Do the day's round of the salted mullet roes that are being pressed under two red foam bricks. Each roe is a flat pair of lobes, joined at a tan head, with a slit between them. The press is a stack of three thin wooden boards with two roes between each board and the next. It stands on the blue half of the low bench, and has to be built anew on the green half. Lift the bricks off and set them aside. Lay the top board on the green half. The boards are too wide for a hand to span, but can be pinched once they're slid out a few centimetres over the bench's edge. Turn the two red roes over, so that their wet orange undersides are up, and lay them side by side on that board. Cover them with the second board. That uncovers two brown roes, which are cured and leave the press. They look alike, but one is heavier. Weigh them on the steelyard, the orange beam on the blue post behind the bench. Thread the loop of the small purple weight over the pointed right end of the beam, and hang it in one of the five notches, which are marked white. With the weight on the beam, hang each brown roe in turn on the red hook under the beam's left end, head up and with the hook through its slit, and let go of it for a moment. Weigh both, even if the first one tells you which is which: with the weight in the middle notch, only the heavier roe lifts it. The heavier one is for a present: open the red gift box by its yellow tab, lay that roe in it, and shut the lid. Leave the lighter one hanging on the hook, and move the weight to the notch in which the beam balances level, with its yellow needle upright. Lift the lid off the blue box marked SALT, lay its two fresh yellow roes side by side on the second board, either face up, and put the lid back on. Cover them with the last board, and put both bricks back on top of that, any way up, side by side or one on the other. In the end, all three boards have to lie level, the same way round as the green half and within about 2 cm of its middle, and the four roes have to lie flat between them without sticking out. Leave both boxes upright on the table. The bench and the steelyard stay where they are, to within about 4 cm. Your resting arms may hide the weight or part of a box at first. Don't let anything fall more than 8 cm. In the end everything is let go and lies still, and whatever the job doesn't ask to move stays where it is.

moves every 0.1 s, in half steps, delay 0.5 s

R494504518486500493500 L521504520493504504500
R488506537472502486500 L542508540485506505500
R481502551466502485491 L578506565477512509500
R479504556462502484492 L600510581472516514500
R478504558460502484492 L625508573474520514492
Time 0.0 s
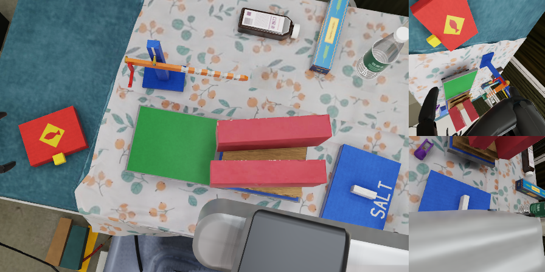C578 R605730260454571554516447583099e608662180 L396724299565564541496449586099e373655226

R476504559460504484495 L630510560478520513492
R474504559460504484493 L640508539484520512485
R472504559460502484495 L643506526488520511489
R476502548469502488495 L634510512491520506488
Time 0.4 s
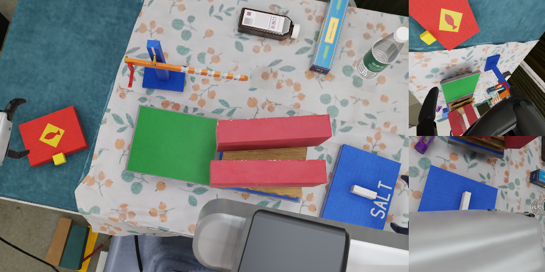C578 R603732267464585538512463592095e609652187 L406726308562573529504460592099e376649235

R480500537478502493500 L616506505493516506492
R494502518489502494500 L580506501495510505494
R498498509 L558502502497508503500
L525504501
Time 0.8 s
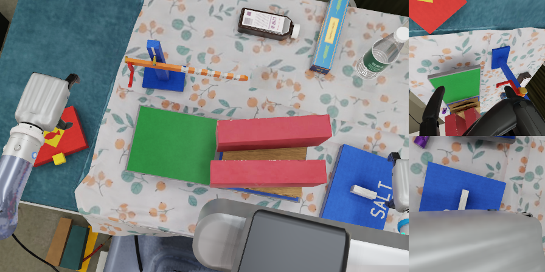C578 R600734278478597511511492599084e605640204 L432728320555583510521474594083e385644251

L510502500
hold
hold
L503502497
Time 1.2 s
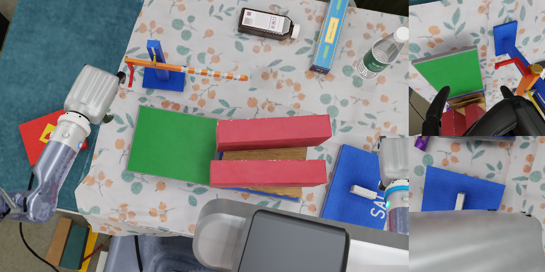C578 R596735284484599498511504599080e598633216 L452729321551586501532479592072e395645261

L503502497
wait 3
L523490493501500504500
L546480486500500508500
L586464473496498511500
L605456467496496517500
L622450459496498517500
L620450459496496519500
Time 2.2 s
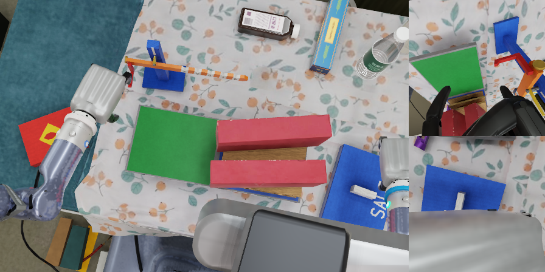C578 R597735284484599498512504599080e598633216 L455729321550587501533480592071e398645264

L622454461496494517500
L623458463495492513500
L626472466488486503500
L630484469484478493500
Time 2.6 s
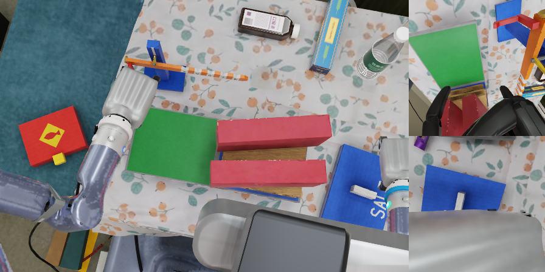C578 R597735284484599498512504599080e598633216 L472721316540592500533486593071e416641272

L630498476482472485500
L630506478481468478500
L611508482483472479500
L595508483486476483500
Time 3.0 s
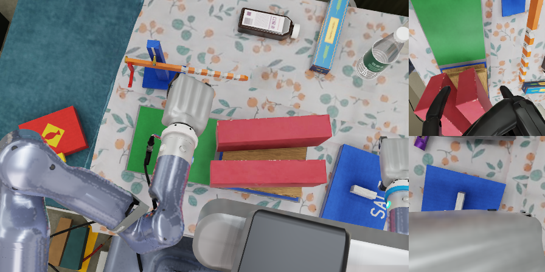C578 R597735284484599498512504599080e598633216 L497712309529596498530493595071e446637273

L565506490489482488500
L545504492494488491500
L520502498497494495500
L508502498
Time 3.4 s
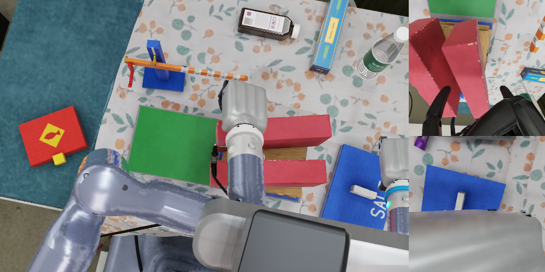C578 R597735284484599498512504599080e598633216 L523712304541591493510503599071e468641266

hold
hold
hold
L498522500
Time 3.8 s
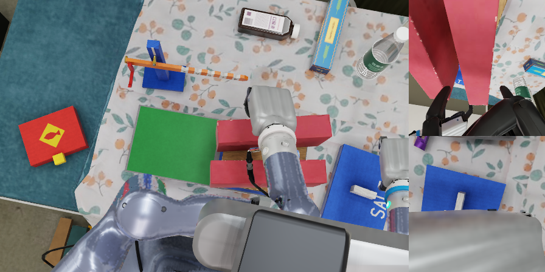C578 R597735284484599498512504599080e598633216 L536713302549587493499509600071e479645259

L498544500
L498552500
L500546500
L500524502500500502460
L500506502500500502460
L500498502502500500485
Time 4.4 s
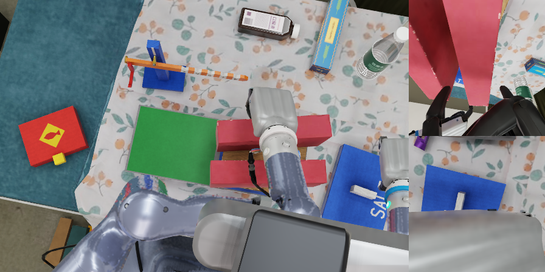C578 R597735284484599498512504599080e598633216 L536716302550587492499509600071e480647259

L500500500502500500485
L500500500500500500485
hold
hold
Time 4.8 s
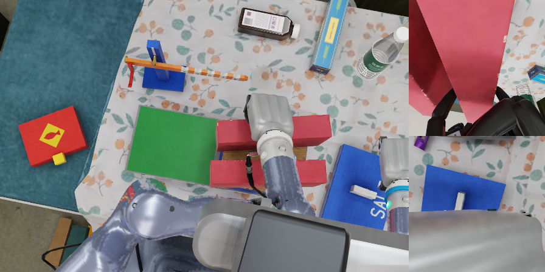C578 R597735284484599498512504599080e598633216 L536723302549587492499510600047e481652259

hold
hold
L492478502
L484458501
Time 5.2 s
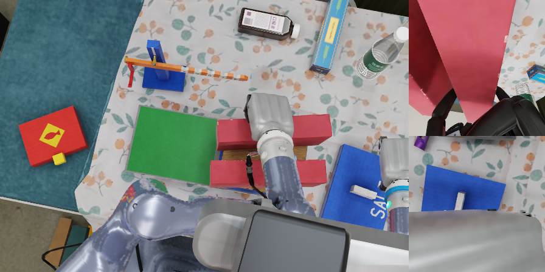C578 R597735284484599498512504599080e598633216 L536723302549587492499509600047e481651259

L447462512
L413484513
L377494517
L363494520
L355496522
L357496519
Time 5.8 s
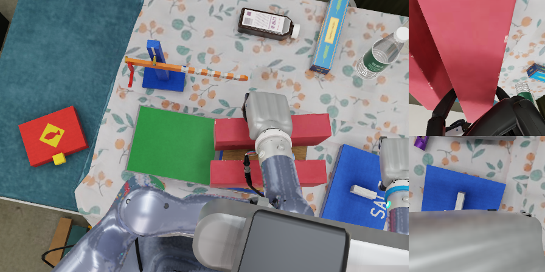C578 R597735284484599498512504599080e598633216 L533719302549587491500510600047e477649261

L359498519
L359500521
R479482496496500499500 L360506523502498500490
R456464495491498498500 L360508525502496500490
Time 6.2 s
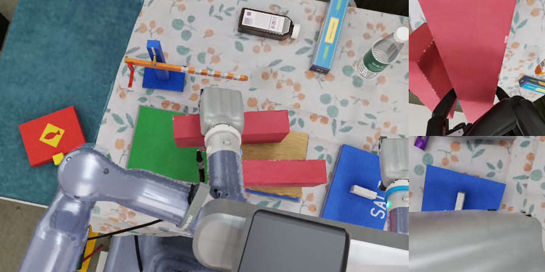C578 R597735284484599498512504599080e598633216 L509718304549587491500510599047e457645272

R434444498489496498500 L360514525500494500490
R427434494487498497500 L360516527
R421432493485498497500 L360518527502494500490
R421434493485498497500 L360518527502494502490
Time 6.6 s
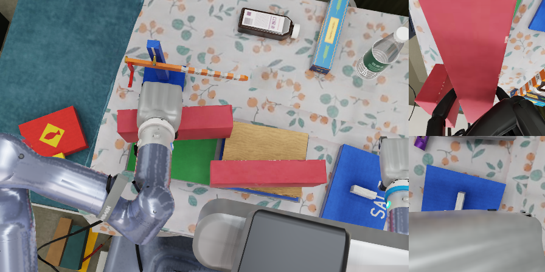C578 R596734284484599497512505599080e597632217 L481719307549587492500510600047e430641275

R419438493487498499500 L360518527500496502490
R415442494489496498500 L359518529500494502490
R407464498496494499500 L359518529500494502490
R398484504502494502500 L361520528500494500490
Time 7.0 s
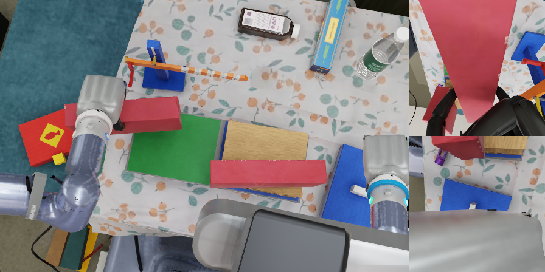C578 R584724282487598487510514598080e588620220 L453722312550587493497510599047e403638265

R400500500504490499500 L392532560500492502490
R399506498504488499500 L424542590500490502490
R403510499504488499500 L488548611500492498490
R406510500506490501500 L522550618500492498490
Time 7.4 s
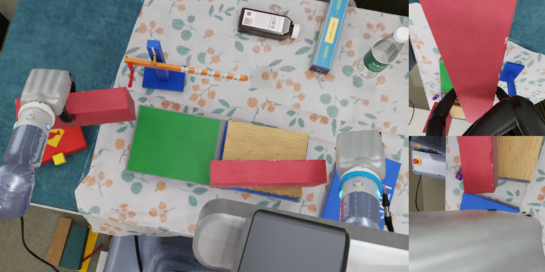C578 R567712281490597477508523597080e574609221 L425726318550587495493509599047e388635251

R429506501506492499500 L537550602502494498490
R449502501504494499500 L528552580500494498490
R478500501 L512550538
R492500500 L509540514
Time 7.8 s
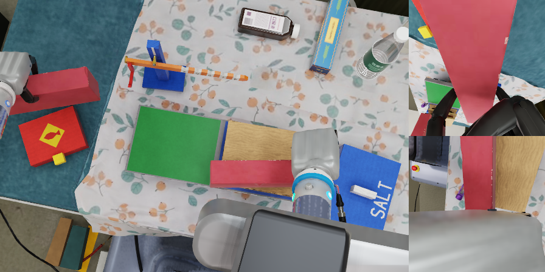C578 R547712281491597480502521598080e563609229 L405734333549587499486509599047e386640250

L502524502
L498506500
hold
hold
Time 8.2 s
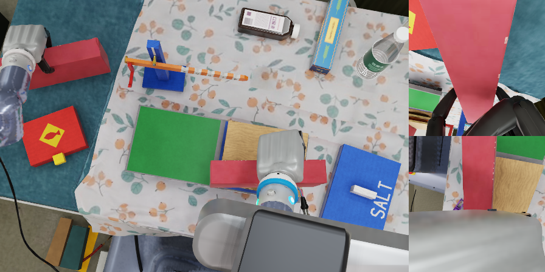C578 R534713281491598482498517598080e554612234 L409744351549587501482509598047e397652264

hold
R500516500 L498508502
R500532498 L498518502
R503542497 L500524498
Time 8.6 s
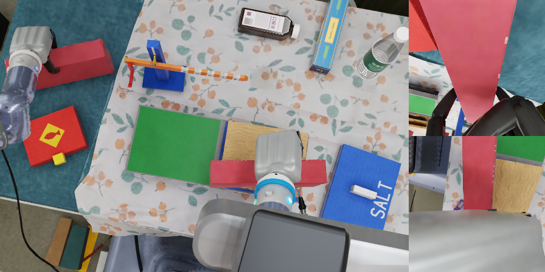C578 R533713281491598483498517598079e553612235 L410748352550587501482510598047e399656265

R505544497 L502522498
R505538497 L500512500500500500525
R503530497 L502504500500500500525
R502514500500498498460 L500500500500500500514
R502504502500500498460 L500500500500500500505
R502500502500500500481
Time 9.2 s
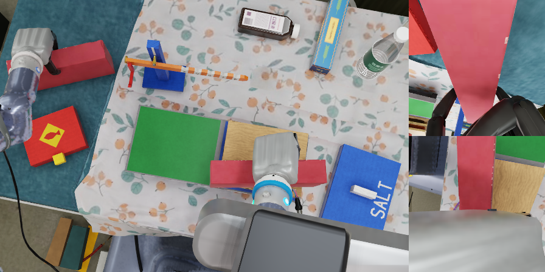C578 R533719281491598483498517599079e551617239 L410751352550587501482509598047e399658266

R502500500500500500486
R502500500500500500486
R502500500500500500486
hold
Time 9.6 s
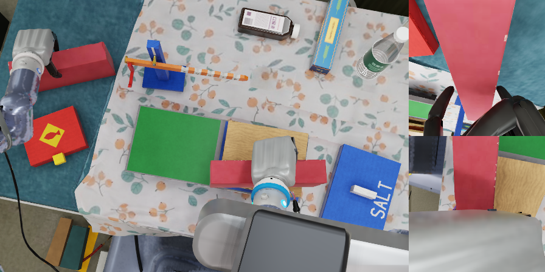C578 R533724280491598483497517598050e550621242 L410752352550587501482509598061e399660266

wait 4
R506480501 L500474500500500500512
R513460501 L500446500500500500512
R546468506500504500490 L514428481508514510505
R577486508500508502490 L529430457512526518500
R615498510500510500490 L545458435513536524500
R628500513500510500490 L544474431518538527500
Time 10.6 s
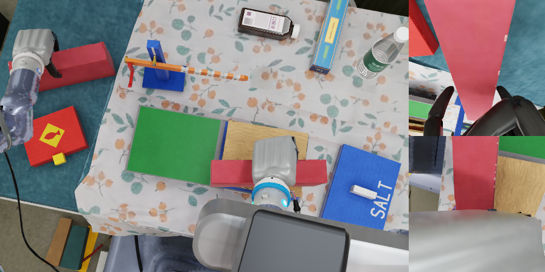C578 R534724280492598482497517598047e551620241 L410752352550587501482510598063e398658265

R634500512500512500490 L549486426518540527496
R634500512500510500490 L550484428518540525500
R634498514500510500490 L546484430516538525500
R634498512500512500490 L544488431516536525500
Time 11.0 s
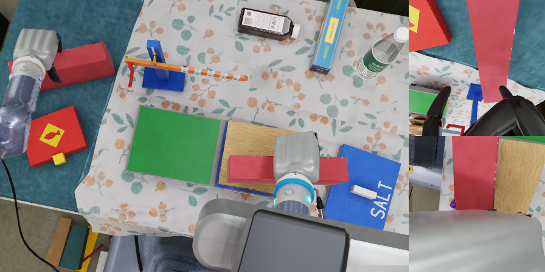C578 R545719282491598483500517598047e561615235 L416740345543590499494504600069e394650261

R615498510500510500490 L534490450512528518500
R598500507500508500490 L527496463506520511500
R565500506 L511498483506508507500
R546500504 L505500493
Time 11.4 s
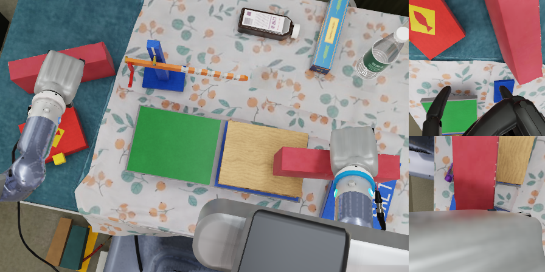C578 R572719284490598483507518598047e578614225 L427738330526597500523494597069e388651256

R519500504
R507498503
hold
hold
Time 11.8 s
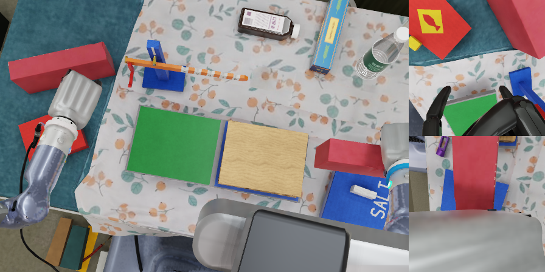C578 R596719286489598484514518597047e585614217 L433736320514599505542490590069e386653254

hold
R509508523500504500490 L523500493500508500500
R518516543500508500490 L548500487502514502500
R522530565500512500490 L591500476505526503500
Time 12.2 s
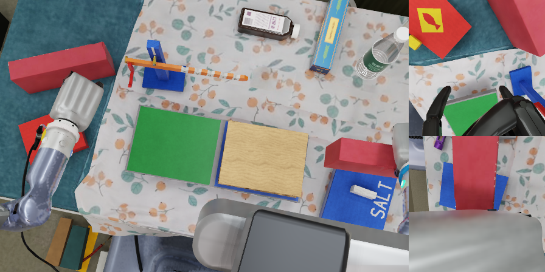C578 R598719286489598483513518597047e586615216 L433736320514599505541490590069e386654254

R525538578500514500490 L618500468507532503500
R524544583500514502490 L632498465507536503500
R521548579500514502490 L632498465507536503500
R517560560498510502490 L634498465507536503500
R509568543498506502490 L633500463505536503500
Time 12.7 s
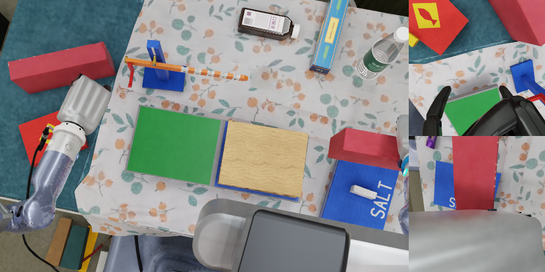C578 R602721293489598484518517597047e585618221 L439736318512599505548489587069e388655256

R503572522 L632502465504534501500
R500572508 L630504467504532501500
R498570500 L630508469502530502500
R500566500 L630508469500528500500
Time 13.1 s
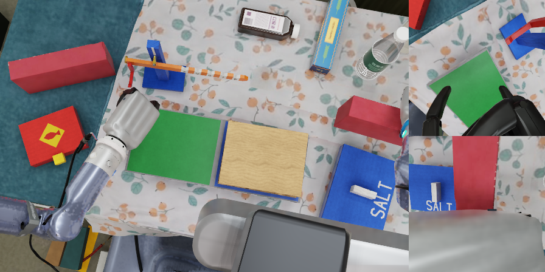C578 R608729309487598486527517595047e580629235 L465736312511599507569487572069e397662264

R500552498 L611508476498522498500
R498540498 L594508479498518498500
R498520500500502500534 L565506488498512500500
R498508500500502500534 L547504490500508498500
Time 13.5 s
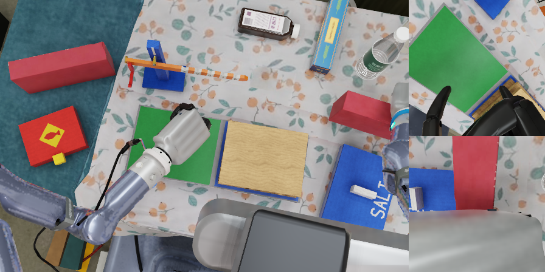C578 R609743313486598486529518594047e579641241 L492736305511599508584486553069e412666272

R500502500500500500520 L523502495
R498502500500500500506 L509502496
R498502500500500500505
hold
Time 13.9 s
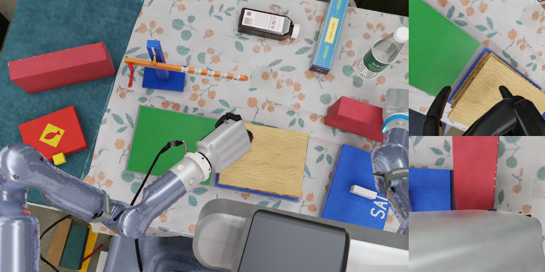C578 R609752313486598486529518594050e579650242 L513738300512599506591486540069e426668275

hold
hold
hold
R500470500 L502506500
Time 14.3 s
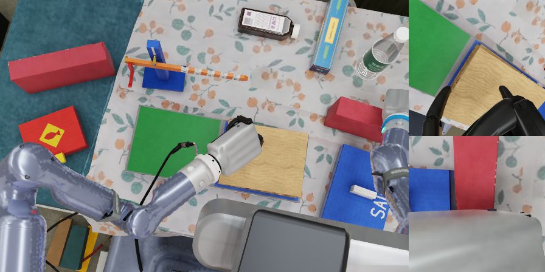C578 R609753313486598486530518594069e579649242 L517738299513599506592486538069e430669276

R500442500 L500514500
R469426490509482494500 L500512500
R435428473516466490500 L498506500
R401456458521446485496
R389476453527436482500
R380492447527432482500
R380490448529434481500
R381498450523434491500
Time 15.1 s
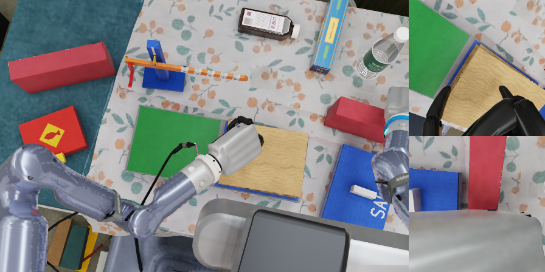C578 R604742311489599489523514596070e582642238 L518740299513599506592485538069e430670275

R381506450516430497500
R408512465505436505500
R429520477493444514500
R465516489491460506500
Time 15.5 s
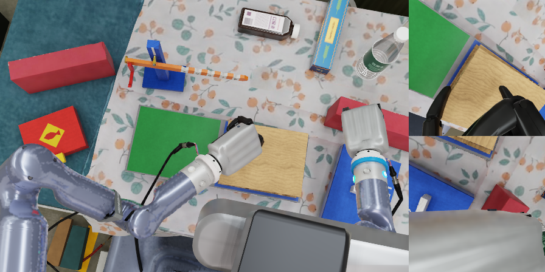C578 R581737302504600506478495597070e593644229 L518740299513599506592485538069e430670275

R480512494494472501500
R491506498498486500500
hold
hold
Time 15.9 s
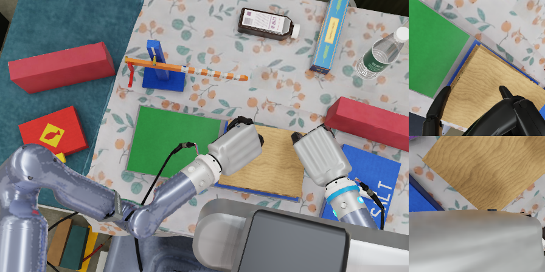C578 R558739294494599514437485577070e598649224 L518740299513599506592486538069e430670275

hold
hold
R498520500 L500520500
R497538503 L500540500
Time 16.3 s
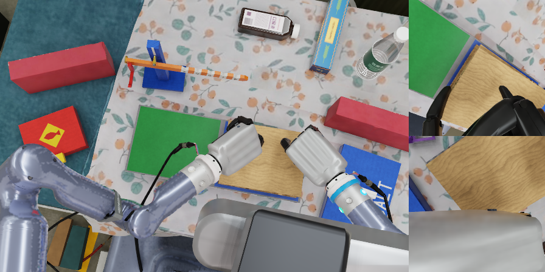C578 R554740293489599509426486566070e598649224 L518740299513599506592486538069e430670275

R492534502 L503536497
R490518502 L509520496
R488506503 L516508497
R484502503 L518502496
R488500503 L512500497
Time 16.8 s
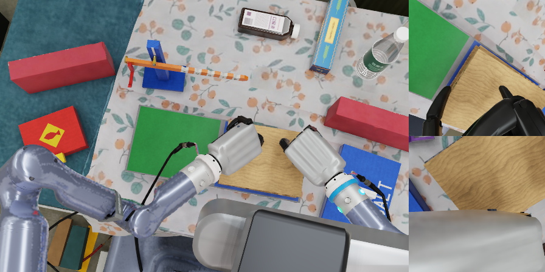C578 R554743293490599509426486566070e598650225 L518742300514599506591485538069e430672275

R492498500 L506498499
R492498500 L505498497
R494498499 L505498497
R494498499 L505498497
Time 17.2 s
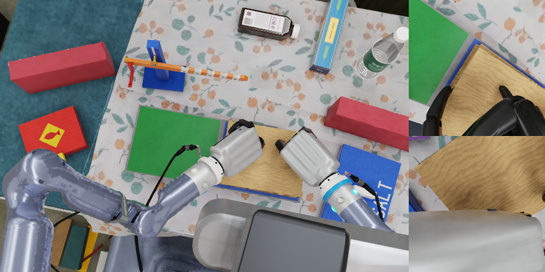C578 R552747293490599509426486566070e597654226 L519747299513599505592486538069e432675274

R492498500 L505498497
R492498500 L503498497
R494498499 L503500497
R482478502 L494478499
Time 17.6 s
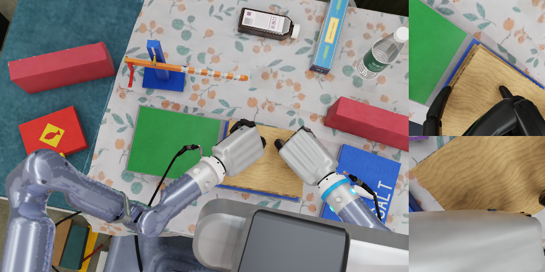C578 R552747294490599509426487566070e597654226 L520747299513599506591486538069e432675274

R470456504 L484456501
R427460514 L444464514
R392480522 L408484520
R365494517497500507500 L382498524500502502500
R363496520 L378496525
R361496518499500506500 L376498525
R361494518 L376498523
R365494517 L380498522
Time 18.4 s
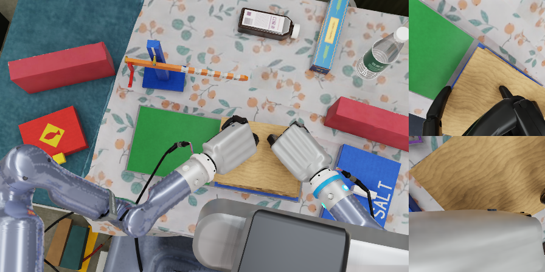C578 R544742296493599510426488566070e594651229 L512741300514599505591485538069e425670274

R367494519 L384498523503504503500
R400520512 L418524516503504503500
R429544503 L445548512505504505500
R465566498 L482562500
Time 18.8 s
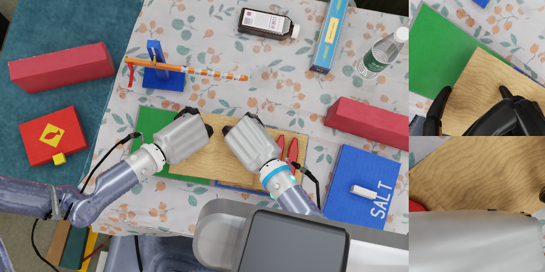C578 R520742301492599510427488567070e581657241 L487741305514599504591485538069e403663268

R483568496 L500566498
R493554495 L507550496
R493534495 L507532496
R501514494 L498512500
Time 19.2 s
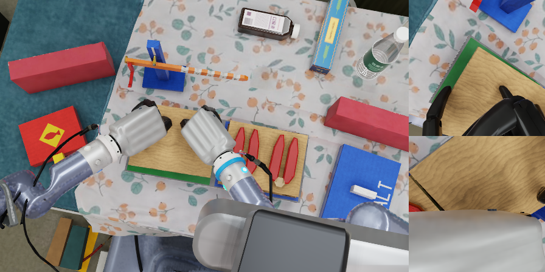C578 R499745305491599510427486567070e565662249 L466745310513599504592487537069e391659259

R508504492 L489502498
R507498494 L490498500
R506498501 L490500502
L491500504
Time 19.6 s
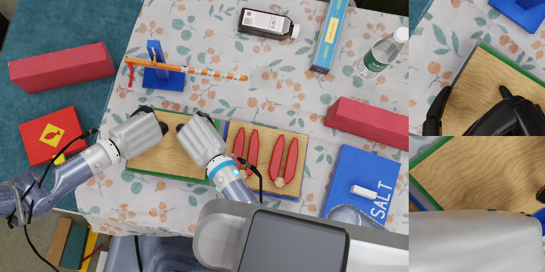C578 R496757305490599510427486567070e561673248 L464757310512599504592488537069e393668259

L493500504
L493498504
L493498504
L494500501
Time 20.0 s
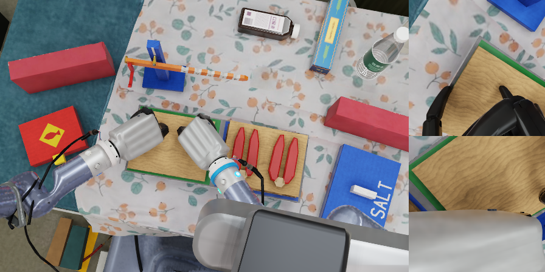C578 R497758304490599510427486566070e562674247 L464758309513599504592486536069e393669259

hold
hold
hold
hold
R500474498 L498480502
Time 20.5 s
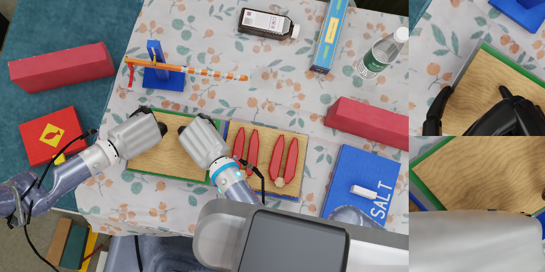C578 R497758304490599510427486567070e562673247 L464758310513599504592486536069e393668259

R500446498 L500462502
R511424502500492500500 L502460502
R524420499499486496500 L504468499
R565454490498464490505 L502484500
R570480485496450493505 L502494500
R586512489499464484500
R571506495503468485507
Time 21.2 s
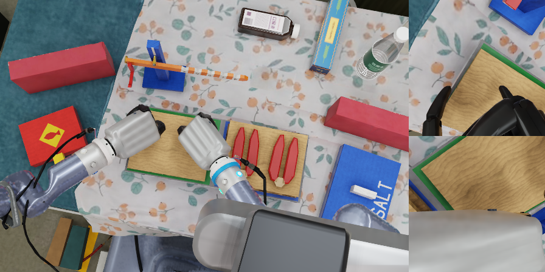C578 R498751303490599509426487566070e565668247 L463753310513599505592486536069e392665259

R552506493501474487507
R564506492503464485505
R553502490500466490506
R548500496505468487506
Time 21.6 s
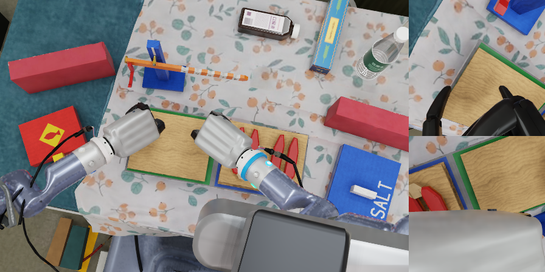C578 R508743300490599503412490547070e579655243 L463750310513599505592486536069e391662259

R516498497501484496505
R502500500504494499505
R494498499502498502505
R496500499
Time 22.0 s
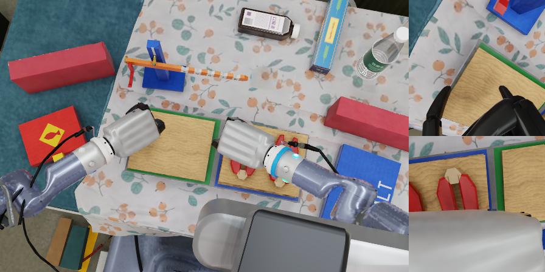C578 R520745298496600498404497528072e582651240 L463750310513599505592486536069e391662259

R496500499
R496500499
hold
hold
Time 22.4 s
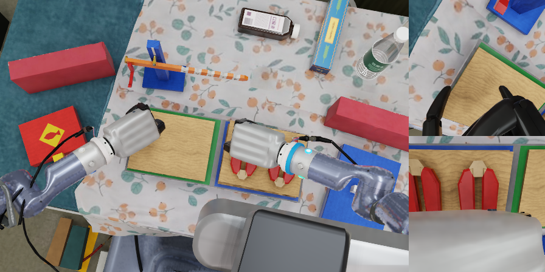C578 R525745298501600500402501518073e580649241 L463750310513599505592486536069e391662259

hold
R498516500
R498532500500498500500
R497536497
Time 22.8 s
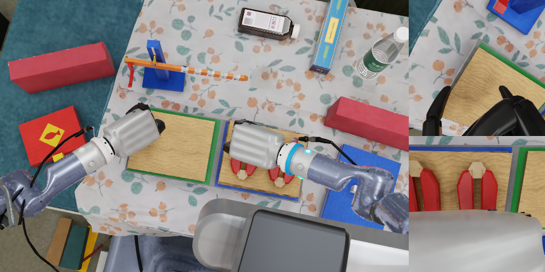C578 R525745297500600500402500518074e580650242 L463750310513599505592486536068e391662259

R499530496
R500518498498498500464
R502506500500498500464
R502500500500500498486
R502502500500500498486
R502502500500500500486
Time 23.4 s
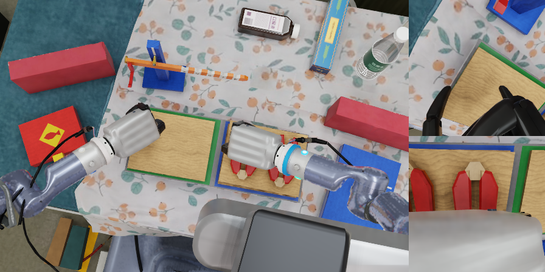C578 R524750297500600500401500517074e580654242 L463750310513599505592486536068e391662259

hold
hold
hold
hold
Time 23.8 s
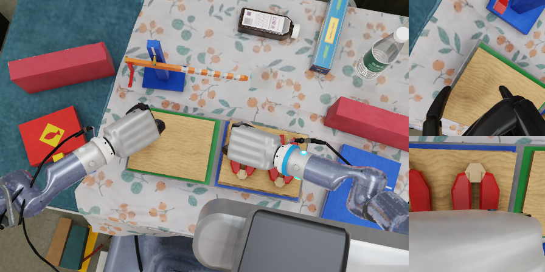C578 R524751297500600500401500517059e579656243 L463750310513599505592486536068e391662259

R500470500 L504476499497498495500
R498442500498502502490 L508452498494496489500
R485434507490518527490 L522448497483490471500
R475446509480532549490 L531460491472484455500
R473466508476536557490 L533468491469484452500
R471478508476536559490 L533474491469484452500
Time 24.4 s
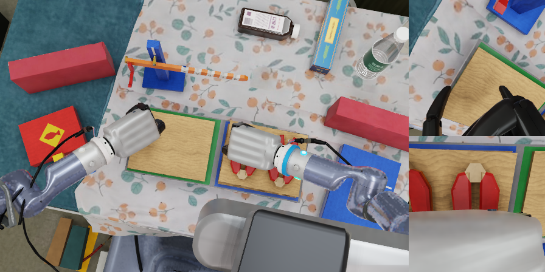C578 R524751297500600499401500517059e580655242 L463749310514599504592486537068e391662259

R471482506476538559490 L537474490469484452505
R473484506474538559490 L537476490468484450505
R471482506474538561490 L535474490468484450500
R469480507474538559490 L534476488468484450500
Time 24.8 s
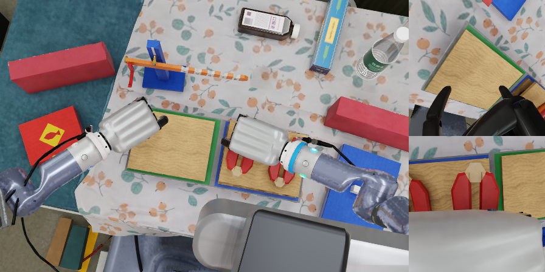C578 R521740298477597490407481532059e583654240 L468740308538592490583471548068e390659258

R469480507474538559490 L537474490467482450506
R471480508474538561490 L536476488467482450506
R473482506474538561490 L536474488467482450506
R471480506474538561490 L536476488466484448506
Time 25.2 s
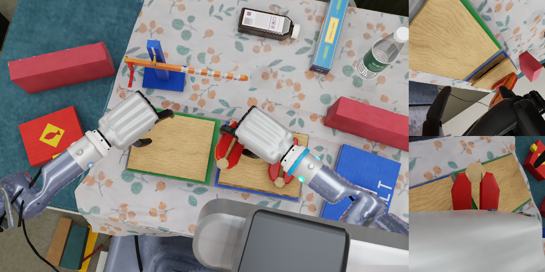C578 R515737299437576486434456560059e587667235 L476734306570568476563458565068e389665256

R473480506475536555490 L545480488472486457506
R477482505478532550490 L550486487479488470505
R485486505485522536490 L550490487488494482500
R491490504491516524490 L545498490494498493500
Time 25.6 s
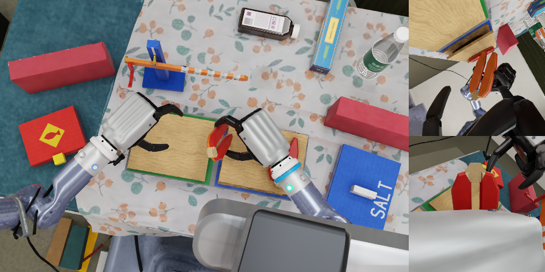C578 R509734300409541496474450582059e587682229 L483728303591532474538457582070e390675254

R499492504497510513490 L539500491
R498496502499502504490 L537500490
R503496503 L521502493498500498465
R502496502 L509500496500500498465
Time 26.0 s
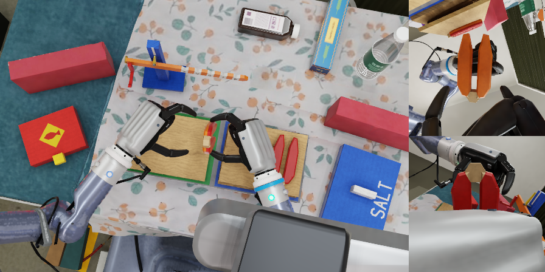C578 R504731301401508514510462592059e582695223 L492724301598502479520464591073e394685252

R500496502 L502500500500498500485
R500496502 L502500500500498500485
R500496502 L502500500500500498485
hold
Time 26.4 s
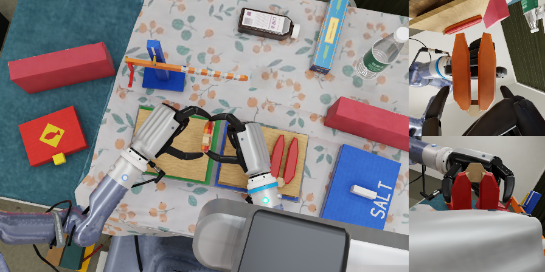C578 R503730301402501519518466592059e580698221 L499724300598501480519465592066e398689252

hold
hold
hold
R500498500500502502522
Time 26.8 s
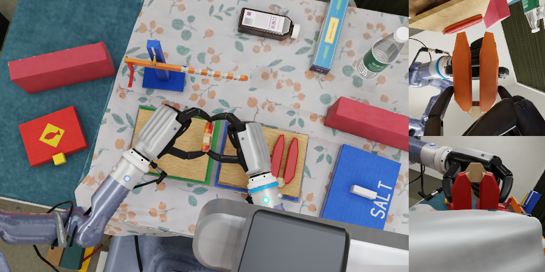C578 R503730302402501519518465592059e580698221 L500724299598501480519465592060e398690252

R500498500500502502522
R500498500500500500512
R500506498498500498506
R502506500500500498505
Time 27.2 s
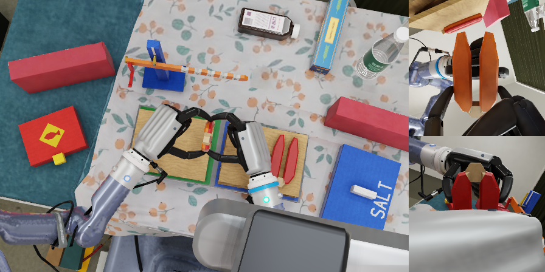C578 R503730302402501519518465592059e580698221 L500724299598500480519465592060e398690252

hold
hold
R527502492502498498500 L480504504505504505490
R557502488503496493500 L461508507511508512490
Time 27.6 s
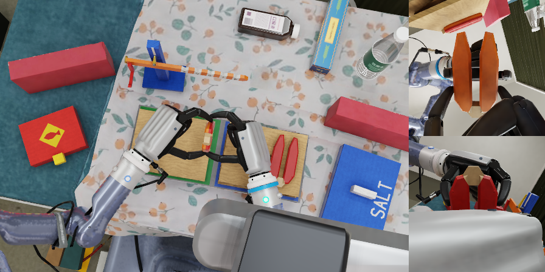C578 R503729302402500520519465592069e580698221 L500724299598500480519465592060e398690252

R569508489512484469500 L453522508526518527490
R563514488521470448500 L460528505539528537490
R558516491526464439505 L464532502544532542490
R553516490525464437505 L466530501544532542490
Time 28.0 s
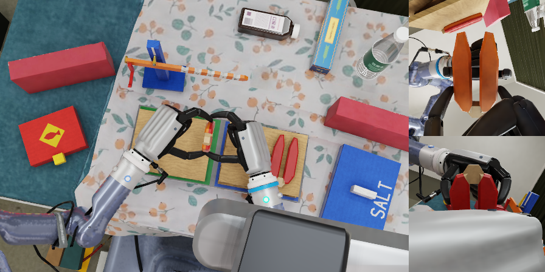C578 R504729301402500519518465592070e581697221 L500724299598500479520465592060e398689253

R551514491525464437505 L464530502544534542490
R551514491526464439505 L464528502544534542490
R551514491526464439505 L464528502544532542490
R551514491526464439500 L464528502544534542490
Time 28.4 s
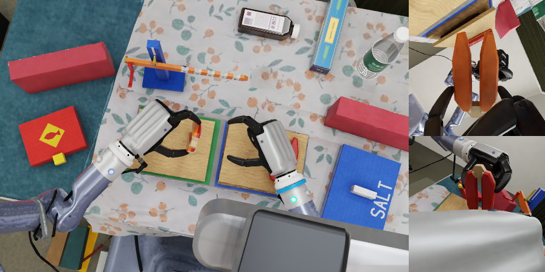C578 R516731299403522506495455589070e590686222 L492729300592523467540454579060e395681256

R552512493526464439505 L464528502542534542490
R552512493524464440505 L464528502542532540490
R551512491524464440505 L464528502542532540490
R551514491524464440500 L462530502542534542490
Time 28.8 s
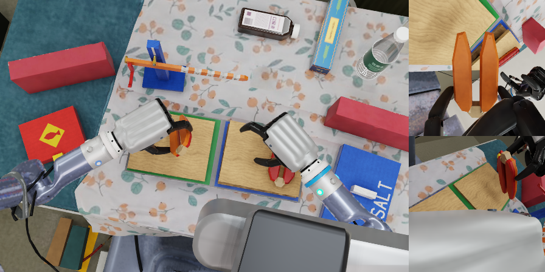C578 R526735296422562491452452573071e594671227 L485735300570559460570451551060e396671261

R545512492521466446505 L464528504542534542490
R541512491518470453500 L466528501542532540490
R525522494512482471500 L471538500532526532490
R514530497505492485500 L477548499524518523490
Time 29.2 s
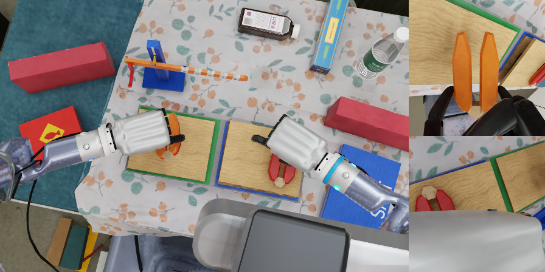C578 R537738294459591489418469549073e593658231 L478742299540587470592464518060e399663265

R504522499501496494500 L488544501513510512490
R502508500 L497538497
L500520500500500500518
L502506498500500500518
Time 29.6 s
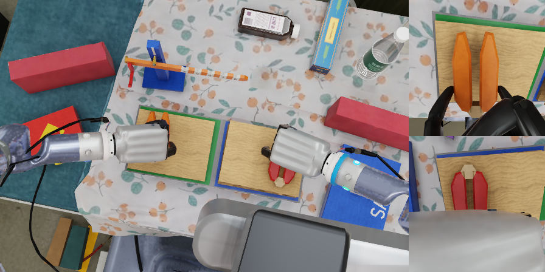C578 R545741293496600499403496526074e590648233 L471748300508599492599491489060e401656267

L502502498500500500509
L500502498500500500505
hold
hold
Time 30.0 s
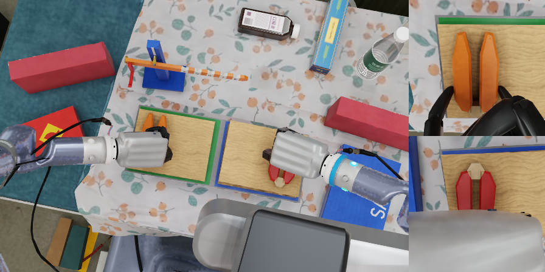C578 R546744292500600500403500523074e590649234 L468756300500600500598500482060e403658268

hold
hold
hold
hold
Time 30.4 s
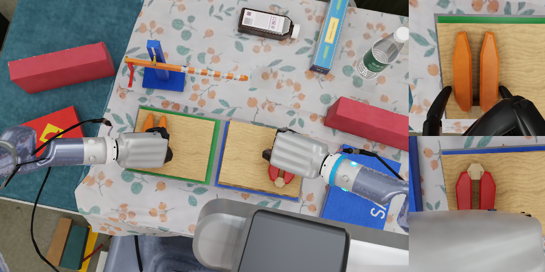C578 R546744292500600500403500523074e590650234 L468757300500600500598500482067e403658268

hold
R500518500 L500478500500500500509
R500534500 L500456500500500500509
R502538498 L497448507502500502506
R502532498 L498452509
R502516500500502500464 L497472507
R500506498500500500464 L497488507
R502500500500500500486 L497498505
R500500500500500500486 L497498505
R500500500500502500486 L497498505
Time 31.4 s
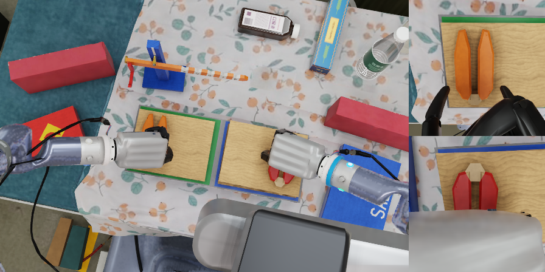C578 R546750292500600500403500523074e590654235 L469750299500600499598500482073e402653268

L497498505
L497498505
L498498502
hold
hold
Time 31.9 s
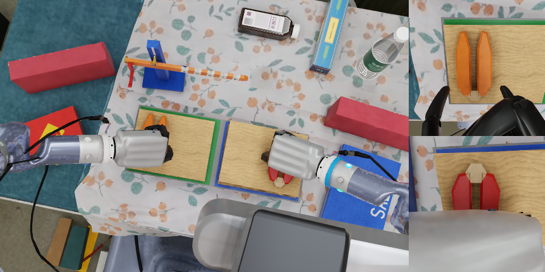C578 R546751292500600500403500523059e589656235 L469747299500600500598500482073e402650267

hold
hold
R500472500500500502490 L504482501492494492500
R498444500499502504490 L511466502482486483500
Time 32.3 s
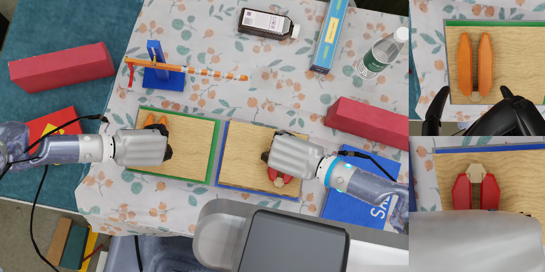C578 R546751292500600500403500523059e590655234 L469747300500600500598500482073e402650267

R472436510490516527490 L517464504471476470500
R448446515482528549490 L524470505460468460500
R439464513480532558490 L527476502456464456500
R439480513478534558490 L531474501455464455500
R439484513478534558490 L529474502457464454500
R439482513478536560490 L529476502458464456500
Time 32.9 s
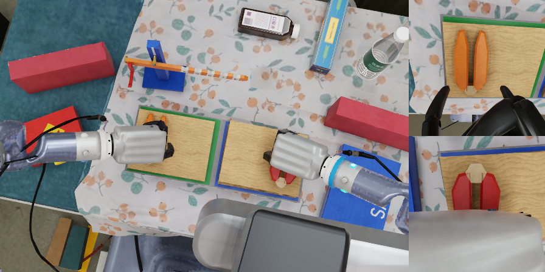C578 R546745292496600497404497527059e590652233 L470743300509599490599490490073e401650267

R437482512476536560490 L529476502455464455500
R437482512476534560490 L531474499453464455500
R437482512476534560490 L529474500453464455500
R437482512474536561490 L531476501453464455500
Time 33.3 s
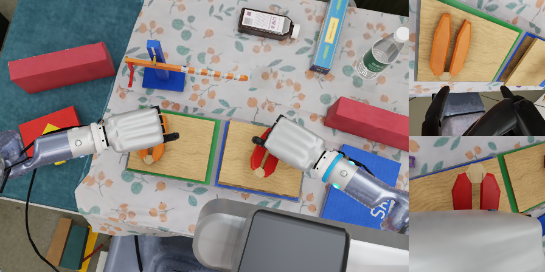C578 R534738295456589488420468551059e592659232 L475737300543584467590462522073e398659265

R437482512474536561490 L531476499453464455500
R439482511476536560490 L531474499453464455500
R445482510479532556490 L536480498458468460500
R449482509481530551490 L544484494466474465500
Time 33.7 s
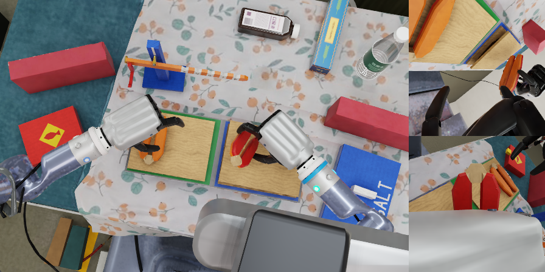C578 R522735298421560491454451575059e592673228 L481731301575553461565450557073e395669260

R465486508486522538490 L547490492479486480500
R475490506490514527490 L547496490492494492500
R491494506497508513490 L543498491
R496496501 L541498489
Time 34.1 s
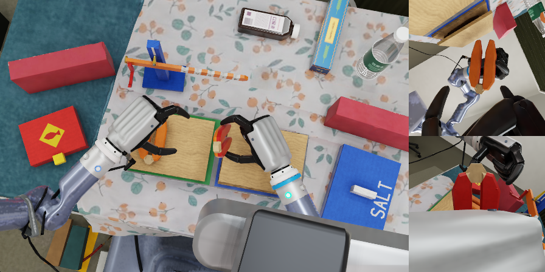C578 R510732300403523507496455589059e587688223 L487726302595515472532458585073e393679255

R502496502 L523498495498500498465
L512498497498500498465
L504500499500500500485
L502500500500500498485
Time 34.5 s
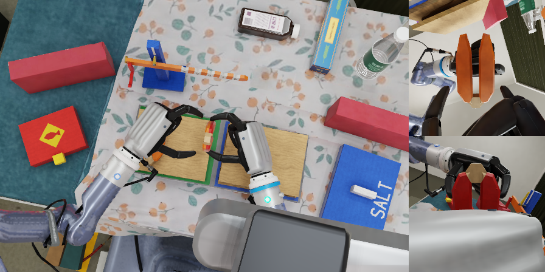C578 R503730301402501519517466592059e581698220 L496724300598501480519465592073e397687254

L502500498498500498485
hold
hold
hold
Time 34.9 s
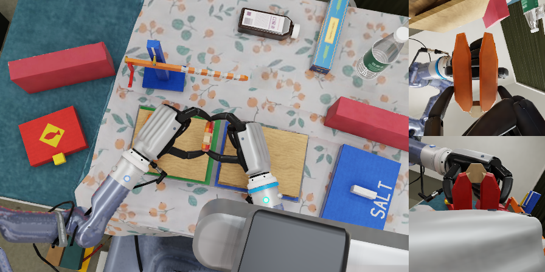C578 R503730302402500519518466592059e580698220 L500724300598501480519465592060e399689254

hold
R500500500500500500522
R500500500500500500522
R500500500500500500512
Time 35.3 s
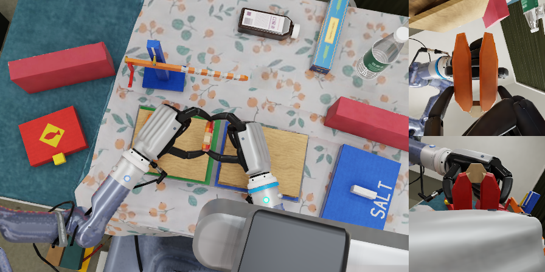C578 R503730302402500519518466592059e580698220 L500724300598501480519465592060e399689254

R498504498498500498506
hold
hold
hold
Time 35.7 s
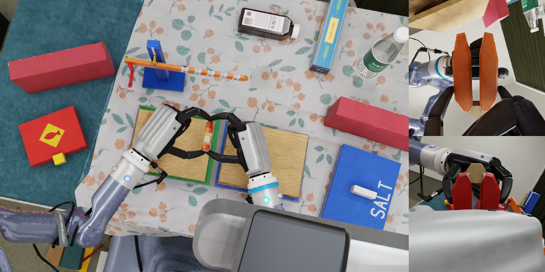C578 R503729302402500520519465592064e580698220 L500724299598500480519466592060e399689254

R527502494502498498500 L484504503507504505490
R557502490501498494500 L469508507510508510490
R579512489506492464500 L471518506524516523490
R581518486511484440500 L484526501534524533490
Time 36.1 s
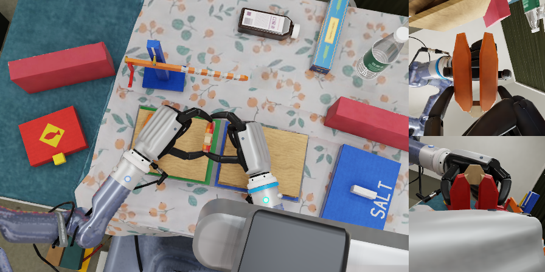C578 R503729302402500520519466592070e581698220 L500724299598500480519466592060e399689254

R579520487514482431500 L491530496540532540490
R571520487514480431500 L491530496542534542490
R569518487514480431496 L491530498544534542490
R571518488514480431500 L489532498544534542490
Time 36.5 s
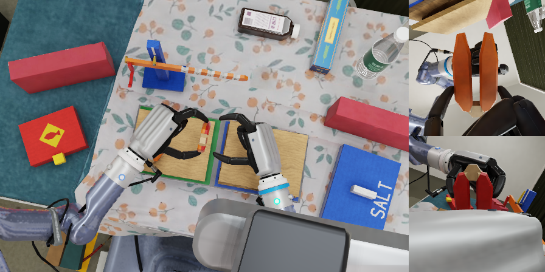C578 R510730300402505518515464592070e586694219 L497725299597505476524462589060e398686255

R571518487512480432500 L489532498544534542490
R571520487514480431500 L489532498544534542490
R569518487514480433500 L489530498544534542490
R571520487512480432500 L490530500542532542490
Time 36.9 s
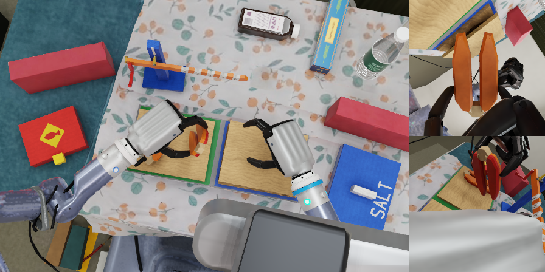C578 R526734298414550509483455588070e596677220 L495731298584539462554451568060e399677261

R563518486509482439500 L490530500542532542490
R557518488509486447500 L491530496542534542490
R535526492505492468500 L491528496542534542490
R515534495501496485500 L491528498542532542490
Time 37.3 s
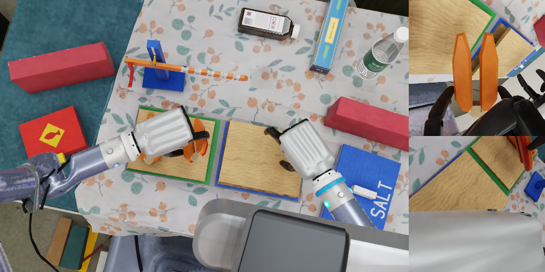C578 R541739295448585506450464579070e600662221 L493738297557573463582454535060e403668267

R503522497501498494500 L492538500532524534490
R500508498 L493548497524518525490
L496548499513510513490
L500540498
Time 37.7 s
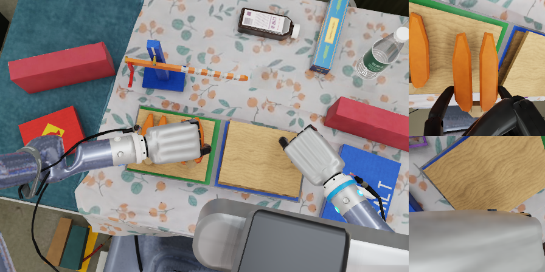C578 R553743293486599509430483569070e600654221 L492745296524595480597476502060e408660271

L500520502500500500518
L500506500500500500518
L498502500500500500509
L498502500500500500505
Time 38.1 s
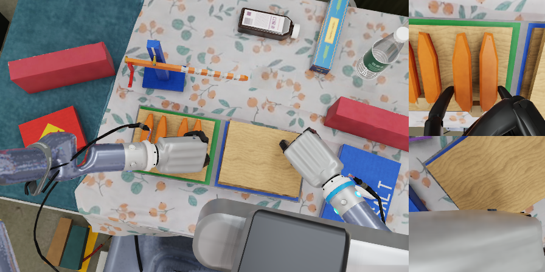C578 R554746293490599509428486568070e600656221 L490753296501600500599499483060e412656273

hold
hold
hold
hold
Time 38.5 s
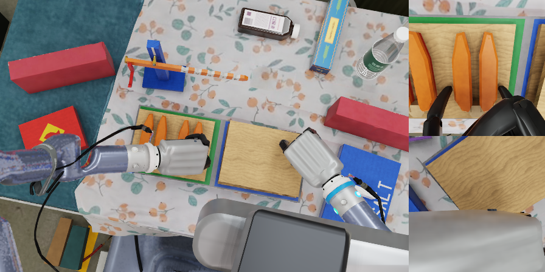C578 R554746293490599509428486568070e600656221 L490756296500600500598500482066e413659273

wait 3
L500476500500500500506
L500452500500500500506
L512440508498488492505
L524442509497474484500
L535466509494458475500
L543488509491448467500
L558506502485444469500
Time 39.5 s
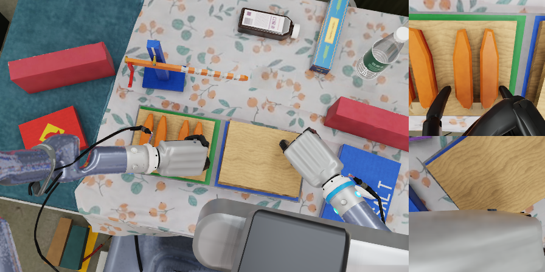C578 R554746293490599509428486568070e600656221 L490754295500600499598500482069e412659273

L572504503486446472500
L580504503488462492494
L581506507495482515494
L566500504498492517500
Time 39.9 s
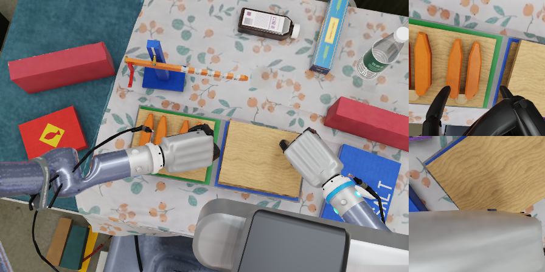C578 R554746293490599509428486568070e600656221 L496745298514599502599486502070e406662269

L545500500499496515500
L519500504500498508500
L506498501
hold
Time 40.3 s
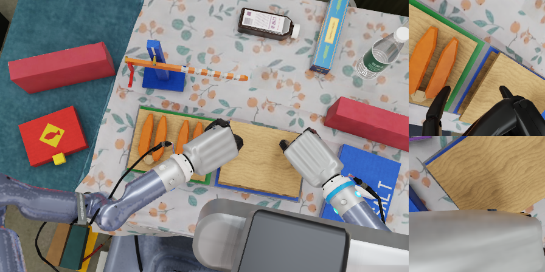C578 R554746293490599509428486568070e600656221 L510746300521598505592479532070e411682266

hold
hold
hold
R498520500 L502520502
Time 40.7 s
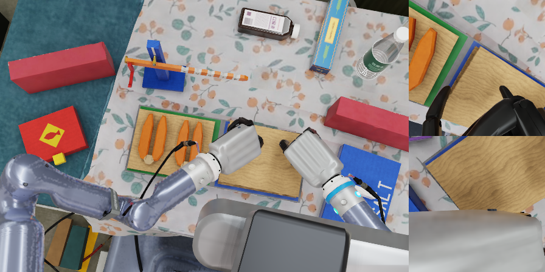C578 R554746293490599509428486568070e600656221 L518746300513599505593486534070e425679272

R497540503 L504540501
R494536499 L507536496
R490520500 L511518495
R486506501 L516506497
R482502502 L518502496
R486500501 L512498497
R492500500 L506498499
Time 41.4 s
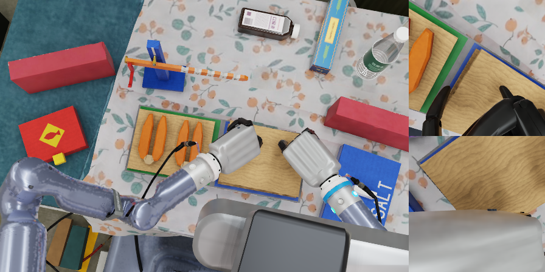C578 R554751293490599509428486569070e600660222 L518751300513599505593486535070e426682271

R494500499 L505498497
R494500499 L505498497
R494500499 L503498497
R492500500 L503498497
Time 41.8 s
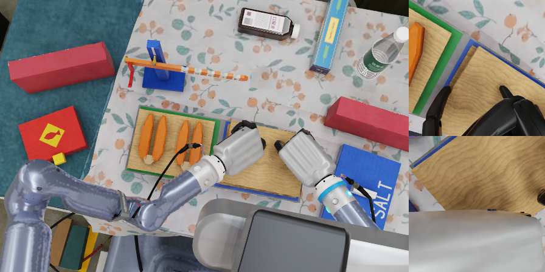C578 R553753294491599510429486569070e599662222 L520753300513599505593487534070e428684270

R494500499 L503498497
R494500499 L503500497
R484478500 L494478499
R472456502 L484456501
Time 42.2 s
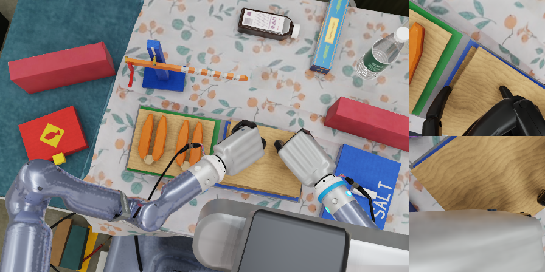C578 R552753294491599510429486569070e599662223 L520753300512599505593487535070e428683271

R432462515 L443464512
R398482520 L410484518
R368494517497496507500 L383500519
R365494517497496507500 L379498518502500500500
R363494520 L375498519
R363494518 L375500519500500502500
R367494519 L380498520
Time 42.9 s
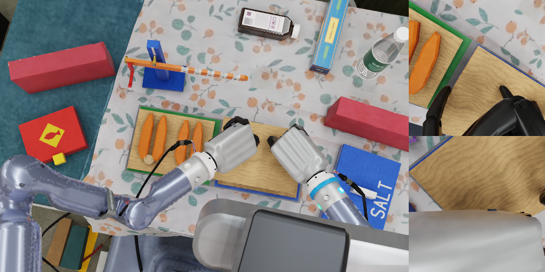C578 R545748296493599510428488569070e597659226 L513747301513599504593486535070e420678271

R369494519 L382498520
R396504513 L409506516505502505500
R422514507501496504500 L437516512507502505500
R460520503 L472520504
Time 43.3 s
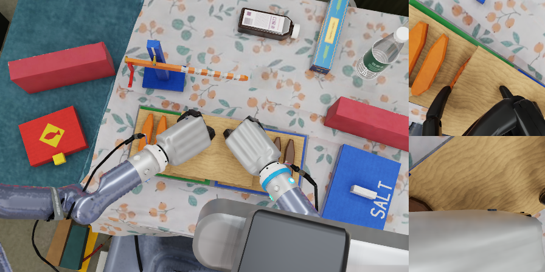C578 R521748300492599509428488568070e585665237 L488747305514599504592485536070e399672263

R479520498 L492520502
R502512498 L496512499
R513504495 L489502498
R512498497 L490498502
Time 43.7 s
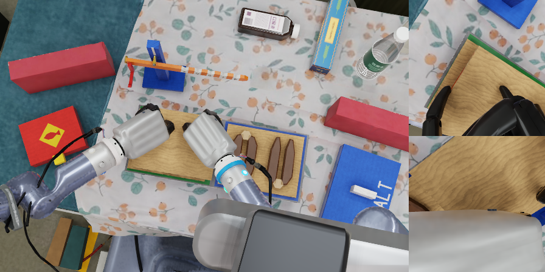C578 R499749304491599509428487568070e569669246 L467749309513599503592487537070e388667254

R508498500 L491498504
L491498504
R504500501 L491500504
R505500503 L491500504
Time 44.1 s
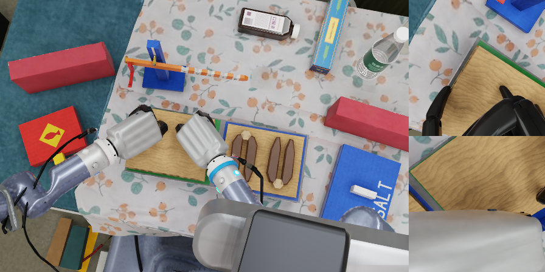C578 R496752304489599509427486567070e566673246 L464752309513599504592486536070e388668254

R505500503 L490500502
R505500503 L494500501
hold
hold
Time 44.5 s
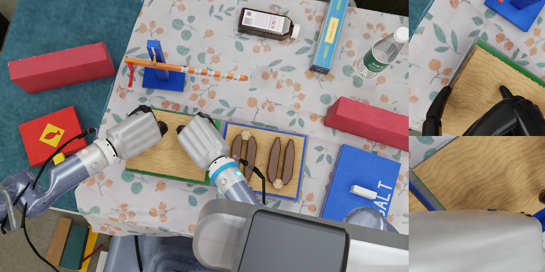C578 R497752303489599509427486567070e567673246 L464752309514599505592485536070e388668254

hold
hold
hold
hold
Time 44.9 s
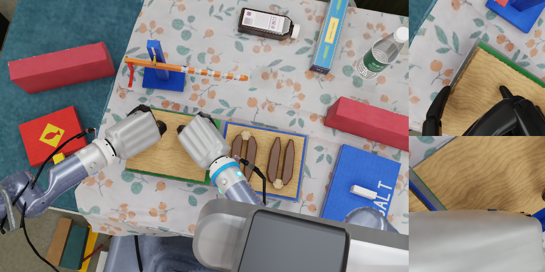C578 R497752303489599509427486567070e567672246 L464752309514599505592486536070e388667254

hold
R500472500 L498472500
R500444498 L500444500
R539434481498514511494 L511430502490494490494
R580444462496528519494 L518432498479488480494
R616476450493540526492 L520456500478488476495
R624498442492542530495 L520484498479490478500
R631510436492542530494 L516498499481490480500
R630508439492542528500 L520496498481488478500
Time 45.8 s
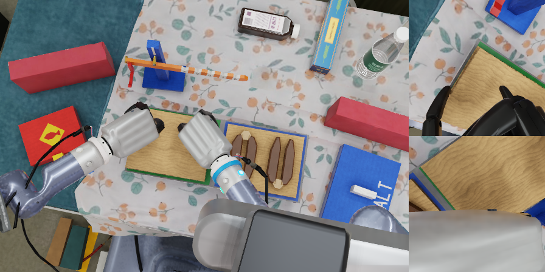C578 R499745302488599509428485568069e570668246 L463745309515599503592485537068e386662253

R630508439492544528494 L521498495479488478494
R630506439494544528500 L520498496479490478494
R624512430492546530494 L520498498481490478500
R615516426491550533500 L522498497481490478500
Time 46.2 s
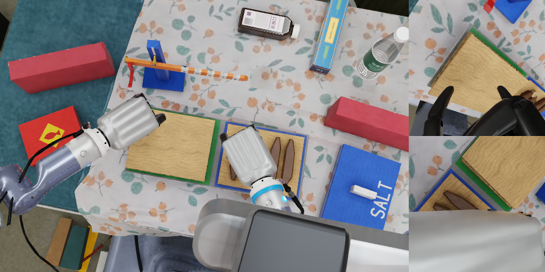C578 R521741292471595510452477585058e587669235 L466738309531595490585478548062e386657253

R572532417487556534500 L523498495478488476495
R532544411487560536500 L522498497479488478495
R490556406486560540500 L522498497479488478495
R480560408486560538500 L520498498478490476500
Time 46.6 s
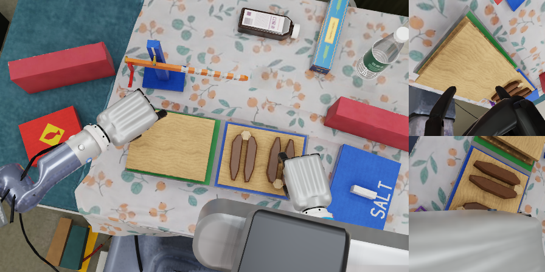C578 R550742278452586518492475597048e601673212 L470737308548585478575473560056e386659254

R479570433488544529500 L518498496481490480500
R489582457492530518500 L516500497487492487500
R494568481495514507500 L513500495492496490500
R494550493 L507500496
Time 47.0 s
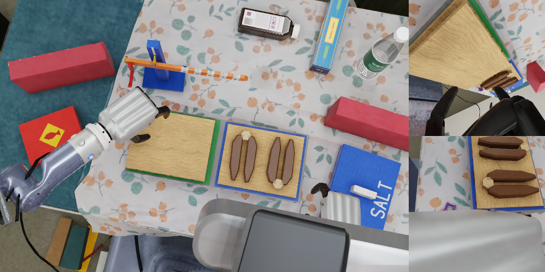C578 R560749262443576531532485594046e603681195 L473737308561574471566472570050e387661254

R496522501 L504500499
R496506501 L506500499
L505500497
L505500497
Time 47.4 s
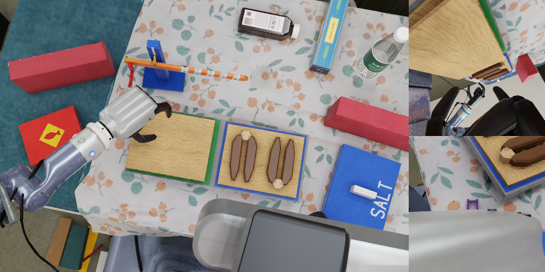C578 R558764250441568543558499581046e594697184 L476736308571562468558473577048e387664254

L504500499
hold
hold
hold
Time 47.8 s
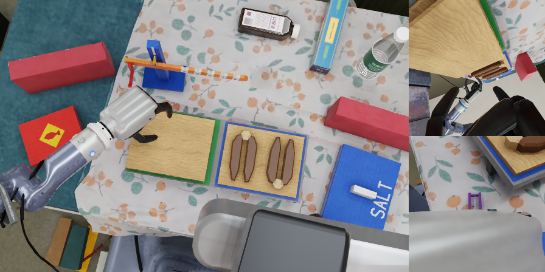C578 R557768250441568543559500581046e592699184 L476736308572561468558473577048e387664254

hold
R500514500
R500530500
R498534500
R498532498
R500518498500500500465
R500506498500500500465
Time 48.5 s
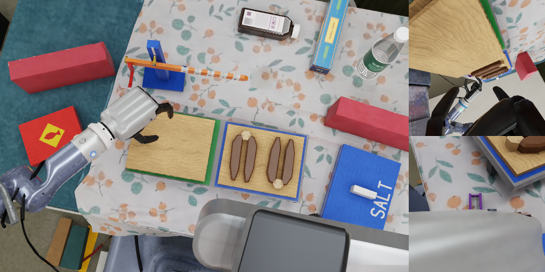C578 R557769250441568543559500581046e591699184 L476736307572561467558473577048e387665254

R500500500500500500488
R500500500500500500488
R500500500500500500488
hold
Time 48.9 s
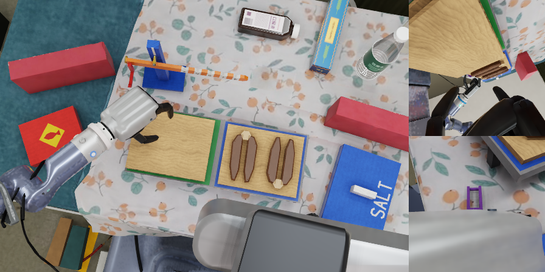C578 R557775250441568543559500581035e590701184 L476736307573561467557473577048e387665254

hold
hold
hold
R500474500
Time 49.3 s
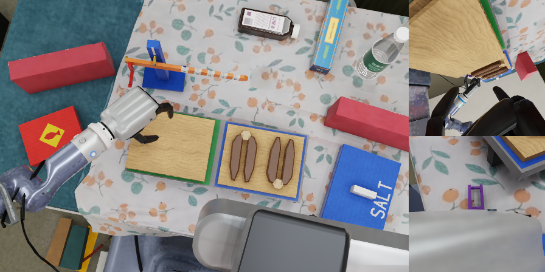C578 R557775250441568543559500581025e590701184 L476736307573561467557473577048e387665254

R500448500
R500412510505498505490 L504500499492496493500
R500388518508496508490 L508500498484490485500
R491388553519488520490 L510500500481486480500
R481402582530480532490 L510500500481484478500
R455430594528474533490 L508498500479484478500
R433452595521474532490 L508498500478484476500
R411474587515476530490 L510500500478484476500
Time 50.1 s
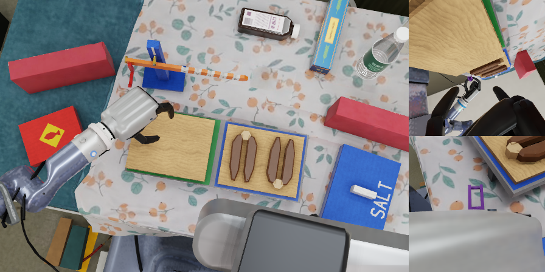C578 R556762251438566543558501582024e594696185 L477736307575557466555474579048e387666254

R403488583509478525490 L510500500479484478500
R390494579508480527490 L511498502479484478500
R390494577508482527490 L510498500478484476500
R390496575508482525490 L512498497478486476500
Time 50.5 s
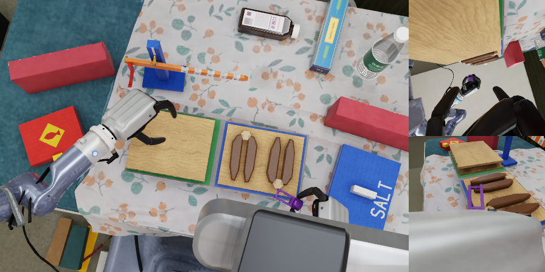C578 R549744267420541544547498588024e602685191 L480736307587538468542478588048e387670253

R392496575507482523490 L512498497478484476500
R405496564507484521490 L510498500478484476500
R417496553506486517490 L512500497478484476500
R443498537502490510490 L508500500484488481500
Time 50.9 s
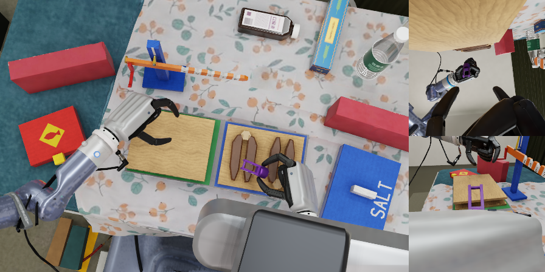C578 R529741284408520534534499594024e597688205 L482736307595519474529487595048e388675251

R460496525502494508490 L506498499486490485500
R483498514 L502498502494494493500
R493500504
hold
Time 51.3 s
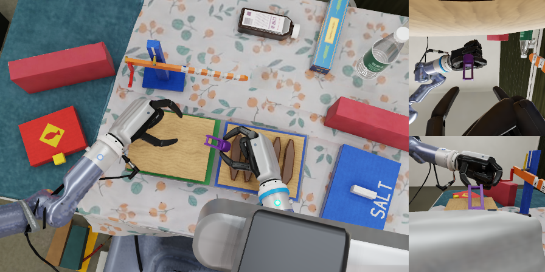C578 R509741298403503524524500597024e588694217 L485736306599498483517498599048e389680249

hold
hold
hold
L512496497504498507500
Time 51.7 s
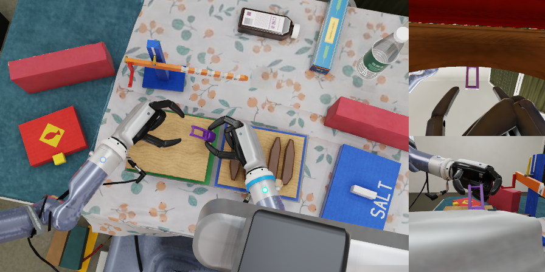C578 R502741303402498520520501598024e583696221 L486735306599489489512504599048e390684248

L523492495507496515500
L534486495504496509500
L534488495504496507500
L530494496
L528498496
L514502499500500500461
L506500499500500500461
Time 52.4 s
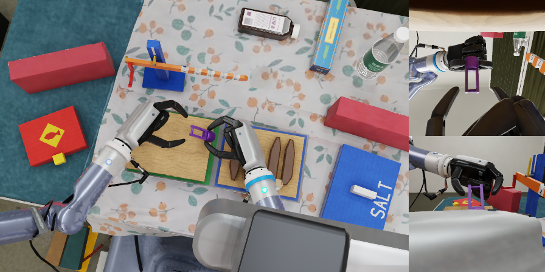C578 R502741303402498520520500598024e583696221 L490734306600498491509500600048e391684250

L497500505500498500489
R497502497 L497500505500498500489
L497500505500498500489
L497498505
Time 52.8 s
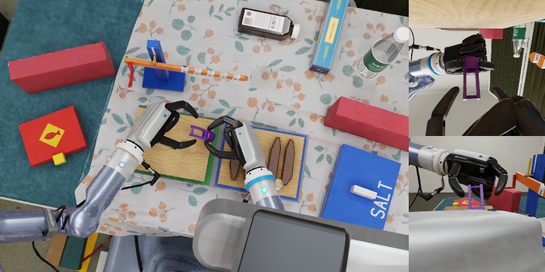C578 R502740303402498520520500598025e583696221 L495733305600499491509500600035e395686252

L497498505
L497498505
L497498505
L497498505
L497498505
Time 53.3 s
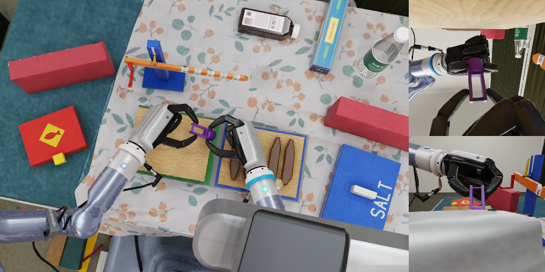C578 R502740303402498521521500598024e583696221 L495734304600499491509500600022e395686252

L497498505
L497498505
L496498501
L495498497
R498500498500498500525 L498498498
R500500500500498500525
R502500500500500498514
R505500505502502498505
R505498505
R503498503
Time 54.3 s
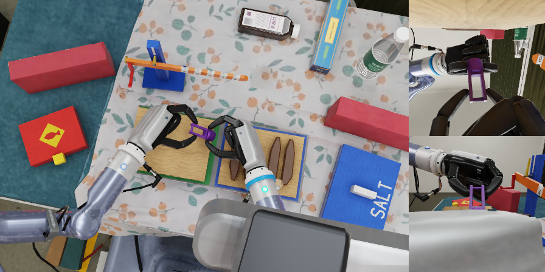C578 R502740303402498520520500598025e583696221 L495734304600499492508501600022e395686252

R502500502
hold
hold
R529500494
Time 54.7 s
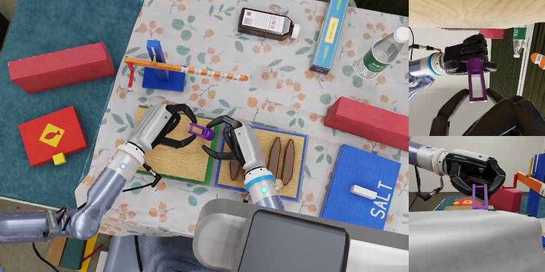C578 R502741303402498519519500598038e583696221 L494733304600499492508500600022e395686252

R557500488502498498500
R596498479505490474500 L503496514501506514490
R616492468509482455500 L504490530504512530490
R628484466512476442500 L532482550508512545490
R622486461512472434500 L558488559509508559490
R619488464512470434505 L601494550511496559490
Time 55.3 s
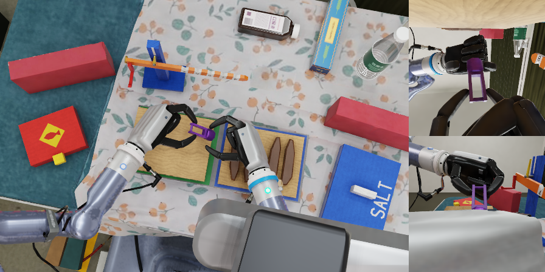C578 R505740302402498519519500598038e586693219 L495733304600499492508500600022e395685253

R617492464512470434505 L622510543512482557490
R617496464512470432510 L634520532512480553490
R615498465512470432509 L629522535513480550490
R614502467512470432511 L586518555509486533490
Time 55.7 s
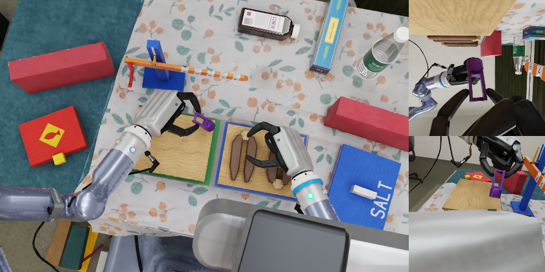C578 R528738296405529507504489599038e599676214 L498733312595527485516499599022e405673265

R612502467512470434509 L547516565503492514490
R604502471509474441510 L510514565501494506490
R592502474509476447508 L507510539
R566500482506482462507 L501508516
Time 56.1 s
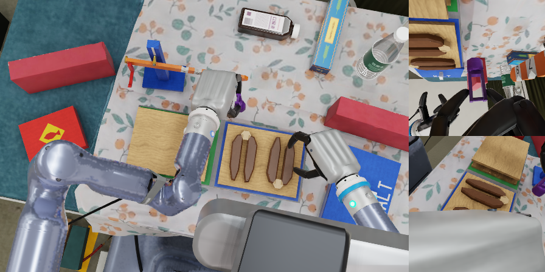C578 R552737289429570493476485596043e605654209 L522735322575566499507493600022e446665275

R546500486503490475505 L500504502
R523500493501496487500 L500506498
R509502496 L500504498
R502502498 L500504498
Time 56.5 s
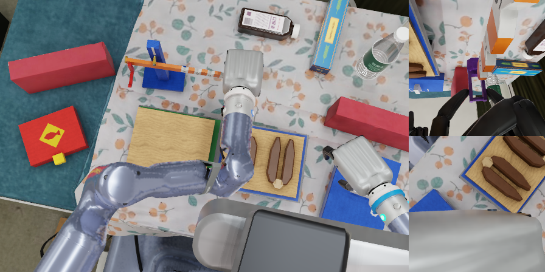C578 R573737282469595489451494587052e605641206 L531737335567574505503490599022e466667269

L500504498
L500504498
hold
hold
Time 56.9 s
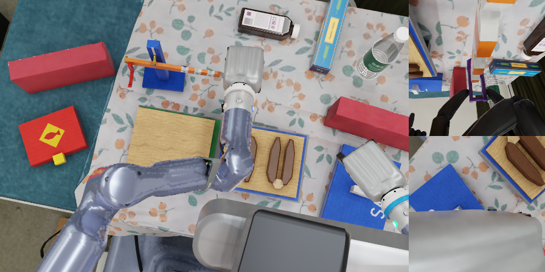C578 R581737281485598490445500583054e605638204 L531737336567574505503490599022e466668268

hold
L494502499
L488502501
L486500501
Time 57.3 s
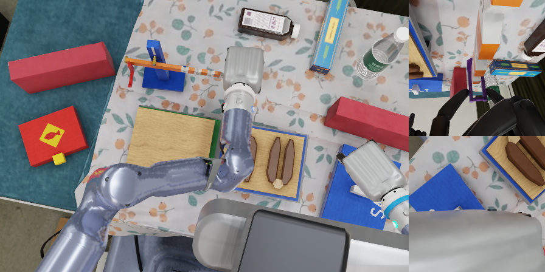C578 R581737280485598490445500583054e605638204 L531738336567574505503491599022e466668268

L483494508
L483494508
L485494507
L485492507
L485492507
L488492509
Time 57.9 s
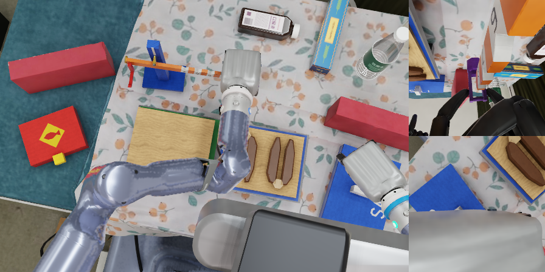C578 R581737280485598490445500583054e605638204 L529739335567574504504492600022e464668269

L488492509
L485492507
L485492507
L492492508
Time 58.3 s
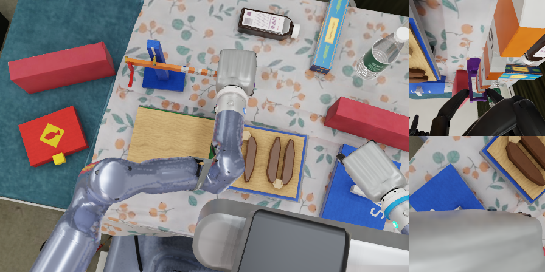C578 R581737280485598490445500583054e605638204 L527739335567574504504492600022e462668271

L497494507
L497494505
L497494505
L497494507
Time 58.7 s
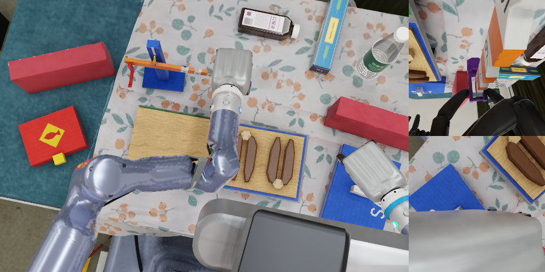C578 R581737280485598490445500583054e605638204 L525739335567574504503492600022e460667272

L499496504
hold
hold
L479496505
L456492506
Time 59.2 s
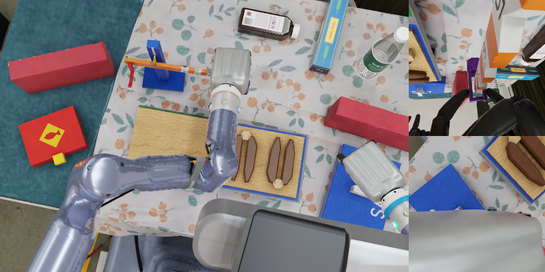C578 R581737280485598490445500583054e605638204 L524738336567574504503491600022e459667272

L439492509
L438492507
L438492507
L440492507
L456498504
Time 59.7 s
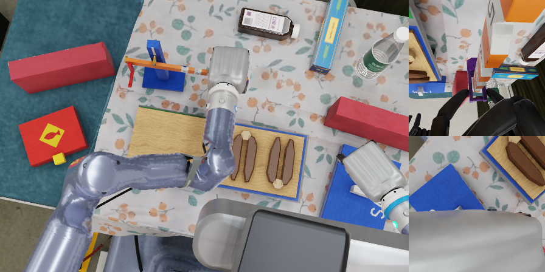C578 R581737280485598490445500583054e605638204 L522737336567574504504491600022e456666273

L470502503
L488514501
L498522500
L503518497500502500526
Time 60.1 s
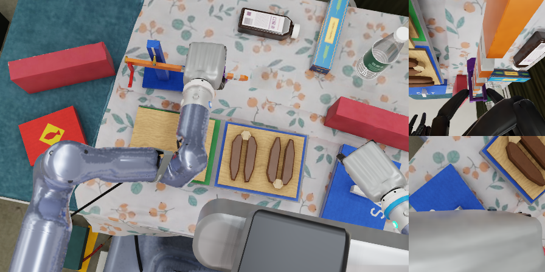C578 R581737280485598490445500583054e605638204 L509735338567574505503491600022e446663276

L505512493498502498526
L503506495498500498515
L503506495498500500505
L503504495
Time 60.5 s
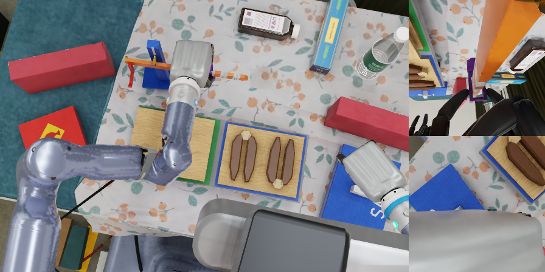C578 R581737280485598490445500583054e605638204 L504736339567574505503490599022e440662277

L503504495
L503504495
L502504498
L502502498
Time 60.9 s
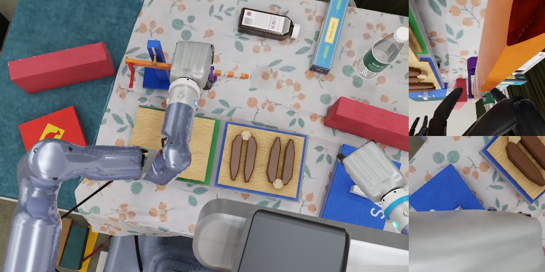C578 R581737280485598490445500583054e605638204 L504737339568574505503490599038e440663277

hold
hold
hold
hold
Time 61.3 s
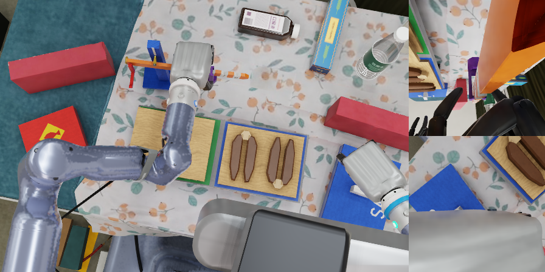C578 R581737280485598490445500583054e605638204 L504738339567574505503491600038e440663277

L500476500500500500507
L500450500500500500507
L498442490502500500507
L494452475502500500505
L498478443508514498500
L502490426514526497500
L508510435520544500500
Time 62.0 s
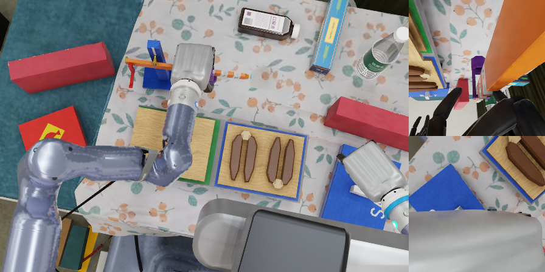C578 R581737280485598490445500583054e605638204 L504736338567574503504492600041e440662277

L518510459530558497500
L517516466531564499500
L520518463529564502500
L521520465526564507500
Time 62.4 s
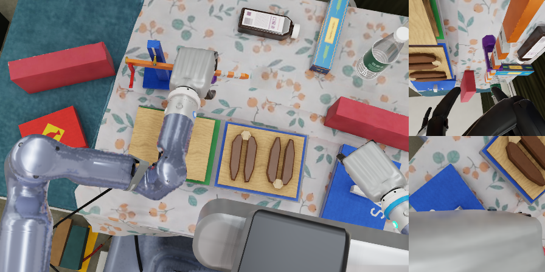C578 R581737280485598490445500583054e605638204 L505729329568573501511488599043e436658277

L520520463523566511500
L519520463519566520512
L517524466516566527512
L519520467514564534515
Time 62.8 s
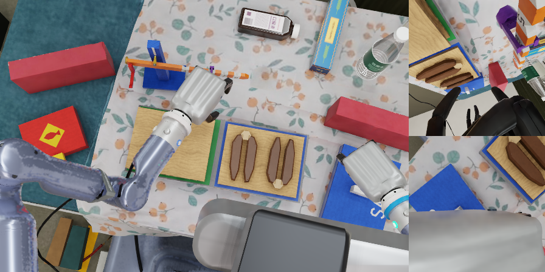C578 R581737280485598490445500583054e605638204 L510731318568572487548470582043e425662276

L520522469515562540512
L522518471511562541516
L522518471511562543512
L521532473512554536512
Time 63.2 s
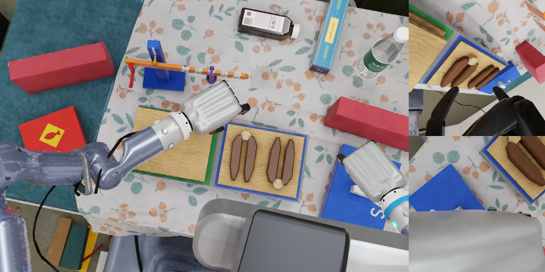C578 R581737280485598490445500583054e605638204 L516735309552579466581467548050e422661275

L519548473506544527509
L505552487503524516506
L501542496503510505500
L496524501
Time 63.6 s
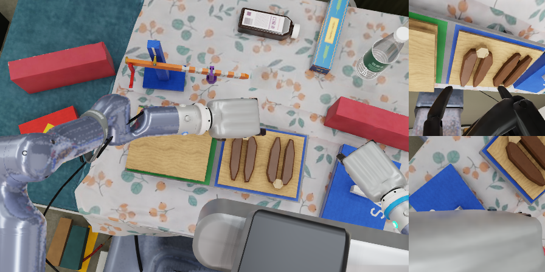C578 R581737280485598490445500583054e605638204 L521739302512588454599490507066e438652277

L495508503
hold
L496502501
L497502503
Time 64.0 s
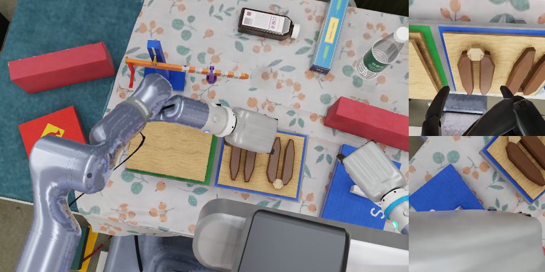C578 R581737280485598490445500583054e605638204 L525748297488590457598505482073e454655275

L497502503
hold
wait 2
L500518498
L499534496
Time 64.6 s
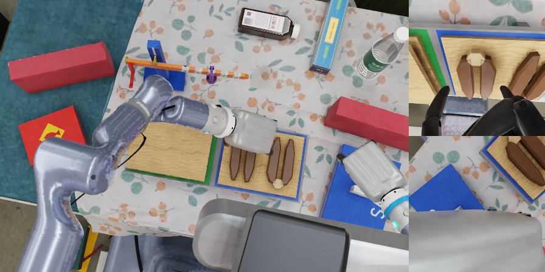C578 R581737280485598490445500583054e605638204 L524749298487590457598506482073e455658274

L499538494
L499532496
L502516498502500500464
L500504500502500500464
L500498502500498500484
L500498502500498500484
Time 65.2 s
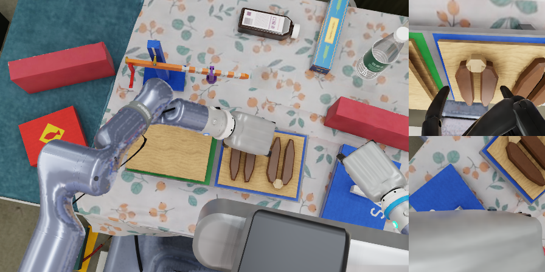C578 R581737280485598490445500583054e605638204 L524754297487589457598506482073e455661274

L500498502500500500484
hold
hold
hold
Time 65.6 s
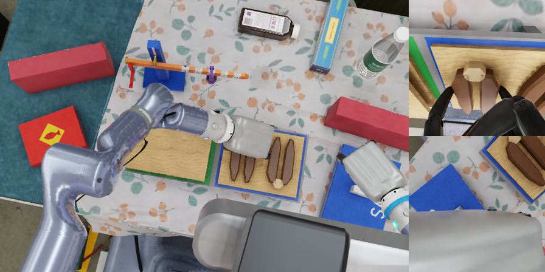C578 R581737280485598490445500583054e605638204 L524757296487590457598506482060e455664274

hold
L500470500
L500442500
L474414520521504491490
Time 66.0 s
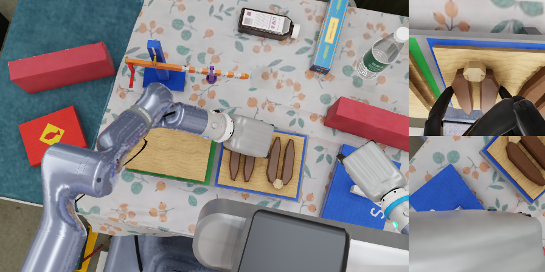C578 R581737280485598490445500583054e605638204 L524757297487590458598506483060e455664274

L444406533537508484490
R480504504502490491500 L410424538547508480490
R459506509504480483500 L393446546558510475490
R426508516504466481500 L383458544558504477490
R410512520502456479500 L385458544559502479490
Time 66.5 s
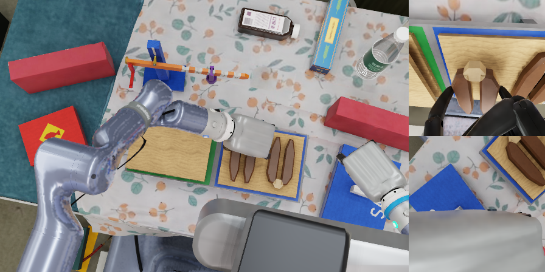C578 R581737280485598490445500583054e605638204 L523750296487591461598506480060e452657275

R400516522497446488510 L389456543562494482490
R400518522494442499510 L387458543564488484490
R419520522491438506515 L392460540561480487490
R422520519485440518513 L393462542561474491490
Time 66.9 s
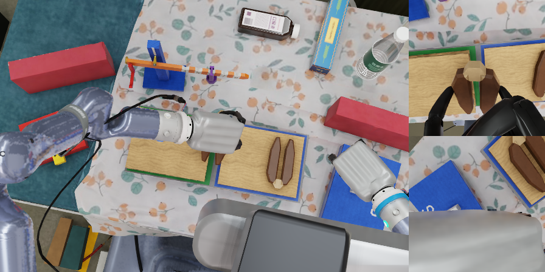C578 R576738281496600491437504577054e604638207 L505736305500600502596501471060e428644275

R437528514487448517513 L398464539559472491490
R444534506489456517510 L402468538559470491490
R467538499494476510507 L426478553547476492490
R485536495498490502500 L446488569533480493490
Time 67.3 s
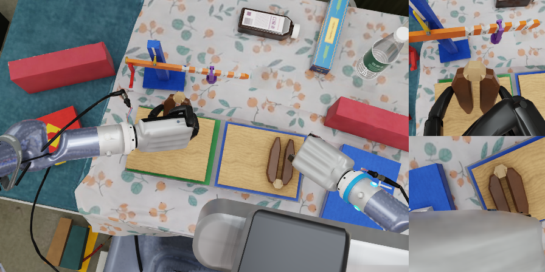C578 R558741286502599487414508550062e598641221 L483727314510586550597503474060e403648267

R497520497 L476492560520490496490
R500508498 L495500544505498497490
L505498523
L503498505
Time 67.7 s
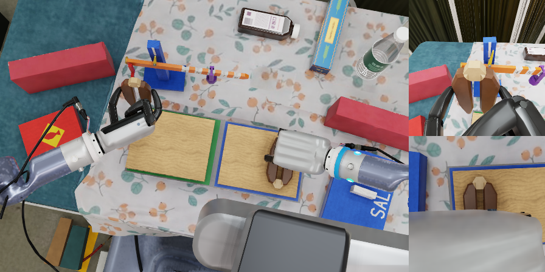C578 R546747289496598479402500521073e588653236 L463719324501554584600506495060e389660257

hold
hold
hold
hold
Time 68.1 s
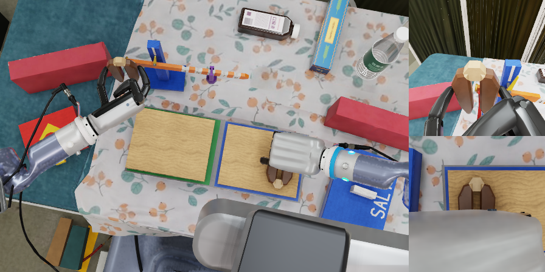C578 R545750288496597478402500518074e586658238 L457718335497544590600504502060e390668257

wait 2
R500510498 L502520500
R498518498 L504540499500498500490
R498524498 L503562497498496500490
R500524500 L502570500
R500522500 L500576500500496500490
R500522498 L502576498502494500490
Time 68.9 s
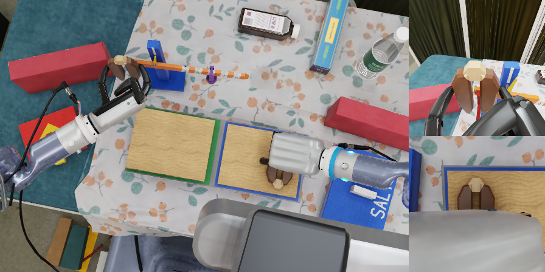C578 R545750288496597478402500518074e586658238 L458718335497544590600503502060e391670257

R500512498500500500464 L502564498
R500504498500500500464 L502554498498498500490
R498500502500500500486 L500536502
R500500502500500500485 L504528499500498500490
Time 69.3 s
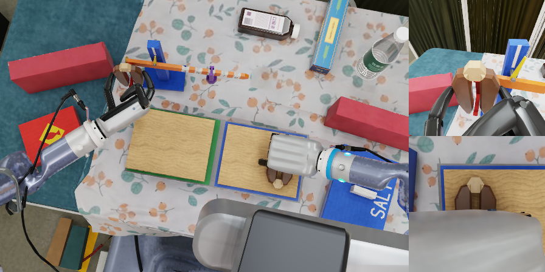C578 R545755288496597478402500518074e585662238 L458731335495544590600503504060e396680257

R500500502500500500485 L504514499502498500514
L506504501500500500508
L505498503500500500527
L505498503500500500525
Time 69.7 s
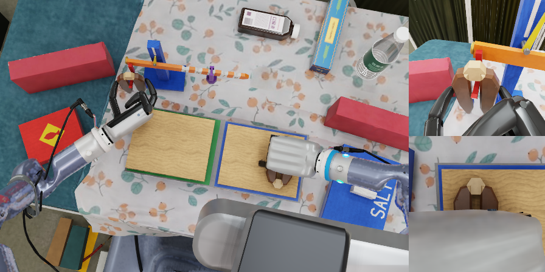C578 R545757288496597478402500518060e585665238 L458744335492544589600503507060e403692255

L500500502500500500513
hold
hold
hold
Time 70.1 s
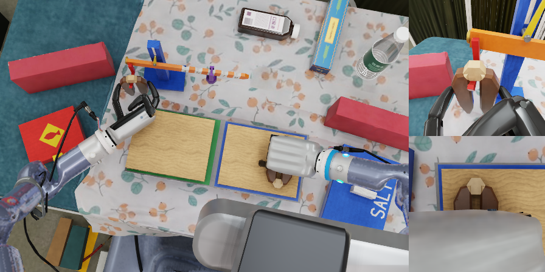C578 R545757288496597478402500518060e585665238 L459746334492544589600503507066e406695254

hold
hold
hold
hold
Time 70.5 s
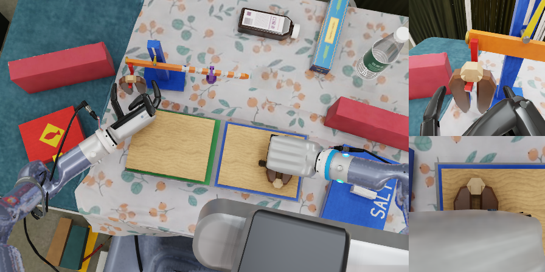C578 R545757288496597478402500518060e585664238 L459746335492544589600503507082e406695254

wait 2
R500472500500502500490
R500446500500506502490
R499450506502522508490
R497470507503536512490
R498484502501542512490
R501484504501542512490
R501484504499542515490
R498486502499542515490
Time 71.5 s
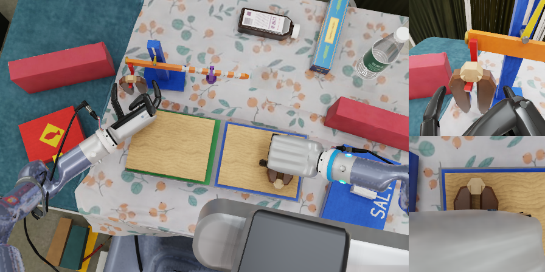C578 R545751288494597478402499522060e587659237 L459746335492544589600503507082e406695254

R498488502497546513490
R496488501493550516490
R496490501489554515490
R488488503485552516490
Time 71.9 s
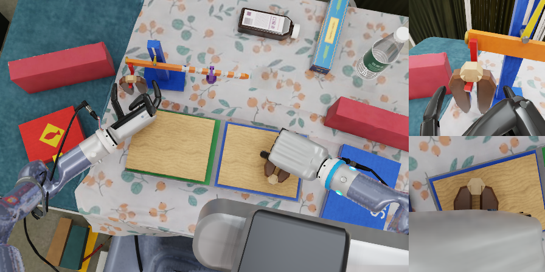C578 R544748289481597483412491547060e595654229 L459746335492544589600503507082e406695254

R487494495485538516490
R489498498480544511490
R490502502473556506490
R491502504470564504490
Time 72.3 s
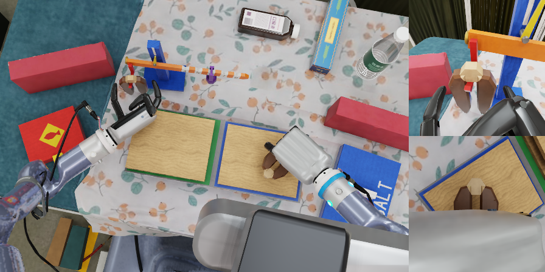C578 R544746290471595492432486572060e602657219 L459746335492544589600503507082e406695254

R493504504472568502490
R488506501477566497490
R485506505482564494490
R485510505489564488490
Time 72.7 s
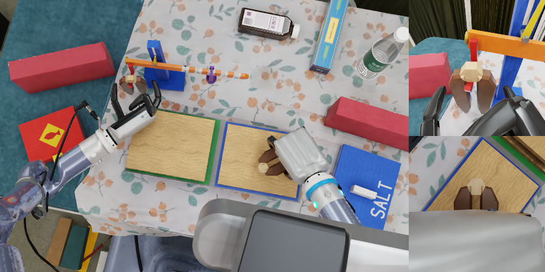C578 R542745290462592491460492591060e600659221 L459746335492544589600503507082e406695254

R486512503494566483490
R486514501499564478490
R486516501503562475490
R487524499504550479490 L497502497484504503500
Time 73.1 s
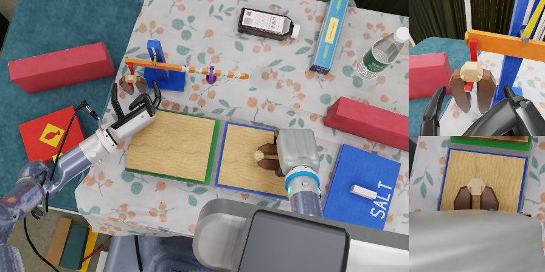C578 R541747292458591494507510599060e582656240 L459746335492544589600503507082e406695254

R489530498502540483490 L494504493470508504500
R495534497500522490490 L488498503473506506496
R493534497500506498490 L490498510479504507500
R498520498500502500523 L495498507491504504460
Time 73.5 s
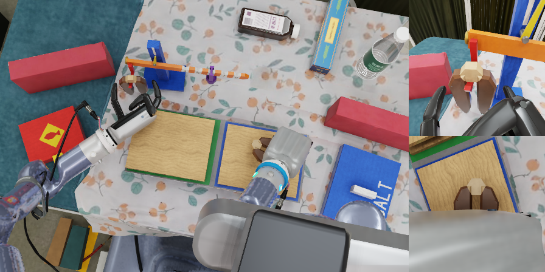C578 R540749294472595510554507584060e557666250 L459746335492544589600503507082e405694254

R500504502500500500523 L495496505500502502461
R502498502500500500513 L496498501500500500486
R500500500500500500506 L500498500500500500486
R500500500 L500498500500500500486
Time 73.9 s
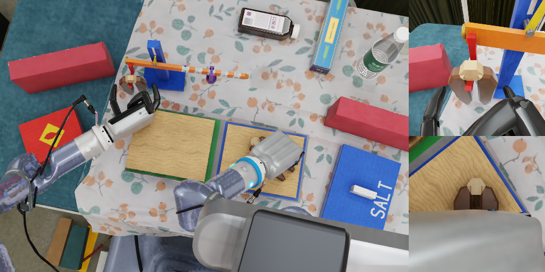C578 R538755294484597516572500569060e538675249 L459748334495560580600506502082e401686258

hold
hold
hold
hold
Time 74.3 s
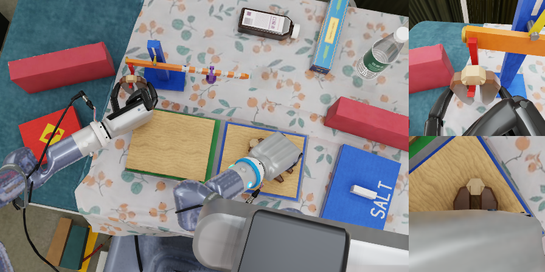C578 R538757293484597516572500569071e537676248 L459747335495562579600507501060e400683259

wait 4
R502474500 L500478498
R502448500 L499458496
R544436494498490500500 L495436477
R581438484497482503500 L493426457
R622456475494478501500 L503434446485500499490
R631476471494474501500 L511448446473498498490
R635494460493474504496 L529476455454498498490
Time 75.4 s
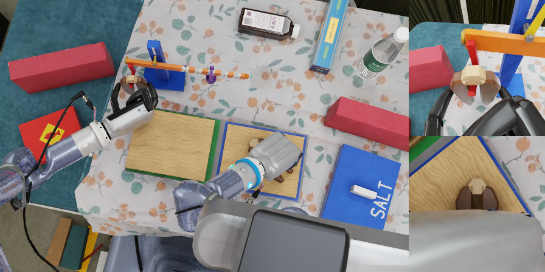C578 R538754293484597516572501569072e540674249 L459745334495562579600507501060e398679259

R629500455491472504500e643430424 L543500462438498497490
R626506450489472505487e627428407 L546506465436498500490
R623510446489472505488 L546508465438498499490
R606512450491478504487 L544508468440500499490
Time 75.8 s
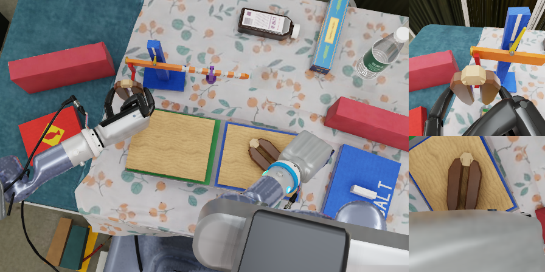C578 R555744290480598510561504579072e562664248 L459731325495566575600507500060e391664258

R588514454493482504492 L547506469440502499490
R557510469495486503494 L545506474441502501490
R544506476496492499500 L547506473443504500490
R521502491 L548510469442504498490
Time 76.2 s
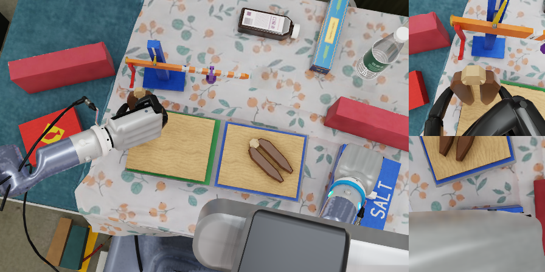C578 R580744281476597499543512590064e590651233 L467731317496593537600504501060e395646261

R509502496 L550514465440504499490
L548528465442504498490
L546544465444506496490
L525564476467504499490
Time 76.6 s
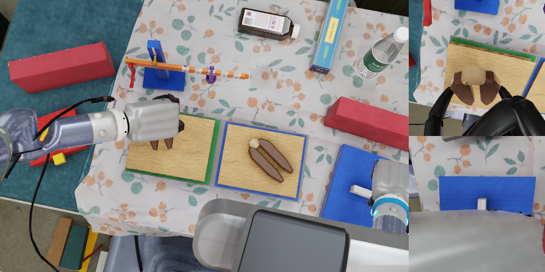C578 R595746273474596491531517593050e601643217 L476733309499599488600502502060e410637268

L510576488494504499490
L500562492
L501544494
L503520495498502500522
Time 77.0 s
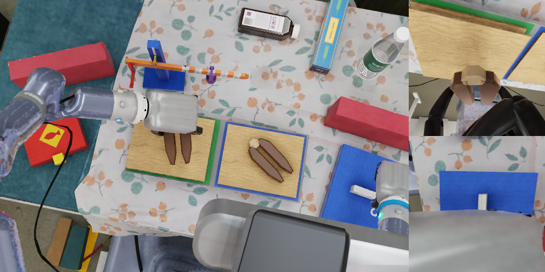C578 R597746272475596491530517594050e602642215 L486737303502584446600500503060e424643275

L503508493498502500522
L503502495500500498511
L501504496498500498505
L501502496
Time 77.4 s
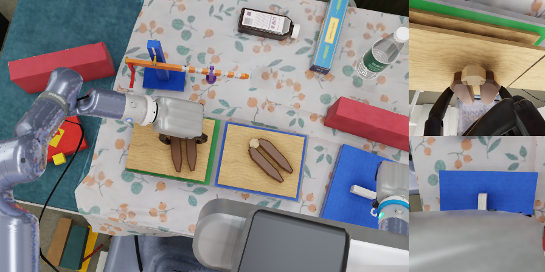C578 R597746272475596491530517594049e602642215 L488749301501579439600500501060e429658277

L501504496
L501504496
hold
hold
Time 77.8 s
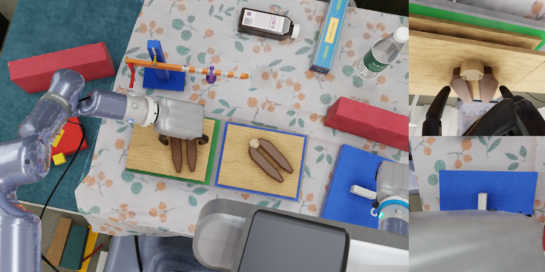C578 R597746272475596491530517594049e602642215 L488750301501579439600500501070e430660277

hold
hold
L500476498
L500450498
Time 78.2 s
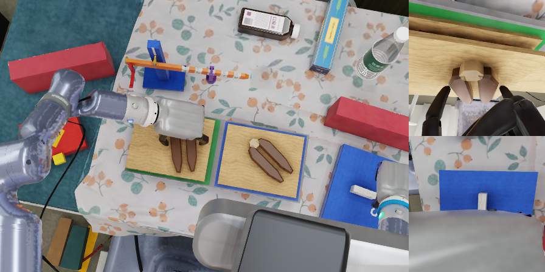C578 R597746272475596491530517594049e602642215 L488751301501579438600499501071e430661277

L515442505505484493500
L532452505505470485500
L546474496501454477500
L555492498502442473500
L561502491498436472500
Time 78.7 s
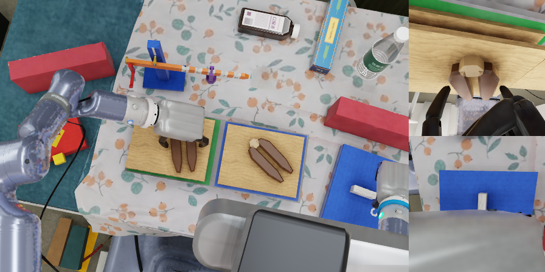C578 R597746272475596491530517594049e602642215 L488748299501578437600500501071e429659277

L565502490496434470500
L582500482493446479500
L562504484490464492500
L578502481491464496500
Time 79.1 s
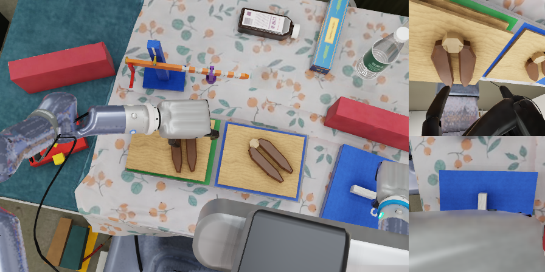C578 R597746272475596491530517594049e602642215 L496741300524580445596486523071e421652275

L597506487499476523505
L621506471491496543505
L601512484493506544505
L582524484494508540500
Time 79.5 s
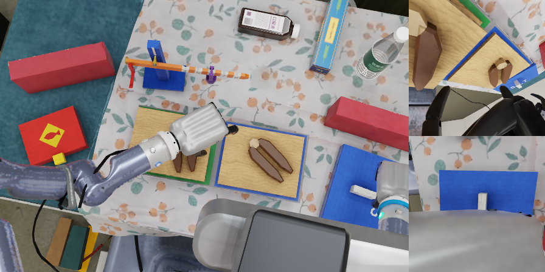C578 R597746272475596491530517594049e602642215 L510742299553577463579472555071e414666272

L543534489497504523500
L517532492
L498524498
L500506500
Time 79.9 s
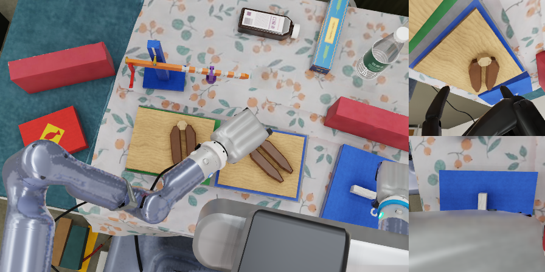C578 R597746272475596491530517594049e602642215 L528744296540586468576488564072e438665276

hold
hold
hold
L502516498
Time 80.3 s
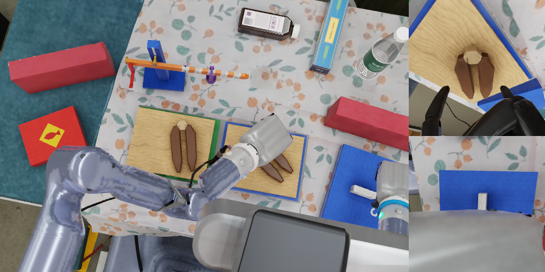C578 R597746272475596491530517594049e602642215 L536750295527590466579500562073e455660274

L502534498
L497538497
L498534498
L500518500500500500463
L500506498500500500463
L500500500500500500484
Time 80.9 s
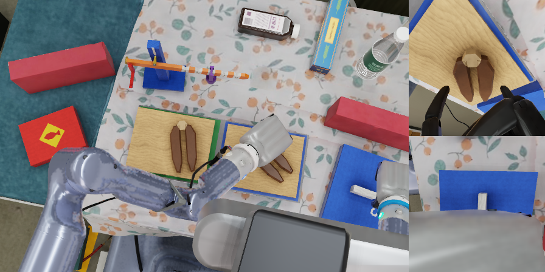C578 R597746272475596491530517594049e602642215 L537752295528590466579499562073e455662274

L498500500500500500484
L498500500500500500484
hold
hold
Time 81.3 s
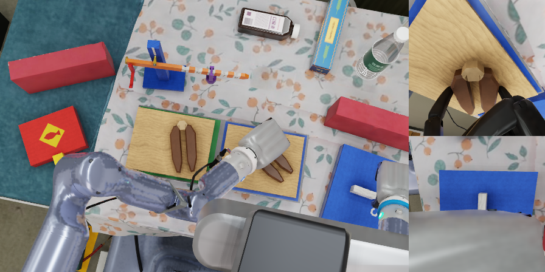C578 R597746272475596491530517594049e602642215 L536757294527590466579500562061e456667273

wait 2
L500472500
L500446500
L490406512511504502490
L474384520519508504490
L439408532539518508490
L409442542554528513490
L391468544559530518490
L393466546561530515490
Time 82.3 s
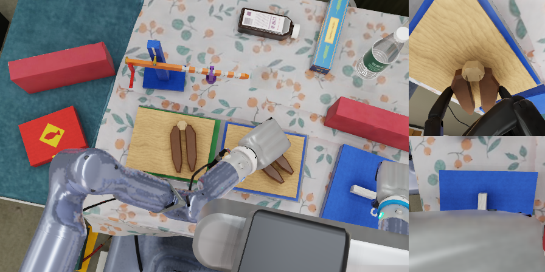C578 R597746272475596491530517594049e602642215 L535751293526590465579500561061e454661274

L393464546563530515490
L389464547564528519490
L385464546564526519490
L383462546564524519490
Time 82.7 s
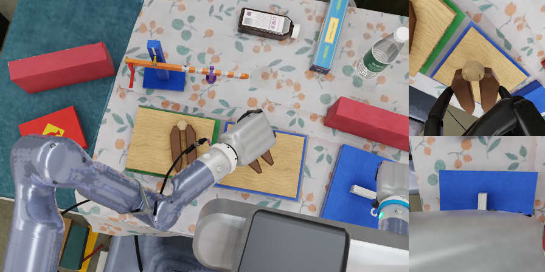C578 R597746272475596491530517594049e602642215 L521735299515598491588491546061e445649276

L380464549564522521490
L380462551566520522490
L380462551566518522490
L378462549564516521490
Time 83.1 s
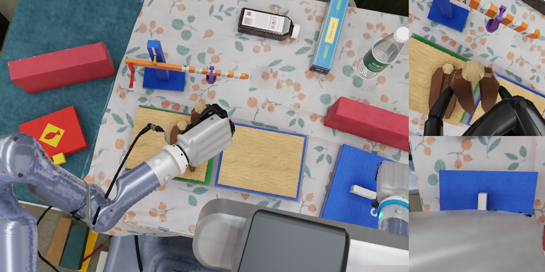C578 R597746272475596491530517594049e602642215 L498729309504594533597489521061e429649277

L411474560549512516490
L444486572531508512490
L484492557517506504490
L499498541506502501490
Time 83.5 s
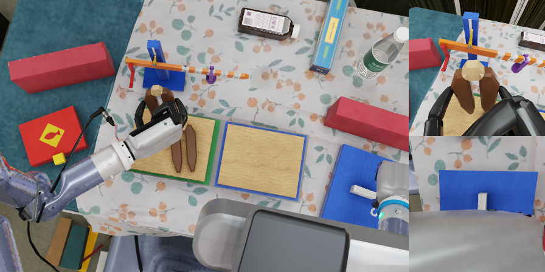C578 R597746272475596491530517594049e602642215 L474722318499570572600499502061e415652274

L506500519
L504496507
L504496501
L505496503
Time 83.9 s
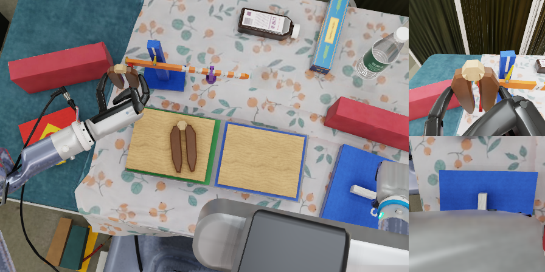C578 R597746272475596491530517594049e602642215 L457718331499545589599511496061e408658271

L504496501
L504498501
hold
hold
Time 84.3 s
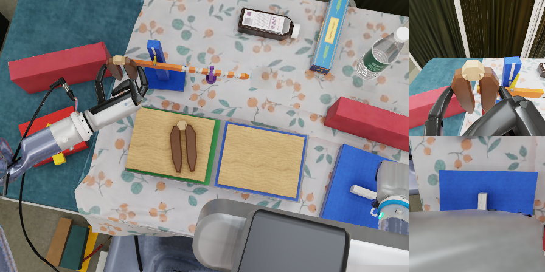C578 R597746272475596491530517594049e602642215 L457718335499544590599511496061e409659271

hold
hold
L504518499
L508538498
L503562497500496500490
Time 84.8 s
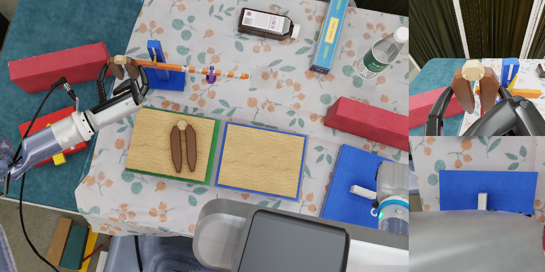C578 R597746272475596491530517594049e602642215 L457718335500544590599510495061e409660271

L500572498500494502490
L498580498498494500490
L498578498
L498566498500496500490
L498556498
L498540500500496500490
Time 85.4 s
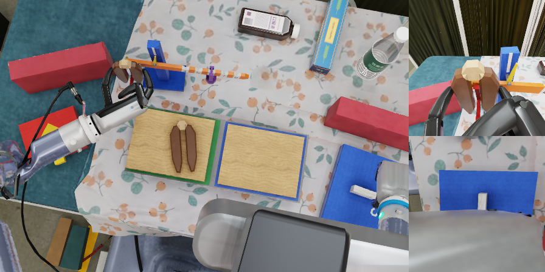C578 R597746272475596491530517594049e602642215 L459729335498543590599511497061e410670270

L498532498
L500518500500498500514
L500508500498498500508
L502502500498500500527
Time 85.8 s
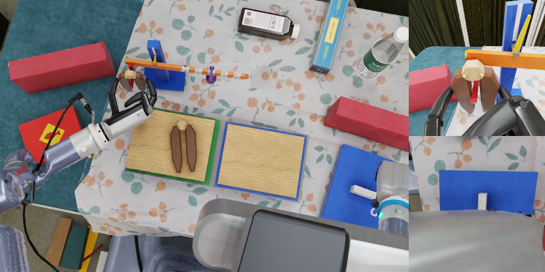C578 R597746272475596491530517594049e602642215 L459741335496543590599511499061e412683266

L504500501500500500525
L498500502500500500513
hold
hold
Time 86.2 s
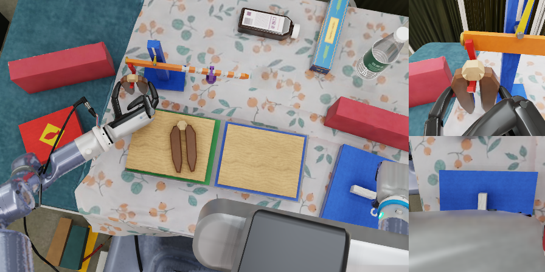C578 R597746272475596491530517594049e602642215 L459746335495543590599511501061e413689263

hold
hold
hold
hold
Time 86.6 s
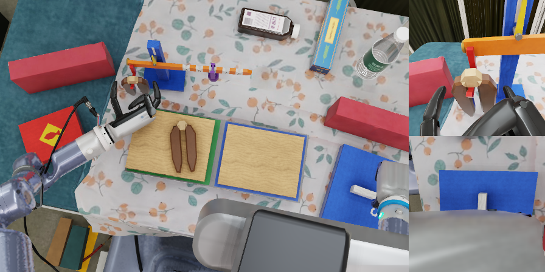C578 R597746272475596491530517594049e602642215 L460746335495543590599510501082e414689263

hold
hold
hold
hold
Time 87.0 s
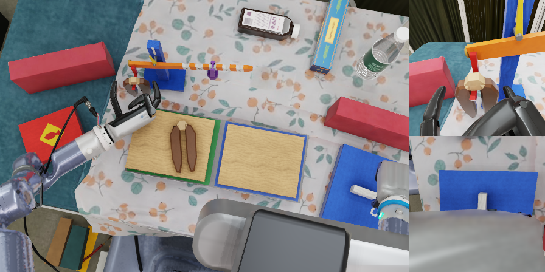C578 R597746272475596491530517594049e602642215 L460746335495544590599510501082e414689263

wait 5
L496492474
L495486448
L467486432491488479500
L443490427485476458500
L429500438481468449500
L430506450479466443500
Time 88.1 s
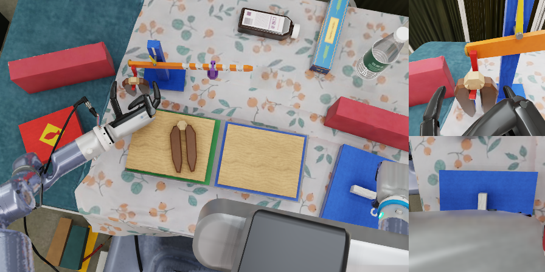C578 R597746272475596491530517594049e602642215 L460746334495544590599511501082e413689263

L427506459479466441500
L428506461479466443500
L430506462479464443496
L434508461477466444500
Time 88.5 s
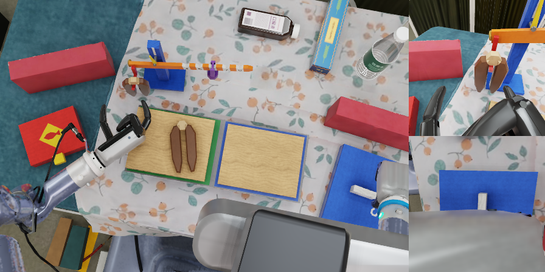C578 R597746272475596491530517594049e602642215 L452745320494551586599492511082e406690259

L437506465475466444491
L437506467475466444492
L437504467475468444487
L436504469474468446491
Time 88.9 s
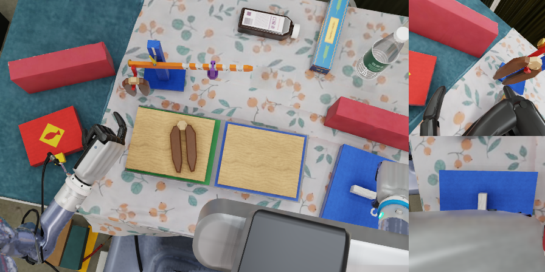C578 R597746272475596491530517594049e602642215 L438747311501566575582457538082e401698247

L436504469474468446488e451472455
L436504469474468446491e449466452
L445526473478474456492
L455546481482480465495
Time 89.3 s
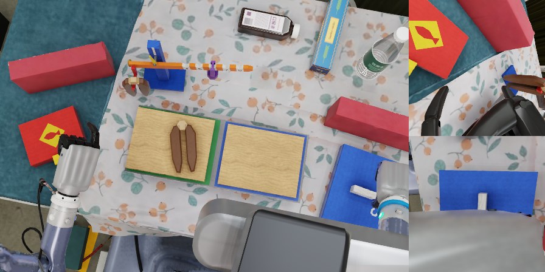C578 R597746272475596491530517594049e602642215 L427749302516576562547438563073e396700238

L473548490488488484500
L487540497496496499500
L500524500
L498508500
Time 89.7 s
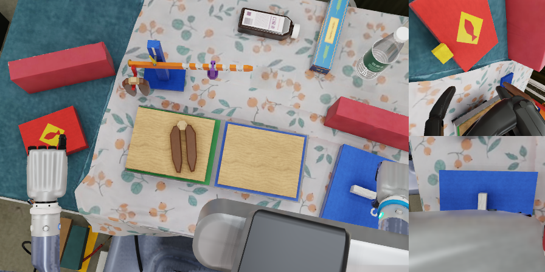C578 R597746272475596491530517594049e602642215 L415751296536577553506441581056e389696230

hold
hold
L498522500
L498544500
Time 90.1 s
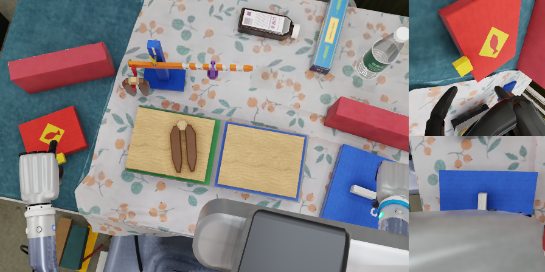C578 R597746272475596491530517594049e602642215 L411759294541576551494447584052e389697227

L497550505
L496544509
L491524523
L489508533
L490492529
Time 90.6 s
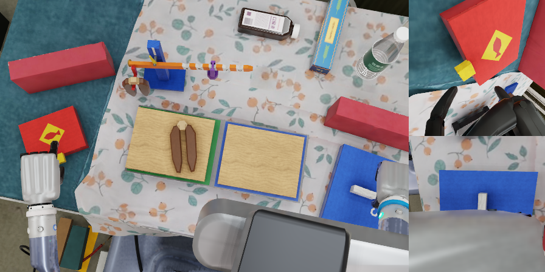C578 R597746272475596491530517594049e602642215 L411763294541576551494447584052e391699226

L491484516
L491452514494500501500
L491424516490502500500
L485402534490502500500
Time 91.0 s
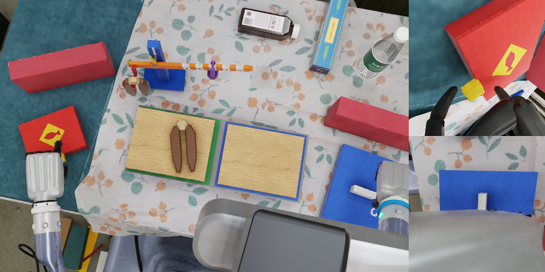C578 R597746272475596491530517594049e602642215 L410770297541576551494447585052e395703226

L482402547486502501500
L477410564485502499500
L474420575485502499500
L468438587484502501500
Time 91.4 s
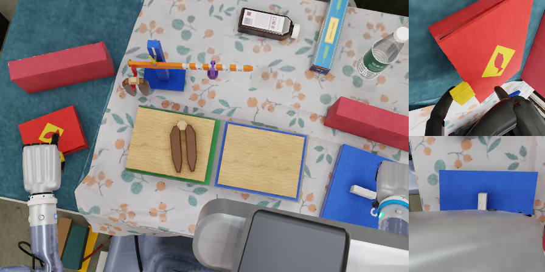C578 R597746272475596491530517594049e602642215 L409764300541578548494450586052e390697230

L465454594484504501500
L465474594490504502500
L462486590495502503500
L473494565
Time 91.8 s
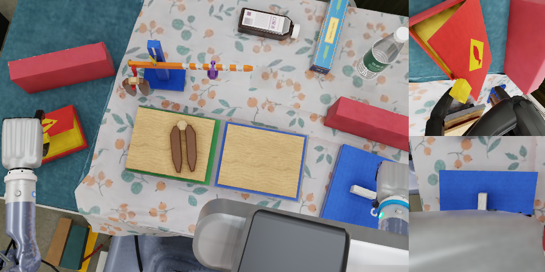C578 R597746272475596491530517594049e602642215 L405746310542582539495459591052e381675239

L482494547
L491498523
L498498509
hold
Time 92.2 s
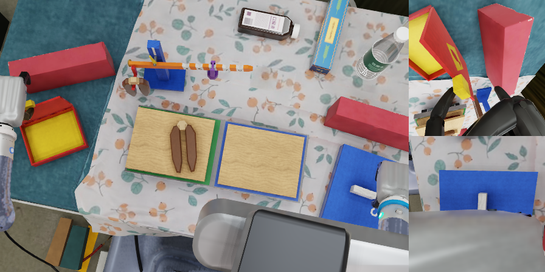C578 R597746272475596491530517594048e602642215 L399739329543585531496468595052e382658247

hold
hold
L504476499500502502500
L505452497501502504500
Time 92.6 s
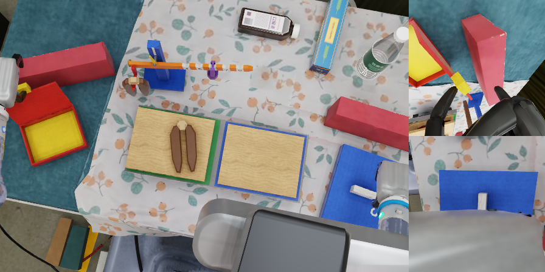C578 R597746272475596491530517594048e602642215 L395738336542586530497468595052e383656250

L526454486509510523500
L549474471517518539500
L576494453520526547500
L585500447524530552500
L590504454524534552500
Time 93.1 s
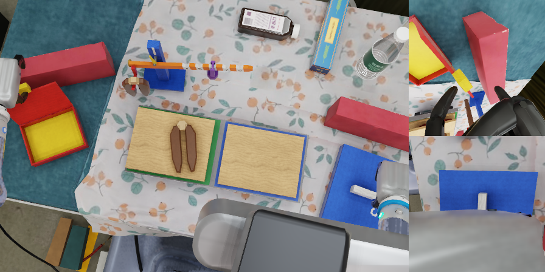C578 R597746272475596491530517594048e602642215 L396737336542586529498469595052e383655250

L592508461523536550500
L593518476523542548508
L594530488522546546508
L592536498522550544510
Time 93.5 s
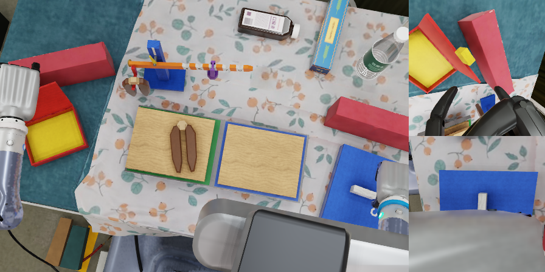C578 R597746272475596491530517594048e602642215 L406732329517592536523461589052e385658252

L595540504520552545510
L593542506520550547514
L595542504520550547511
L591542505520550545514
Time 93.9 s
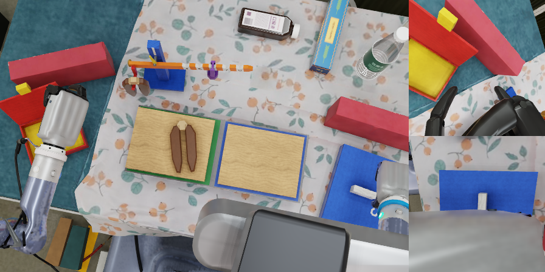C578 R597746272475596491530517594048e602642215 L424735323494587550561464571052e390671255

L591540505520552545511
L566528529516538533509
L542518550511524522507
L515506552506510511505
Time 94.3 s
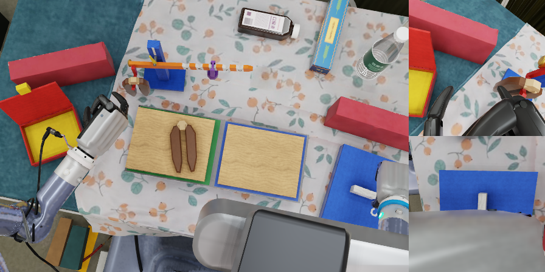C578 R597746272475596491530517594048e602642215 L443743323488575566590481538063e399679260

L504502538
L500500520500502502463
L501500506502502502463
L502502498500500500486
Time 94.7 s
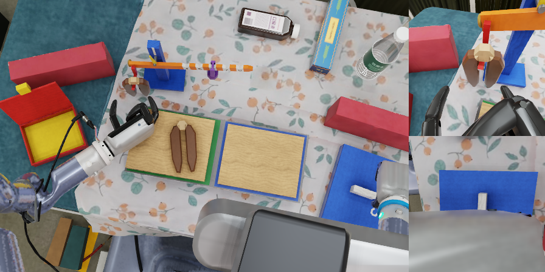C578 R597746272475596491530517594048e602642215 L459750329491562578600505507075e409681265

L500502498500500500486
L500502498500500500486
hold
hold
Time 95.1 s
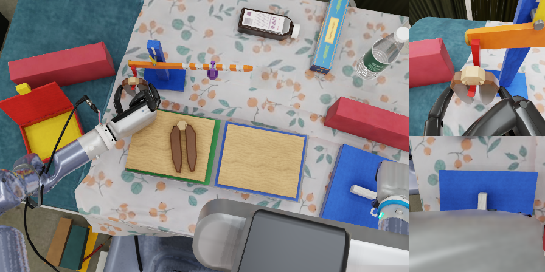C578 R597746272475596491530517594048e602642215 L459750335491561578600507506060e412682266

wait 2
L500482500
L500460500
L497436495
L495422489
L493416469
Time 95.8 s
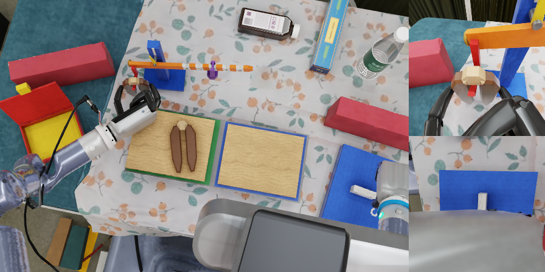C578 R597746272475596491530517594048e602642215 L460750334491561579600507506061e411682266

L490408455500498498490
L477444460484486481490
L463480473472474465490
L451508482467466460490
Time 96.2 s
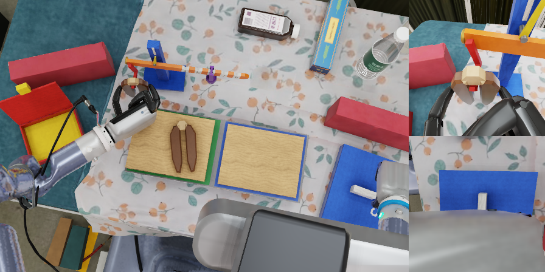C578 R597746272475596491530517594048e602642215 L460743332491562578600508505061e409674268

L450514488463464455490
L448516489461462453490
L450518486462462455490
L450518486464460457490
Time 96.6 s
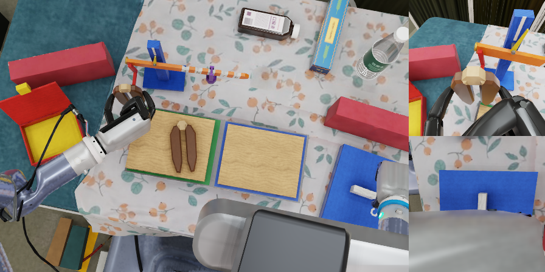C578 R597746272475596491530517594048e602642215 L457732323493569572599499511061e404661268

L446516489466458458490
L446518487466456458490
L446518487468452458490
L446518487469450460490
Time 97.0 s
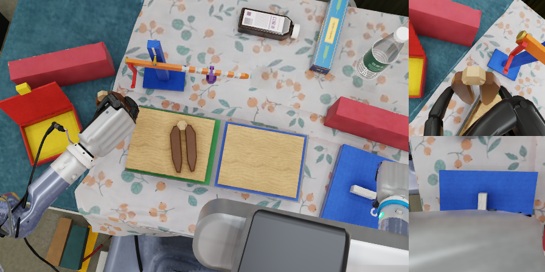C578 R597746272475596491530517594048e602642215 L448736318504588547589475539061e397664264

L448518487469448462490
L446518489470446466490
L448520487470446466490
L448520487472446465490
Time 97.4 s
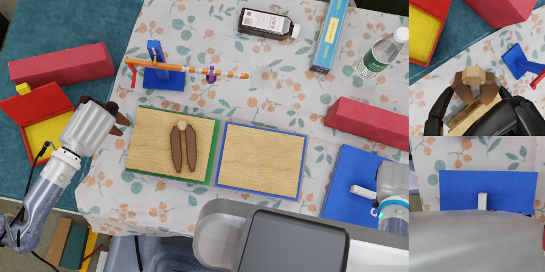C578 R597746272475596491530517594048e602642215 L439742314523594526562466571061e392665259

L448520485470444468490
L432532488473448471490
L416544492475452471490
L404550501484472485490
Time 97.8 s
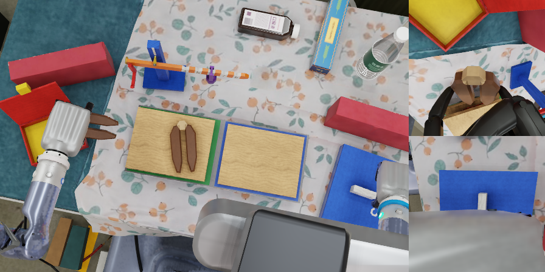C578 R597746272475596491530517594048e602642215 L429747311542590516521474594061e388665255

L406548510496490499490
L430534509
L452524506
L482512504
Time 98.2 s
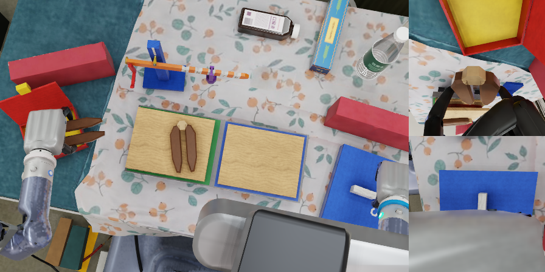C578 R597746272475596491530517594048e602642215 L419754307558580516480495598061e385663252

L493502504
hold
L497496505
L497496505
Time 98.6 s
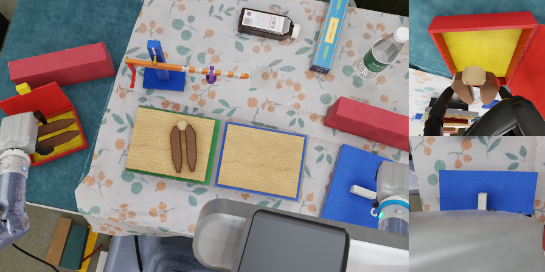C578 R597746272475596491530517594048e602642215 L402763308559579518471500596061e382663248

L497496505
L498496502
L498496502
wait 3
L495520503
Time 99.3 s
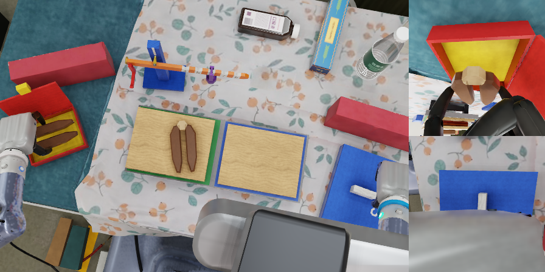C578 R597746272475596491530517594048e602642215 L401764308559579517471500596061e382664247

L491540506
L496550499
L501548496
L501528496500500500514
L501512496500500500513
L499504496498500500508
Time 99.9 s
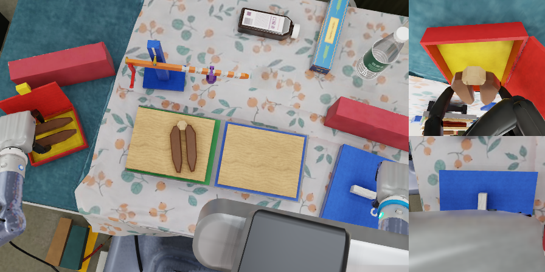C578 R597746272475596491530517594048e602642215 L400765309559579519471499596061e382665247

L501504496
L501504496
hold
hold
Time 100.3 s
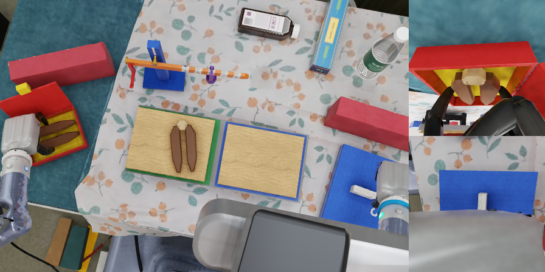C578 R597746272475596491530517594048e602642215 L400772310559579518471499596061e383672247

hold
hold
hold
L500476500
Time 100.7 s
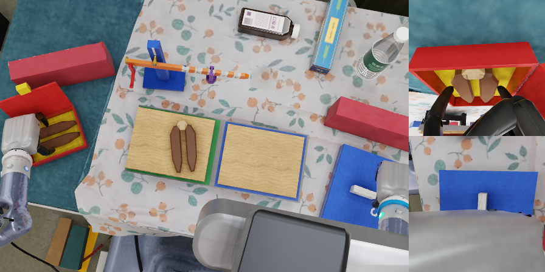C578 R597746272475596491530517594048e602642215 L400772309559579518471500596062e383671247

L500450500
L497406507513506505500
L496378509523510511500
L494368510532516517500
L492364512540520522500
L479406552529518522493
L467446593517514523493
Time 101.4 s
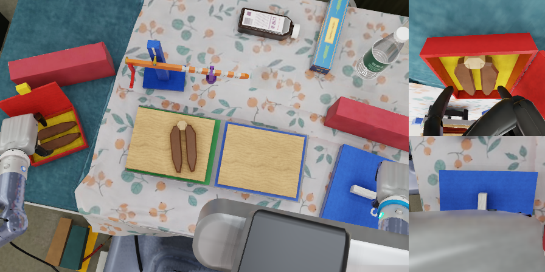C578 R597746272475596491530517594048e602642215 L400766308559579517472499596062e382666246

L468476605508510519490
L472494594505506513491
L482522557502504510495
L498542527
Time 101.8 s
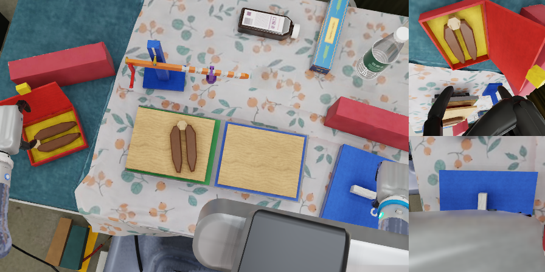C578 R597746272475596491530517594048e602642215 L399741312551581528485476596062e379655242

L510548498
L511538483
L518514459
L521492444
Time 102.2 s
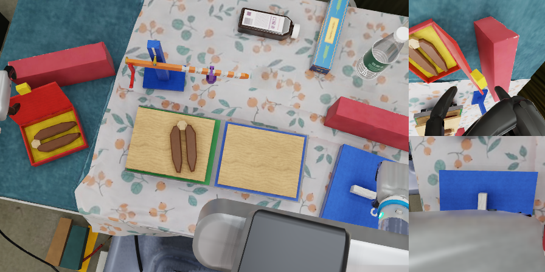C578 R597746272475596491530517594048e602642215 L392737330542585531495468595052e382653247

L531486426502498498500
L532486413505494497500
L537506406505490493500
L541524407506488490500
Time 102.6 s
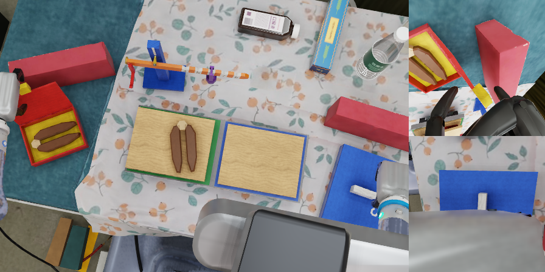C578 R597746272475596491530517594048e602642215 L394745329542586530496469595051e382660248

L538546412506488490500
L535558419506490490500
L531570434505490493500
L525578445507490492500
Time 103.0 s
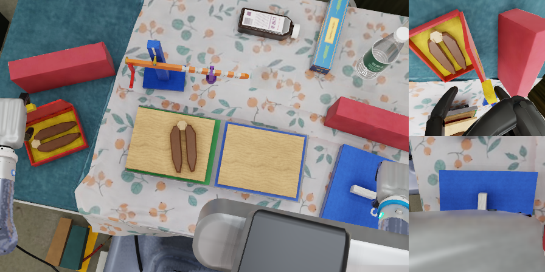C578 R597746272475596491530517594048e602642215 L399743313542585532494467594051e380663242

L519570463505492495500
L513562475503492497500
L508542490503494497500
L505532493
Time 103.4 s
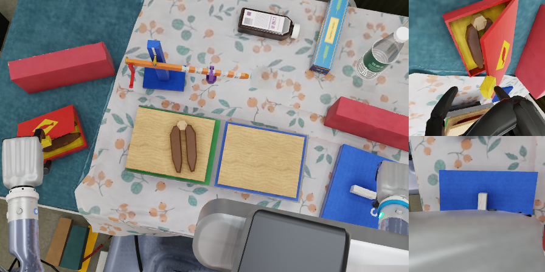C578 R597746272475596491530517594048e602642215 L407753296544581539484464592051e381681234

L502516498
L502506498
L502504498
L502504500
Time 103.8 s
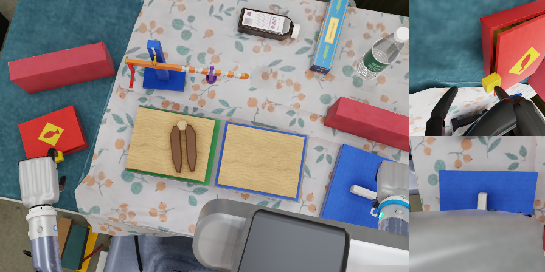C578 R597746272475596491530517594048e602642215 L410767289544579543478463590051e388696227

L502504500
L502504498
L502504498
L502504498
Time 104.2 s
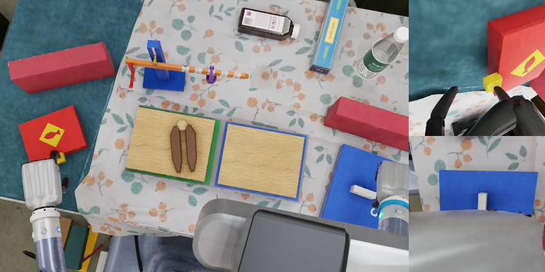C578 R597746272475596491530517594048e602642215 L410769288544578545477461589051e389698226

L506476499
L508446500
L518402508502508500500
L532376514502516502500
L566402520499540504500
L591438523495562507500
L599466521492572512500
L597474522492572512500
L599480521493572514500
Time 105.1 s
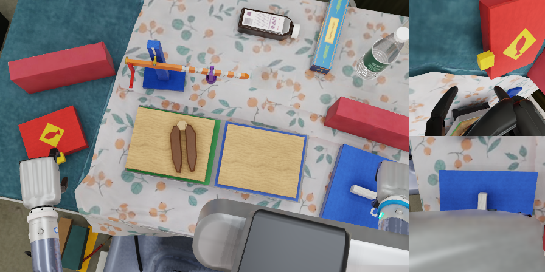C578 R597746272475596491530517594048e602642215 L414757288545579541481464591051e385691229

L599480521493572516500
L599480523495572515506
L598480526496572517506
L598480526496572519511
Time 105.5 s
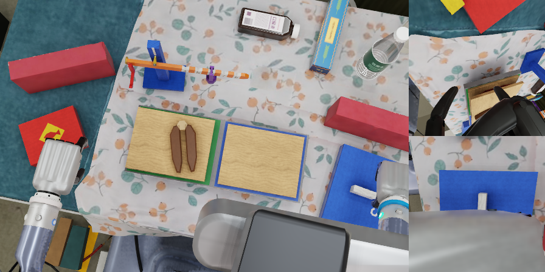C578 R597746272475596491530517594048e602642215 L432746292554583516523468592051e382672243

L600480525498574519511
L600482525498574521516
L598482526501574522513
L593496521502568518515
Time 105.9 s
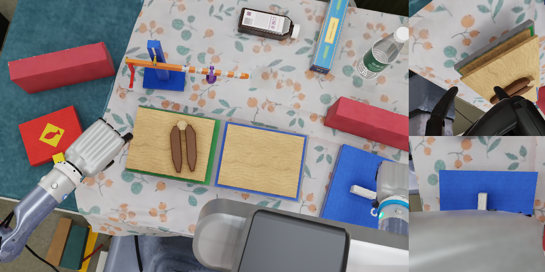C578 R597746272475596491530517594048e602642215 L454743295546587483567478570051e392653259

L583510515501562516511
L546526506502536510507
L518534498502516502500
L499526494
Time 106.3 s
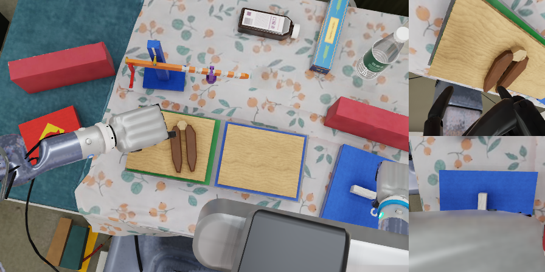C578 R597746272475596491530517594048e602642215 L477739301517589458597493524065e413642271

L499508496
L502498498
L503498495
L503498495
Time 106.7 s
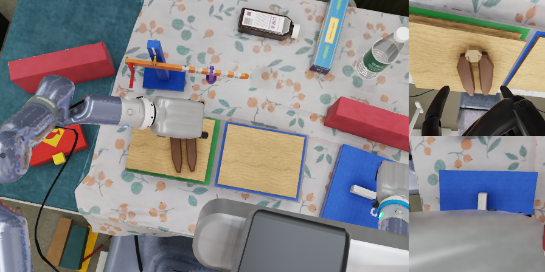C578 R597746272475596491531517594048e602642215 L488742303499590457600500498073e428645276

hold
hold
hold
hold
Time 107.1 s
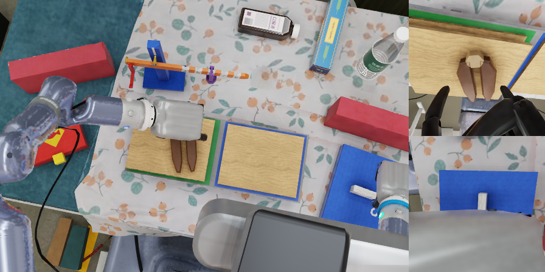C578 R597746272475596491531517594048e602642215 L487744303499590456600500497073e429648276

L502516498
L501534496
L500538498
L500530500
L500516502502500500463
L500506502502500500463
L499500504500498500484
L499500504500498502484
L499500504500500502484
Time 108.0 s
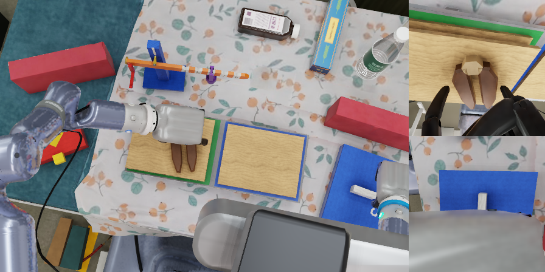C578 R597746272475596491531517594048e602642215 L488750302498590456600500496073e429652277

hold
hold
hold
hold
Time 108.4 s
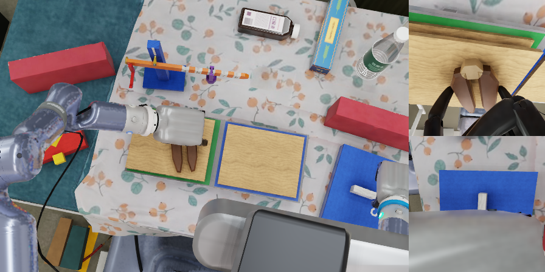C578 R597746272475596491531517594048e602642215 L488751302499590456600500496061e429654277

L500474500
L500446500502500500490
L483420518525502492490
L466412532546504486490
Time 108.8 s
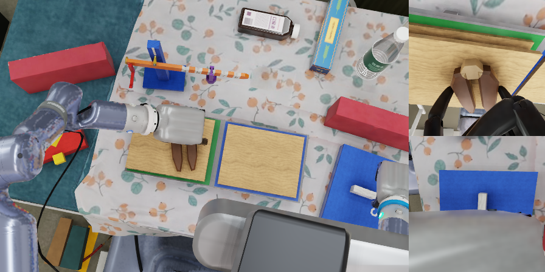C578 R597746272475596491531517594048e602642215 L488751302498590456600500496061e429652277

L450432535554504484490
L447452538560504483490
L445462537561502487490
L447462536561500489490
L450464535564498494490
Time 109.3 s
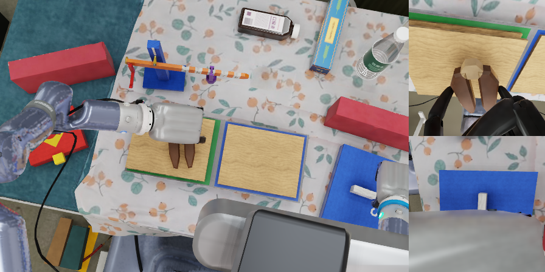C578 R597746272475596491531517594048e602642215 L486740304500595468600498493061e425644275

L452466533565496498490
L453466531562492501490
L453470531562490503490
L459474527562488503490
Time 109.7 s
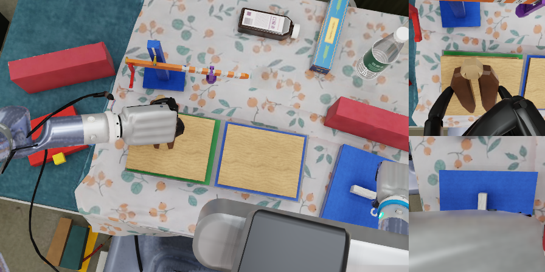C578 R597746272475596491531517594048e602642215 L475730312509599515599493485061e409641270

L459476527562488505490
L468482548548490504490
L478490568533492501490
L493492561520496500490
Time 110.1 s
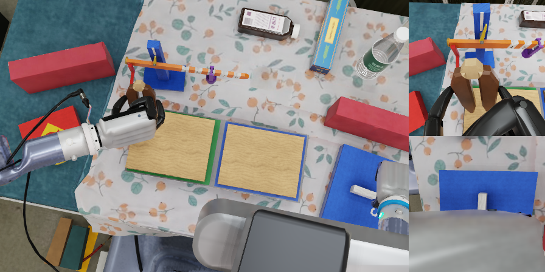C578 R597746272475596491531517594048e602642215 L465723319507579561599503485061e398647264

L503500542506500499490
L507498521
L504496507
L504498499
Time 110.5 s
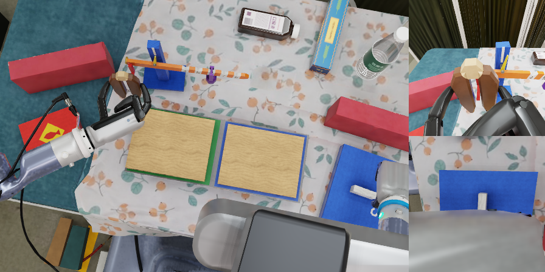C578 R597746272475596491531517594048e602642215 L458719327499549587599511495061e393658261

hold
hold
hold
hold
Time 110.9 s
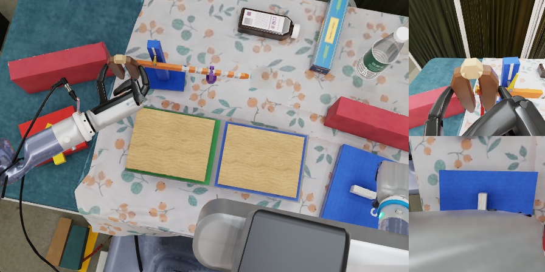C578 R597746272475596491531517594048e602642215 L458719335499544590599511496061e396663263

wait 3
L500518500
L502538500
L500562498500496502490
L498574498
L496580499498494500490
L496578499498494500490
L498568498
L498556498500496500490
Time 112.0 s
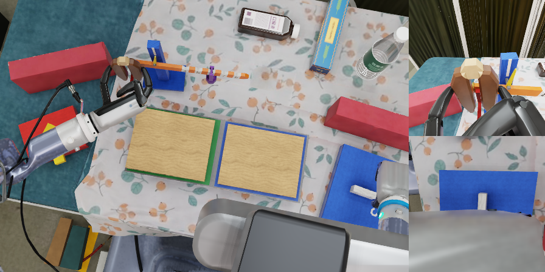C578 R597746272475596491531517594048e602642215 L459723335499543590599511496061e397668263

L498540498
L498534498
L498518500500498500514
L502506500500498500508
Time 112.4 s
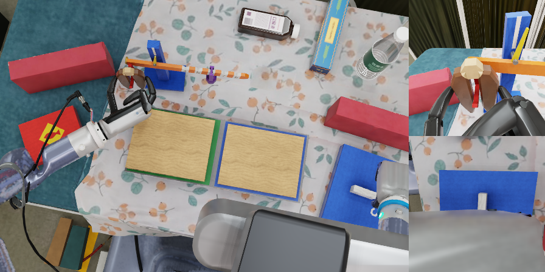C578 R597746272475596491531517594048e602642215 L459739335496544590599511499061e402682261

L502502500500500500527
L500502500500500500525
L500502500498500500513
hold
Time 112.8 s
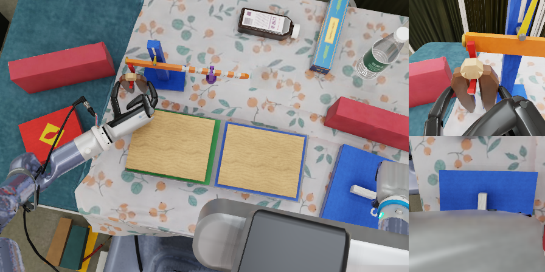C578 R597746272475596491531517594048e602642215 L459746335495544590599511501061e406690258

hold
L495500503
L495500503
L497500503
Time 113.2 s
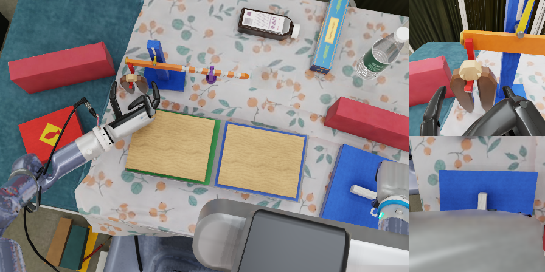C578 R597746272475596491531517594048e602642215 L459747335495543590599510501081e407691258

hold
hold
hold
hold
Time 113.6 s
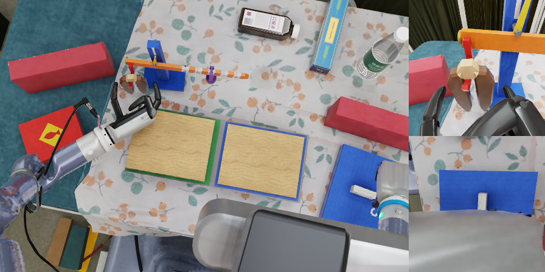C578 R597746272475596491531517594048e602642215 L460747334495544590599510501082e407691258

hold
L499494476
L495486450
L508482445481486486500
L522478452463474473500
L535476474455468465500
L536484496453466463500
L538486504453464463500
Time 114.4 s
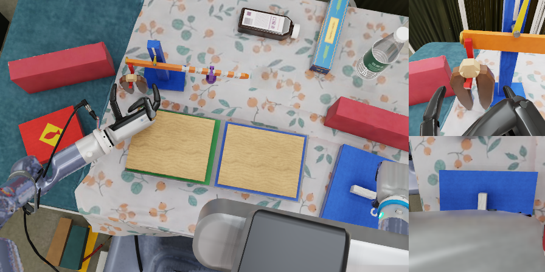C578 R597746272475596491531517594048e602642215 L459745332494543590599511501082e404689258

L540486504453466463500
L544484503453466461500
L544482503453464463500
L551484501453462461500
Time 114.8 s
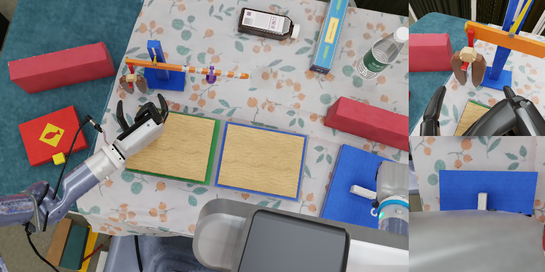C578 R597746272475596491531517594048e602642215 L464741324490565575598495518082e397682257

L557486498455462461500
L559482499457458464493
L562480501460456466493
L571478499462452467484
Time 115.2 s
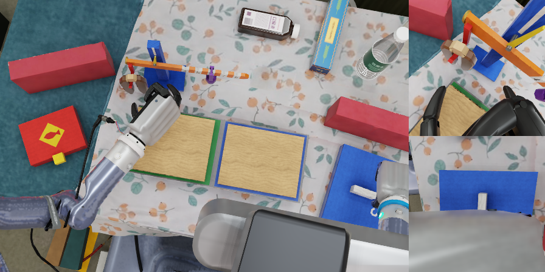C578 R597746272475596491531517594048e602642215 L472738326493588547586481547082e399681259

L572478501465448473485
L578476501466446475480
L580478503469444478485
L564496529478460484491
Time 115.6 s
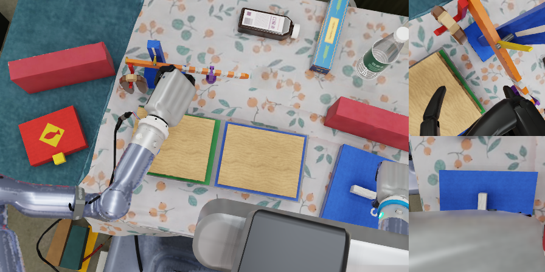C578 R597746272475596491531517594048e602642215 L482734327509598518562480576082e412682266

L546516551484476491500
L517522550491488496500
L513518532
L505516511
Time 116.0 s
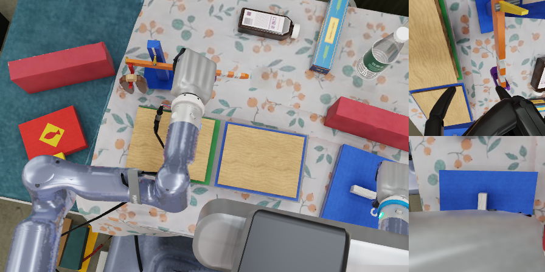C578 R597746272475596491531517594048e602642215 L496728329525597502525492596053e437681272

L504508499
L505506495
L503506495
L503506495
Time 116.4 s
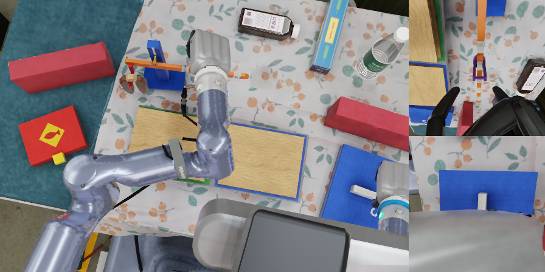C578 R597746272475596491531517594048e602642215 L504729339531595498509499600046e453677271

L503506495
L501504496
hold
hold
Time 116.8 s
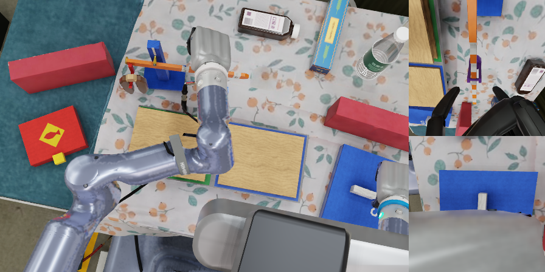C578 R597746272475596491531517594048e602642215 L504729340531595498509499600046e454676271

hold
hold
L500518498
L500534498
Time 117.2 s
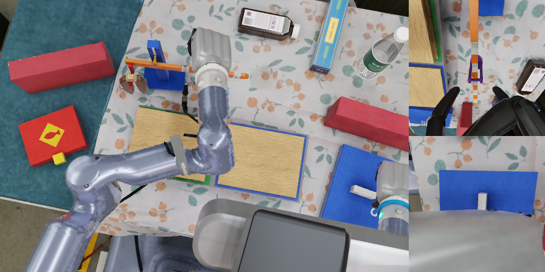C578 R597746272475596491531517594048e602642215 L504730340531595497510500600046e454677271

L500538498
L498534500
L500518500500500500463
L498506500500498500463
L500498502502498500489
L500498502502500500489
L500498500500500500489
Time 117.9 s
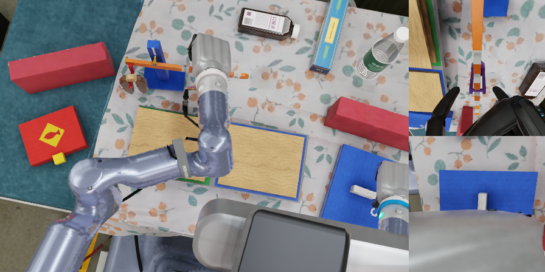C578 R597746272475596491531517594047e602642215 L505736339531595497510500600046e454679270

hold
hold
hold
hold
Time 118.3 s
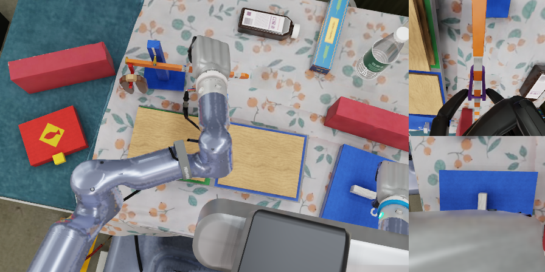C578 R597746272475596491531517594047e602642215 L504738339531595497509500600022e454680269

L502478500
L502458500
L503444503
L502444502
L500458500
L496474501
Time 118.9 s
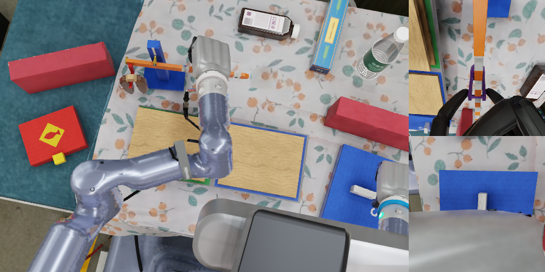C578 R597746272475596491531517594047e602642215 L504738338531595497509501600022e454680270

L478490503
L464498506
L461506507
L469506507
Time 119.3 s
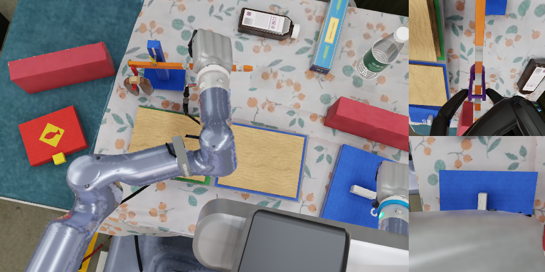C578 R597746272475596491531517594047e602642215 L505728338531595497509500600022e454676271

L483514506
L491524506
L498532502
L498536498
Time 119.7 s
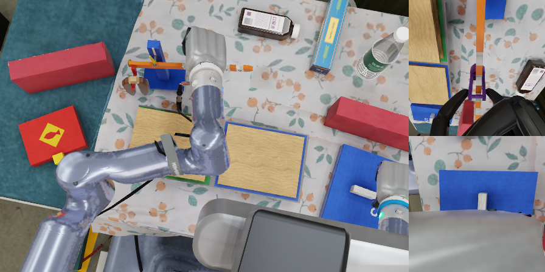C578 R597746272475596491531517594047e602642215 L501727338531595497509501600022e450676272

L500520498500500500526
L500508498500500500526
L500504500500500500515
L500504498500500500505
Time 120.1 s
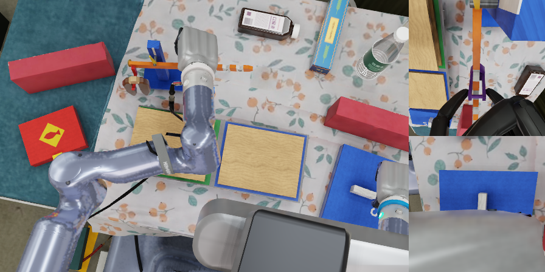C578 R597746272475596491531517594047e602642215 L498730340531595497509500600022e447677273

L500504498
L500504498
hold
hold
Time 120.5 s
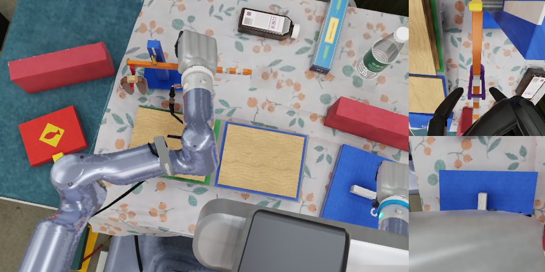C578 R597746272475596491531517594047e602642215 L497733340531595497509500600037e447679272

hold
hold
hold
hold
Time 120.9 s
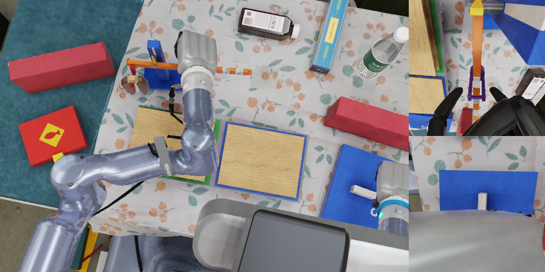C578 R597746272475596491531517594047e602643215 L497733340531595498509500600038e447679272

hold
R500516500 L504476499
R500532500 L505452497
R499544496 L503448477504500499500
R500546498 L498464455508496498500
R500540498 L471484424516498500500
R500530498 L446496403525500503500
R502516498 L400508436526506509500
R502506500 L367508482530512514500
L344506508528512516500
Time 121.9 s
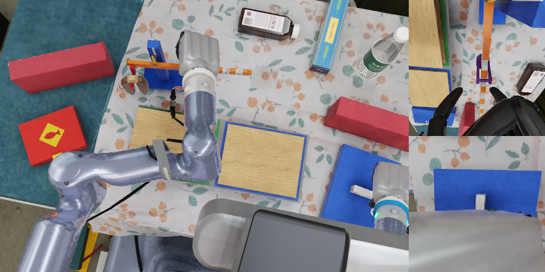C578 R597753272475596491530517594047e602648216 L498726335532595499509498600038e446678272

L350506506524514515500
L353504510518514517515e352444459
L351504510513516520515e362422448
L367502511508514519515
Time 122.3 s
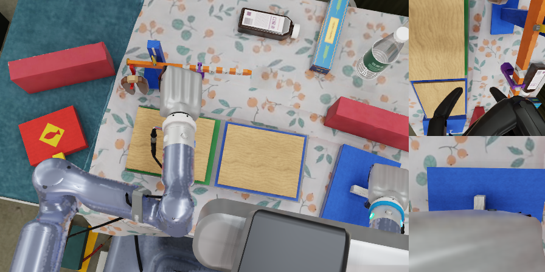C578 R597757272475596491530517594047e603653217 L485726321530594514513482597038e433683270

L385504509504512518510
L422502509503510512509
L440500507502504510507
L472498504501502506505
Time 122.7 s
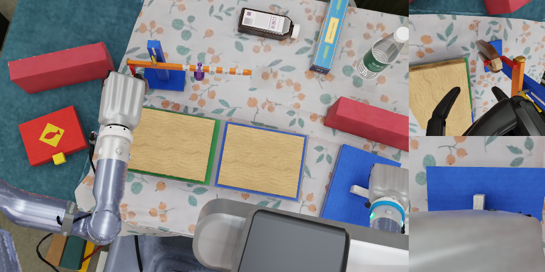C578 R597757272475596491530517594047e603653217 L455728322523594526525469592046e404678263

L487496505
L495496503
L495496503
L495496503
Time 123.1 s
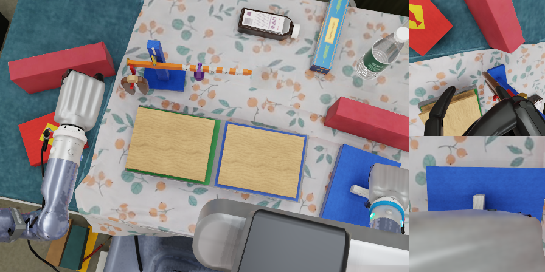C578 R597758272475596491530517594047e603653217 L436729324517595526534469589057e387666254

L495496503
L495496503
hold
hold
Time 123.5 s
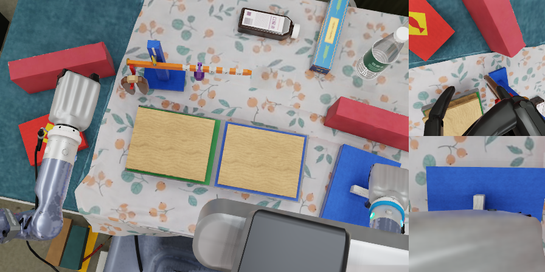C578 R597758272475596491530517594047e603653217 L434729324516595526535470588058e386664253

hold
hold
R498518500
R498536500
R498540498
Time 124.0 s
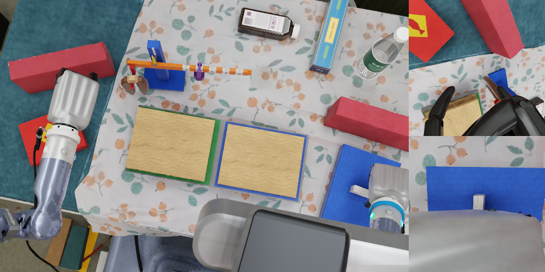C578 R597758272475596491530517594047e603654217 L433728324515595527535469588058e386664253

R498534498
R498518500500500500460
R500506500500500500460
R502500500500500500485
R502500500500500500489
R502500500500500500489
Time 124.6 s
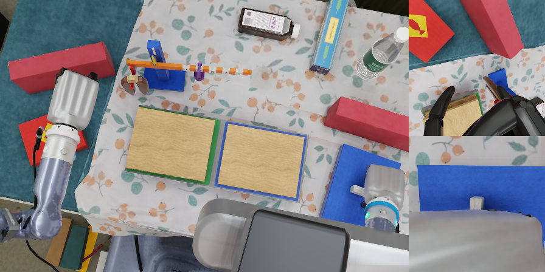C578 R597764272475596491530517594047e602659217 L433728324515595527535469588058e386664253

R500500500500500500489
R500500500
hold
hold
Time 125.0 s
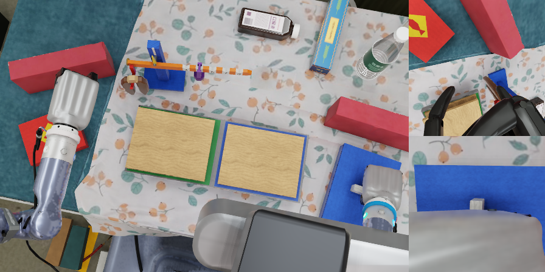C578 R597765272475596491530517594016e602660217 L433728324515595527535469588058e386664253

hold
R500474500
R500448500
R501408504
R501384504
R474402514502494500490
R445432522502488500490
R403470532500482502490
R382490540500478500490
R363502540500474502490
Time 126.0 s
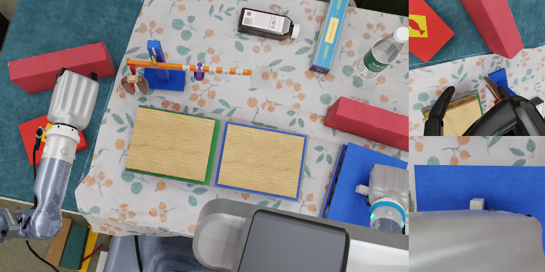C578 R597753272475596490530518594016e602650217 L433728324515595527535469588058e386664253

R365502540500474502490
R367502539500474500490
R368502541502474500490
R376508540502476500490
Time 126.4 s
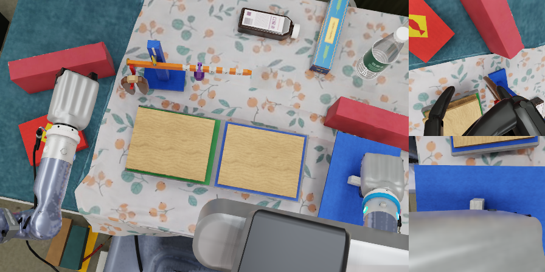C578 R584742277476596488522517596016e597640221 L433728324515595527535469588058e386664253

R383512536500478500490e423518552
R423534521500486500490e444532535
R461556509500492500490
R491558498
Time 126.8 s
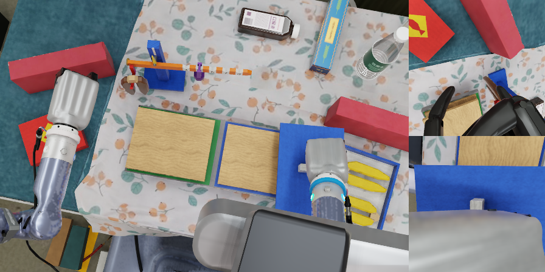C578 R557742285478596484503517598016e586646236 L433728324515595527535469588058e386664253

R498542500
R498522500500500500533
R500506500500500500533
R498500500500500500521
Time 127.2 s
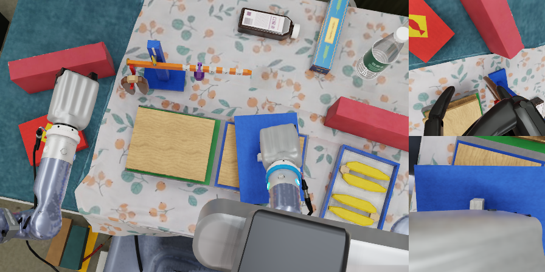C578 R537747291480596482491517598016e574651245 L433728324515595527535469588058e386664253

R500500500500500500506
hold
hold
hold
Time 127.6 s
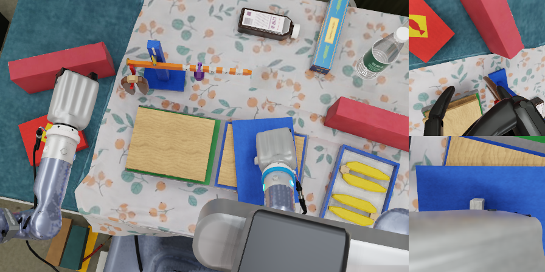C578 R537755291481596481490518598027e573658246 L433728324515595527535469588058e386664253

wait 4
R500474500
R500448500
R519432494503504495500
R537430484503508493500
R578464464503516485500
R610494451505522476500
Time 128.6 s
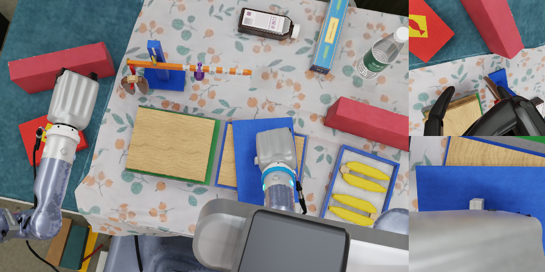C578 R537754291481596481491518598037e573657246 L433728324515595527535469588058e386664253

R629514435502526473507
R627512435503526475507
R627512435502526473519
R627512435502524473518
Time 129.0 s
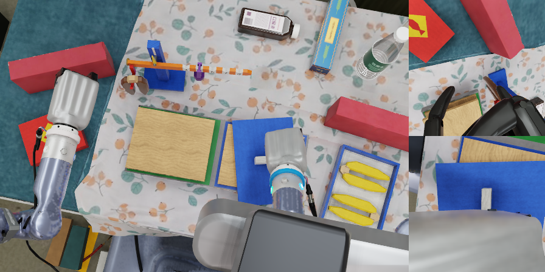C578 R542742288483597483495517599037e575648244 L433728324515595527535469588058e386664253

R620530439503522475524
R616544442503524477518
R571570462501514485510
R533588481500506492505
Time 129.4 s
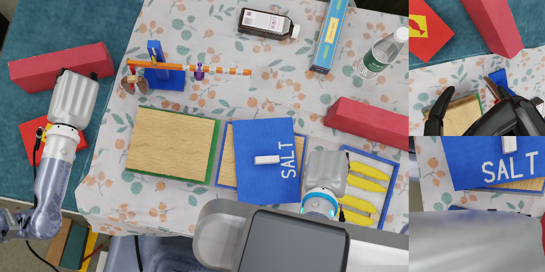C578 R568743276498599488516513598044e579652242 L433728324515595527535469588059e386664253

R503576493
R499552494
R500524500
R500510498
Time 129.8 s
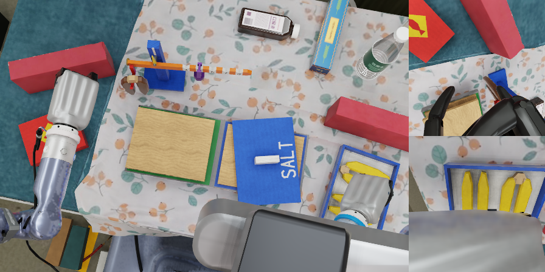C578 R591750265513599489534506594067e583663239 L433728324515595527535469588059e386664253

hold
hold
hold
R500520500
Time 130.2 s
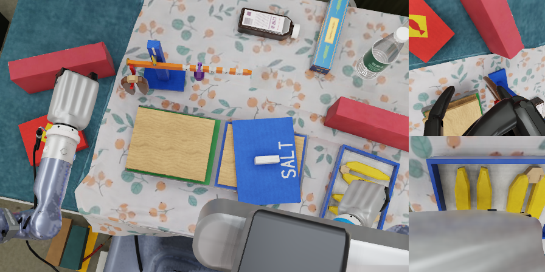C578 R593763263515598489535505593067e582675237 L433728324515595527535469588059e386664253

R498538500
R498542498
R498538500
R498520498500500500468
R498508498498500502468
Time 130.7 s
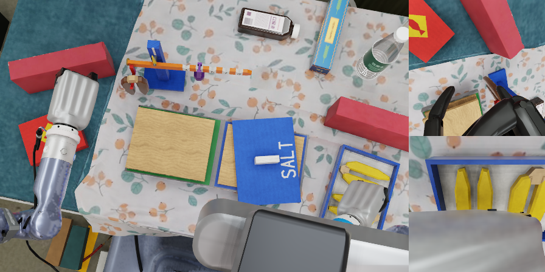C578 R594764263515598489535505593067e581676237 L433728324515595527535469588059e386664253

R500502500500500500484
R500500500500500500484
R500500498500500500484
hold
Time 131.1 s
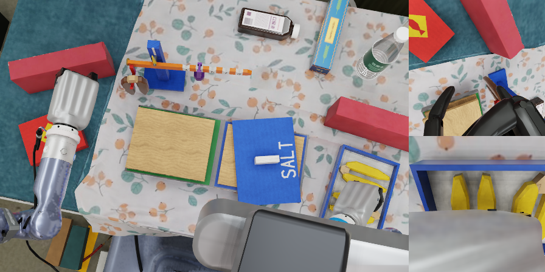C578 R593771264515598489535505593064e579681236 L433728324515595527535469588059e386664253

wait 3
R500472500
R500446500
R505400513506500499490
R504372518510500498490
R467384534511482495490
R425412543508466498490
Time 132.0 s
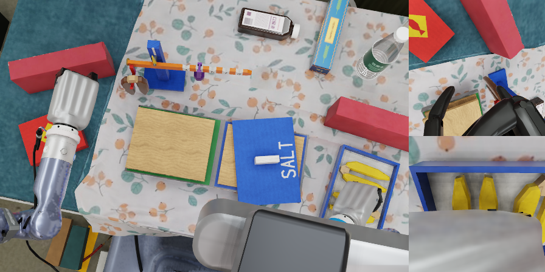C578 R593771263514598489535506593060e580680236 L433728324515595527535469588059e386664253

R387454545506452501490
R377478547506446501490
R364498542502444502490
R366498544502444500490
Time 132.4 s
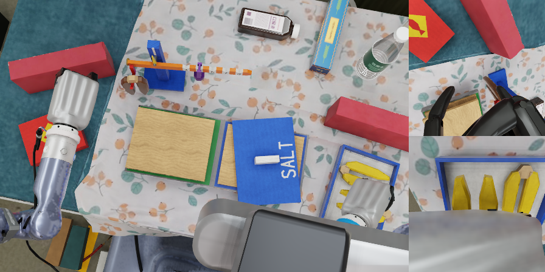C578 R592752265515599492533503594060e582669239 L433728324515595527535469588059e386664253

R364498544502444502490
R366496544502444502490
R364496544502444500490
R364496544502446498490
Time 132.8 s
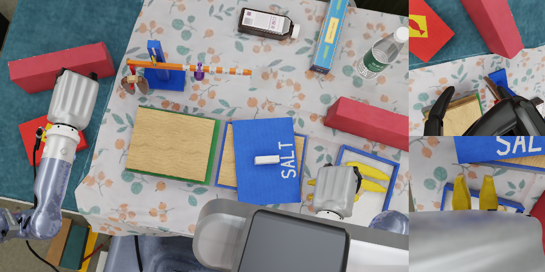C578 R570744273516599501500499600060e574664245 L433728324515595527535469588059e386664253

R366494544502448498490e461460511
R366492544502448498490e464458506
R364492542502448498490
R364492542501448496490
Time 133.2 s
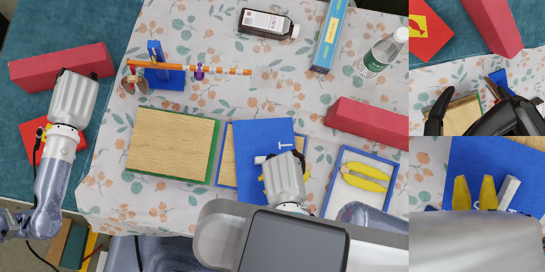C578 R542744282513599507461499592060e563661250 L433728324515595527535469588059e386664253

R362494543499450496490
R364492542499450496490
R365492540501450494490
R369494539501450494490
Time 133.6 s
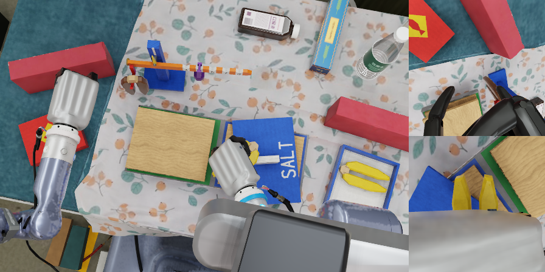C578 R515744289512599511430500571060e554653252 L433728324515595527535469588059e386664253

R402516528501462496490
R441538519503476495490
R475548506499490496490
R490540502
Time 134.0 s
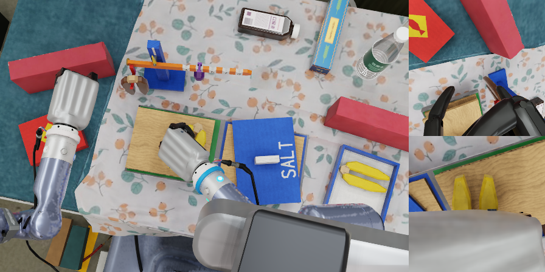C578 R487743298509599514409503542060e546648252 L433728324515595527535469588059e386664253

R496520501500498500520
R498506500500500500520
R498498502502500502510
R498498502502500502505
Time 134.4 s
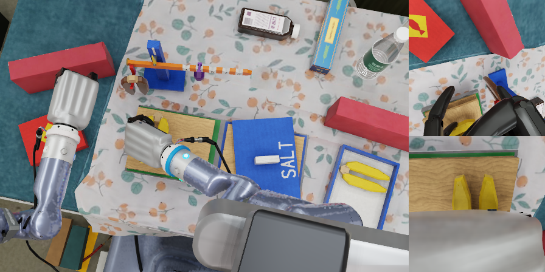C578 R469748303509598516402505520060e542654252 L433728324515595527535469588059e386664253

hold
hold
hold
hold
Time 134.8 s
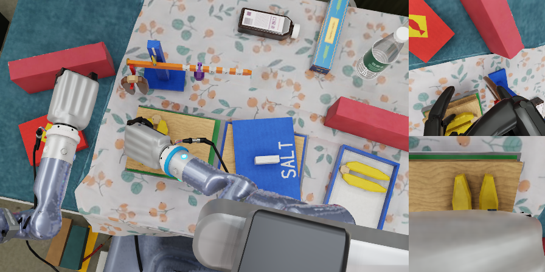C578 R469751303509598516402506519067e541659252 L433728324515595527535469588059e386664253

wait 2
R498476500
R498452500
R529444500500512500500
R560452493500522500500
R601478486498538500500
R626492485500548502500
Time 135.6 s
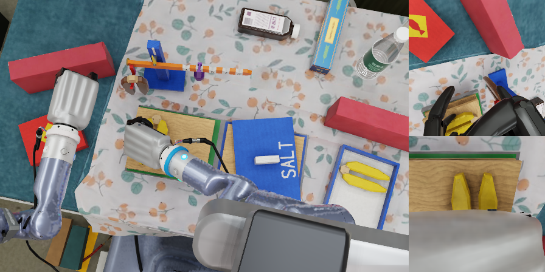C578 R469751303509598516402505519067e542657252 L433728324515595527535469588059e386664253

R637504482498552500500
R637502482500552500500
R638502484500552500500
R637504482500552502500
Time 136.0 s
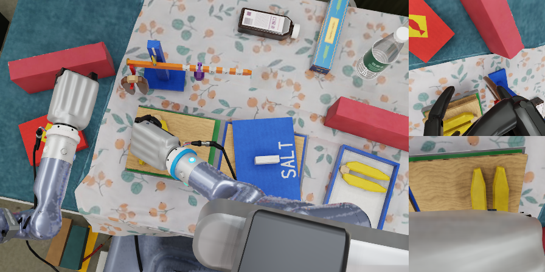C578 R477742301511598515405506529067e543647252 L433728324515595527535469588059e386664253

R637502482500552500500
R637504480500552500500
R637504480500552500500
R639504480500550500500
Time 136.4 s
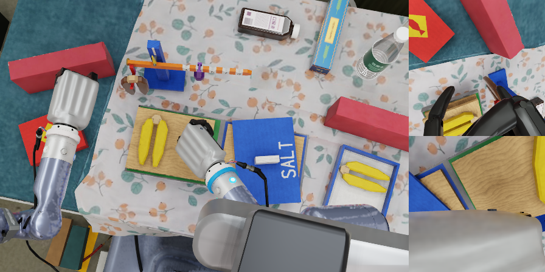C578 R504742297515598510421506561068e548645251 L433728324515595527535469588059e386664253

R637504480500550500500
R639504480502552500500
R637504478502552500500
R637502480500550500500
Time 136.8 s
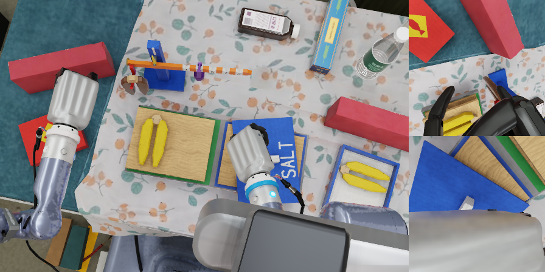C578 R532743293517598504448506585068e555648251 L433728324515595527535469588059e386664253

R635502483500550500500
R637502480500552500500
R627524480500548500500
R619542482500544500500
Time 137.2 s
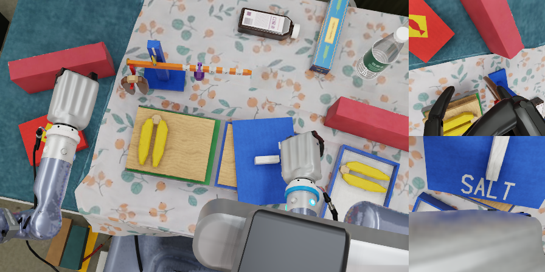C578 R560745289518598498482506598068e565651249 L433728324515595527535469588059e386664253

R571570487500528500500
R529586492500512500500
R499574496e503568493
R500550498e504546491
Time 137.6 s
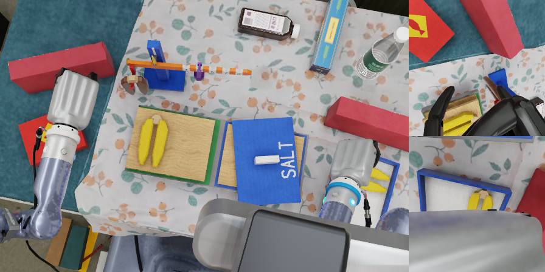C578 R588746285516598492518505598068e574651245 L433728324515595527535469588059e386664253

R500522502
R498508498
hold
hold
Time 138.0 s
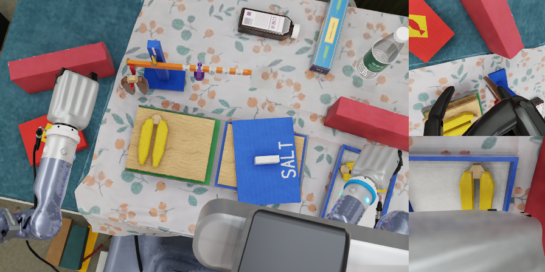C578 R601759283515598489534505594068e577661244 L433728324515595527535469588059e386664253

hold
hold
R498520502
R498538502
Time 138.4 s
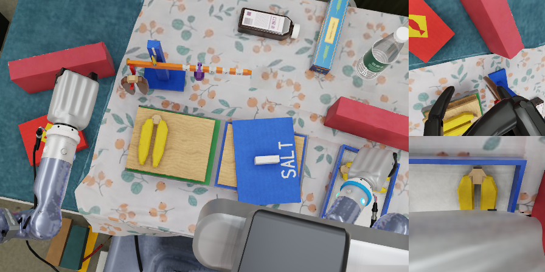C578 R601764283515598489534506594068e577667243 L433728324515595527535469588059e386664253

R496544499
R498538498
R498520500500500502468
R500506498500500502468
R500500500500500500484
R500500500500500500484
R500500500500500500484
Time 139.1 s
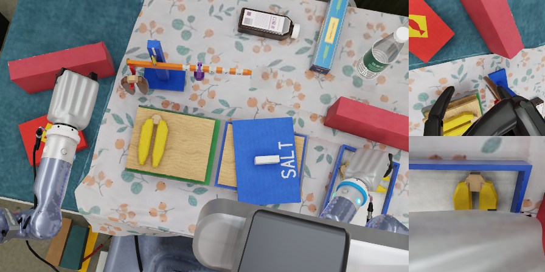C578 R600770283515598489535505594068e576672242 L433728324515595527535469588059e386664253

hold
hold
hold
hold
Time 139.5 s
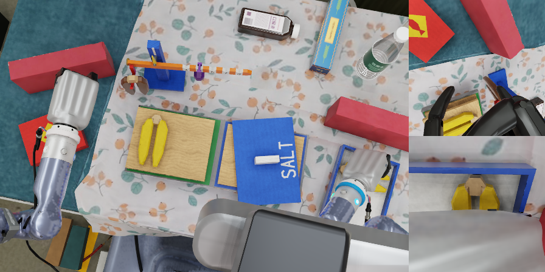C578 R600772283514598489534505594060e576673242 L433728324515595527535469588059e386664253

R500474500
R500448500
R503402505
R503374505
R467382516502484498490
R429404520502466500490
R388450521502450502490
R376478523502444500490
R365498519500440500490
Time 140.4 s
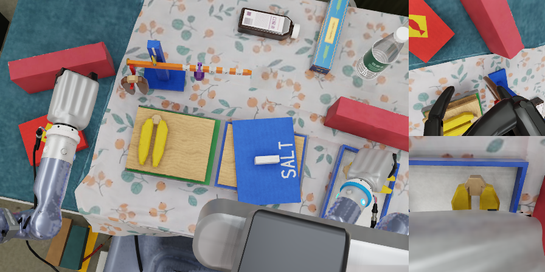C578 R600759282514598488534507594060e577663243 L433728324515595527535469588059e386664253

R365498521500440500490
R365498521500440500490
R363498522500438500490e477496509
R363498520500438500490e477492507
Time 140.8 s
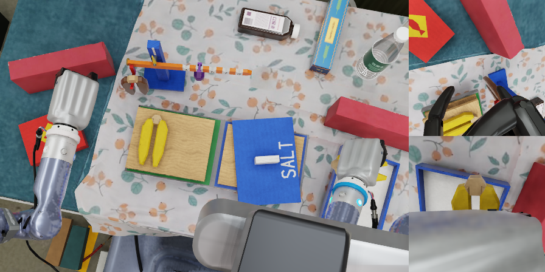C578 R584744285517598493509505599060e576649244 L433728324515595527535469588059e386664253

R363498520500440502490
R365496521502440502490
R365496519500440500490
R365498519500440498490
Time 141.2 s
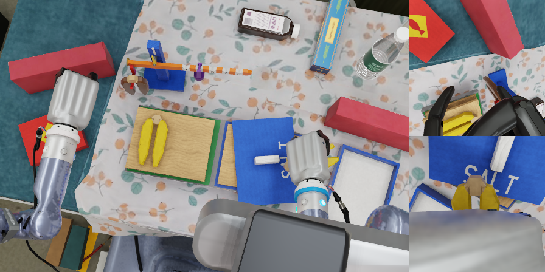C578 R556743290519598501466506594060e569649247 L433728324515595527535469588059e386664253

R365496521502438500490
R370494522502440500490
R373498520502442498490
R407518514502458498490
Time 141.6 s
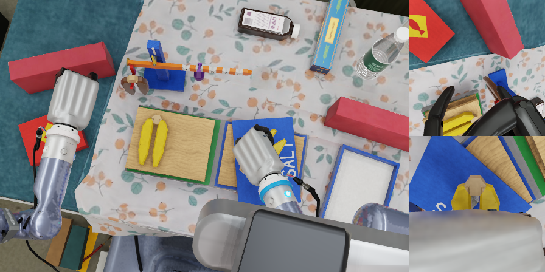C578 R528743294516598508430505571060e564646249 L433728324515595527535469588059e386664253

R441540511503472497490
R476548501502486498490
R492540500
R498520500500500500520
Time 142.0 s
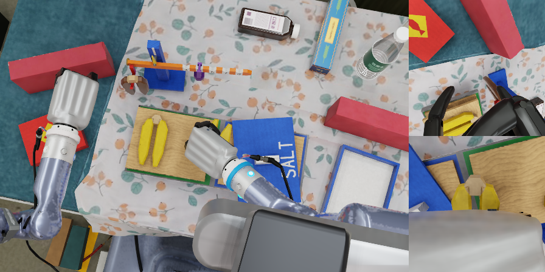C578 R501743298510599513407505536060e558645250 L433728324515595527535469588059e386664253

R498506500500500502520
R498498502500500502510
R500500500500500500505
hold
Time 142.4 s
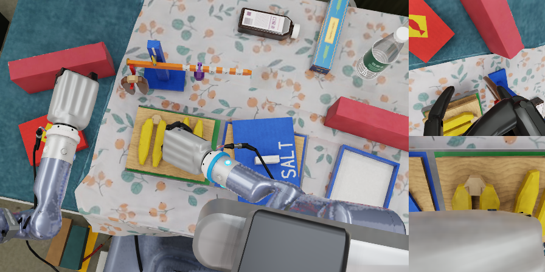C578 R490750299509598516402506519060e555652251 L433728324515595527535469588059e386664253

hold
hold
hold
hold
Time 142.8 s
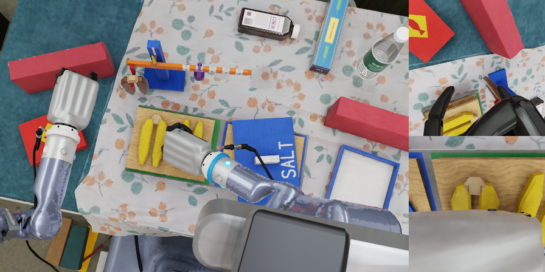C578 R490751299508598516402505519067e555654252 L433728324515595527535469588059e386664253

hold
R500474500
R500448500
R526448498495524505500
R556464492488544509500
R577486485480558511500
R582496490482564510500
R583502486482566512500
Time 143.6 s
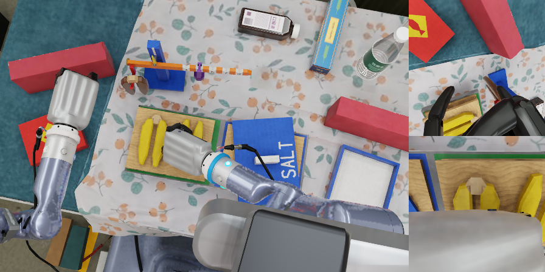C578 R490749299509598516402506519067e555651251 L433728324515595527535469588060e386664253

R585502485482566512500
R585502487482564510494
R583500488482564510493
R581500486484564510487
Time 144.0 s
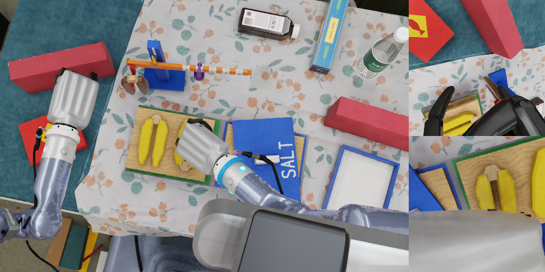C578 R503742297506600502415504553068e558643250 L433728324515595527535469588060e386664253

R579500487484564510490
R569502489486556509490
R559504491487546507493
R536516496493528504500
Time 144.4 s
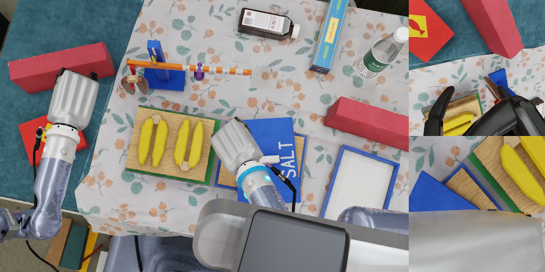C578 R519743294497599489443507582068e558640249 L433728324515595527535469588060e386664253

R516526500497512503500
R505522497
R503508497
hold
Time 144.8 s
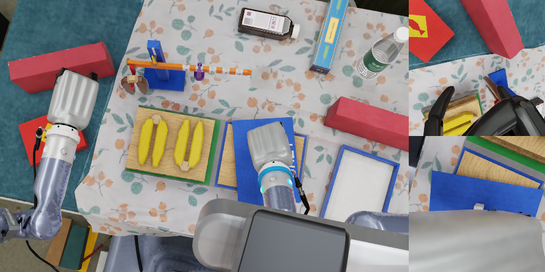C578 R534744291484597482481515597051e558638248 L433728324515595527535469588060e386664253

hold
hold
R500518500
R498536500
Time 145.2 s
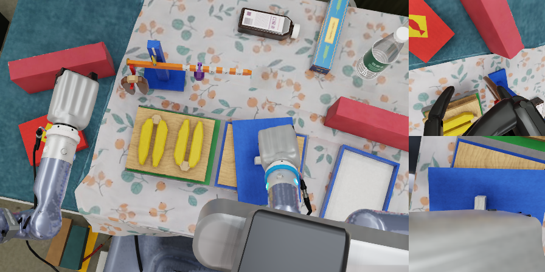C578 R537747291481596481489518598050e559640249 L433728324515595527535469588060e386664253

R500540498
R500532500
R502518500502502500460
R502506500502502500460
R502500500500500500485
R502500500500500500489
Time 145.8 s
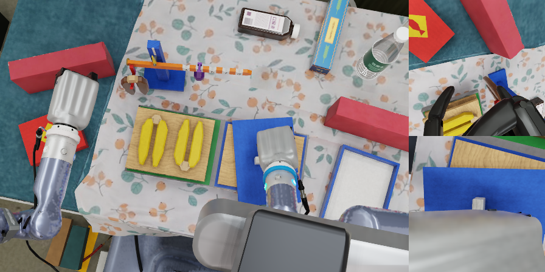C578 R537752291481596481489518598049e559643250 L433728324515595527535469588060e386664253

R502500500500500500489
R500500500500500500489
hold
hold
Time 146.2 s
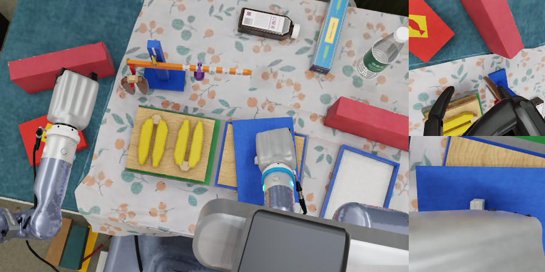C578 R537755291481596481490517598016e558646250 L433728324515595527535469588060e386664253

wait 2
R500474500
R500448500
R516430499500504500490
R531428493500506500490
R573456480502514500490
R604484471502522500490
R632500459500526498490
R631498461500526500490
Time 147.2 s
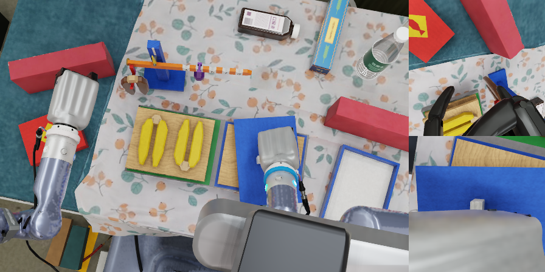C578 R538747290481596481491518598016e561640248 L433728324515595527535469588060e386664253

R633498461500526500490
R632498459500526500490
R628500460500524500490
R626502460500524498490
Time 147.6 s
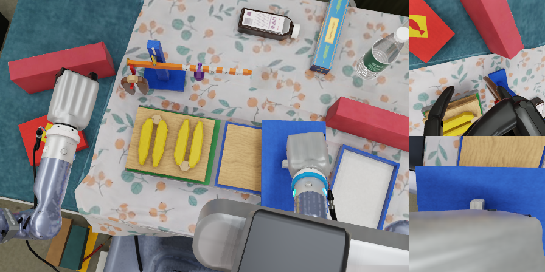C578 R554741285478596483502517598016e569633243 L433728324515595527535469588060e386664253

R591536474500518498490
R554570484500510500490
R516588490
R505588495
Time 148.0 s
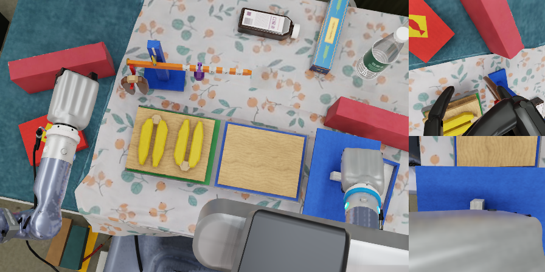C578 R580741277475596488520517596016e584632234 L433728324515595527535469588060e386664253

R498566500
R498546498
R500520502
R500506500
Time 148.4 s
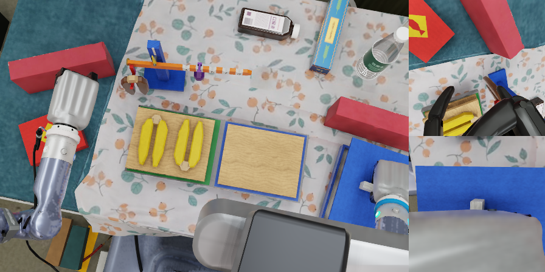C578 R596750272474596490530517594016e591638229 L433728324515595527535469588060e386664253

hold
hold
hold
hold
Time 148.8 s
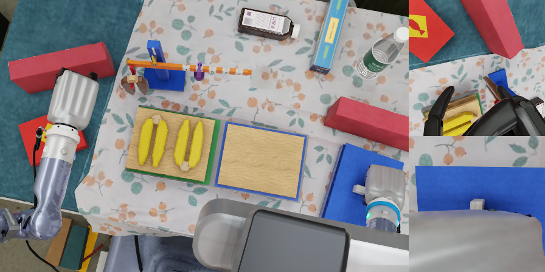C578 R597762272474596490530518594016e593650231 L433728324515595527535469588060e386664253

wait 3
R500512500
R498522500
R498518498500500500533
R498506498500500500533
R500502498500500500521
R500502498500500500506
hold
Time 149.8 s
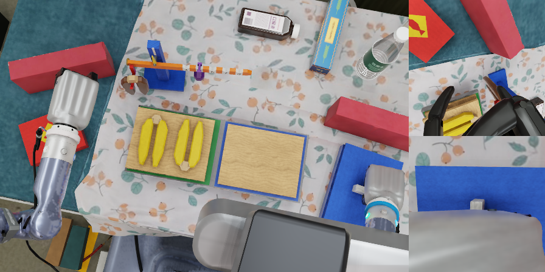C578 R597764272475596491530517594016e593652231 L433728324515595527535469588060e386664253

hold
hold
hold
hold
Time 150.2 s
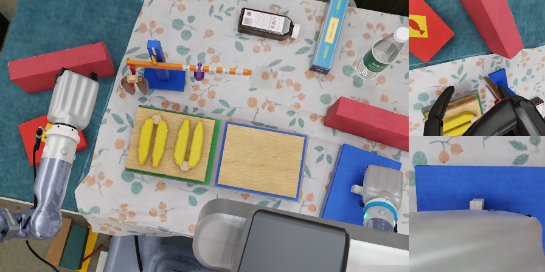C578 R597765272475596491530517594037e593653231 L433728324515595527535469588060e386664253

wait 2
R498474500 L529504492498508500500
R498446500 L556508484498516502500
R496406509502494498505 L600514470495530503500
R490382510504488499505 L629518462493538504500
R463416527514464497509 L642518459493542504500
R437460540521444491509 L642518457493540504500
R422490538521436491510 L642518455493538504500
R424496537521434493508 L642520455495538503500
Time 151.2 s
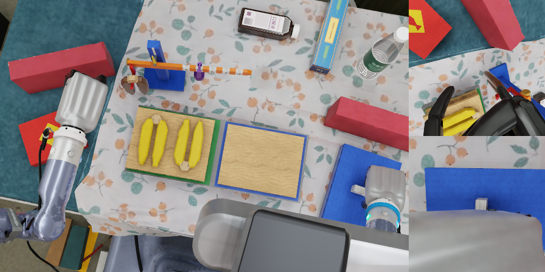C578 R596758271475596490530518594038e593648230 L440729322515596525543471586060e388665255

R428498536521434493510 L640520455497536505500
R428498536521436491509 L640520455497536507500e593512543
R428498536523436491511 L642520455499534504500e599508540
R428498536523434491509 L638518455501532506500
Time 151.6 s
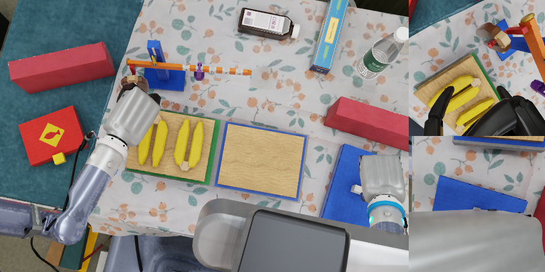C578 R587744278481598493501507600044e594638225 L467732315517597516566477571060e397667263

R429510532517446492508 L610536461499528506500
R428520528513458493507 L586548471497522505500
R443522519507478496505 L542552485495512505500
R461522511503494497500 L516544490495508503500
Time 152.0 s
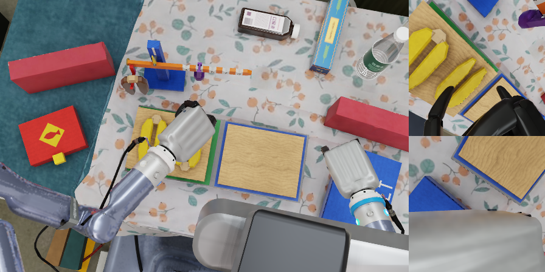C578 R571743286487599502456493589053e597644224 L496736306517598510583481553060e413670271

R483512506 L502526498
R493502504 L501510496
R499498504 L503502495
L501502496
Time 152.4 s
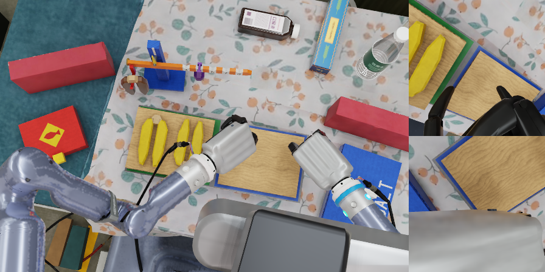C578 R557746291490599509428487568058e595651228 L516743300514599507591484538060e428673274

L501502496
L501502496
L502502498
hold
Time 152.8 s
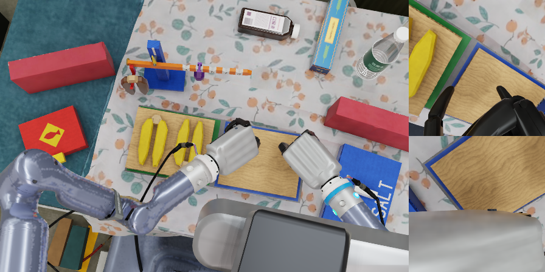C578 R554748292490599509427487567058e594654230 L517747300513599505592486536060e429675274

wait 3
R500520500 L502522498
R500542498 L502542498
R499548494 L501548496
R499544494 L502542500
R493526497 L506526499
R489514498 L508512498
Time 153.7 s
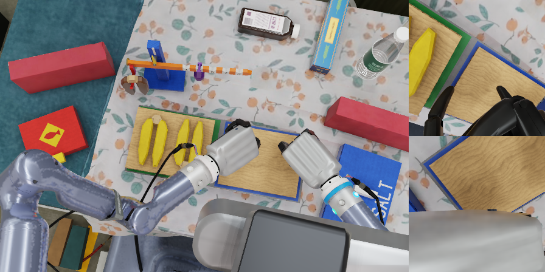C578 R554749293490599510427486567059e594655230 L517748300513599505592486536060e429676274

R488504501 L512502499
R486502503 L516500499
R490500500 L512498497
R487498497 L509498496
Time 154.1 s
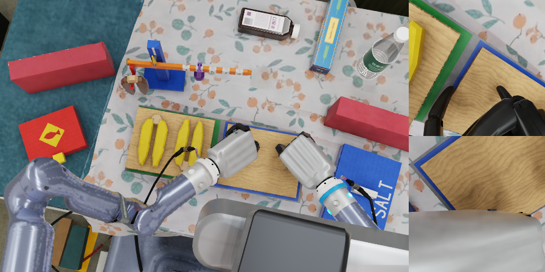C578 R553757293491599510427487567059e593662231 L518757299513599505592486536060e430682271

R487498497 L507498494
R487498497 L507498494
R487498497 L507498494
R487498497 L507498494
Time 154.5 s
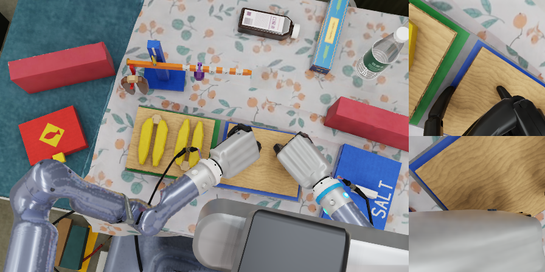C578 R553758293492599510428487568059e592664231 L519758299512599505592486536060e432684271

R487498497 L507498494
R487498497 L507498494
R487472497 L507470494
R487444497 L509442494
R484418501 L506414499
R478408503 L500406500
R439436511 L459436507
R401468518 L423468515
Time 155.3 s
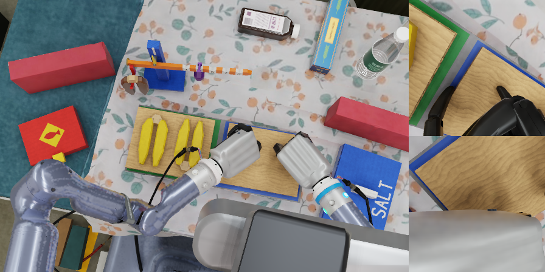C578 R553758293492599509428488568059e592662231 L519758299512599505592487536060e432682271

R368488517497496507500 L392492520
R363494518497496507500 L384492521
R358494517499496506500 L380494520
R358496517499498506500 L382494520e406456453
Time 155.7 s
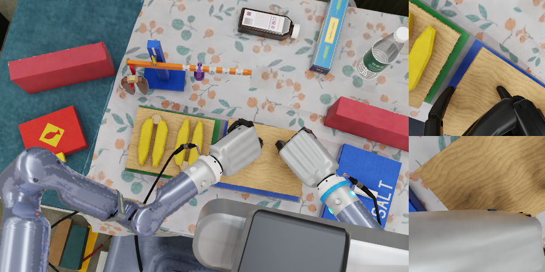C578 R551744293493599509428488568059e592651232 L517744299513599505592487536060e428673274

R362496516 L383494519e421456450
R363494518 L386494523505504503500
R388502514 L412504517505502503500
R413510507 L436512514507504503500
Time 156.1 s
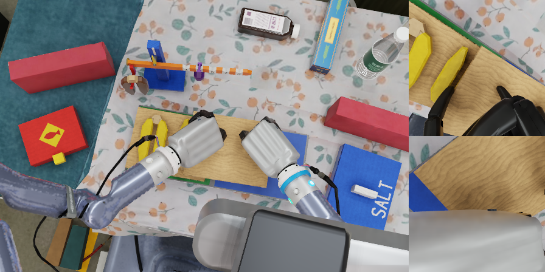C578 R529742298493599510427488568059e581651241 L494742304513599504592486537060e408666270

R453520500 L474516504
R475522497 L497516503
R499512496 L502508500
R509502494 L494498501
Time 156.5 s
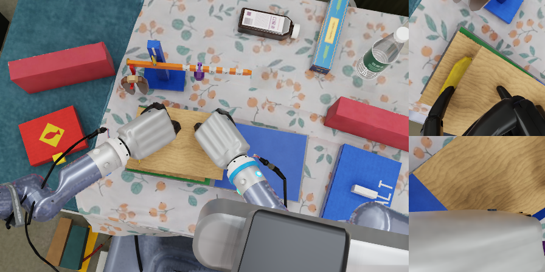C578 R505742303492599509428488568059e565655249 L470742308513599503592486538060e392658260

R507498494 L495494503
R504498499 L497496505
L495498505
L497498503
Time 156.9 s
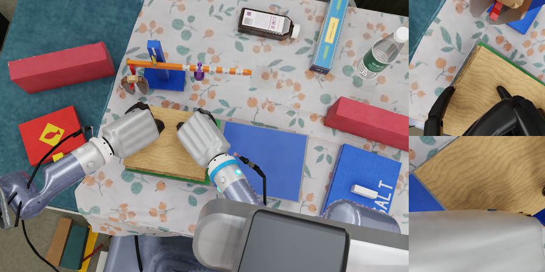C578 R497746303491599509428487568059e558660251 L463747309512599505592487536060e389659257

L497496503
L497496503
L498498502
hold
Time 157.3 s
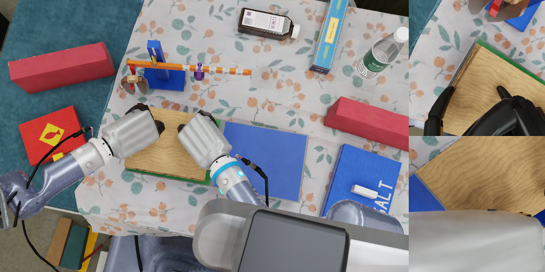C578 R498746303490599509427486567059e559660251 L463746309514599504592486535060e389660257

hold
R504474501 L496474501500498500500
R508446500500502500500 L495448503500496500500
R551450509502516500500 L457452520500474502500
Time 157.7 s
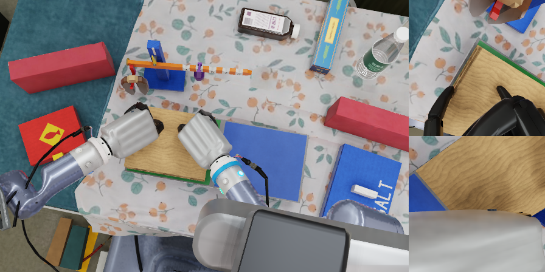C578 R498746303490599509427486567059e559660251 L463746309513599505592486535060e389659257

R593470512502530500500 L421468530498452502500
R628492515502542500500 L393490534494436499500
R636500515502544500500 L388498539498430498500
R640504514502544500500 L392504548499428496500
R640502514502544502500 L403508554499428496500
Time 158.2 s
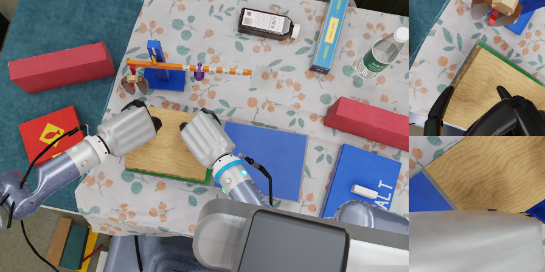C578 R500740303490599509428486568059e562655250 L461740310513599507591486539060e388655256

R640504514502544500500 L417506567502430498506
R643504516502542500500 L425508576503432497506
R641502516502542500507 L435510586507432496508
R645502515502542500507 L442512592507432496508
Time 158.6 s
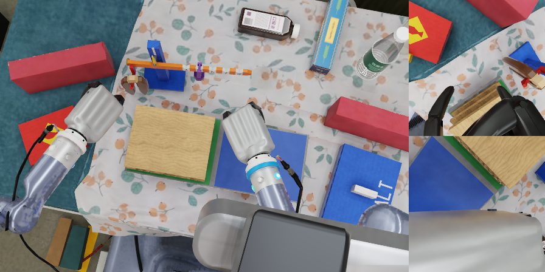C578 R525738306493599513450485585059e569654248 L439737319506599511566487574060e385654252

R639502517502542500508 L455514584505440497508
R641500516502542500507 L463514574506448499507
R634502516502540502508 L481526543504470499505
R636502515500540502507 L496534517502488498500
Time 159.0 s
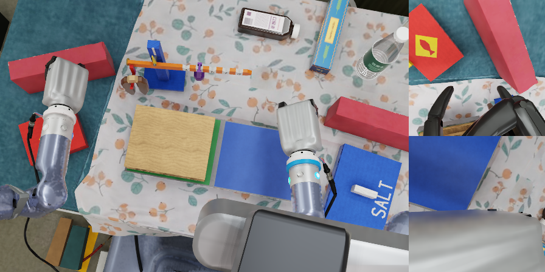C578 R553739309497599516478483596060e577654244 L421737334500599516521484596063e393662260

R616504514500534502507 L502526502
R597502512502530500506 L504510501
R557516506500518500506 L506504501
R523532501500508502505 L506504499
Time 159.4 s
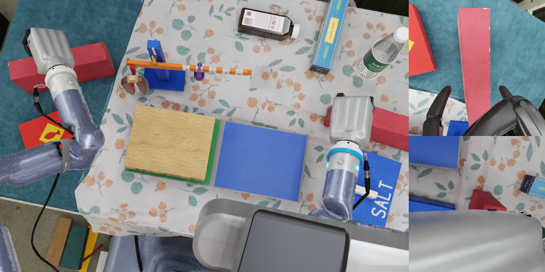C578 R582739312502598518508482598065e582654240 L410739350494598520482479596069e408671269

R502526500 L506504499
R500510498 L506504499
L504504499
hold
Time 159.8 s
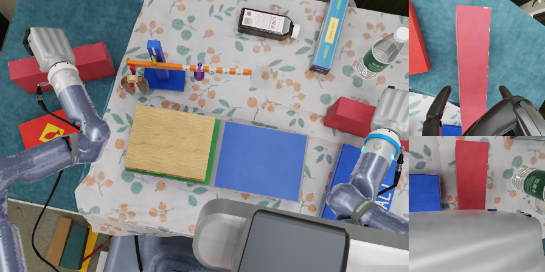C578 R605739315507598518530480593069e584655239 L409743351493598520478479595069e412675270

hold
hold
hold
R498526502 L500524498
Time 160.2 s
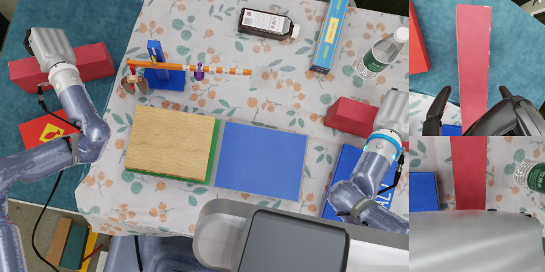C578 R607743315506598518532481593069e584659239 L410743351494598520478479595069e412675270

R498550500 L502546498
R495558497 L501554494
R495552497498498500500 L499546496
R498528498498498500460 L498526498500502502460
R500512498498498500460 L498508498498502500460
R500500502500500500480 L496500499500500500480
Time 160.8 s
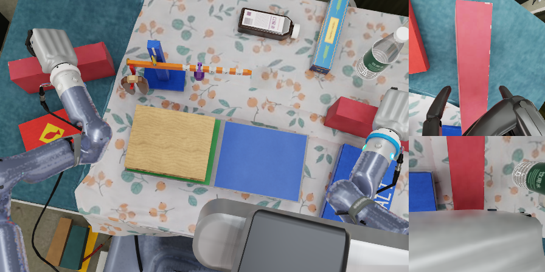C578 R607745315507598519532480593070e583661239 L410746351494598521478479595069e413677269

R500500500500500500486 L496498499500500500485
R500500500500500500486 L494498501500500500485
R500500500500500500486 L496498501500498500485
L496498501
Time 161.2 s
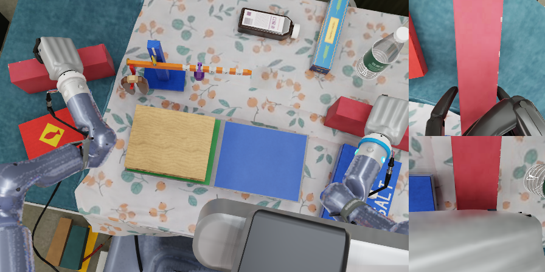C578 R606753315506598518531481593048e582668239 L411754351494598520479479596048e416682268

hold
hold
hold
R500472500 L500472500
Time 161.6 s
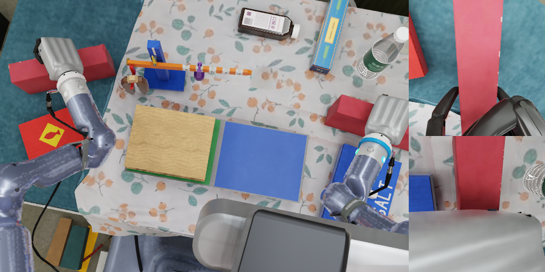C578 R606753315506598518531481593048e582668239 L411754351494598520480479596048e416682268

R500442500 L500446500
R498396500502498500490 L497412484502514502490
R493370495502496500490 L496396464502526502490
R450394470504476499490 L488412429505544503490
R409432442502456500490 L489436402505562503490
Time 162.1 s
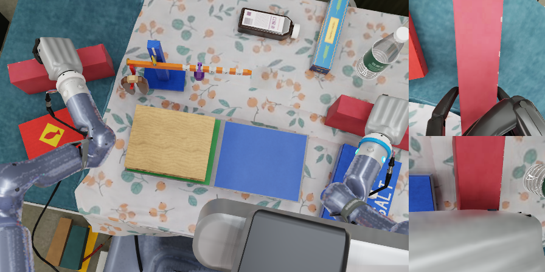C578 R606753315505598517531482593048e582666239 L411753350494598519479480596048e414681268

R388464426498446498490 L496458390501568504490
R392460429502448498490 L506456398501570506490
R382466440502444500490 L524462405499570506490
R376472447500440500490 L529468408500570508490
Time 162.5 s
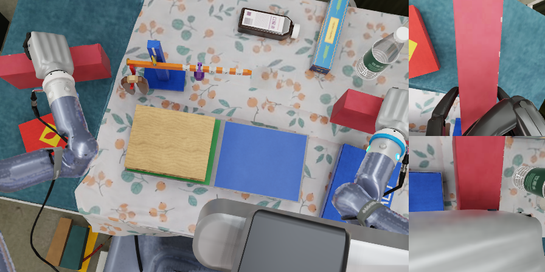C578 R603733313505598518527481595048e586650237 L411736345497598522493478597048e401667265

R371476461500436498490 L545474416500572508490
R367482472500434498490 L550478419500574510490
R365484481500432498490 L553480423500572510490
R362486485500430498490 L553480425500572508490
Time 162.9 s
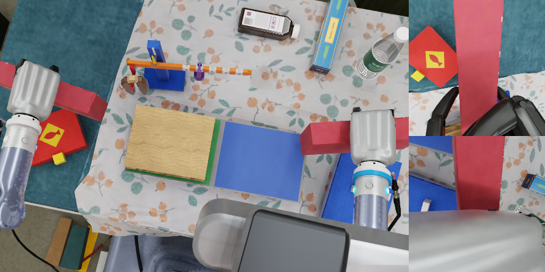C578 R580724299498598519490481598048e592639229 L413726325509597523539476589048e381649245

R365486493501434496490 L571480433501574506490
R366488495501436496490 L587482438501574504490
R369492500502444498490e472506533 L610488461500566502490
R377498507503450497490e468518542 L625496483502558500490
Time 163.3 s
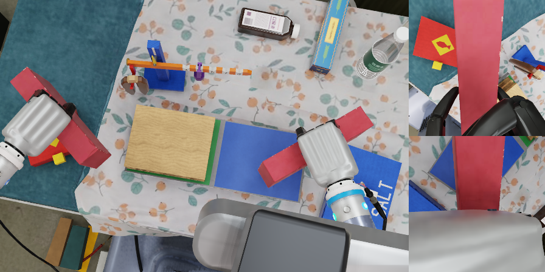C578 R552720292489598515447481583048e592633226 L423720308517597515577477559048e379636235

R382502514502460500490 L630504504500546498490
R387504519504466499490 L623508520500538498490
R401510516502472500490 L590516538502524500490
R413514513502476500490 L557522547502512500490
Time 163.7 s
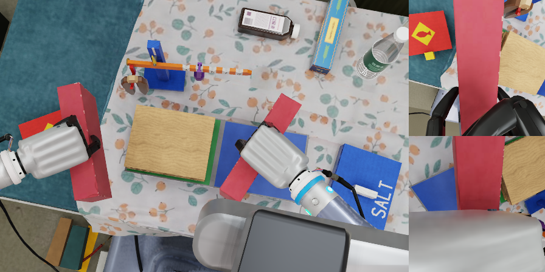C578 R524718290484598508416482551048e587631229 L439717295519598504597480514048e383633240

R450526507502486500490 L525532531
R478536503 L512536510
R496526501500500500526 L503524497498502500525
R500508498498500500526 L502508498498500500525
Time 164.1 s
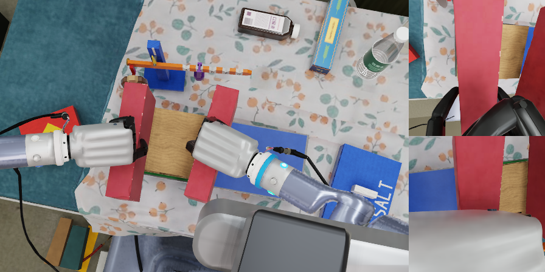C578 R501718293482598504405481526048e579635238 L463717297521598498597479485048e390638254

R500498500498500502514 L502502498500500500514
R500500502500500500505 L502502498500500500505
hold
hold
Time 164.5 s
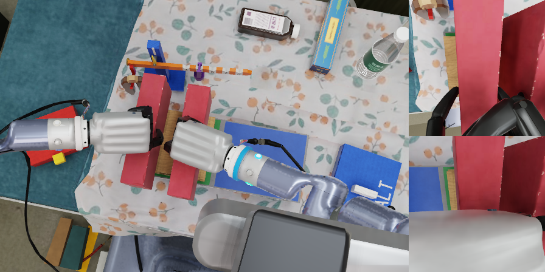C578 R492723294482598504403482518049e573640244 L468723302521598498596479481049e394644260

hold
hold
hold
hold
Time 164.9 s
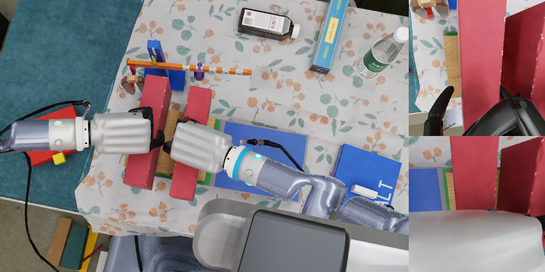C578 R492724294481598503403481518061e573641244 L468723302520598498596480481061e394645261

hold
R500476500 L502474500
R500452500 L502450500
R518440498502502502507 L477438507502498500506
R536442494502504502507 L455444512502498500506
R573466486502508500513 L416468520502494500512
R600486480504510499511 L387488525502490502511
R602498478502512498512 L386498523501490504512
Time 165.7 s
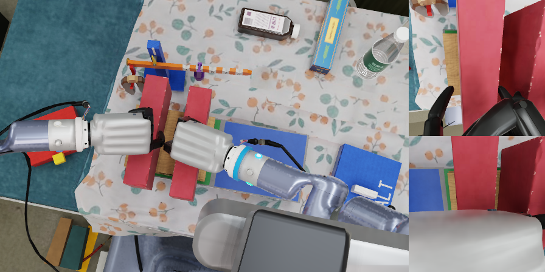C578 R492721294482598502403482518061e574639243 L468721302520598497596479482061e394643260

R584496482502510500510 L406496519500494502509
R558494485502506502509 L437496512500496500508
R541498491500504500506 L458500505500496500505
R517498494 L482500502
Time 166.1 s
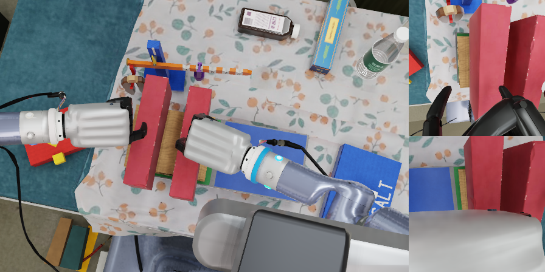C578 R502712292481598505404481522069e578630237 L457712304522598498596478484069e392638256

R505498497 L494502501
hold
hold
hold
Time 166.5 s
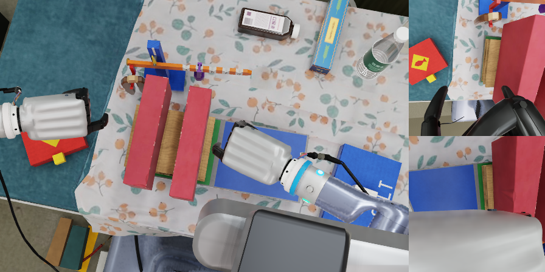C578 R517712289482598507406481527079e586627229 L440711308520598500597480490078e389641254

hold
hold
hold
hold
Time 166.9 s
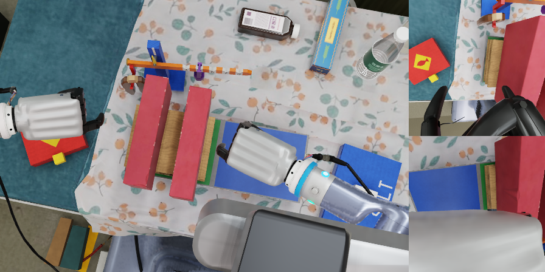C578 R519711289482598507406481528079e586627228 L438711308520598500597480490078e388641254

hold
hold
hold
hold
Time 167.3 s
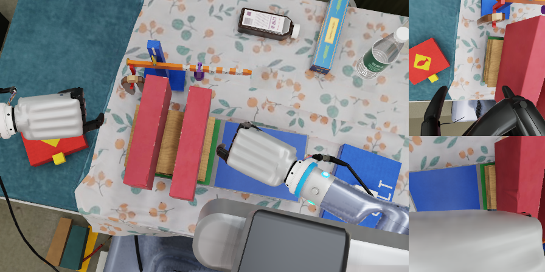C578 R519711288482598507406481528079e586627228 L438711308521598500597480490079e388641254

hold
hold
hold
hold
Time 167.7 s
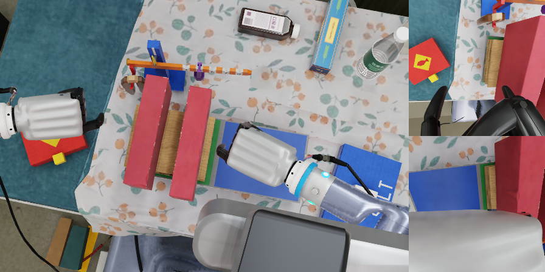C578 R519711288482598507406481528079e586627228 L438711308521598500597480490079e388641254

hold
hold
hold
hold
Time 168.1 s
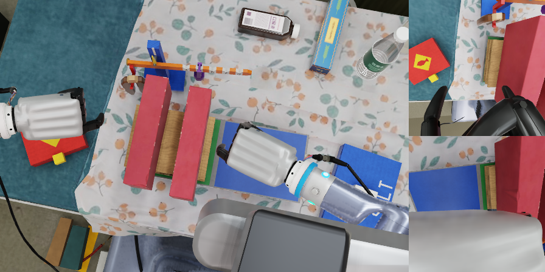C578 R519711288482598507406481528079e586627228 L438711308521598500597480490079e388641254

done
